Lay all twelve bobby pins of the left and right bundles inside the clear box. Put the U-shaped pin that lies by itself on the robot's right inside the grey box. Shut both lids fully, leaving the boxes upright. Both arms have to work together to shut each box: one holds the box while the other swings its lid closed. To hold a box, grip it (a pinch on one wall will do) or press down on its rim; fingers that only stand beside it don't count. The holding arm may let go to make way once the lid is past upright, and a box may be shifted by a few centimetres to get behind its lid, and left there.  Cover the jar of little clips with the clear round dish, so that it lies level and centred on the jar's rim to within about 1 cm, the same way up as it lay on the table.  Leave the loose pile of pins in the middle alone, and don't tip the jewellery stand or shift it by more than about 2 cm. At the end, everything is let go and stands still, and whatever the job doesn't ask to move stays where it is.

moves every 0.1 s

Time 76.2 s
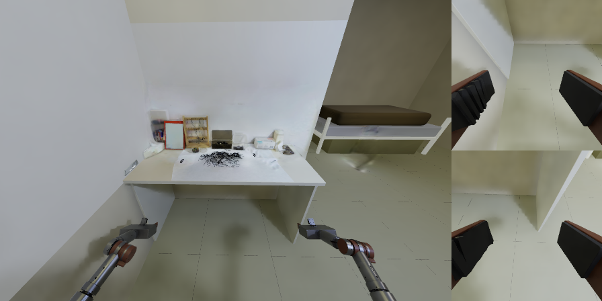C528 R617697381501567575600499500072e621653250 L386695382499566575600501500072e382653250 E500528

R493487498497494497500 L502487499497500500500 B500500499
R486473497495488494500 L503476495493500500500
R485466498495485493500 L506470497492501500500
R485467498495485493500 L506470497492501501500
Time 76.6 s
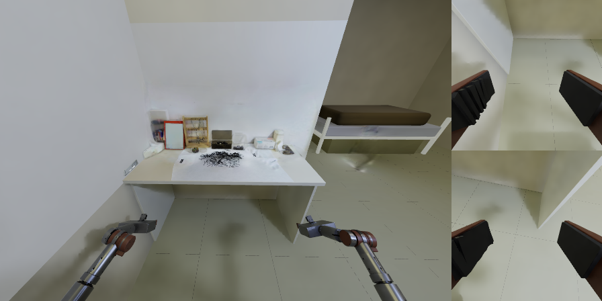C528 R612689379495574567598492517072e627652255 L387687380499573568600501500072e380653256 E500528

R485466498496485493500 L505469498493501501500
R484466498495485493500 L505469497493501500500
R484467498495486493500 L505470497492500500500
R484466498495486493500 L505470497492500500500
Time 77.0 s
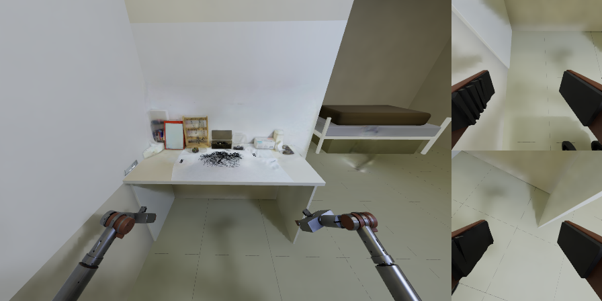C528 R606677377489580559591484538072e636647266 L390674379500581559600501499072e380650268 E500528

R484466498495485493500 L505469498493501500500
R484466499495485493500 L505469498493501500500
R484466498495485493500 L505469498493501500500
R483465498496485493500 L506469498493501500500
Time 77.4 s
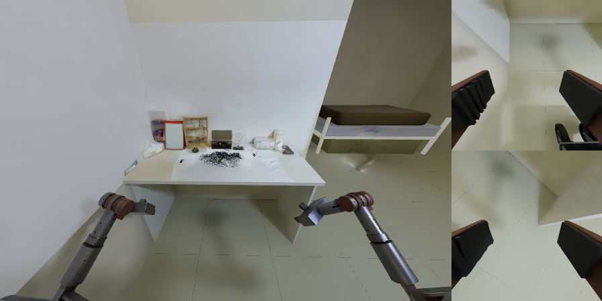C528 R599664375486587548578480559072e640640282 L392661378501587549600501498072e381646282 E500528

R483465499496485493500 L506469498492500500500e515485535
R483466498495485493500 L505469498492500500500e517483535
R483466498495485494500 L506470497493501500500
R483466498495485494500 L506470497493501500500
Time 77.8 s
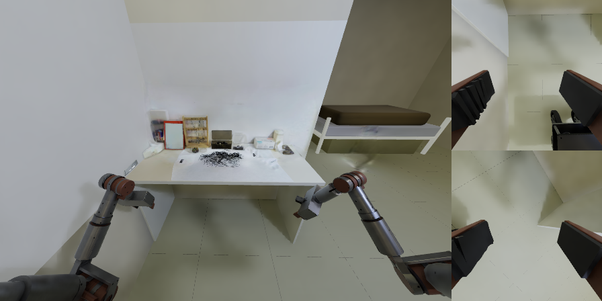C528 R592651373486592537560478577072e639631298 L394648377501592539600501497072e386638297 E500528

R483466498495486493500 L506470497492500500500
R482466498495485493500e492469538 L506470497492500500500
R482466496495485494500e491467536 L506470496493501500500
R481466495495485494500 L506471494493501500500
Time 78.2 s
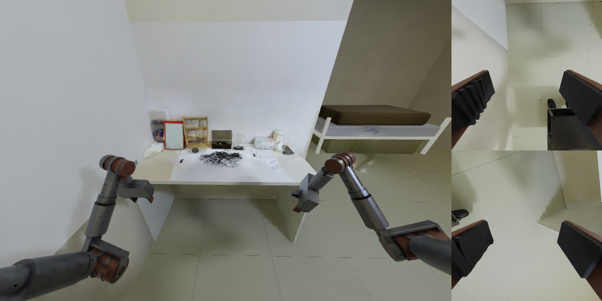C528 R586638371490596526540480589072e635619313 L397636375501596528600501496072e389628310 E500528

R479467494495485493500 L507471493493500500500
R478467492495485493500 L508471491493500500500
R477467492495485494500e484463528 L508472490492501500500
R477467491494485494500e486459526 L508472490492501499500
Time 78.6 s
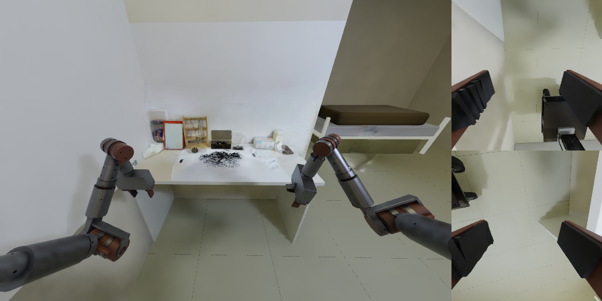C528 R578625367496599515518486597072e628606324 L402624371503599516600498495072e386617320 E500528

R487479495497491496500 L498485493496501502500
R495492500 L497496499
hold
hold
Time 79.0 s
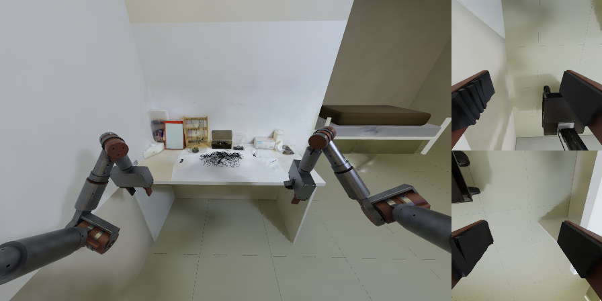C528 R575621367497599514513487598072e626600328 L401621370501599514600499495072e377612323 E500528

R498499499 L500501498
R498499499 L500501498
hold
B505499500
B510498500
B515498500
B518497500
B519496500
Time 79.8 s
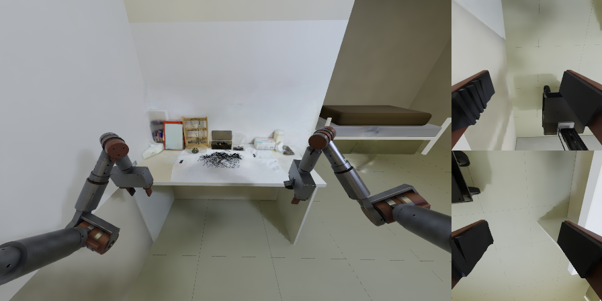C528 R577623372497599514513487598072e628602332 L403623376501599514600500494072e379614328 E500528

B519496500
B519496501
B519496501
B519496501
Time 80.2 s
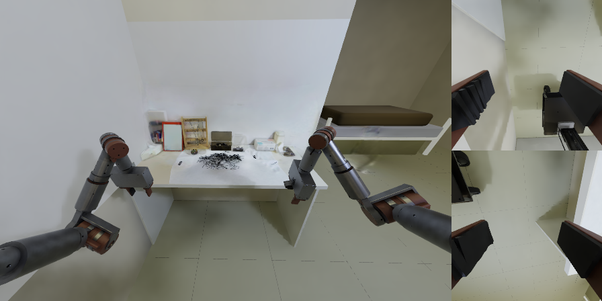C529 R576623370497599514513487598072e626602330 L402623375501599514600500494072e378614328 E500528

B519496500
B519496500
B519496501
B519496501
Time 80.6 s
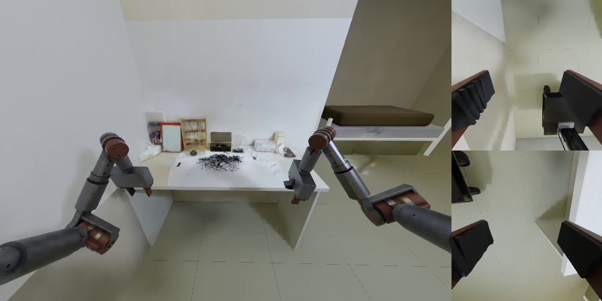C528 R577625369497599514512487598072e627604330 L402625372501599514600500495072e379616325 E500528

B519495501
B519495501
B519495500
B519496500
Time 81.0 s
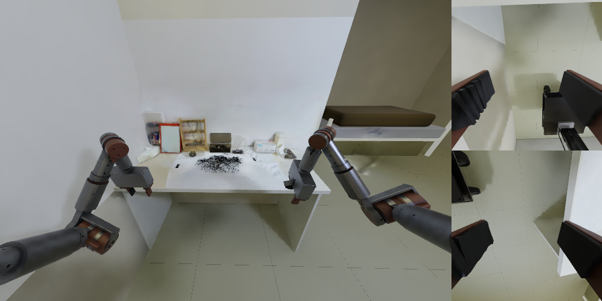C529 R575627368497599514513487598072e625606328 L401627372501599514600500494072e377617325 E500528

B519496501
B519496501
B519496501
B519496501
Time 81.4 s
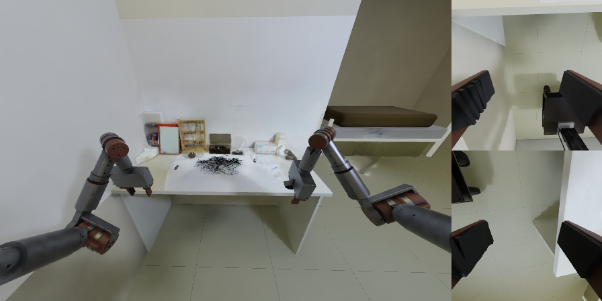C528 R575623370497599514512487598072e626602330 L401623373501599514600500495072e377614325 E500528

B519496501
B519496501
B519496501
B519496500
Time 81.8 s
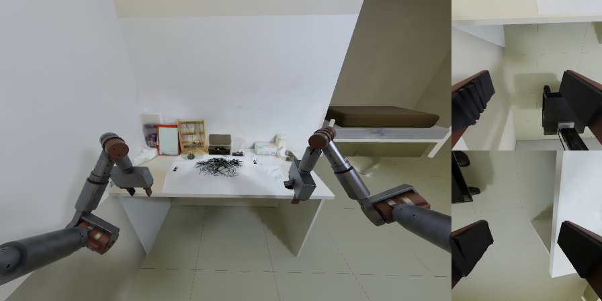C528 R578620369497599514512487598072e629600329 L404620372501599514600500495072e380611324 E500528

B519496501
B519496501
B519495501
B519495501
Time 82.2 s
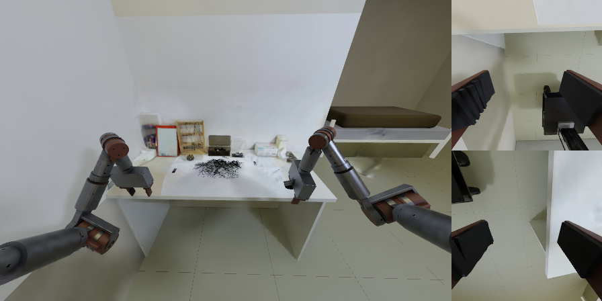C528 R576623370497599514513487598072e627602330 L402623374501599514600500494072e378614326 E500528

B519495501
B519496501
B519496500
B519496501
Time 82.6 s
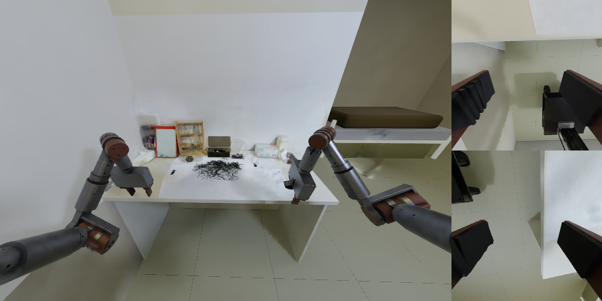C528 R575619368497599514512487598072e626598329 L401619371501599514600500495072e377610323 E500528

B519496501
B519496501
B519496501
B519496501
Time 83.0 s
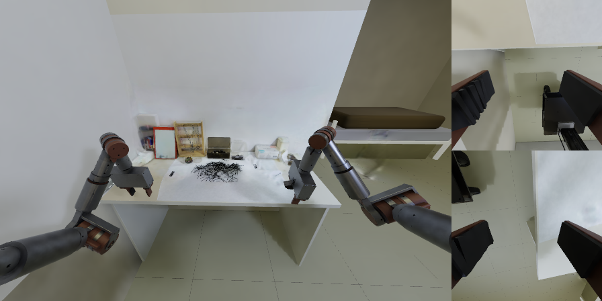C529 R574624370497599514513487598072e624604330 L399624373501599514600500495072e375615326 E500528

B518496501
B518496500
B518496501
B519495501
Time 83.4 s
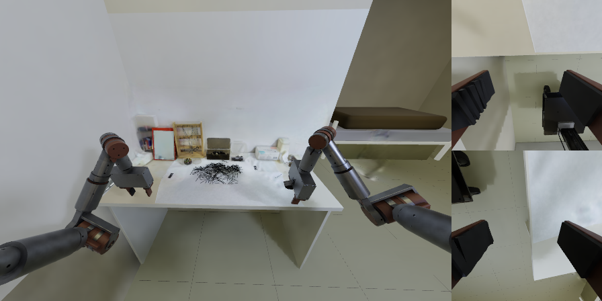C528 R575625370497599514513487598072e625604331 L400625373501599514600500495072e377615326 E500528

B519495501
B519495501
B519496501
B519496500
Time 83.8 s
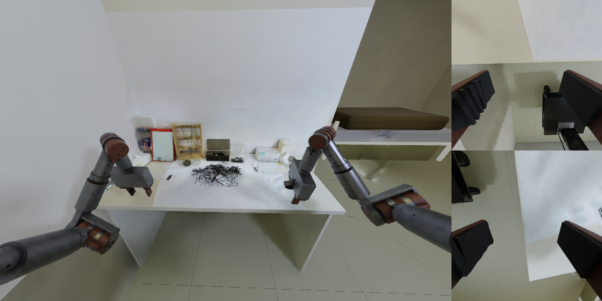C529 R576625368497599514512487598072e627604329 L402624371501599514600500495072e378615324 E500528

B519496501
B519496501
B519496501
B519496501
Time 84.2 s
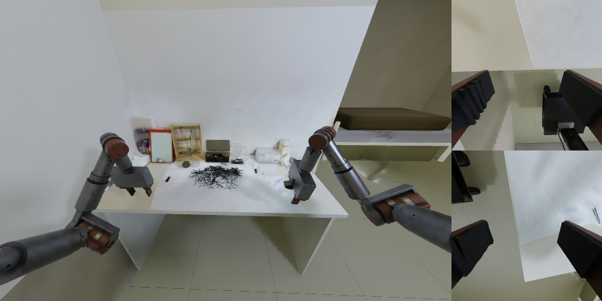C528 R571621369497599514513487598072e621601330 L396621374501599514600500494072e372612326 E500528

B519496501
B519496501
B519496501
B519495501
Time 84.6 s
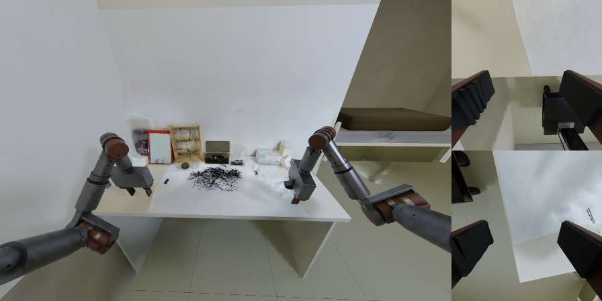C528 R575623366497599514512487598072e626602327 L400623369501599514600500495072e377614321 E500528

B519495501
B519495500
B519496500
B519496501
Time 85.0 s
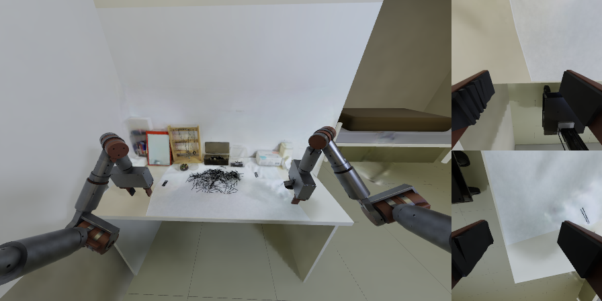C528 R572623369497599514512487598072e623602330 L398623371501599514600500495072e374614324 E500528

B519496501
B519496501
B519496501
B519496501
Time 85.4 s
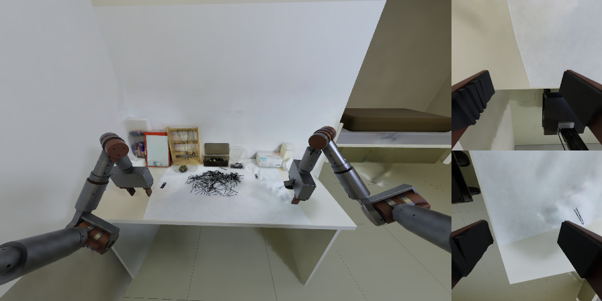C528 R574625370497599514513487598072e624605330 L400625374501599514600500494072e376616326 E500528

B519496501
B519496501
B519496501
B519496501
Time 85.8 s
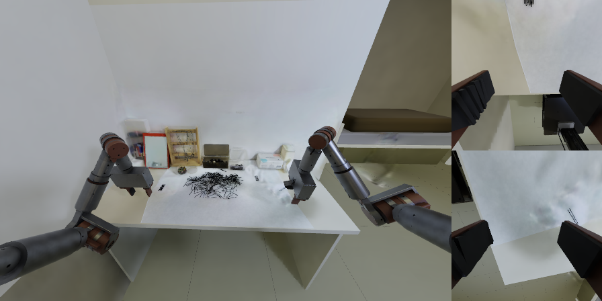C528 R574619369497599514512487598072e625598330 L400619371501599514600500496072e377610323 E500528

B519496501
B519495501
B519495501
B519495501
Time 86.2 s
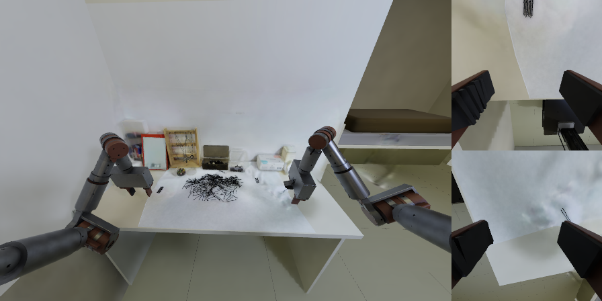C528 R576622369497599514513487598072e627601330 L402621373501599514600500495072e378612325 E500528

B519496501
B519496500
B519496500
B519496501
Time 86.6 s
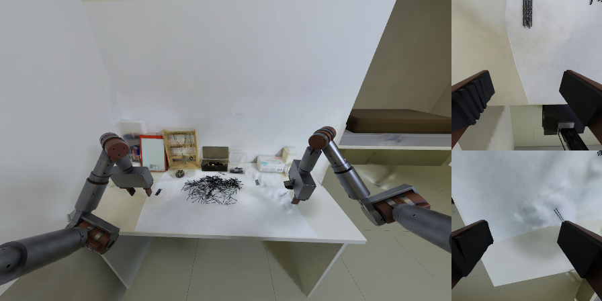C528 R573623370497599514514487598072e623602330 L399622375501599514600500493072e374613328 E500528

B519496501
B519496501
B519496501
B519496501
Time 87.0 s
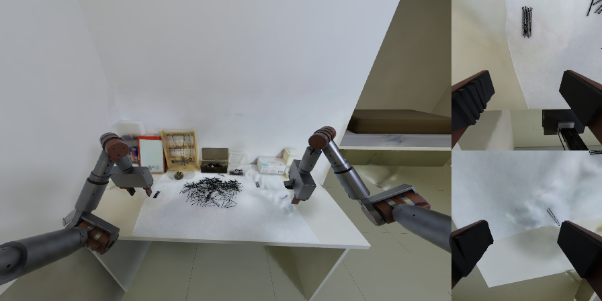C528 R577623370497599514513487598072e627602331 L402623375501599514600500494072e378614327 E500528

B519496501
B519495501
B519495501
B519495501
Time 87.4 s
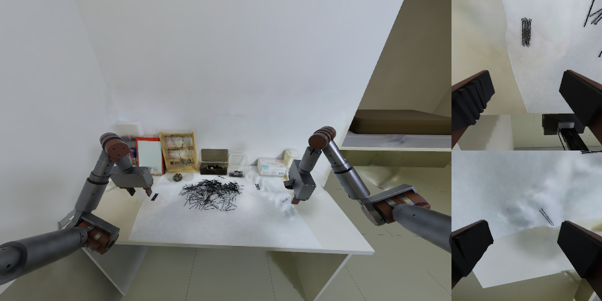C529 R575626371497599514512487598072e625605331 L400626374501599514600500495072e377617326 E500528

B519496501
B519496501
B519496501
B519496501
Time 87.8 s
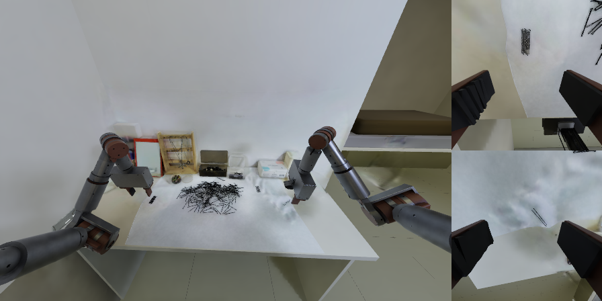C528 R576624371497599514512487598072e627603332 L402623373501599514600500495072e378614326 E500528

B519496501
B519496501
B519496501
B518496501
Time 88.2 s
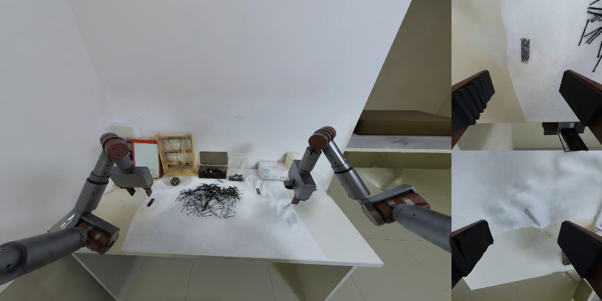C528 R575626369497599514513487598072e625605330 L400626373501599514600500495072e376617325 E500528

B518496500
B518496500
B519495501
B519495501
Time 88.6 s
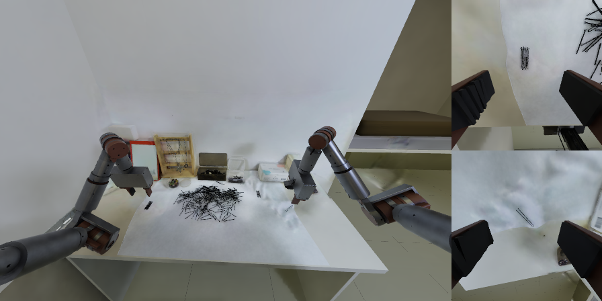C528 R573626372497599514514487598072e623605332 L398626377501599514600500494072e374617330 E500528

B519495501
B519496501
B519496501
B519496501
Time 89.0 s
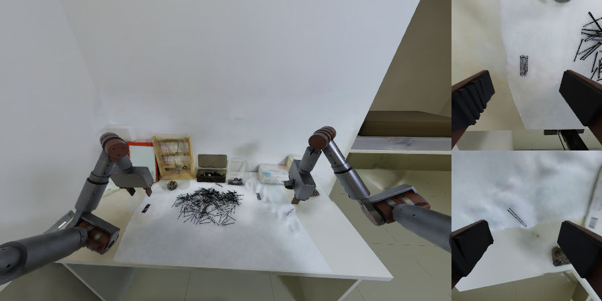C528 R574619369497599514512487598072e625598330 L400619371501599514600500495072e376610323 E500528

B519496501
B519496501
B514497501
B509497500
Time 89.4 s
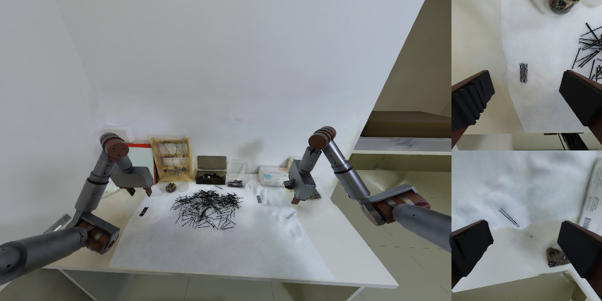C528 R578623367497599514513487598072e628603327 L403623372501599514600500494072e379614325 E500528

B505498500
hold
hold
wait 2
L500505502e492499499
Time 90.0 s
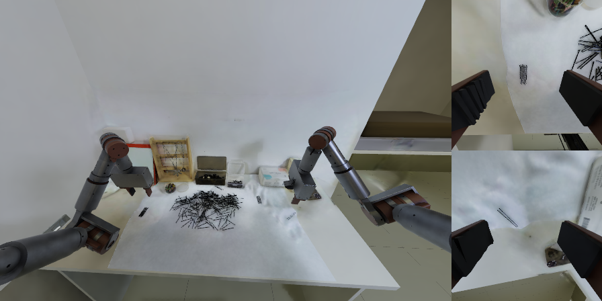C528 R575624368497599514512487598072e626604329 L401624372501599514600499495072e375615323 E500528

L499518503498502501500e472497495
L495534498495503502500e452493491
L491545488491501502500e444490487
L489546480489499501500e449488486
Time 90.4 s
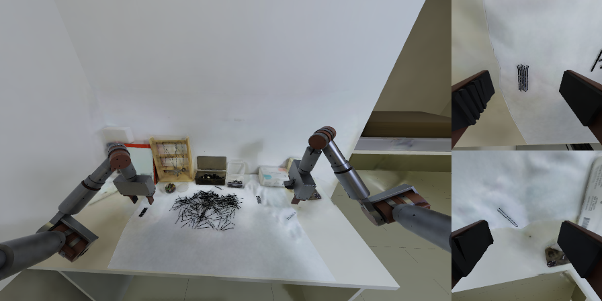C528 R575624368497599514512487598072e626604329 L400639369501600506600499493072e359612320 E500528

L490533483491498501500e466490490
L494514492496499501500e486495496
L498502498
hold
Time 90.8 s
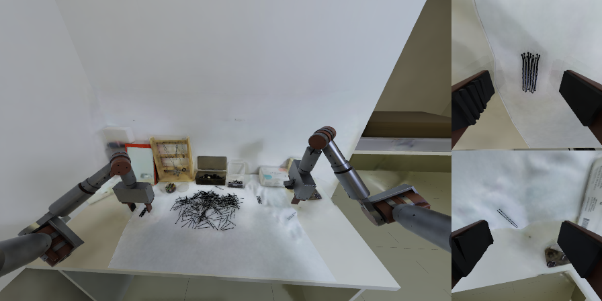C528 R575624368497599514512487598072e626604329 L398645366500600500600500494072e352610318 E500528

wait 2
R500503499500498500500e501501499
R500509497499492499500e504502498
R501516495497483497500e507502497
R501522493496477496500e510503496
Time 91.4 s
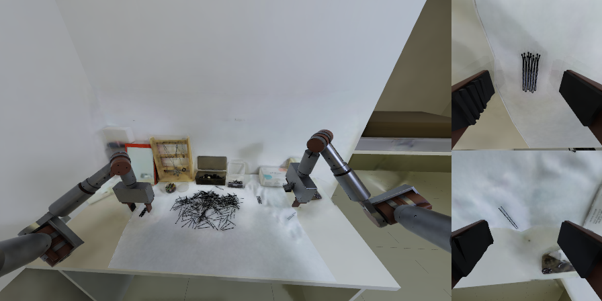C528 R575629367497599511493489599072e628605328 L398645366500600500600500494072e352610318 E500528

R502527490496474496500e512504494
R503529488495473496500e513504493
R504528488495474497500e513503494
R504525488495476498500e512503494
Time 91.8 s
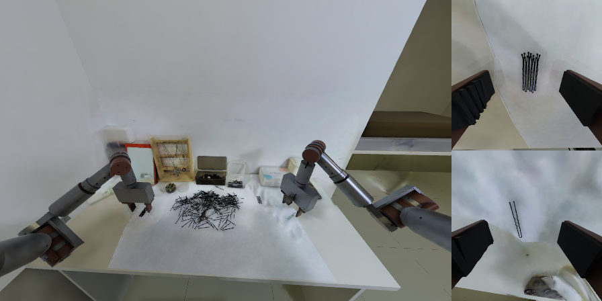C528 R575640362499600503454497589072e633606326 L398645366500600500600500494072e352610318 E500528

R505520490496482498500e509502495
R503512494498490499500e505501497
R501505497499496500500e502501499
hold
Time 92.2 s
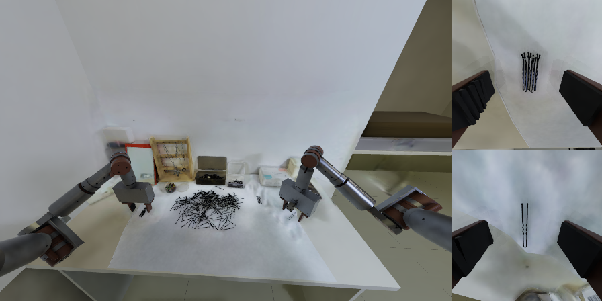C528 R576645360500600500443500582072e635607324 L398645366500600500600500494072e352610318 E500528

hold
hold
hold
R501501501500500499460 L501501500500500500463
R502501501500501499460 L501501500500500500463
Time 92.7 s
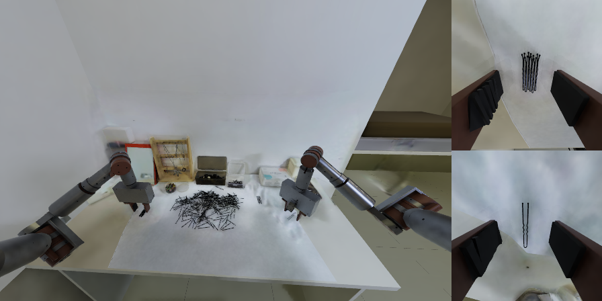C528 R577645360500600500443500582045e635607324 L398645366500600500600500494046e352610318 E500528

R502501501500501500473 L501501500500500500483
R502501501500500500489 L502502500
R502501501500500500495 L502502499500501500500
R501501501e506493501 L501501499e495495501
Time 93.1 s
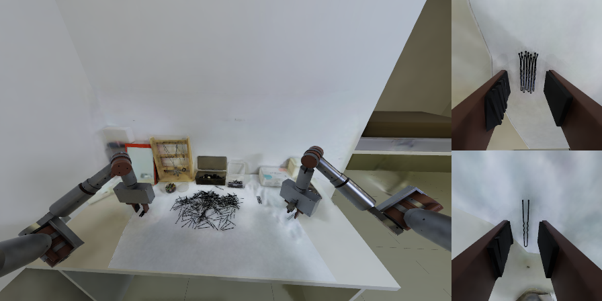C528 R577646360500600500443501582028e636607324 L399646366500600500600500493037e352610318 E500528

R501502501e506492501 L501501500e495494501
R502503500 L500502500
R501502500 L501502500
R500502500 L500502500
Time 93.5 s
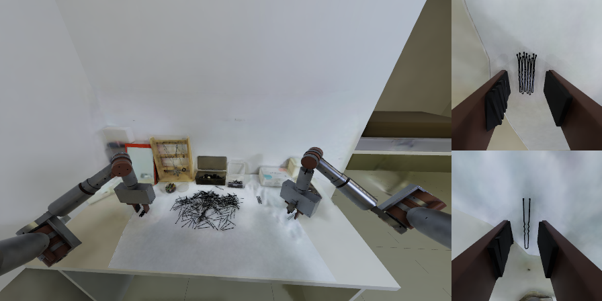C528 R578647360500600500443501582027e637605324 L399646366500600500600500493037e351609318 E500528

R500502500 L500502500
R500502500 L500503500
R500502500 L500503500
hold
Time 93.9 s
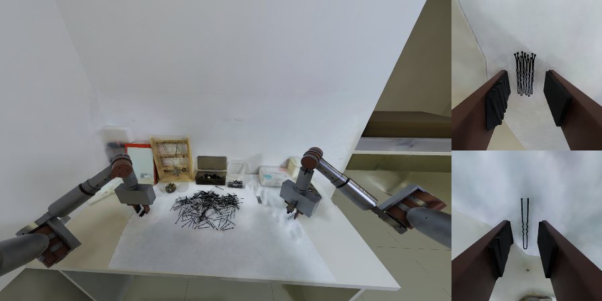C528 R577647360500600500443500582027e637605324 L399647366501600500600499493037e351610317 E500528

R500502500 L500501499
R500502500 L500502500
R501502500e503496500 L500503500
R500502500e503496501 L500502500
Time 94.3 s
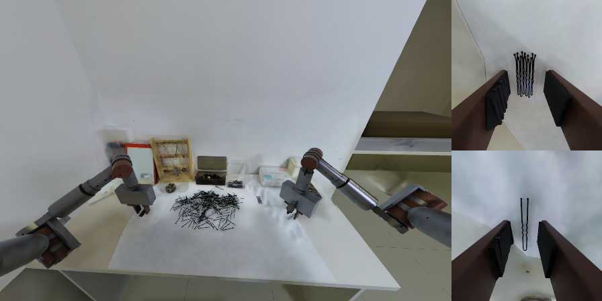C528 R577648361500600500443500582027e638605324 L399647366501600500600499493036e351610317 E500528

R500500500 L500500500
hold
L500499500
R500499500 L500499500
R500498500 L500498499
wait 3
R500501500
R500502500
R500502499
R501502499
R500500500
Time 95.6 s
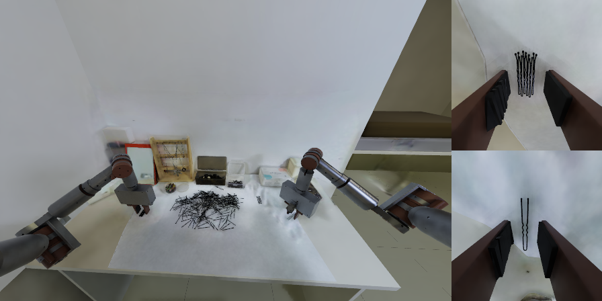C528 R577648360500600500443500582027e638605324 L399647365500600500600500493036e351610317 E500528

R500500500
R500500500
R500499500
R500498499
hold
R500499500500500500495 L500500500500500500495
R500500500500500500495 L500500500500500500495
R500500500500500500495 L500500500500500500495
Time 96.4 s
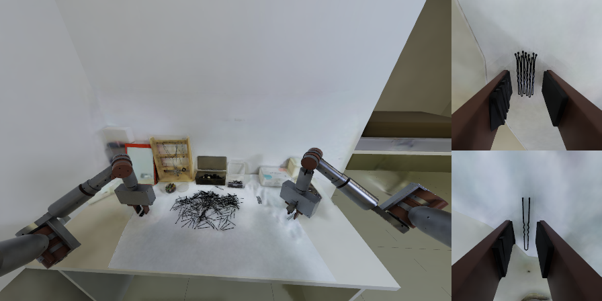C528 R578648360500600500443500582022e638605324 L399647365500600500600500493032e351610317 E500528

R500500500500500500495 L500500500500500500495
R500500500500500500495 L500500500500500500495
R500500500500500500495 L500500500500500500495
R500500500500500500495 L500500500500500500495
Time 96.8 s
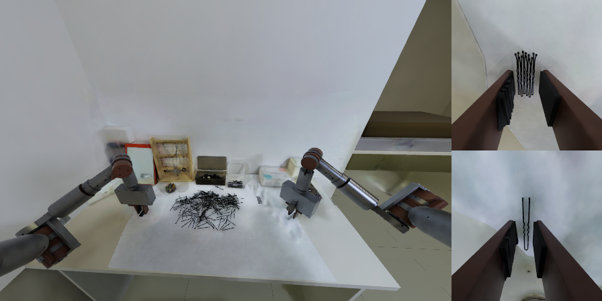C528 R578648360500600500443500582016e638605324 L399647365500600500600500493025e351610317 E500528

R500500500500500500495 L500500500500500500495
R500500500500500500495 L500500500500500500495
R500500500500500500495 L500500500500500500495
R500500500500500500495 L500500500500500500495
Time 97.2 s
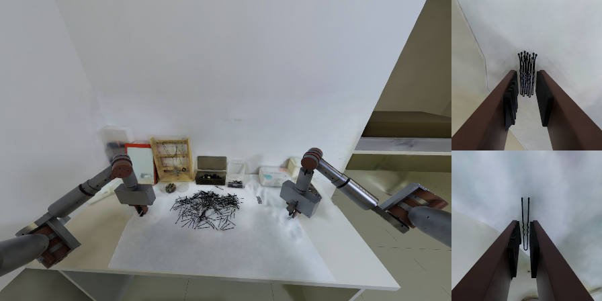C528 R578648360500600500443500582008e638605324 L399647365500600500600500493018e351610317 E500528

L500500500500500500495
L500500500500500500495
L500500500500500500495
L500500500500500500495
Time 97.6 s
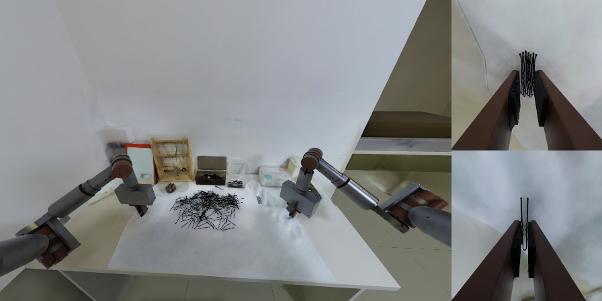C528 R578648360500600500443500582006e638604324 L399647365500600500600500493014e351610317 E500528

L500499500500500500495
R500496500 L500495500500500500507
R500492500 L500492500
R499483501 L501484501
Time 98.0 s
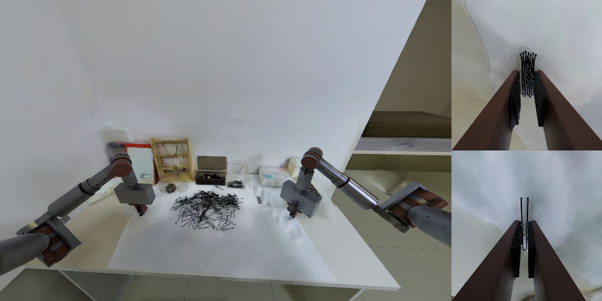C528 R578646360501600499443501582006e638603325 L399645365500600499600500493013e351609318 E500528

R498476502 L501476501
R495468506 L503468502
R492463508 L506463502
R484461516e483468518 L511461504e503467518
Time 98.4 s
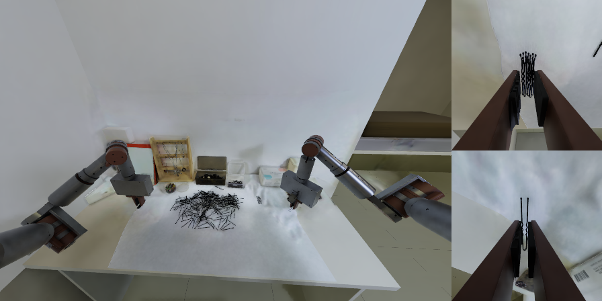C528 R576633362501600499443501582006e634597329 L401632366500600499600500493013e353602323 E500528

R478460523e477462519 L515461506e504462519
R487475515 L508476505
R495492504 L503493502
hold
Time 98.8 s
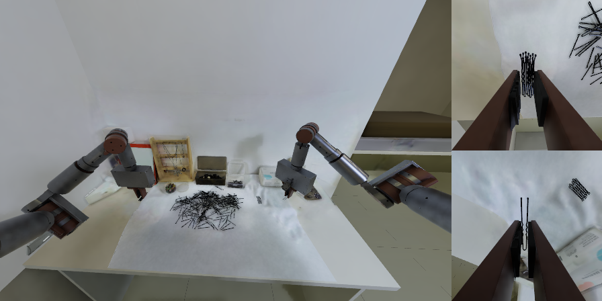C528 R570623368500600500443500582006e628588334 L404623367501600500600500493013e354594327 E500528

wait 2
B505499500
B510499500
B515499500
B519499500
B520499500
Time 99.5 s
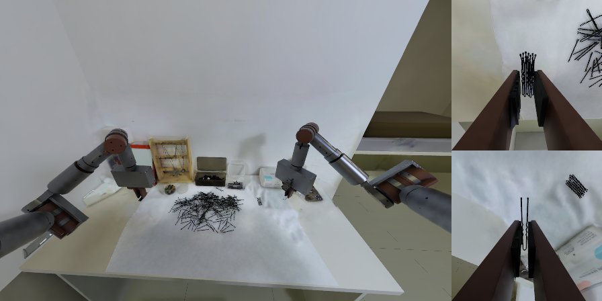C528 R568626369500600500443500582006e626591335 L401626368501600500600500494013e352596327 E500528

B515500500
B510500500
hold
hold
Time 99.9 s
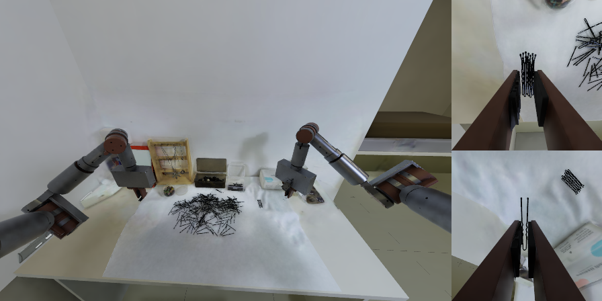C528 R571623370500600500443500582006e629588336 L404623369500600500600500494013e355594328 E500528

hold
hold
R495500503501502501500e498500500
R483500512502506505500e492501502
R466500522503512509500e483501504
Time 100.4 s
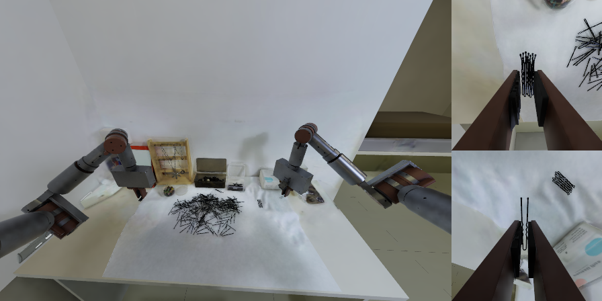C528 R566624373496600502449496586006e626588337 L404623369500600500600500493013e355594329 E500528

R451500532504517513500e474501505
R439499539504521516500e467502505
R431498544503525518500e461501505
R426496546502527519500e456500503
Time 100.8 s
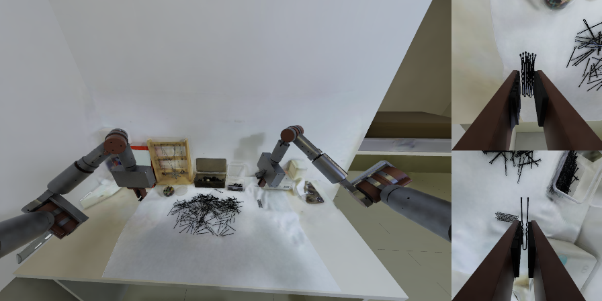C528 R540625391474596513485483597006e612589338 L404623369500600500600500494013e355594328 E500528

R425496545501528520500e454499501
R426497542500528520500e454499499
R430498537498527520500e454498497
R435500531497525519500e456497495
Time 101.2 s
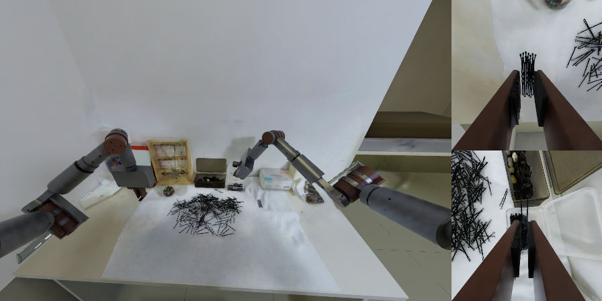C528 R510624409455585528532486594006e594589337 L404623369500600500600500494013e355594328 E500528

R443502525497522516500e460496494
R451503519497518513500e464495493
R460503513497514511500e470496493
R470502507497511509500e478497494
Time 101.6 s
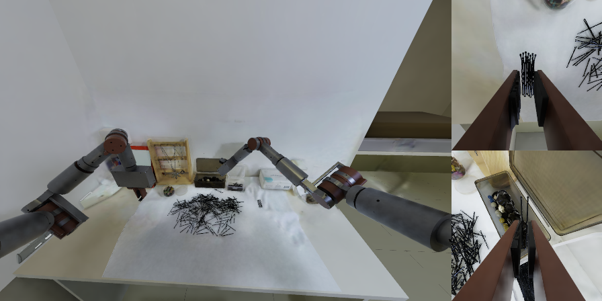C528 R491625417449577537557498582006e580587335 L404623369500600500600500494013e355594328 E500528

R483502503498506505500e488499496
R493501500e495499499
hold
hold
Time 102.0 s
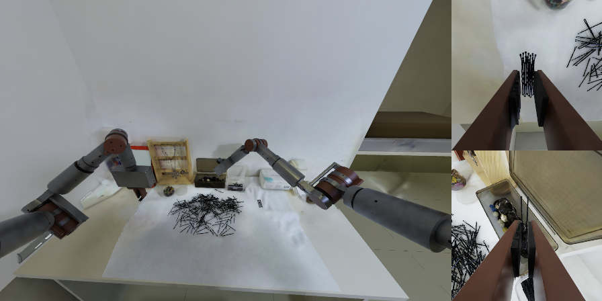C528 R488625417448576538559500580006e577587334 L404623369500600500600500494013e355594328 E500528

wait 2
R498506500
R497511500
R496514499
R496514500
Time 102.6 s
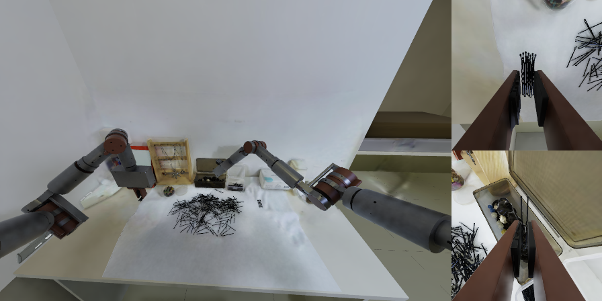C528 R486628418447576539560500580006e576588333 L404623369500600500600500494013e355594328 E500528

R496514499
R496512499
R498513499
R499514499
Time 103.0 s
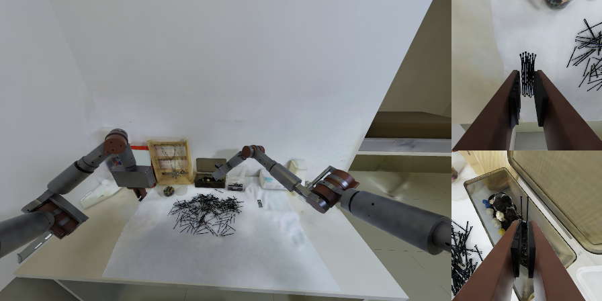C528 R485633418447576539560500580006e575589333 L404623369500600500600500494013e355594328 E500528

R500514499
R500508500500500500512
R500502500500500500512
hold
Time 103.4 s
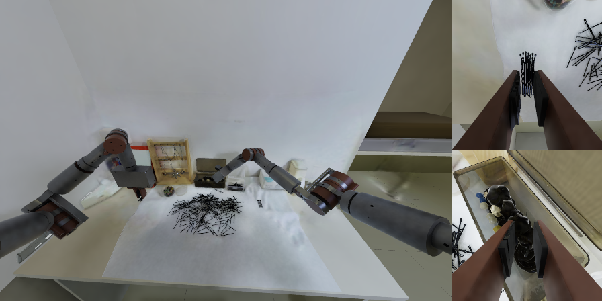C528 R485636418447576539560500580018e575591332 L404623369500600500600500494013e355594328 E500528

hold
hold
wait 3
R502480498
R505460496
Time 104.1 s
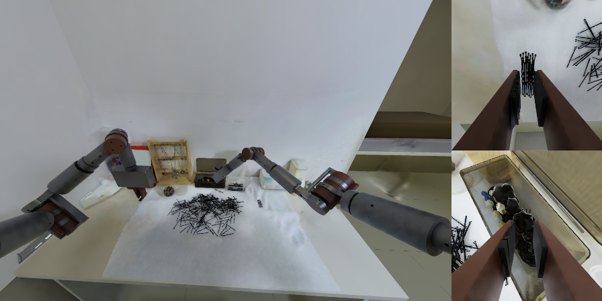C528 R486633416448577538559501581018e577591333 L404623369500600500600500494013e355594328 E500528

R514454486501500500518
R522456476501500500518
R527459475501500500506
R528459476
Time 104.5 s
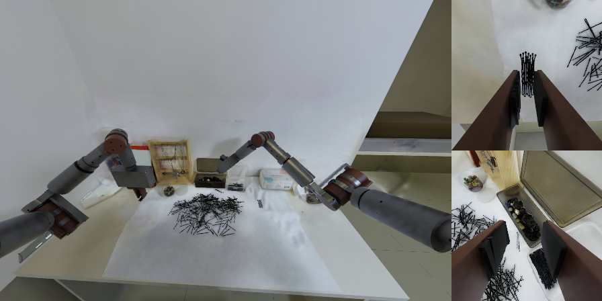C528 R494613407447576539560501580036e587590336 L404623369500600500600500494013e355594329 E500528

R517475487
R505493498
hold
hold
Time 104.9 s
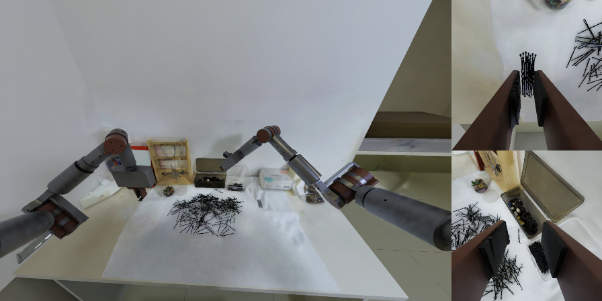C528 R497608405447575539560500580036e591590337 L404623369500600500600500494013e355594328 E500528

hold
R503504499498501499500e501501500
R511513496494505498500e502503500
R522524491488511497500e505506499
R532535487483516495500e506508498
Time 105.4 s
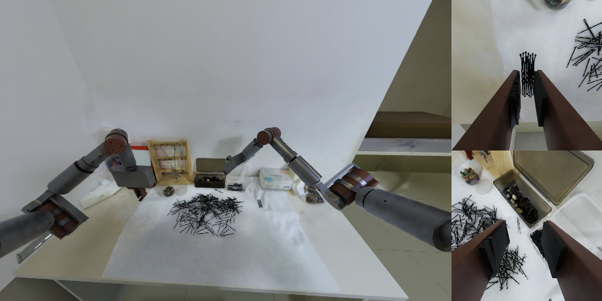C528 R504616402455582534569508572036e592591337 L404623369500600500600500494013e355594328 E500528

R540540483481519493500e507509498
R545542479480523491500e508511498
R549541476479525489500e508511497
R550537473480526489500e508511497
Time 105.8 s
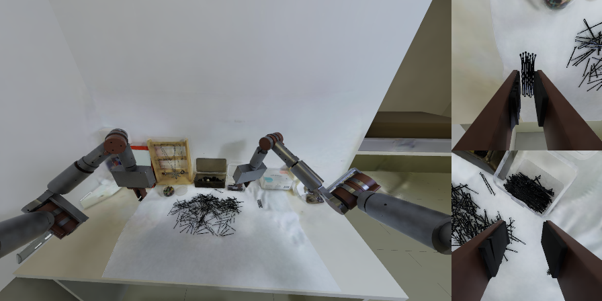C528 R524633392478596519591514539036e595596336 L404623369500600500600500494013e355594328 E500528

R549531472483526489500e509512497
R546526474485524488500e508511497
R538520477488521489500e506508497
R528513482492516492500e505506498
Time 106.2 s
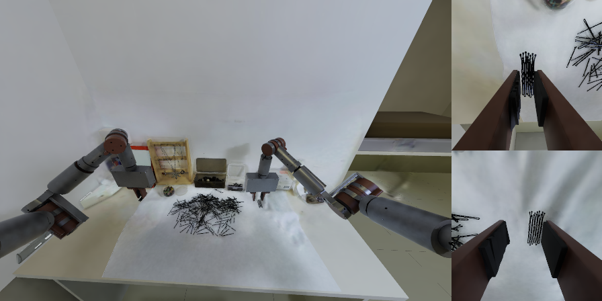C528 R542643382497600503600502504036e598599335 L404623369500600500600500494013e355594328 E500528

R517507489495509495500e504504499
R506503496498503498500e501501500
hold
hold
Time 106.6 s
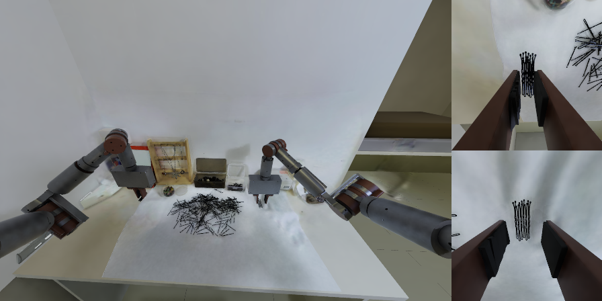C528 R544644380501600500600499499036e599600334 L404623369500600500600500494013e355594328 E500528

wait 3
R499501501
R498501501
R498501501
R498501501
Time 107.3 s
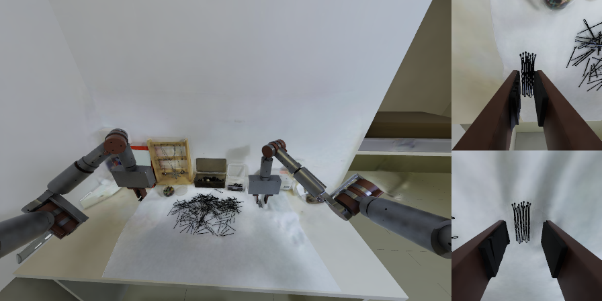C528 R544645380501600500600499499036e599600334 L404623369500600500600500494013e355594328 E500528

R499502501
hold
R499501500
R499502500
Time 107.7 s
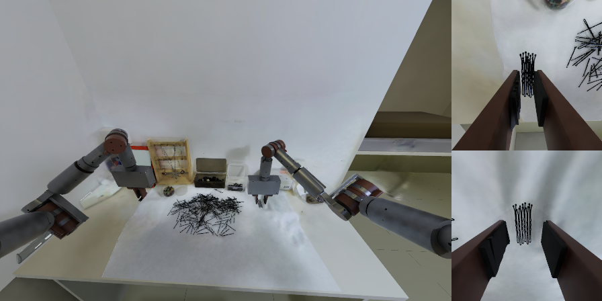C528 R544646380501600500600499499036e598600334 L404623369500600500600500494013e355594328 E500528

R500502500
R500502500
R500502500
R500503500
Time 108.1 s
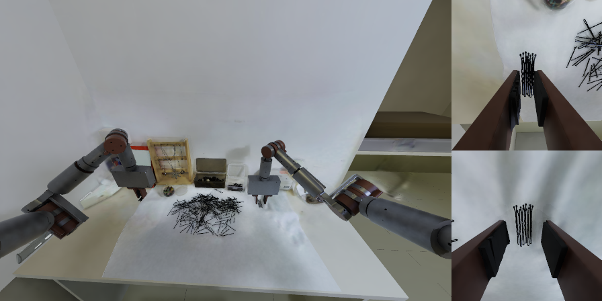C528 R544646381501600500600499499036e598601334 L404623369500600500600500494013e355594328 E500528

hold
hold
R500502500
R500503500
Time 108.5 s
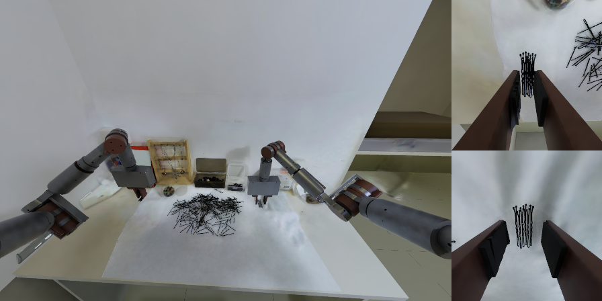C528 R544647381501600500600499499036e599601334 L404623369500600500600500494013e355594328 E500528

R500502500
R500502500
R500502500
hold
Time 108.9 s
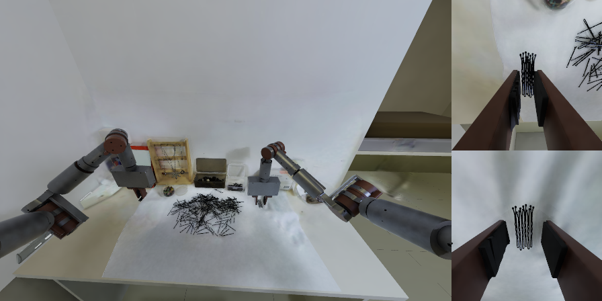C528 R544648381501600500600499499036e599601334 L404623369500600500600500494013e355594328 E500528

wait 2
R500499500
R500498499
hold
R500500500500500500495
R500500500500500500495
R500500500500500500495
R500500500500500500495
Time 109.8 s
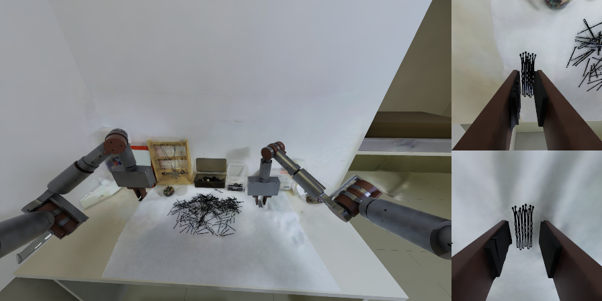C528 R544648381501600500600499499030e599601334 L404623369500600500600500494013e355594328 E500528

R500500500500500500495
R500500500500500500495
R500500500500500500495
R500500500500500500495
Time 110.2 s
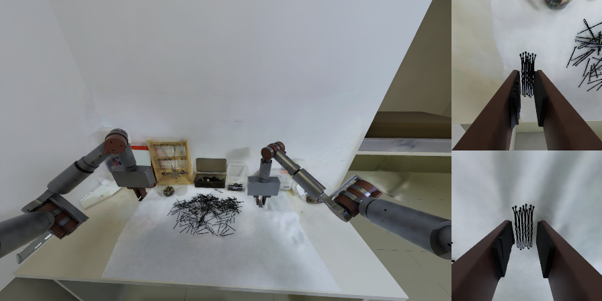C528 R544648381501600500600499499024e599601334 L404623369500600500600500494013e355594328 E500528

R500500500500500500495
R500500500500500500495
R500500500500500500495
R500500500500500500495
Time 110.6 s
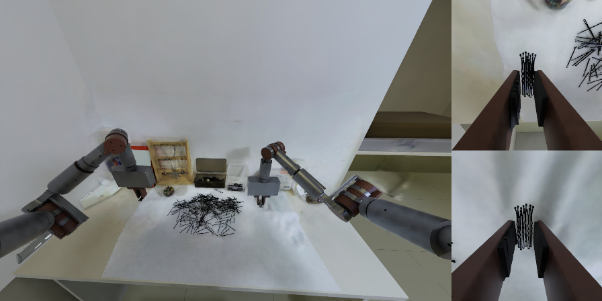C528 R544648381501600500600499499018e599601334 L404623369500600500600500494013e355594328 E500528

R500500500500500500495
R500499500500500500495
R500500500500500500495
R500500500500500500495
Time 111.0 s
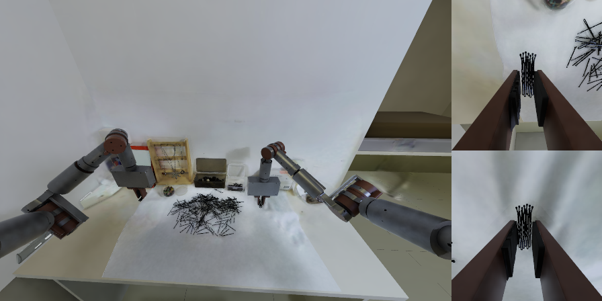C528 R544648381501600500600499499014e599601334 L404623369500600500600500494013e355594328 E500528

R500500500500500500495
R500496500500500500507
R500492500
R499483501
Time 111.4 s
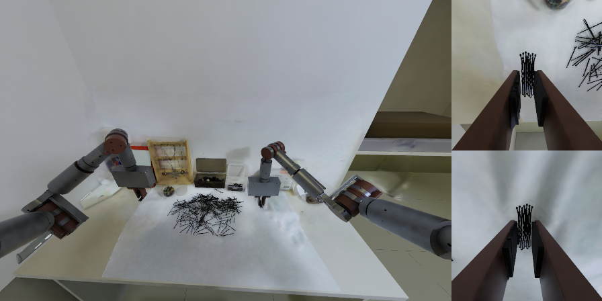C528 R544646380501600499600499499014e598600334 L404623369500600500600500494013e355594328 E500528

R499476502
R496468507
R494463510
R487460518
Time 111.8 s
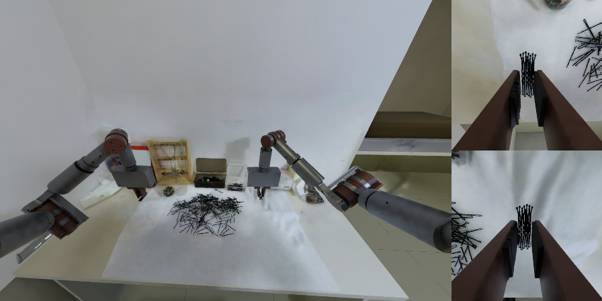C528 R542633383501600499600499499014e595591337 L404623369500600500600500494013e355594328 E500528

R482459525
R487474515
R495491503
hold
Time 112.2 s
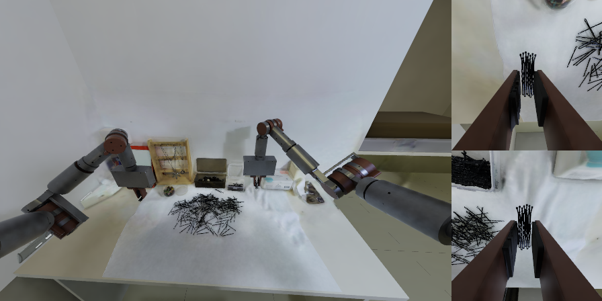C528 R538624389501600500600499499014e588580338 L404623369500600500600500494013e355594328 E500528

hold
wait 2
R497501503501498501500e500500500
R490504510504491503500e499502499
R481507519508483505500e498505499
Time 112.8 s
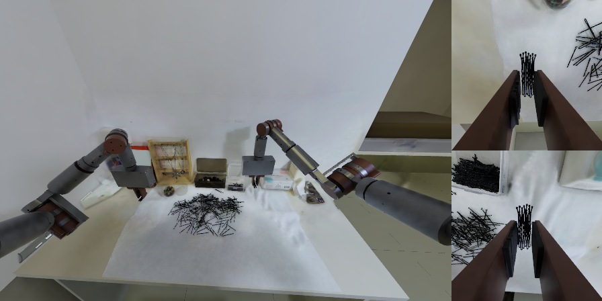C528 R535625392497600505600502509014e588581338 L404623369500600500600500494013e355594328 E500528

R473509525512478507500e498507498
R468508528514475507500e498508498
R467507529516474506500e497508498
R467503527516475505500e497508498
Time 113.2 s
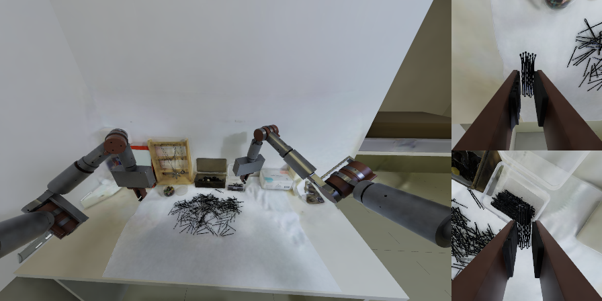C528 R522628405482596523589505546014e587584337 L404623369500600500600500494013e355594328 E500528

R471501523515478504500e498507498
R477500517512483503500e498506498
R487500510508490501500e499504499
R495500504503496500500e499501500
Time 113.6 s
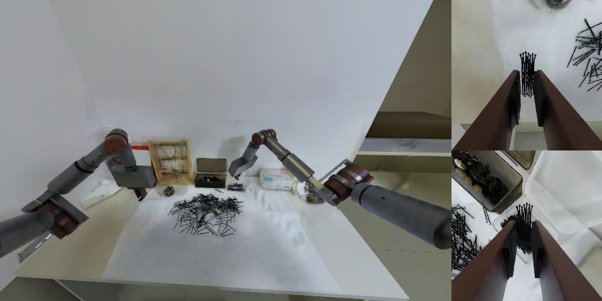C528 R514628411473591532577499564014e586586337 L404623369500600500600500494013e355594328 E500528

hold
hold
hold
hold
R500506499
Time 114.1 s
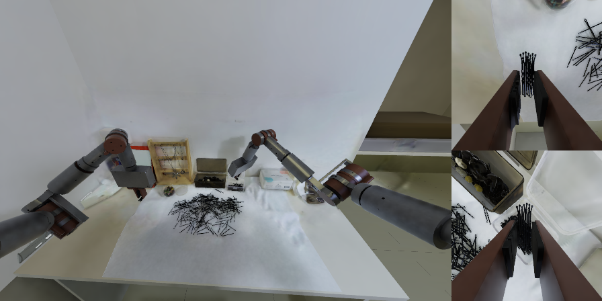C528 R513628411473591532576499565014e586587337 L404623369500600500600500494013e355594328 E500528

R501512499
R502515500
R502515500
R502515499
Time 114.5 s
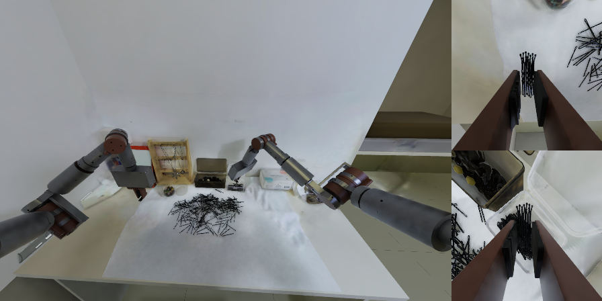C528 R513634411473591532576500565014e587590336 L404623369500600500600500494013e355594328 E500528

R501510499
R501510500
R500513500
R500512500
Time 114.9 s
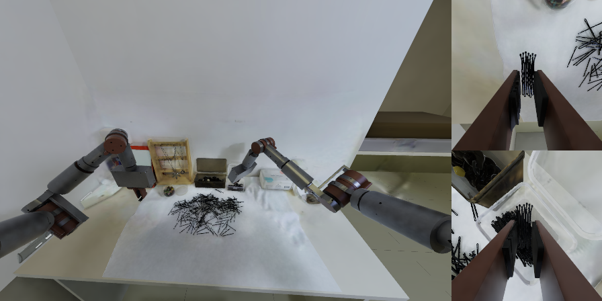C528 R513638411473591532576499565014e587592335 L404623369500600500600500494013e355594328 E500528

R500506500500500500514
R500502500500500500513
R500500500500500500505
R500500500
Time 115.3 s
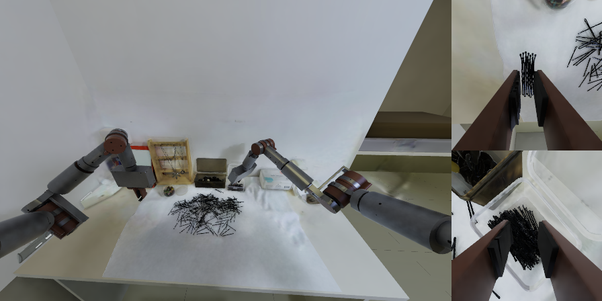C528 R513639411473591532576499565027e587593335 L404623369500600500600500494013e355594328 E500528

hold
hold
hold
hold
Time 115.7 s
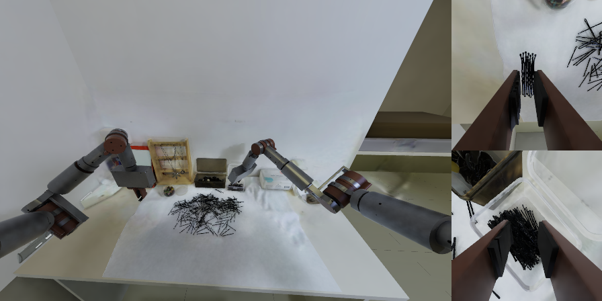C528 R513639411473591532576499565027e588592335 L404623369500600500600500494013e355594328 E500528

R503485499
R504470497
R514467496500500500509
R522467494500500500509
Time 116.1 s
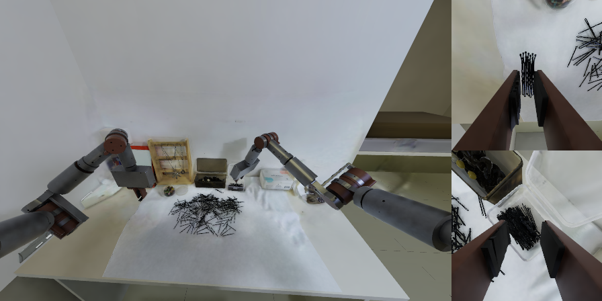C528 R518630408473591531576500565035e590590337 L404623369500600500600500494013e355594328 E500528

R516482497
R505495501
hold
hold
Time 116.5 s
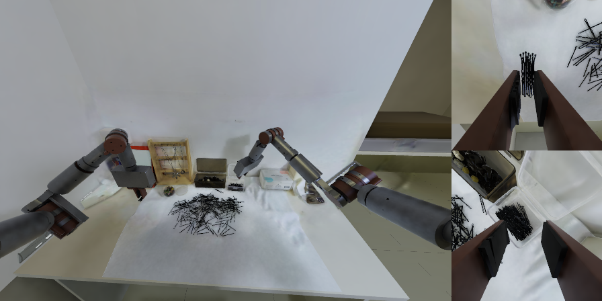C528 R521625409474591532576499565036e595590337 L404623369500600500600500494013e355594328 E500528

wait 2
R502502503501498503500e508506500
R509507510505494509500e529519498
R522511515510490514500e552531493
R533512514513489515500e567536487
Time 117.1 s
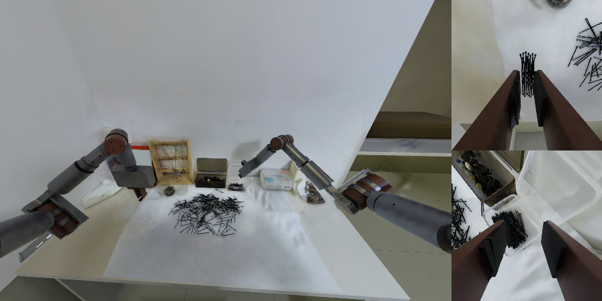C528 R525627413455581537567503574036e607597335 L404623369500600500600500494013e355594329 E500528

R539508509514490514500e568533481
R537503503513492511500e560526479
R526502499508496507500e540515484
R511503498503499502500e516506493
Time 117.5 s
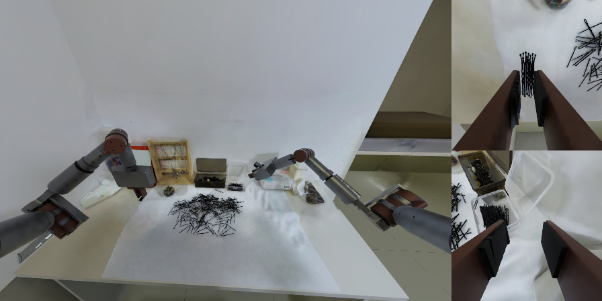C528 R537628414441568544560500580036e628606329 L404623369500600500600500493013e355594329 E500528

R503502500
hold
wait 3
L506500504500501499500e503500502
L522504514501503496500e513502505
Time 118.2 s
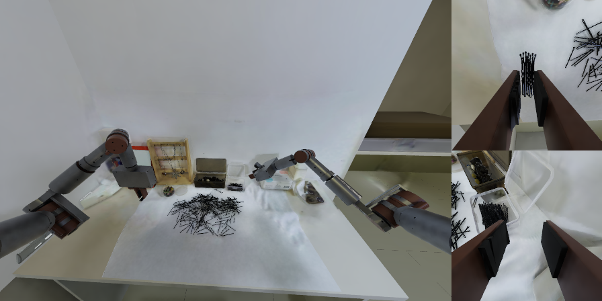C528 R537629414441568544560500580036e629607329 L407624370502600500600498492013e357594329 E500528

L543507526503505492500e526504510
L563509535505508489500e538505513
L579510542507511488500e550503515
L591509546509513489500e559500515
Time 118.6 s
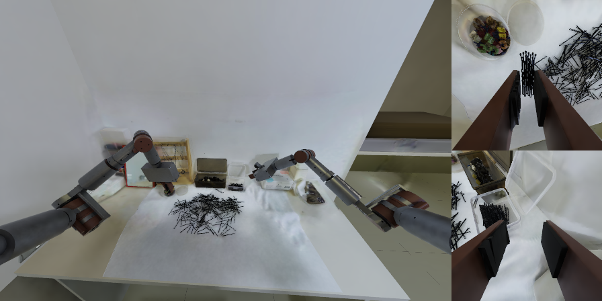C528 R537629414441568544560500580036e629607329 L435628387519598508596483478013e374595334 E500528

L598507545512515490500e566497512
L602504542514517492500e569494508
L602501536516517494500e571489504
L599497528517518496500e569486499
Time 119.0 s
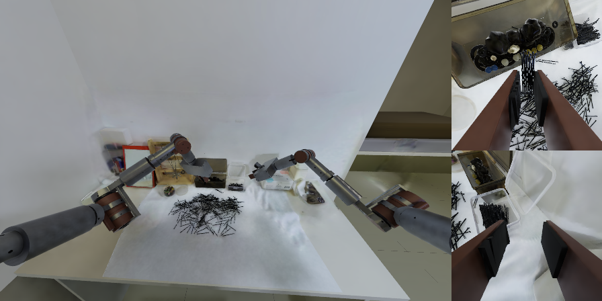C528 R537629414441568544560500580036e629607329 L477630405533592523585482451013e402592338 E500528

L591495520517518499500e564485495
L580493512516516501500e557484492
L566492506515514501500e546486491
L549493503511511501500e533489492
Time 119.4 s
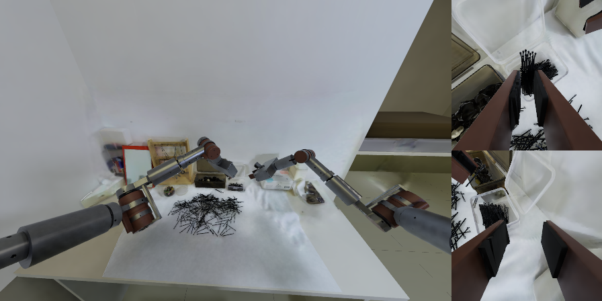C528 R537629414441568544560500580036e629607329 L508627410539585535572496430013e423587335 E500528

L528496501506506501500e520492494
L511497499503502501500e508497498
L502500499
hold
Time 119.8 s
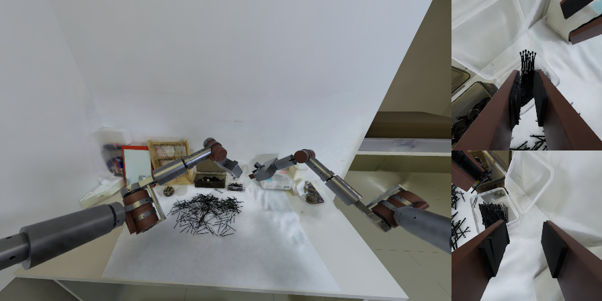C528 R537629414441568544560500580036e629607329 L513626411539584537569500428013e427585334 E500528

hold
hold
L499506500
R499500501 L499511501
R499501502 L498515501
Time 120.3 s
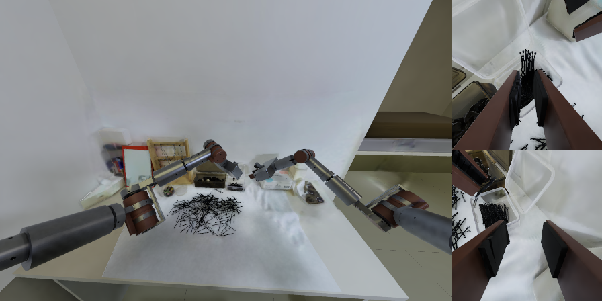C528 R537629414441568544559500580036e629607329 L513629411540584538569500428013e427587334 E500528

R498501502 L499515500
R498501502 L499515500
R498501501 L499512500
R498502502500500500505 L499512500e495502502
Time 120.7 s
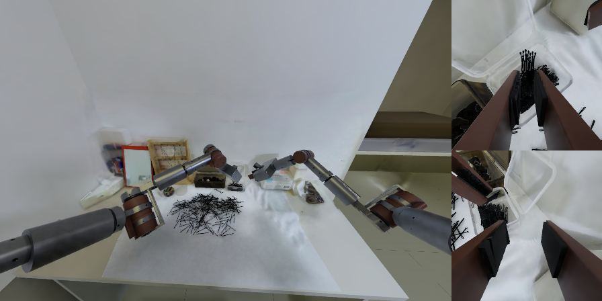C528 R536630415441568544559500580037e628607329 L512634411540584538569500428013e426589333 E500528

R498502503500500500505 L499514500e494501502
R497502503 L498514500
R497502503 L499507500500500500514
R496503504 L500502500500500500514
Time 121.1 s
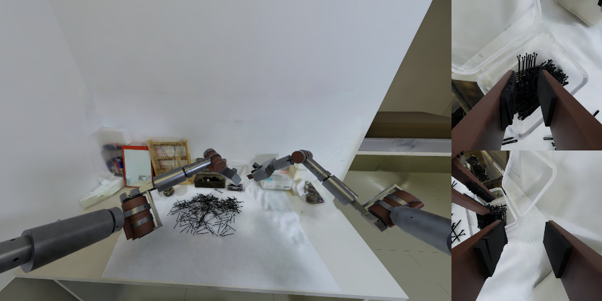C528 R535631417441568544559500580040e626607329 L512639411539584538569500428025e425590333 E500528

R496504505500500501505
R496503504500500501505
R497503503 L499495498
R497501502 L498490497499501500500
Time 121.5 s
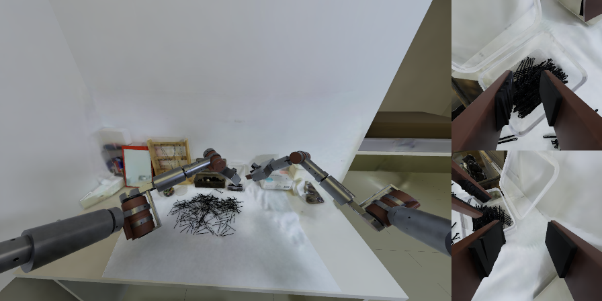C528 R533632418440567544559500580045e624607330 L511638411539584538569500428027e425590334 E500528

R498501501 L498489498
R499501501 L498489498500501500500
R499501501 L498490497
R499501501 L498492498500501500500
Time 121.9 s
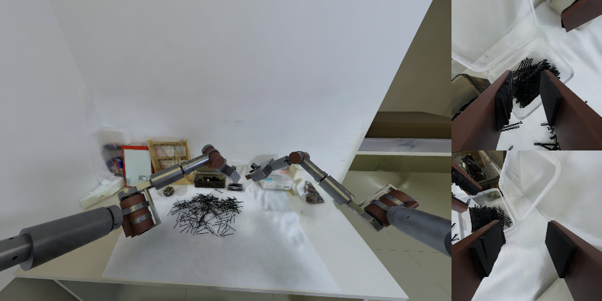C528 R533632418440567544559500580045e624607330 L510634410539584537568500427027e423589334 E500528

R499501501 L499494499
R498501502500500500505 L498497497500502500495
R498501502500500500505 L497499495500504500495
R499501501 L496501496500504500495
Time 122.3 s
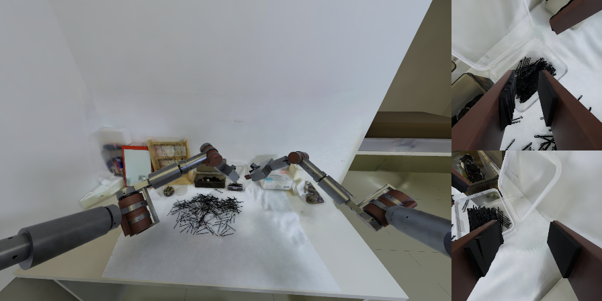C528 R532633419440567544559500580049e623607330 L510632408541584535565500424022e421589335 E500528

R499501501 L497501496500503500495
R499501501 L498501496500503500495
R499501501 L498501497500503500495
R499500501 L498501498500502500495
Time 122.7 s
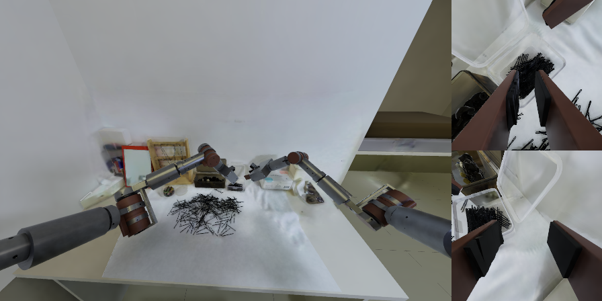C528 R532633420440567544559500580049e622607330 L509633407542584534562500421015e419590335 E500528

R499500501 L498501497500501500495
R499500501 L498501497499501500495
R499501501 L498500498499502500495e496497502
L498500498500502500495
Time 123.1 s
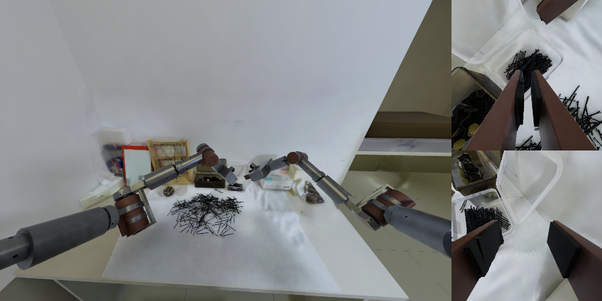C528 R532634420440567544559500580049e622607330 L508633406543584532560499420006e418591336 E500528

R499500501 L498500498500502501495
L499501498
R499501500 L499500498
R499501500 L499500498500501500500
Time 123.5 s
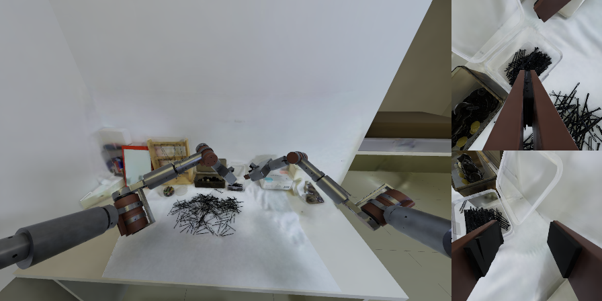C528 R531634420440567544559500580049e621607330 L507633405543585531559500419000e417591336 E500528

R499501501 L499500498500502500500
L499501498
L498500498500502500500
R499500501 L498500498
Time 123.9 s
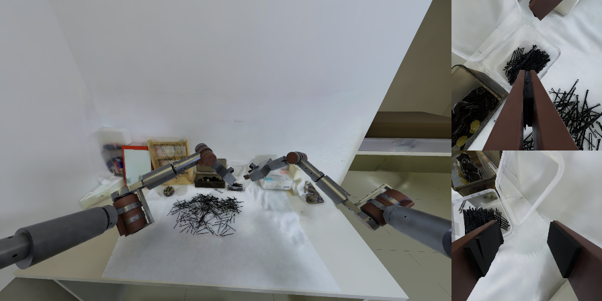C528 R531634421440567544559500580049e621607330 L507633404544585530557500418000e416591336 E500528

L499501499
L499501499
hold
hold
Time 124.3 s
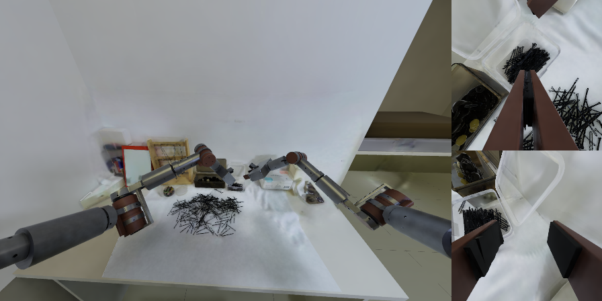C528 R531634421440567544559500580049e621607330 L507633404544585530556500417000e415592336 E500528

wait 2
L501500499
L501501499
L501502499
L501502499
L501502499
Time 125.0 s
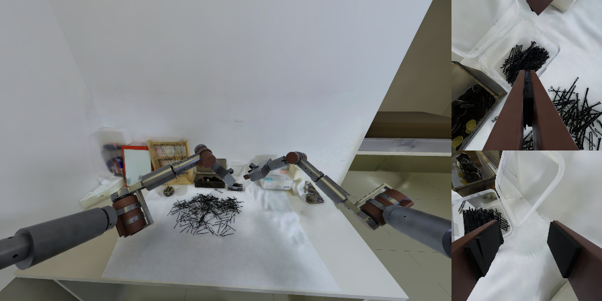C528 R531634421440567544559500580049e621607330 L507634403544585529556499417000e415592336 E500528

L500502499
L500503499
L500503500
L500502500
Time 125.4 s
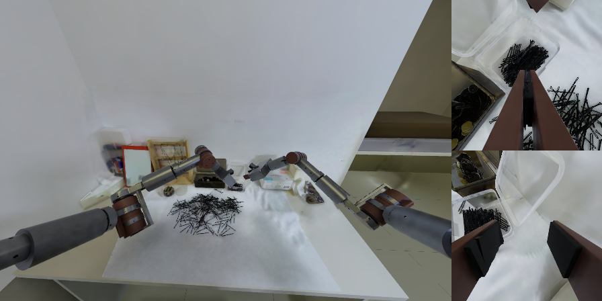C528 R531634421440567544559500580049e621607330 L507635403544585529556499417000e415593336 E500528

L500502500
L500503500
L500502500
L500502500
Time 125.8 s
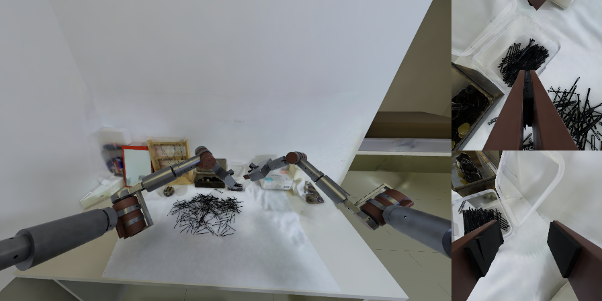C528 R531634421440567544559500580049e621607330 L507636403544585529556499417000e415593335 E500528

L500503500
L500503500
L500502500
L500502500
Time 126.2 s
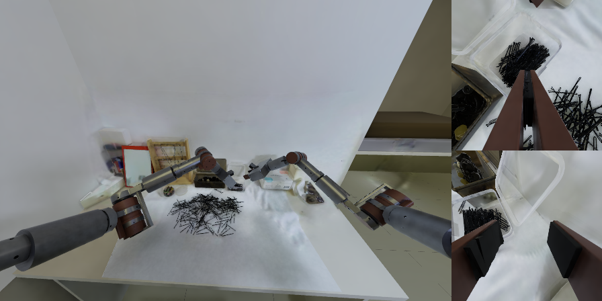C528 R531634421440567544559500580049e621607330 L507637403544585529556499417000e415594335 E500528

L500502500
L500503500
L500500500
L500500500
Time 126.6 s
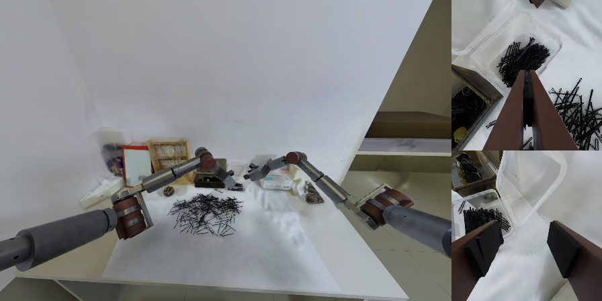C528 R531634421440567544559500580049e621607330 L508637403545584529556499417000e415594335 E500528

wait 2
L500501500
L500502499
L500503499
L500502499
hold
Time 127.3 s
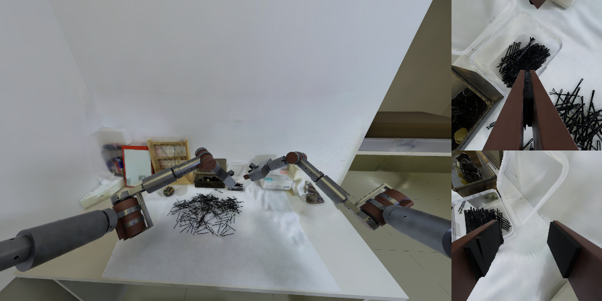C528 R531634421440567544559500580049e620607330 L508637403545584530556500417000e415594335 E500528

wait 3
R495499503
R490498506
R491497504
R492499504
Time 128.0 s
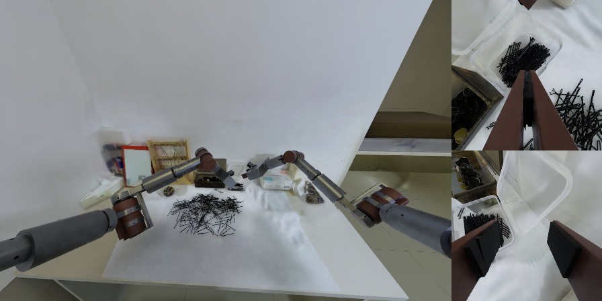C528 R528633423440567544559500580049e617606332 L508637403545584530556500417000e415594335 E500528

R490501507
R489503508
R490504508
R494501503
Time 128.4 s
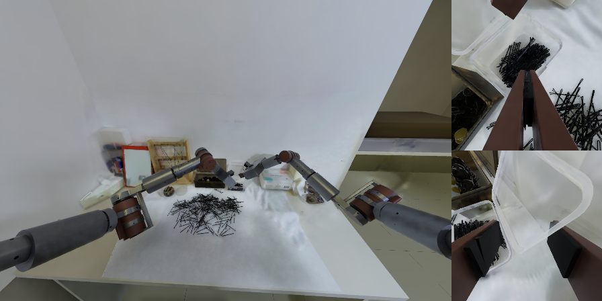C528 R524635426440567544559500581049e612605333 L508637403545584530556500417000e415594335 E500528

R496496498
R498494495
R499494494
R499494494
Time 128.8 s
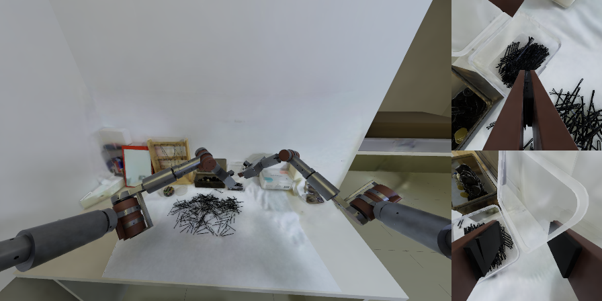C528 R523632424440567544559500580049e613604333 L508637403545584530556500417000e415594335 E500528

R499494494
R499494494
R500495493
R500496493
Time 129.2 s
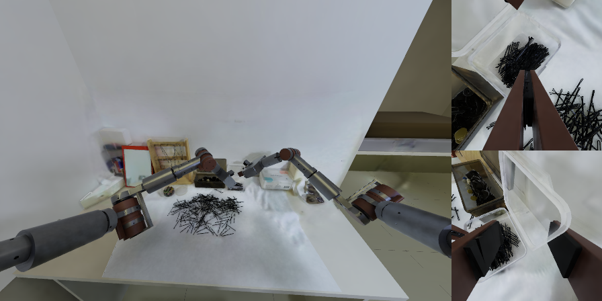C528 R523629421440567544559500580049e614604333 L508637403545584530556500417000e415594335 E500528

R499497494
R499498495
R500498496
R500499496
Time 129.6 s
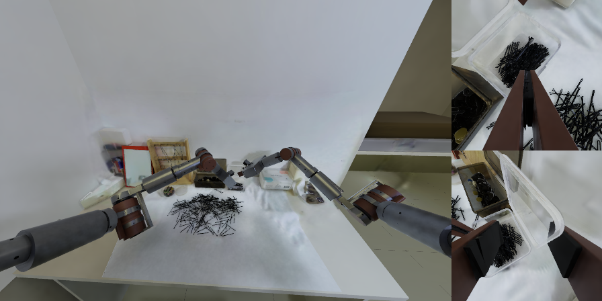C528 R522627419440566544559500580049e615604332 L508637403545584530556500417000e415594335 E500528

R499499496
R500499496
R500499496
R500499497
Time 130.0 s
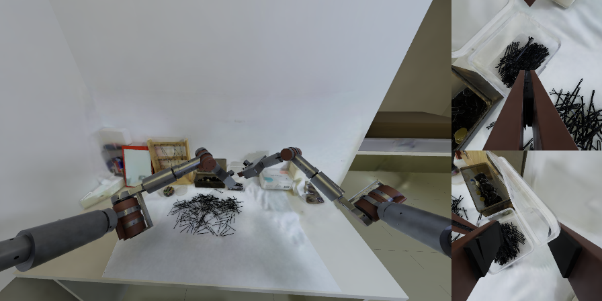C528 R522627418440566544559500580049e616605332 L508637403545584530556500417000e415594335 E500528

R499499497
R500499497
R500500498
R500500498
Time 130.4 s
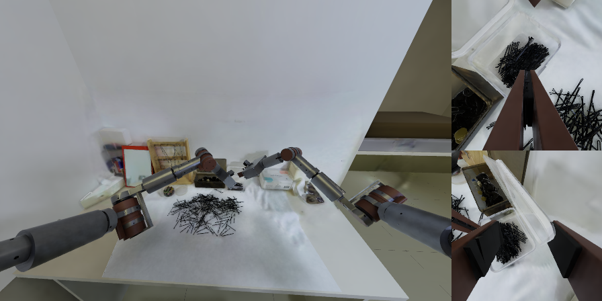C528 R522627417440567545559500580049e616605332 L508637403545584530556500417000e415594335 E500528

hold
R499499498
R499499498
R500499498
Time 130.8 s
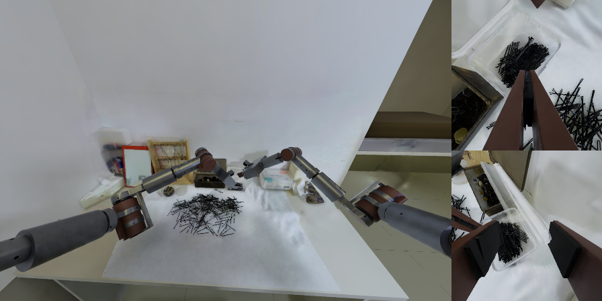C528 R522626416440567545559500580049e617605332 L508637403545584530556500417000e415594335 E500528

R500500497
R500500497
R500500498
R500499498
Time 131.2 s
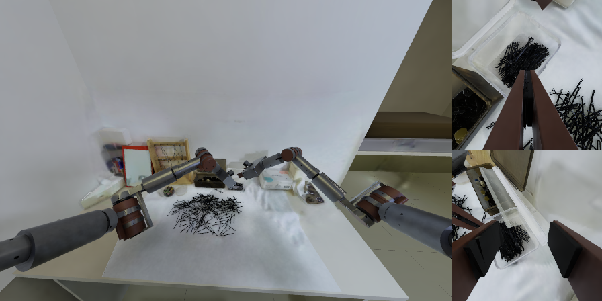C528 R522626415440567545559500580049e617605332 L508637403545584530556500417000e415594335 E500528

R500500498
hold
hold
hold
hold
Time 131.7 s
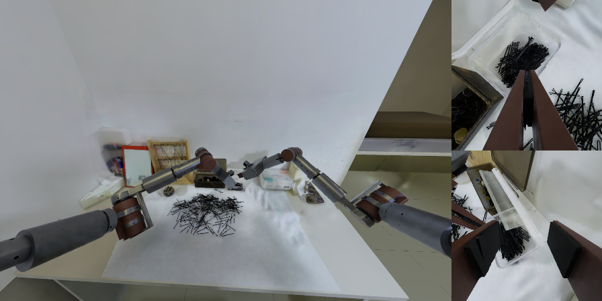C528 R522626415440567545559500580049e617605332 L508637403545584530556500417000e415594335 E500528

R500498501 L497496497
R500496503 L494492495
R500495503 L493490494
R500496502 L495491496
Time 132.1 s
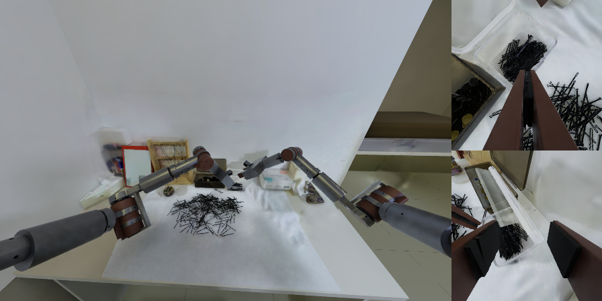C528 R522626415440567544560500580049e617604332 L505635401544585530556500417000e412595336 E500528

R496495502499499498508 L493494495
R491493501497499496508 L490496492
R488490501497500496500 L489497491
R488490501498500497500 L489498492
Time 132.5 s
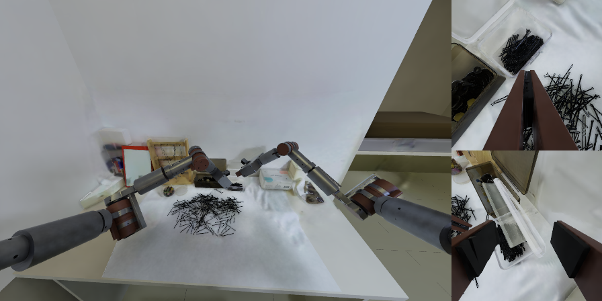C528 R519623416443571541559500581057e612600335 L501633398544585529556499417000e408597336 E500528

R493493501 L493499495
R495496498499500499500 L493498495
R495498496499500498500 L491497493
R494498495499500498500 L489497492e492510497
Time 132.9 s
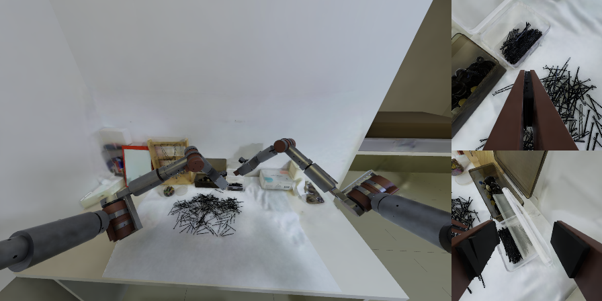C528 R517622415445573540559500581057e609597336 L498632395544585529556499417000e404598336 E500528

R495498496 L489497492e492510497
R497499498 L494498495
R498501496 L493499501500498500500
R499502494 L489499505500496500500
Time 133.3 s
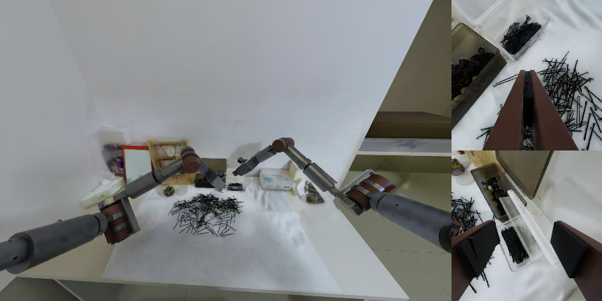C528 R515621413446574540559500581057e608597336 L494631393544585530558499418000e402601335 E500528

R499502494 L487499507500496500500
R499502494 L487499507500496500500
R499503494 L488498507500496500500
R499503495 L490498506500497500500
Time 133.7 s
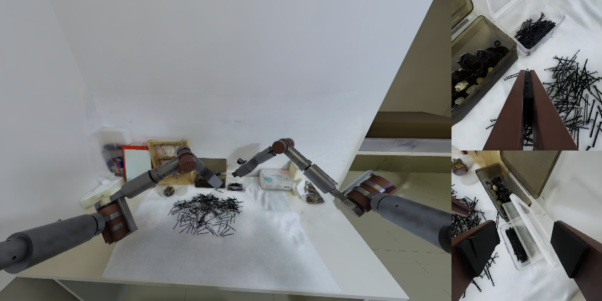C528 R514622411445574540559500581057e609598335 L489631396542585532562499422000e399601335 E500528

R500503495 L490499506500497500500
R500503495 L488499507500496500500
R499504495 L487498507500496500500
R499504495 L487498507500496500500
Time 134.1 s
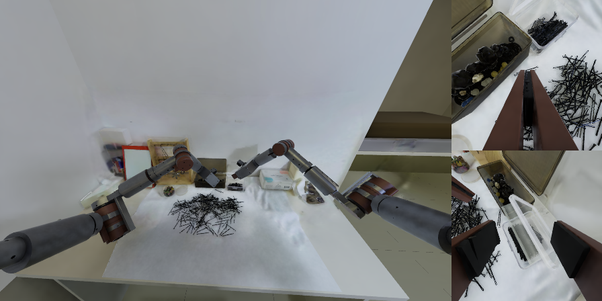C528 R514623409445574540559500581057e610599335 L484630399540585534566499425000e397601335 E500528

R500505495 L487499507500496500500
R500504496 L490499506500497500500
R500504496 L490499506500497500500
R499505496 L488499506500496500500
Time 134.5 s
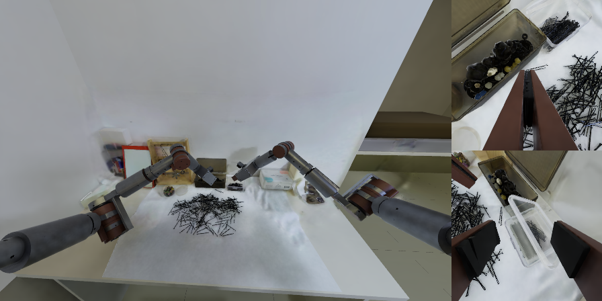C528 R514625407446574540559500581057e611601334 L480630401538585536570499429000e394601335 E500528

R499506496 L488499507500496500500
R500505496 L489499507500496500500
R500504497 L490499506500497500500
R499504497 L491499505500497500500
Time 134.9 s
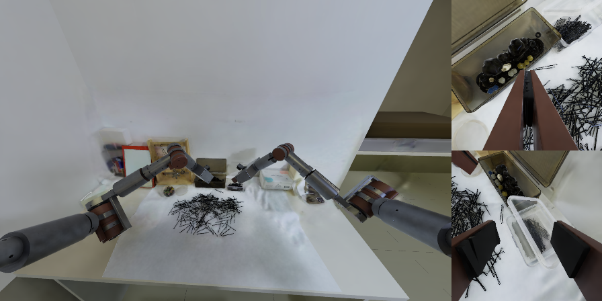C528 R514627405446574540559500581057e611602334 L475629404536585538574499432000e392601335 E500528

R500503498 L493500504
R500503498 L495501504
R500504499 L495501505
R500503499 L495501505
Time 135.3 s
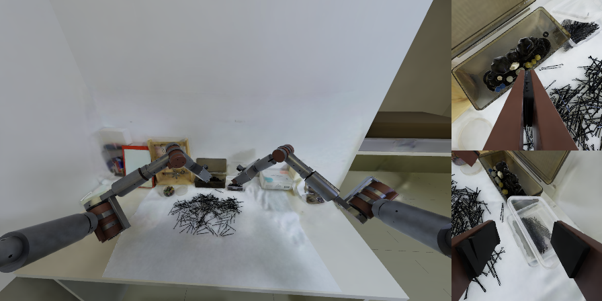C528 R514628405446574540559500581057e612603333 L473629406535585539575500433000e391601335 E500528

R500503499 L495501504
R500503499 L496501504
R500503499 L497501503
R500502499 L497501503
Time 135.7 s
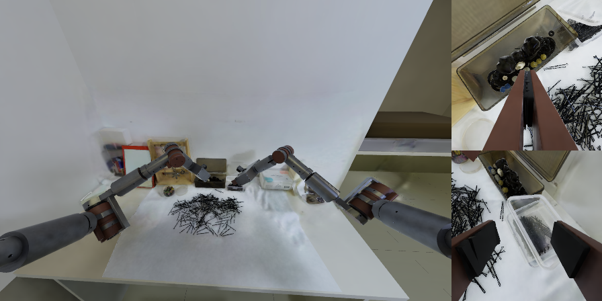C528 R514629404446574540559500581057e612604333 L471630408535585539575500434000e390601335 E500528

R500502499 L497501503
L497501503
R500501499 L497501502
R500502499 L498501502
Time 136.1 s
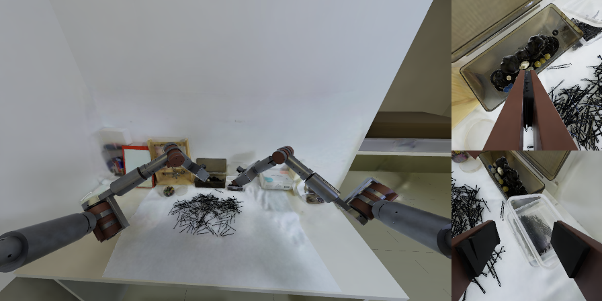C528 R514630404446574540559500581057e612604333 L470630409535585539575500434000e389601335 E500528

L498500502
L498500502
R500501500 L498500502
R500501500 L498500501
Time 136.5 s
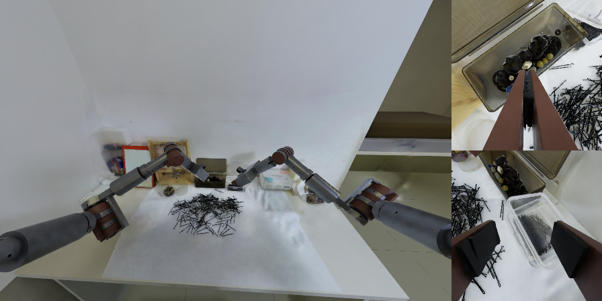C528 R514630404446574540559500581057e612605332 L469631409535585539575500434000e389600335 E500528

R500501499 L499500501
R499501499 L499501502
R500502500 L498501502
L498500502
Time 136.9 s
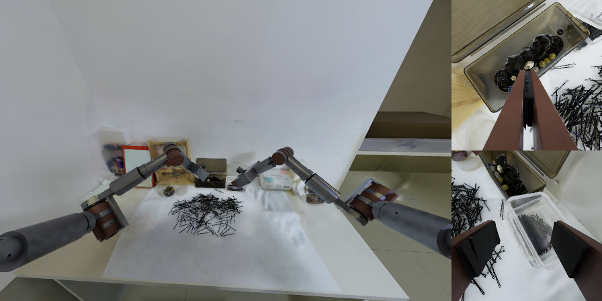C528 R514630404446574540559500581057e612605332 L468631410535585539575500434000e389600335 E500528

R500501499 L498500501
L499500501
L499500502
hold
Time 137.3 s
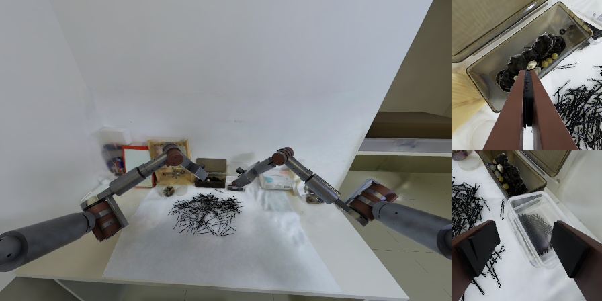C528 R514631403446574540559500581057e612605332 L468631411535585539575500434000e388600335 E500528

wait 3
R500502500
R500502500
R500502499
R500502499
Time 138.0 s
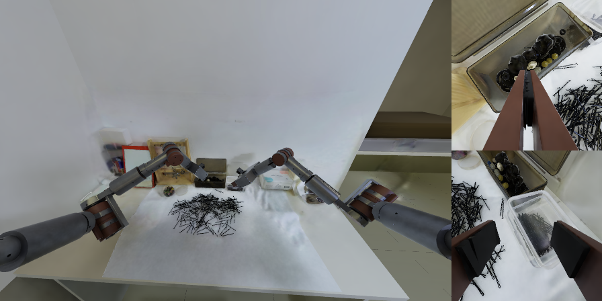C528 R514632403446574540559500581057e612605332 L468631411535585539575500434000e388600335 E500528

R500503500
R499503500
R500503500
R500502500
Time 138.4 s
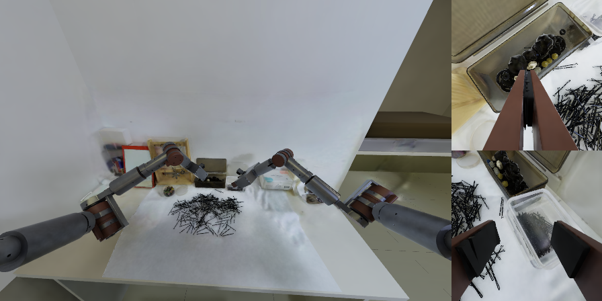C528 R514632403446574540559500581057e612606332 L468631411535585539575500434000e388600335 E500528

R500502500
R500502499
R500502500
R500503500
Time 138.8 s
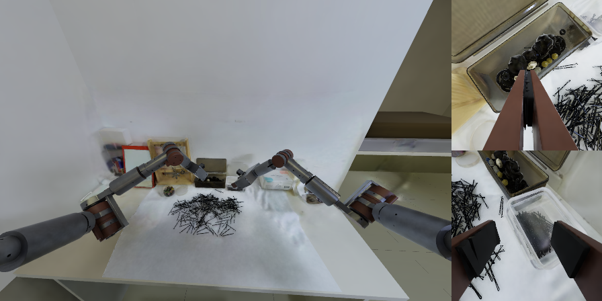C528 R514633403446574540559500581057e612606332 L468631411535585539575500434000e388600335 E500528

R500503500
R500502500
R500502500
R500503500
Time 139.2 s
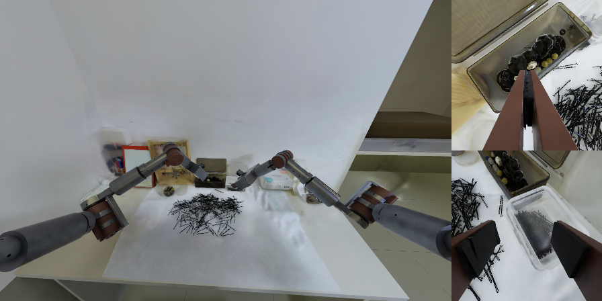C528 R513634403445573540559500581057e613607331 L468631411535585539575500434000e388600335 E500528

R500503500
R500502500
R500503500
R500500500
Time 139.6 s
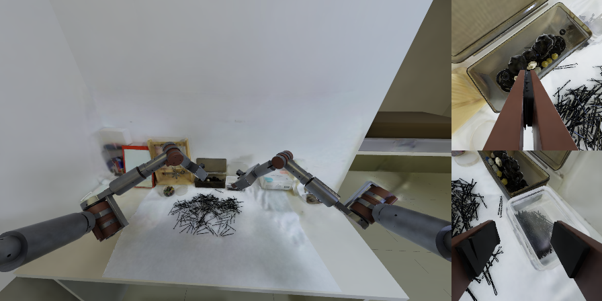C528 R513634403445573541559499581057e613607331 L468631411535585539575500434000e388600335 E500528

R500500500
hold
R500500500
R500499499
hold
R500485500500500500515
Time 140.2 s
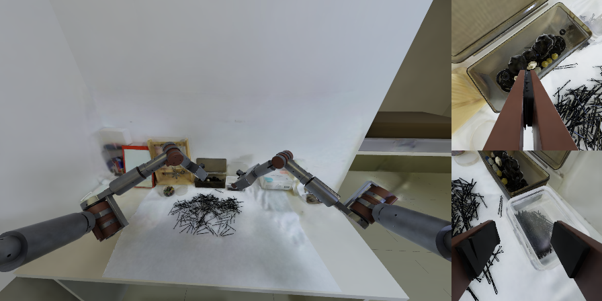C528 R514634403446574540559500581062e612607331 L468631411535585539575500434000e388600335 E500528

R500470500500500500515
R500479501
R500492501
hold
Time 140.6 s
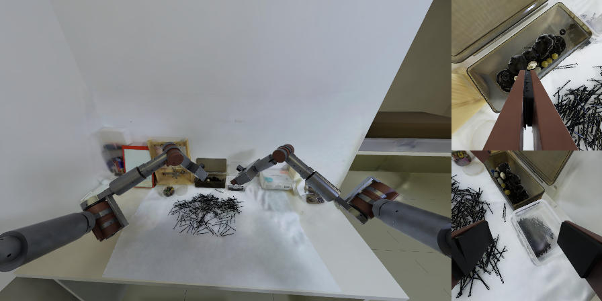C528 R514627403446574540559499581072e612603333 L468631411535585539575500434000e388600335 E500528

hold
hold
hold
hold
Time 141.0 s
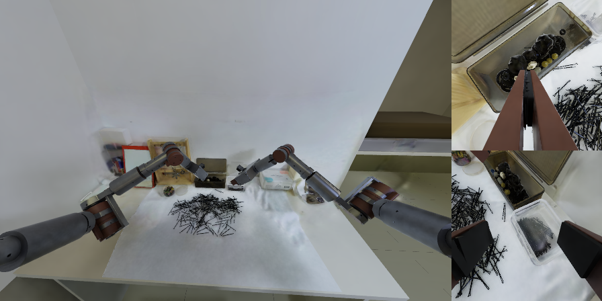C528 R514627403446574540559499581072e611603333 L468631411535585539575500434000e389600335 E500528

R496500505501499501500e496500500
R487499518502498504500e488499501
R479501531503497506500e478498502
R476503539504497508500e472497502
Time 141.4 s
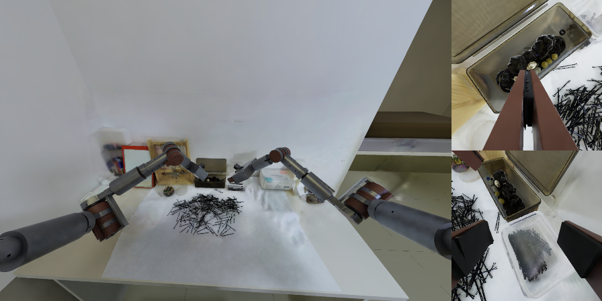C528 R508629413440569541556500583072e606603333 L468631411535585539575500434000e388600335 E500528

R477506538504498508500e471496501
R483509531504499505500e475496500
R490507519502500503500e483497500
R495503507e493499500
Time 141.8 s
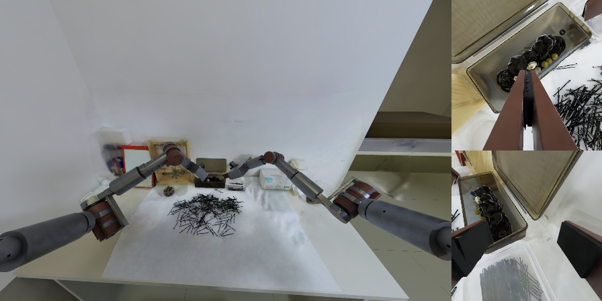C528 R502632423435563543555500583072e598602333 L468631411535585539575500434000e388600335 E500528

R498500501
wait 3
L501501499
L502501499
L502501499
L502501499
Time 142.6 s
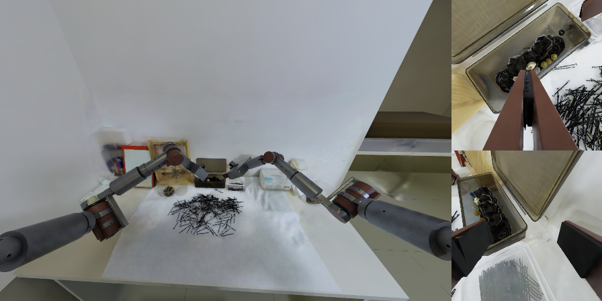C528 R502632424435562543555501583072e597602333 L468631410535585539575500434000e389600335 E500528

L502501499
L502501499
L502501499
L503501499
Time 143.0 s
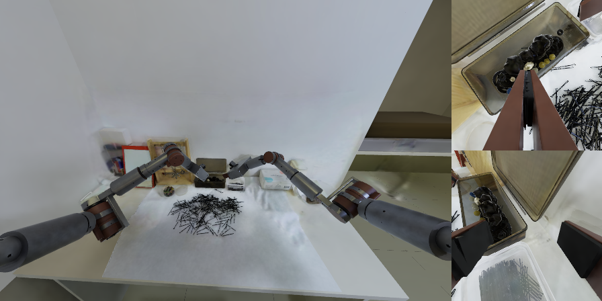C528 R502632424435562543555501583072e597602333 L469631410536585539575499434000e389600335 E500528

L503501499
L502501499
L501501499
L501501500
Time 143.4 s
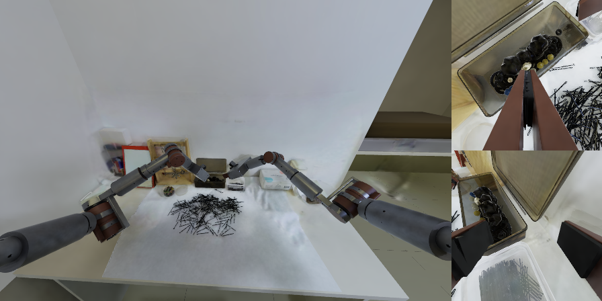C528 R502632424435562543555501583072e597602333 L470632410536585539575499434000e390601335 E500528

L501502500
L501502500
L500503500
L500502500
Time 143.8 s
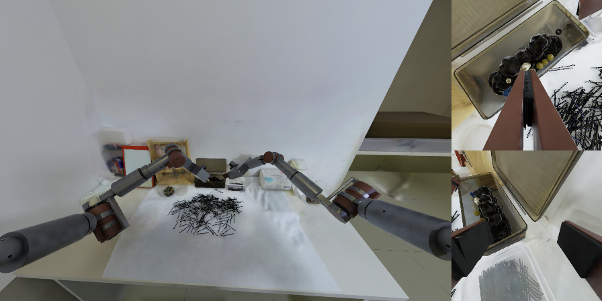C528 R502632424435562543555501583072e597602333 L470632410536585539575499434000e390601335 E500528

L500502500
L500503500
L500503500
L500503499
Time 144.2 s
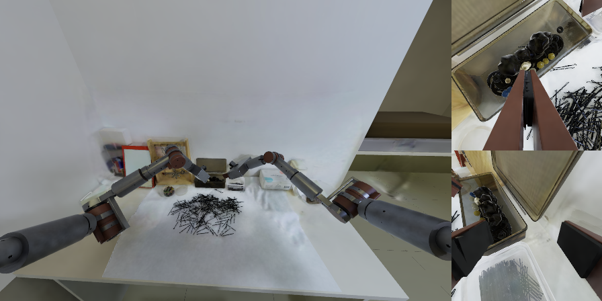C528 R502632424435562543555501583072e597602333 L470634410536585539575499434000e390602335 E500528

L500502500
L500502500
L500502500
L500503500
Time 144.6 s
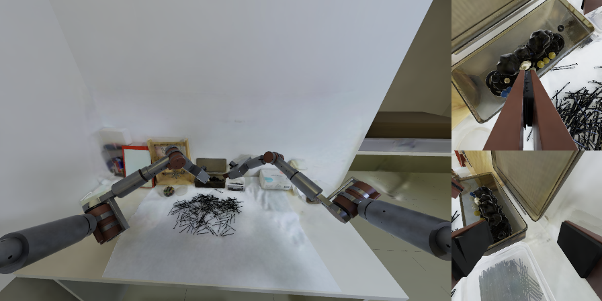C528 R502632424435562543555501583072e597602333 L470634410536585539575499434000e390602334 E500528

L500503500
L500503500
L500500500
L500500500
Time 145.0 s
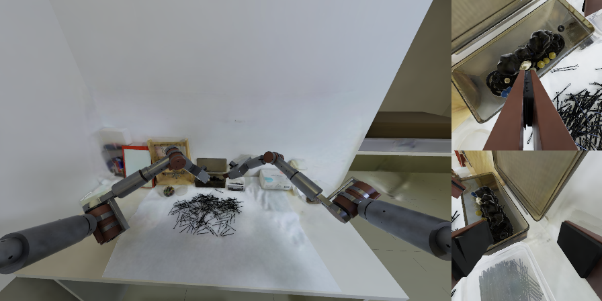C528 R502632424435562543555501583072e597602333 L470634410536584540575500434000e390602334 E500528

hold
hold
L500502500
L500503499
L500503499
L500502499
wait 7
R496499503
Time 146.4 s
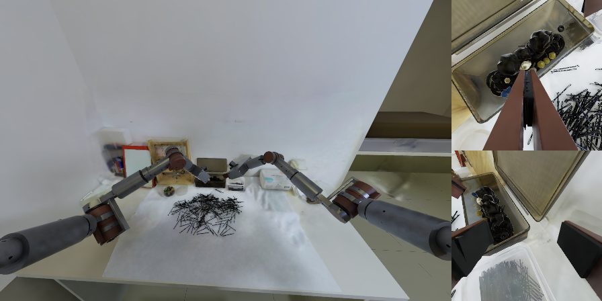C528 R502632424435563543555500583072e597602333 L471634411536584541575500434000e390603334 E500528

R492497505
R492497503
R492498504
R492500505
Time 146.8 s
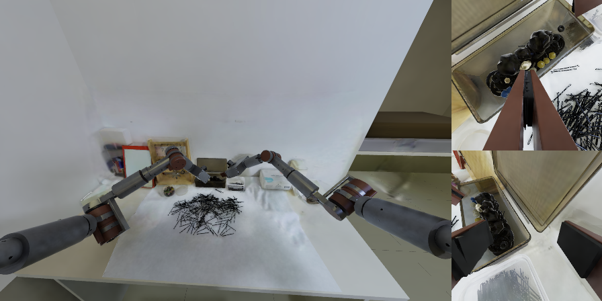C528 R498631426435562543555501583072e593599334 L471634411536584541575500434000e390603334 E500528

R492499504
R494500503
R494500503
R495498499
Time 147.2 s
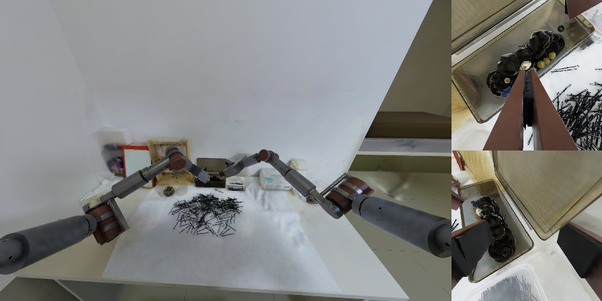C528 R496631426435563542555501583072e590598334 L471634411536584541575500434000e390603334 E500528

R500500500500500500500
R500500500500500500500 B500500500
R500502506
R499502505
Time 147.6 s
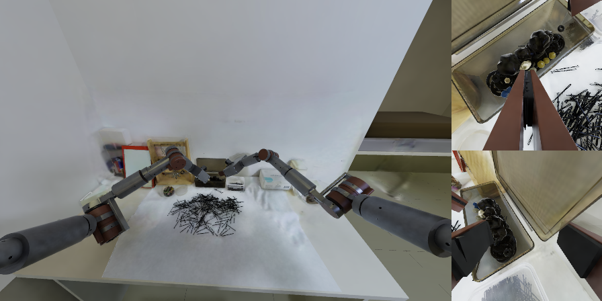C528 R496630426434562542555501584071e590597334 L470634411536584541575500434000e390603334 E500528

R500505512
R502501503
R504506510
R508504507
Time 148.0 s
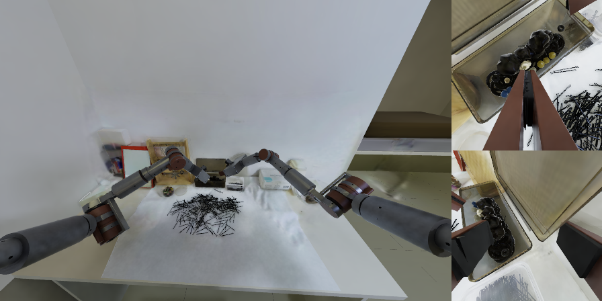C528 R496630426434562542554501584071e590597334 L470634411536584541575500434000e390603334 E500528

R503497494
R507504504
R503504503e500501500
hold
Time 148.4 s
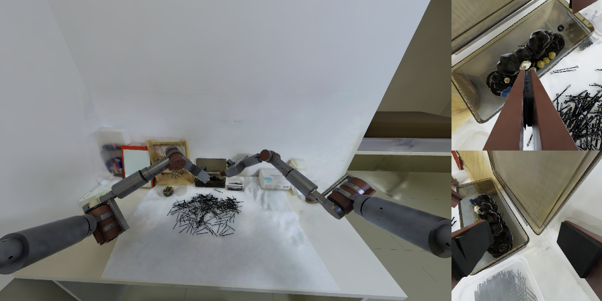C528 R498631426435562543555500583071e592598334 L470634411536584541575500434000e390603334 E500528

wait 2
R500499499
R499499499
R498500499
R498499498501499500500
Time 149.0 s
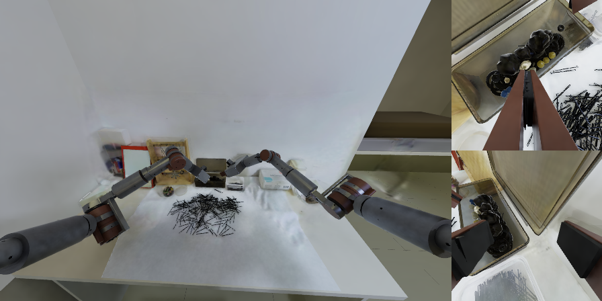C528 R498631426435562543555500583071e592598334 L470634411536584541575500434000e390603334 E500528

hold
R498500499
R498500500
R497499500
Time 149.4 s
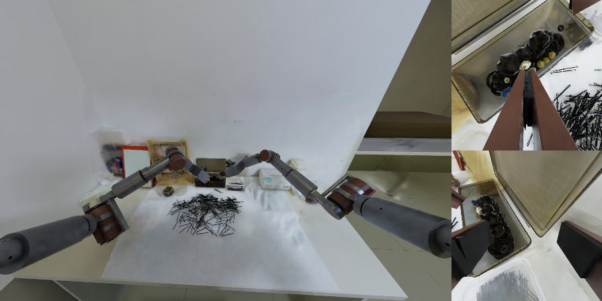C528 R497631426434562543555500584071e592599334 L470634411536584541575500434000e390603334 E500528

R497499500
R498499499
R498499499
R498499499
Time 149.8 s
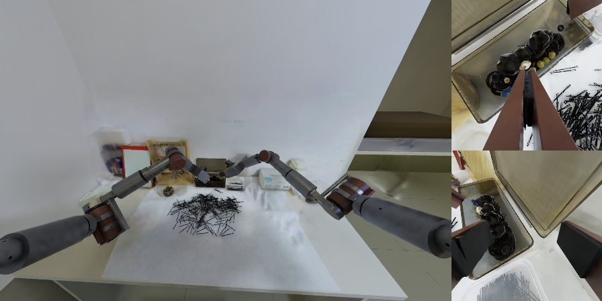C528 R497631426434562543555500584071e591599334 L470634411536584541575500434000e390603334 E500528

R497499499
R497499499
R498499499
R499499499
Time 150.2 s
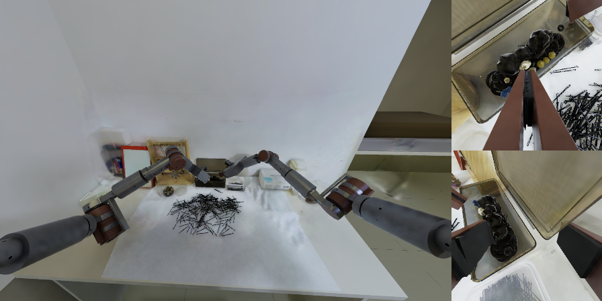C528 R496631425434562543555500584071e591598334 L470634411536584541575500434000e390603334 E500528

R499499498
R500499498
R500499498
hold
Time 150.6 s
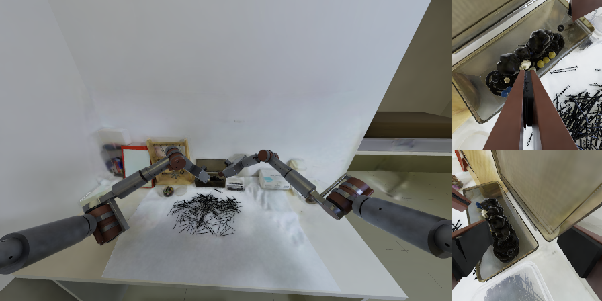C528 R495630425434562543555500584071e591599334 L470634411536584541575500434000e390603334 E500528

R500499498
R499499498
R500499498
R500498498
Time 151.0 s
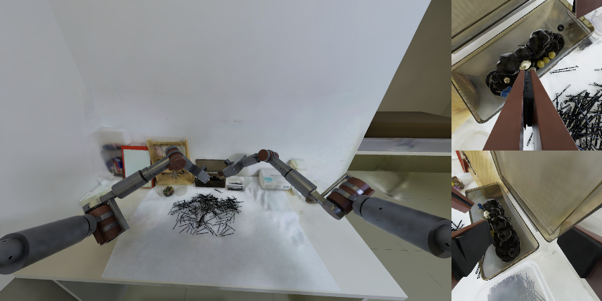C528 R495629424434562543555500584071e592599334 L470634411536584541575500434000e390603334 E500528

R500498498
R500499498
R500499498
R500499498
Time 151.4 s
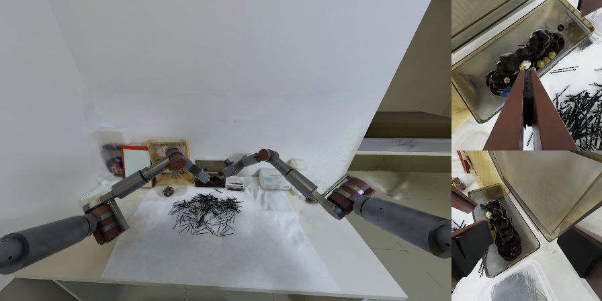C528 R495628423434562543555500584071e592599334 L470634411536584541575500433000e390603334 E500528

R499499498
R499499498
hold
hold
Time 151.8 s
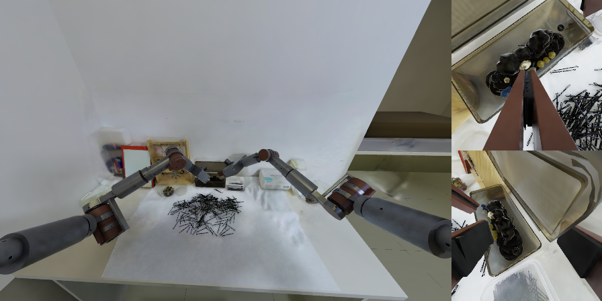C528 R495628423434562543555499584071e593599334 L470634411536584541575500433000e390603334 E500528

hold
hold
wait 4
R500498501 L497497497
R501497503 L494492494
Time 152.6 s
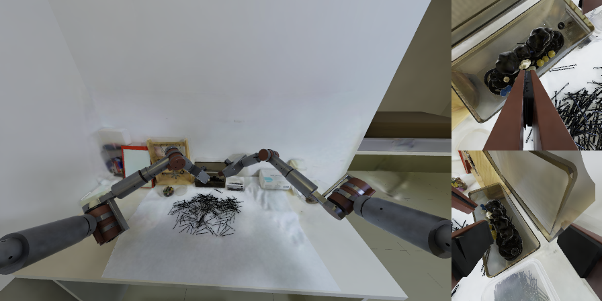C528 R495628423434562543554500584071e592599334 L470634409536585540575500434000e389603334 E500528

R500496503 L493490494
R500497502 L495491496
R497494501 L493494494
R495492500499500499500 L490496492
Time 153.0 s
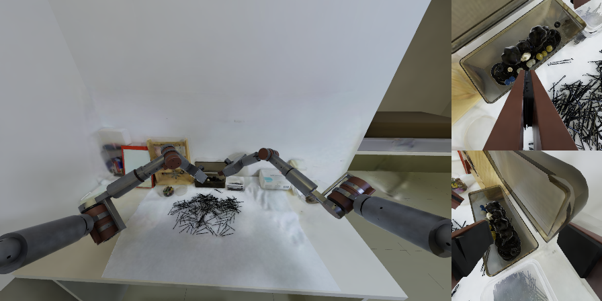C528 R495627423435563542554500584071e592597334 L467631407535585540575500433000e386602334 E500528

R493490500 L489497492
R493489500499500498500 L489497492
R496494500 L493498495
R495493500 L493499495
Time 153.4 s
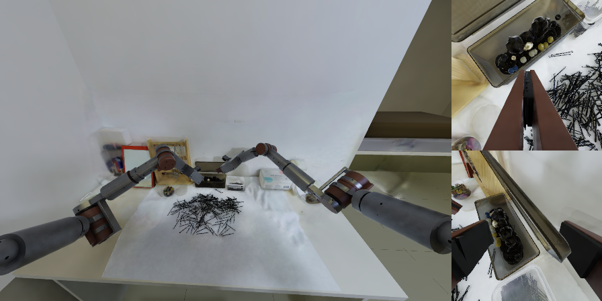C528 R492622424436564542555500584071e588593335 L463630404535585540575500433000e382604333 E500528

R494491499499500499500 L491498492
R493489499499500498500 L489497492
R492489500 L489497492
R494492500 L493498495
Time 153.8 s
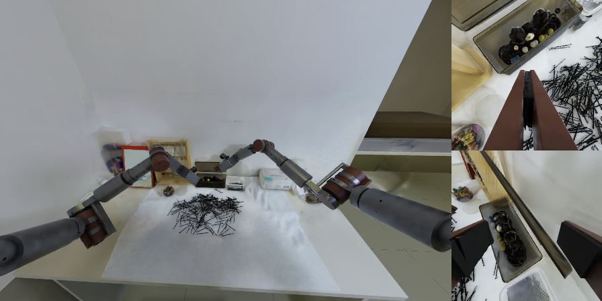C528 R489619423437566541554500584071e585589336 L459629400535585539575500433000e378604332 E500528

R496495495499500499500 L495500497498504502507
R495495491 L494500497497508505507
R496498489 L494499498497508505508
R498503487 L494499498497508505506
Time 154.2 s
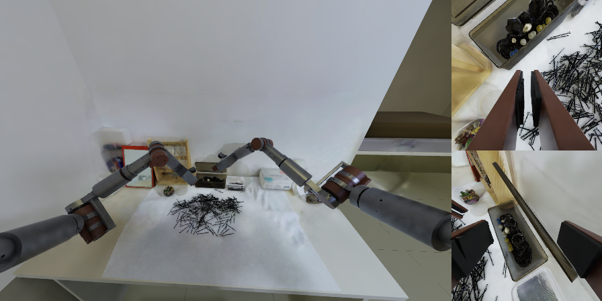C528 R487617419437566541555500584071e585589336 L457629399534588532567501426008e378601334 E500528

R500503491 L495499498497506504500
R500506491 L496499498497505503500
R499506490 L496500498497506504500
R500506491 L496499499498506504500
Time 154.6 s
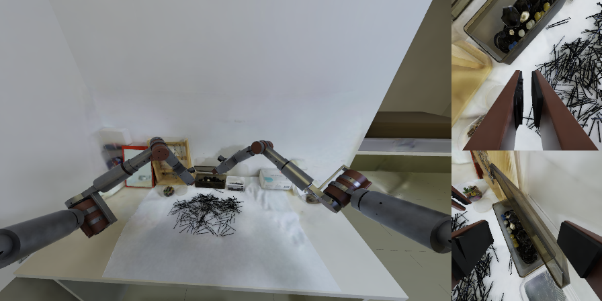C528 R487619415437566541555500584071e588593335 L454629398531592525560501420008e378596335 E500528

R500506492 L496499499498505503508
R500506493 L496500498498505503508
R500506494 L497500498498505503500
R500506495 L497499499498504503500
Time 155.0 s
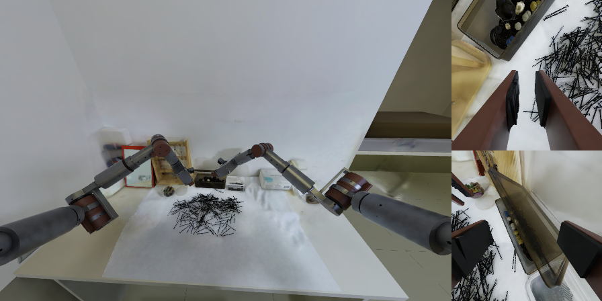C528 R487621412437566541555500584071e590595335 L453629397529594520554501416016e379594337 E500528

R500506495 L498499499498503502505
R500506496 L498500499499503502505e506500501
R500505497 L497500499499503502500e506501500
R500505497 L499500499499503501500
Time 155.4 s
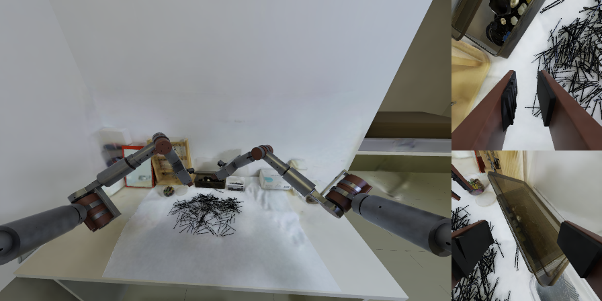C528 R487623410437567541555500584071e590597334 L452629396527595517550501413021e381593337 E500528

R500504497 L499500499499503502500
R500504498 L498500499499503502500
R500503499
R500503499 L499500499499501501505
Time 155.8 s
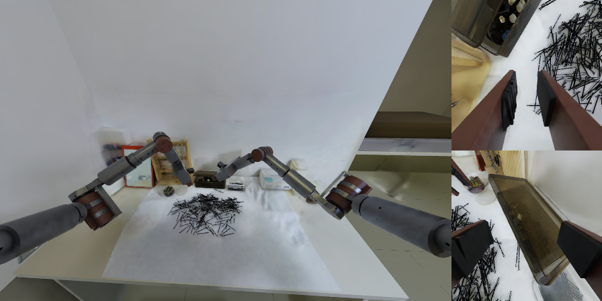C528 R487625410437567541555500584071e591598334 L451629396525596515547501412022e382592338 E500528

R501503499 L499500499499502501505
R501503499 L499499500e506503500
R500503499 L498500500499501501500e507504499
R500502499 L500500499
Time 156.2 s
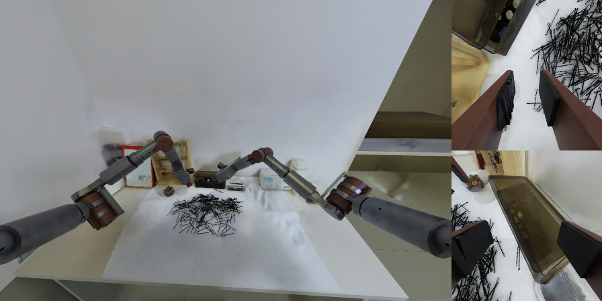C528 R487626409437567541555500584071e591599333 L451629396524596512545500411025e383592338 E500528

R500502499 L500500499499501501500
R500502499 L499500500499502501500
R500502499 L499500500
R500503499 L499500499500501501500
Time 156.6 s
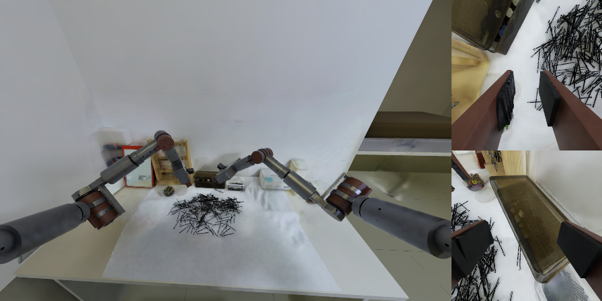C528 R487627409437567541555500584071e592600333 L450629396523597511543500410025e384591338 E500528

R500503499
R500502500 L499500500499502501500e507503499
R500502500 L498500500e507504499
R500502499
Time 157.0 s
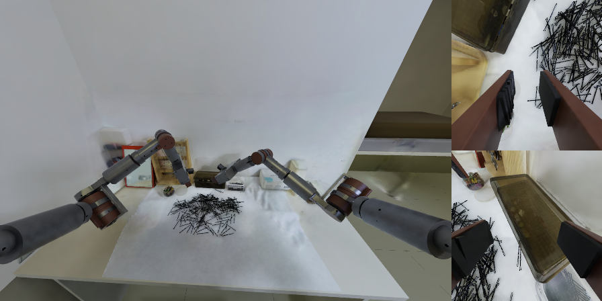C528 R487628408437567541555500584071e592600333 L450629395523597510541500409025e386592338 E500528

R500502499 L500500499500501501500
hold
hold
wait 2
R500501500
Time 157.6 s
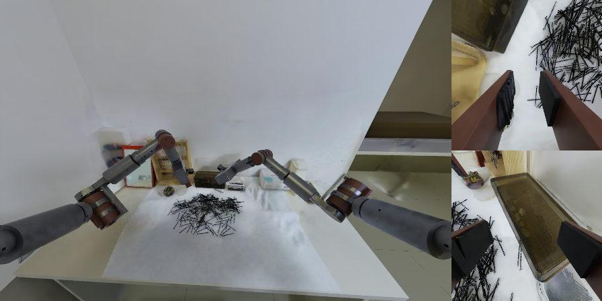C528 R487628408437567541555500584071e592601333 L450629395522597509541500409025e386592338 E500528

R500502500
R500502500
R500502499
R500502499
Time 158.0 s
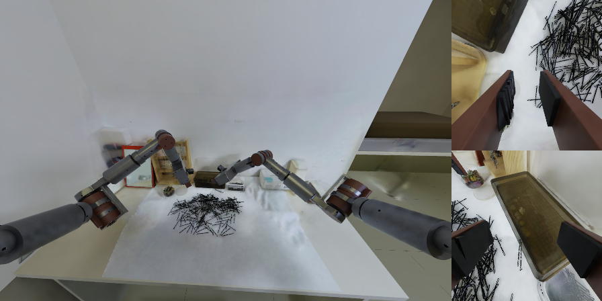C528 R487629408437567541555500584071e592601333 L450629395522597509541500409025e386592338 E500528

R500503499
R500503500
R500503500
R500502499
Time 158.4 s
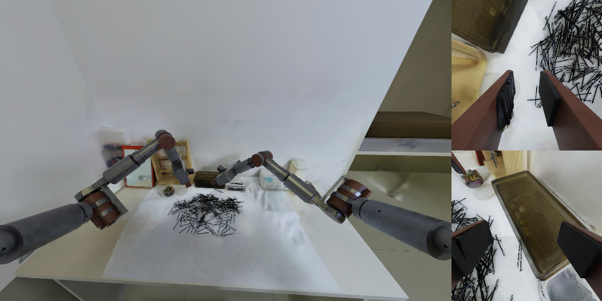C528 R487629408437566541555500584071e592602332 L450629395522597509540500409025e386592338 E500528

R500502499
R500502500
R500503500
R500503500
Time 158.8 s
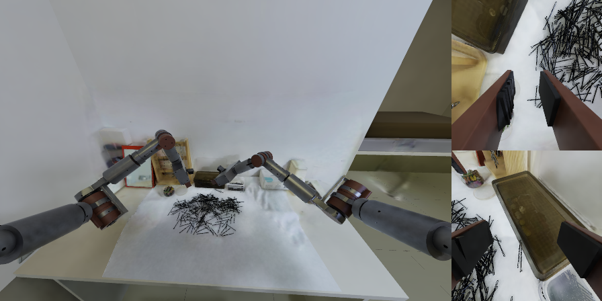C528 R487630408437566541554499584071e592602332 L450629395522597509540500409025e386592338 E500528

R500500500
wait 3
R500486500
R500471500
R512463493
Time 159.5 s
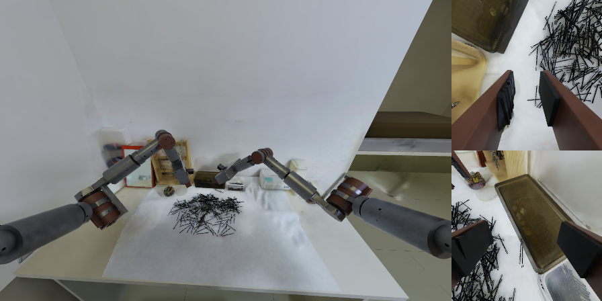C528 R488625406438567540554501584072e593600334 L450629395522597509541500409025e386592338 E500528

R524460486
R529460479
R528459474
R516476485
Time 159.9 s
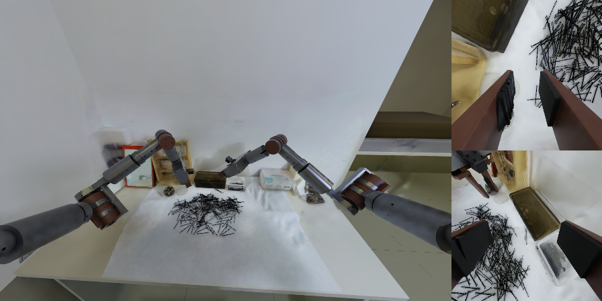C528 R498608398438567540555500584072e604596336 L450629395522597509540500409025e386592338 E500528

R505493497
hold
hold
hold
L497503500500502501500e500500500
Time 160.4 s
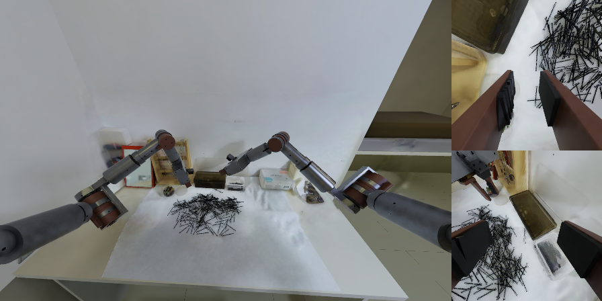C528 R499606398437566541555500584072e605595336 L450629395522597509540500408025e386592338 E500528

L490512499499508505500e502501500
L481521498498514510500e504502500
L476525496498517513500e505503499
L475525495497518513500e504504499
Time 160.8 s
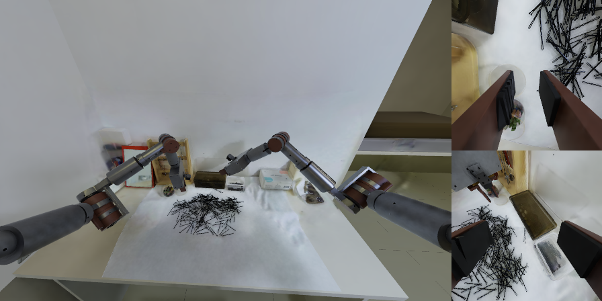C528 R499606398437566541555500584072e605595336 L442638394508600504519502402025e387593338 E500528

L478521496496515511500e504503499
L486513497497509507500e502502500
L495505498499504502500e500501500
hold
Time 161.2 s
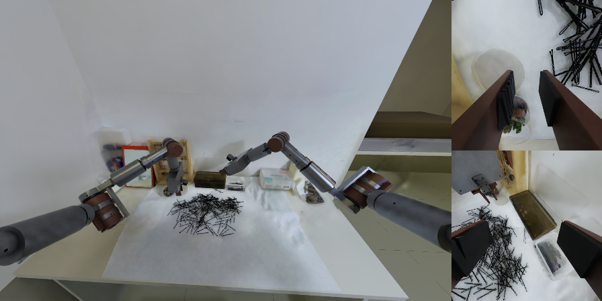C528 R499606398437566541555500584072e605595336 L437643393500600500507500400025e388593338 E500528

hold
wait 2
L500501501
L499501502
L499501502
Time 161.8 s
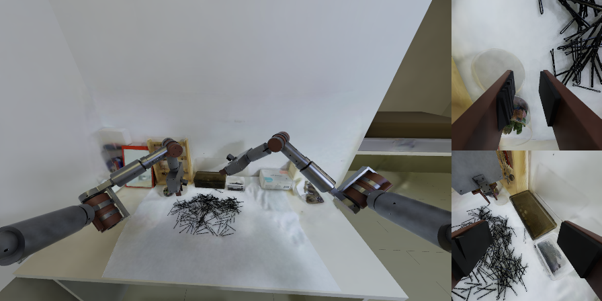C528 R499606398437566541555500584072e605595336 L437643393500600500506500400025e388593338 E500528

L499501502
L499501502
L499502501
L499501501
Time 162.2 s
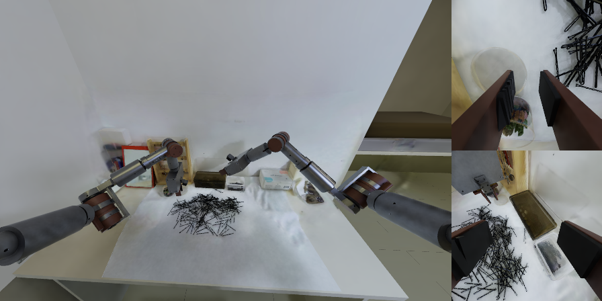C528 R499606398437566541555500584072e605595336 L436644394500600500507500400025e388594338 E500528

L500502501
L500502500e505506498
L500502500e505507498
L501503499
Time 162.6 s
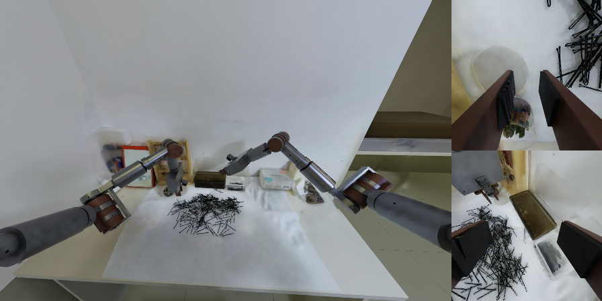C528 R499606398437566541555500584072e605595336 L436644394500600500507500400025e389595337 E500528

L500503500
L500502500
L500502500
L500503500
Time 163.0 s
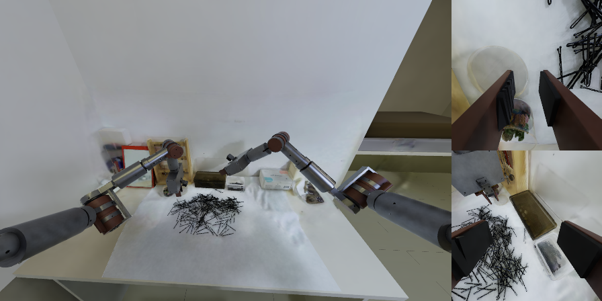C528 R499606398437566541555500584072e605595336 L436645394500600500507500400025e389596337 E500528

L500503500
L500502500
L500502500
L500502500
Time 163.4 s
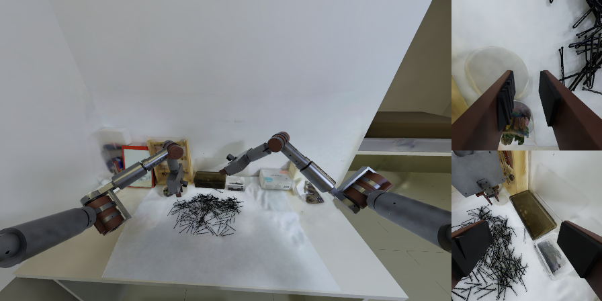C528 R499606398437566541555500584072e605595336 L436646394500600500507500400025e389596337 E500528

L500502500
L500503500
L500503500
L499503500
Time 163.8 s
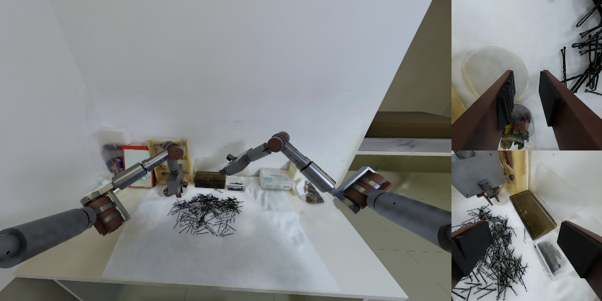C528 R499606398437566541555500584072e605595336 L436647394501600500507500400025e389597337 E500528

L500502500e504505498
L500500500
L500500500
hold
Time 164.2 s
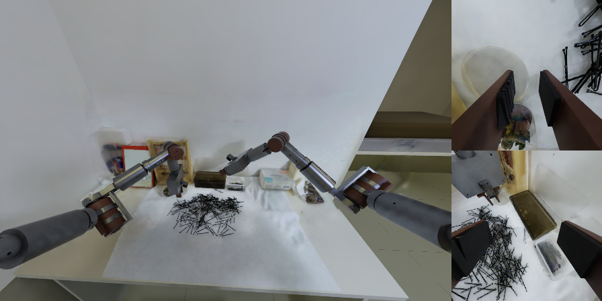C528 R499606398437566541555500584072e605595336 L436647394500600500507500400025e390598336 E500528

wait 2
L500499500
L500499500500500500495
L500500500500500500495
L500500500500500500493
L500500500500500500493
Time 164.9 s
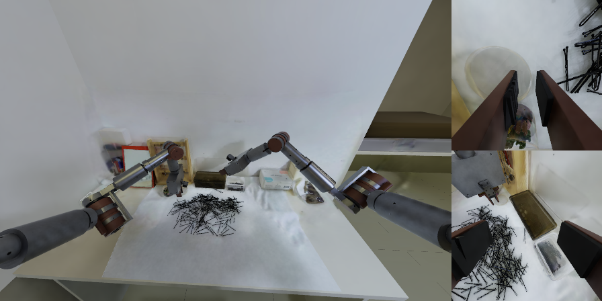C528 R499606398437566541555500584072e605595336 L436647395500600501507500400017e390597336 E500528

L500500500500500500493
L500500500500500500493
L500500500500500500495
L500500500500500500495
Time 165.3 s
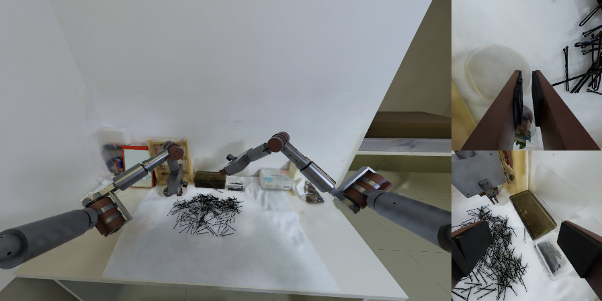C528 R499606398437566541555500584072e605595336 L436647395500600501507501400008e390597336 E500528

L500500500500500500495
L500500500500500500495
L499500500500500500495
L500500500500500500495
L500500500500500500495
L500495500500500500507
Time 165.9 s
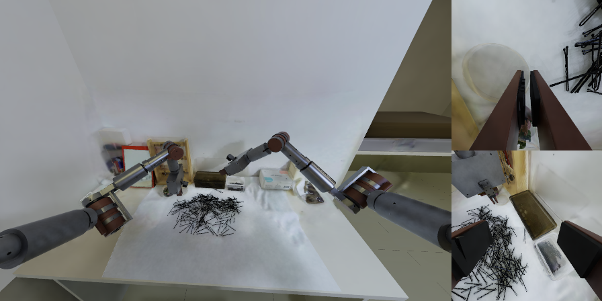C528 R499606398437566541555500584072e605595336 L436647394500600500507500400006e390597337 E500528

L500489500
L501476500
L501466499
L496466495
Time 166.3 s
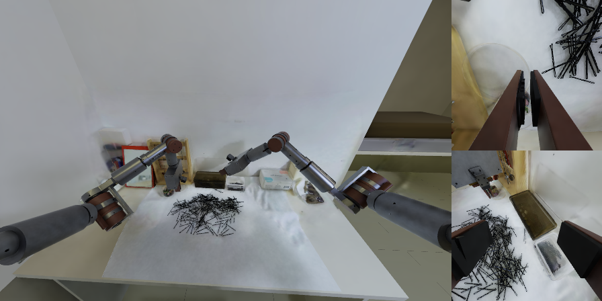C528 R499606398437566541555500584072e605595336 L435637394500600500506500400006e390593338 E500528

L491471491
L493485495
L498496500
hold
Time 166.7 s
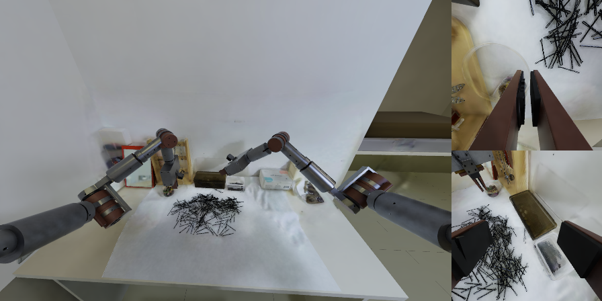C528 R499606398437566541555500584072e605595336 L433631392500600500506500400006e387592338 E500528

hold
L486503498e485503498
L461508493e458506493
L454510491e452506491
L474506495e474503495
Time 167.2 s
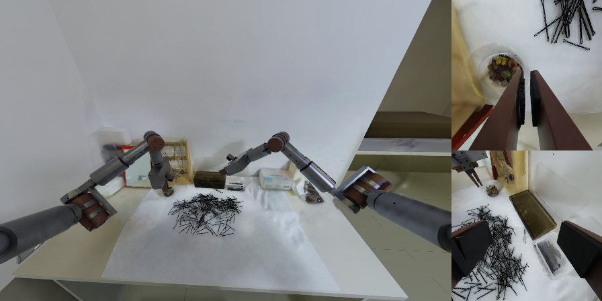C528 R499606398437566541555500584072e605595337 L420634389500600500507500400006e376593336 E500528

L494502498
L500500500
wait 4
L500501501
L500502502
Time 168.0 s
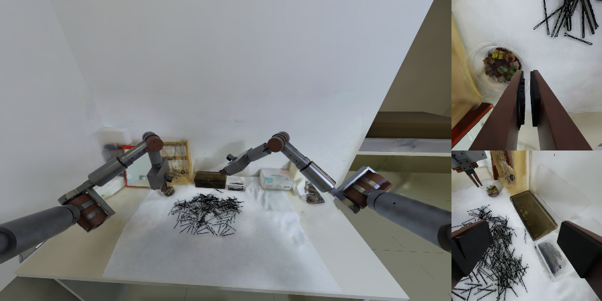C528 R499606398437566541555500584072e605595336 L420634389500600500507500400006e374593336 E500528

L500501502
L500501502
L500501502
L500501502
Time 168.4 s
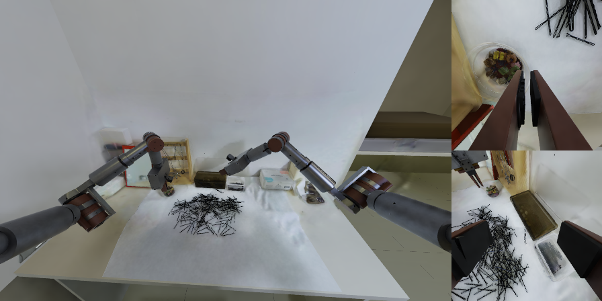C528 R499606398437566541555500584072e605595336 L420635390500600500507500400006e375593336 E500528

L501501502
L500502501
L500502500
L500502500e504506499
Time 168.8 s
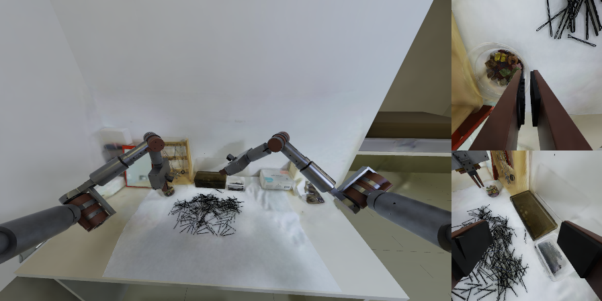C528 R499606398437566541555500584072e605595336 L420635390500600500507500400006e375593336 E500528

L500502500e505506499
L501503500
L500503500
L500503500
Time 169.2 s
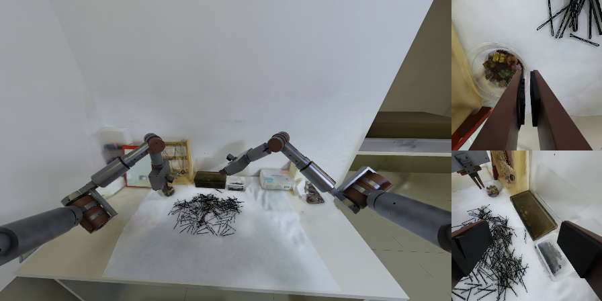C528 R499606398437566541555500584072e605595336 L420636390500600500506500400006e376595336 E500528

L500502500
L500502500
L500503500
L500500500
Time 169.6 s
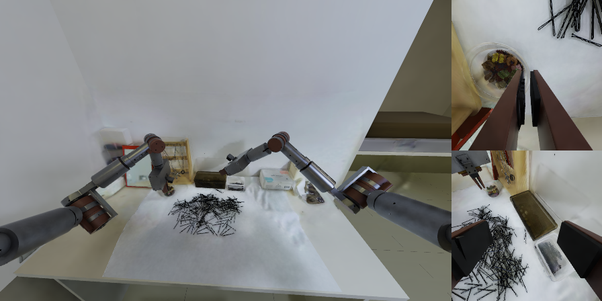C528 R499606398437566541555500584072e605595336 L420637391501600500507500400006e376595335 E500528

L500500500
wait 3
L500499500
L500499500500500500514
L500500500500500500510
hold
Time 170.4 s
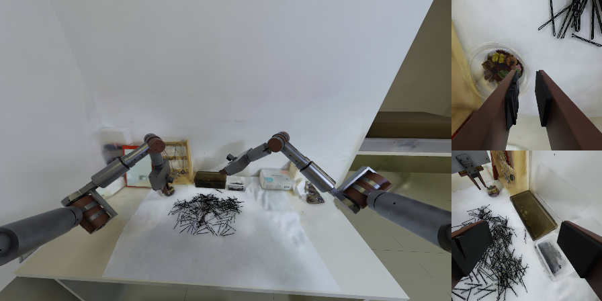C528 R499606398437566541555500584072e605595336 L420637391501600500507500400017e376595336 E500528

hold
hold
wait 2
L500493500
L500486500
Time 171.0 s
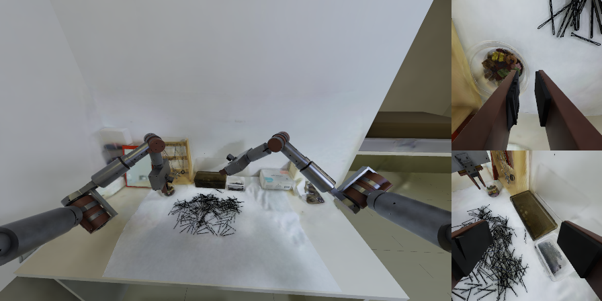C528 R499606398437566541555500584072e605595336 L420635391500600500507500400016e376594336 E500528

L500477497500500500506
L500472494500500500506
L500470490501500500520
L500470486501500500518
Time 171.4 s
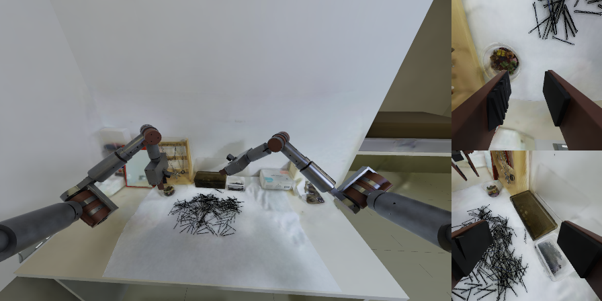C528 R499606398437566541555500584072e605595336 L420624387500600500507500400037e376590337 E500528

L500483492500500500505
L501495499
L500500500
hold
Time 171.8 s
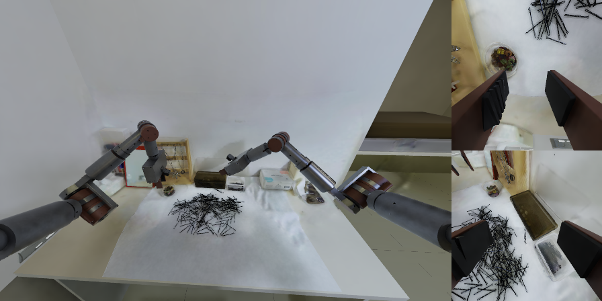C528 R499606398437566541555500584072e605595336 L420621386500600500507500400040e376589337 E500528

hold
hold
hold
hold
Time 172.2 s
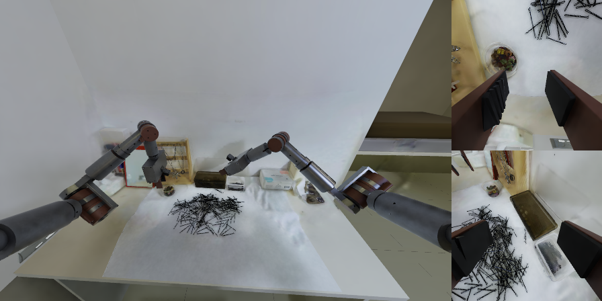C528 R499606398437566541555500584072e605595336 L420621386500600500507500400040e376589337 E500528

hold
hold
hold
hold
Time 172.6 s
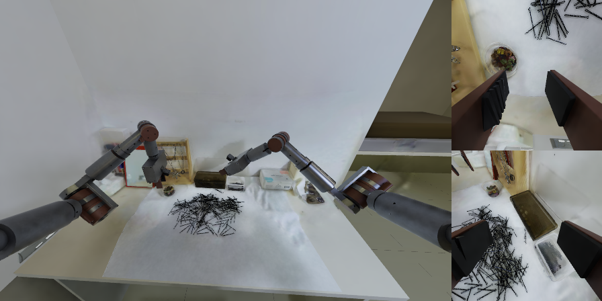C528 R499606398437566541555500584072e605595336 L420621386500600500507500400040e376589337 E500528

hold
hold
hold
hold
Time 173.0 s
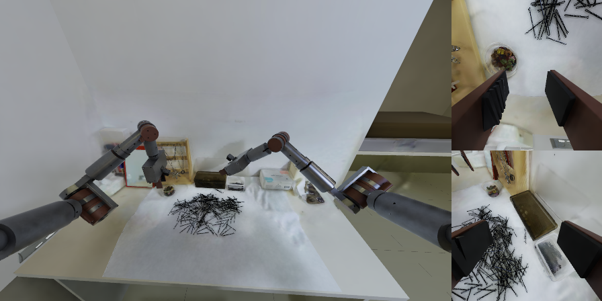C528 R499606398437566541555500584072e605595336 L420621386500600500507500400040e376589337 E500528

done
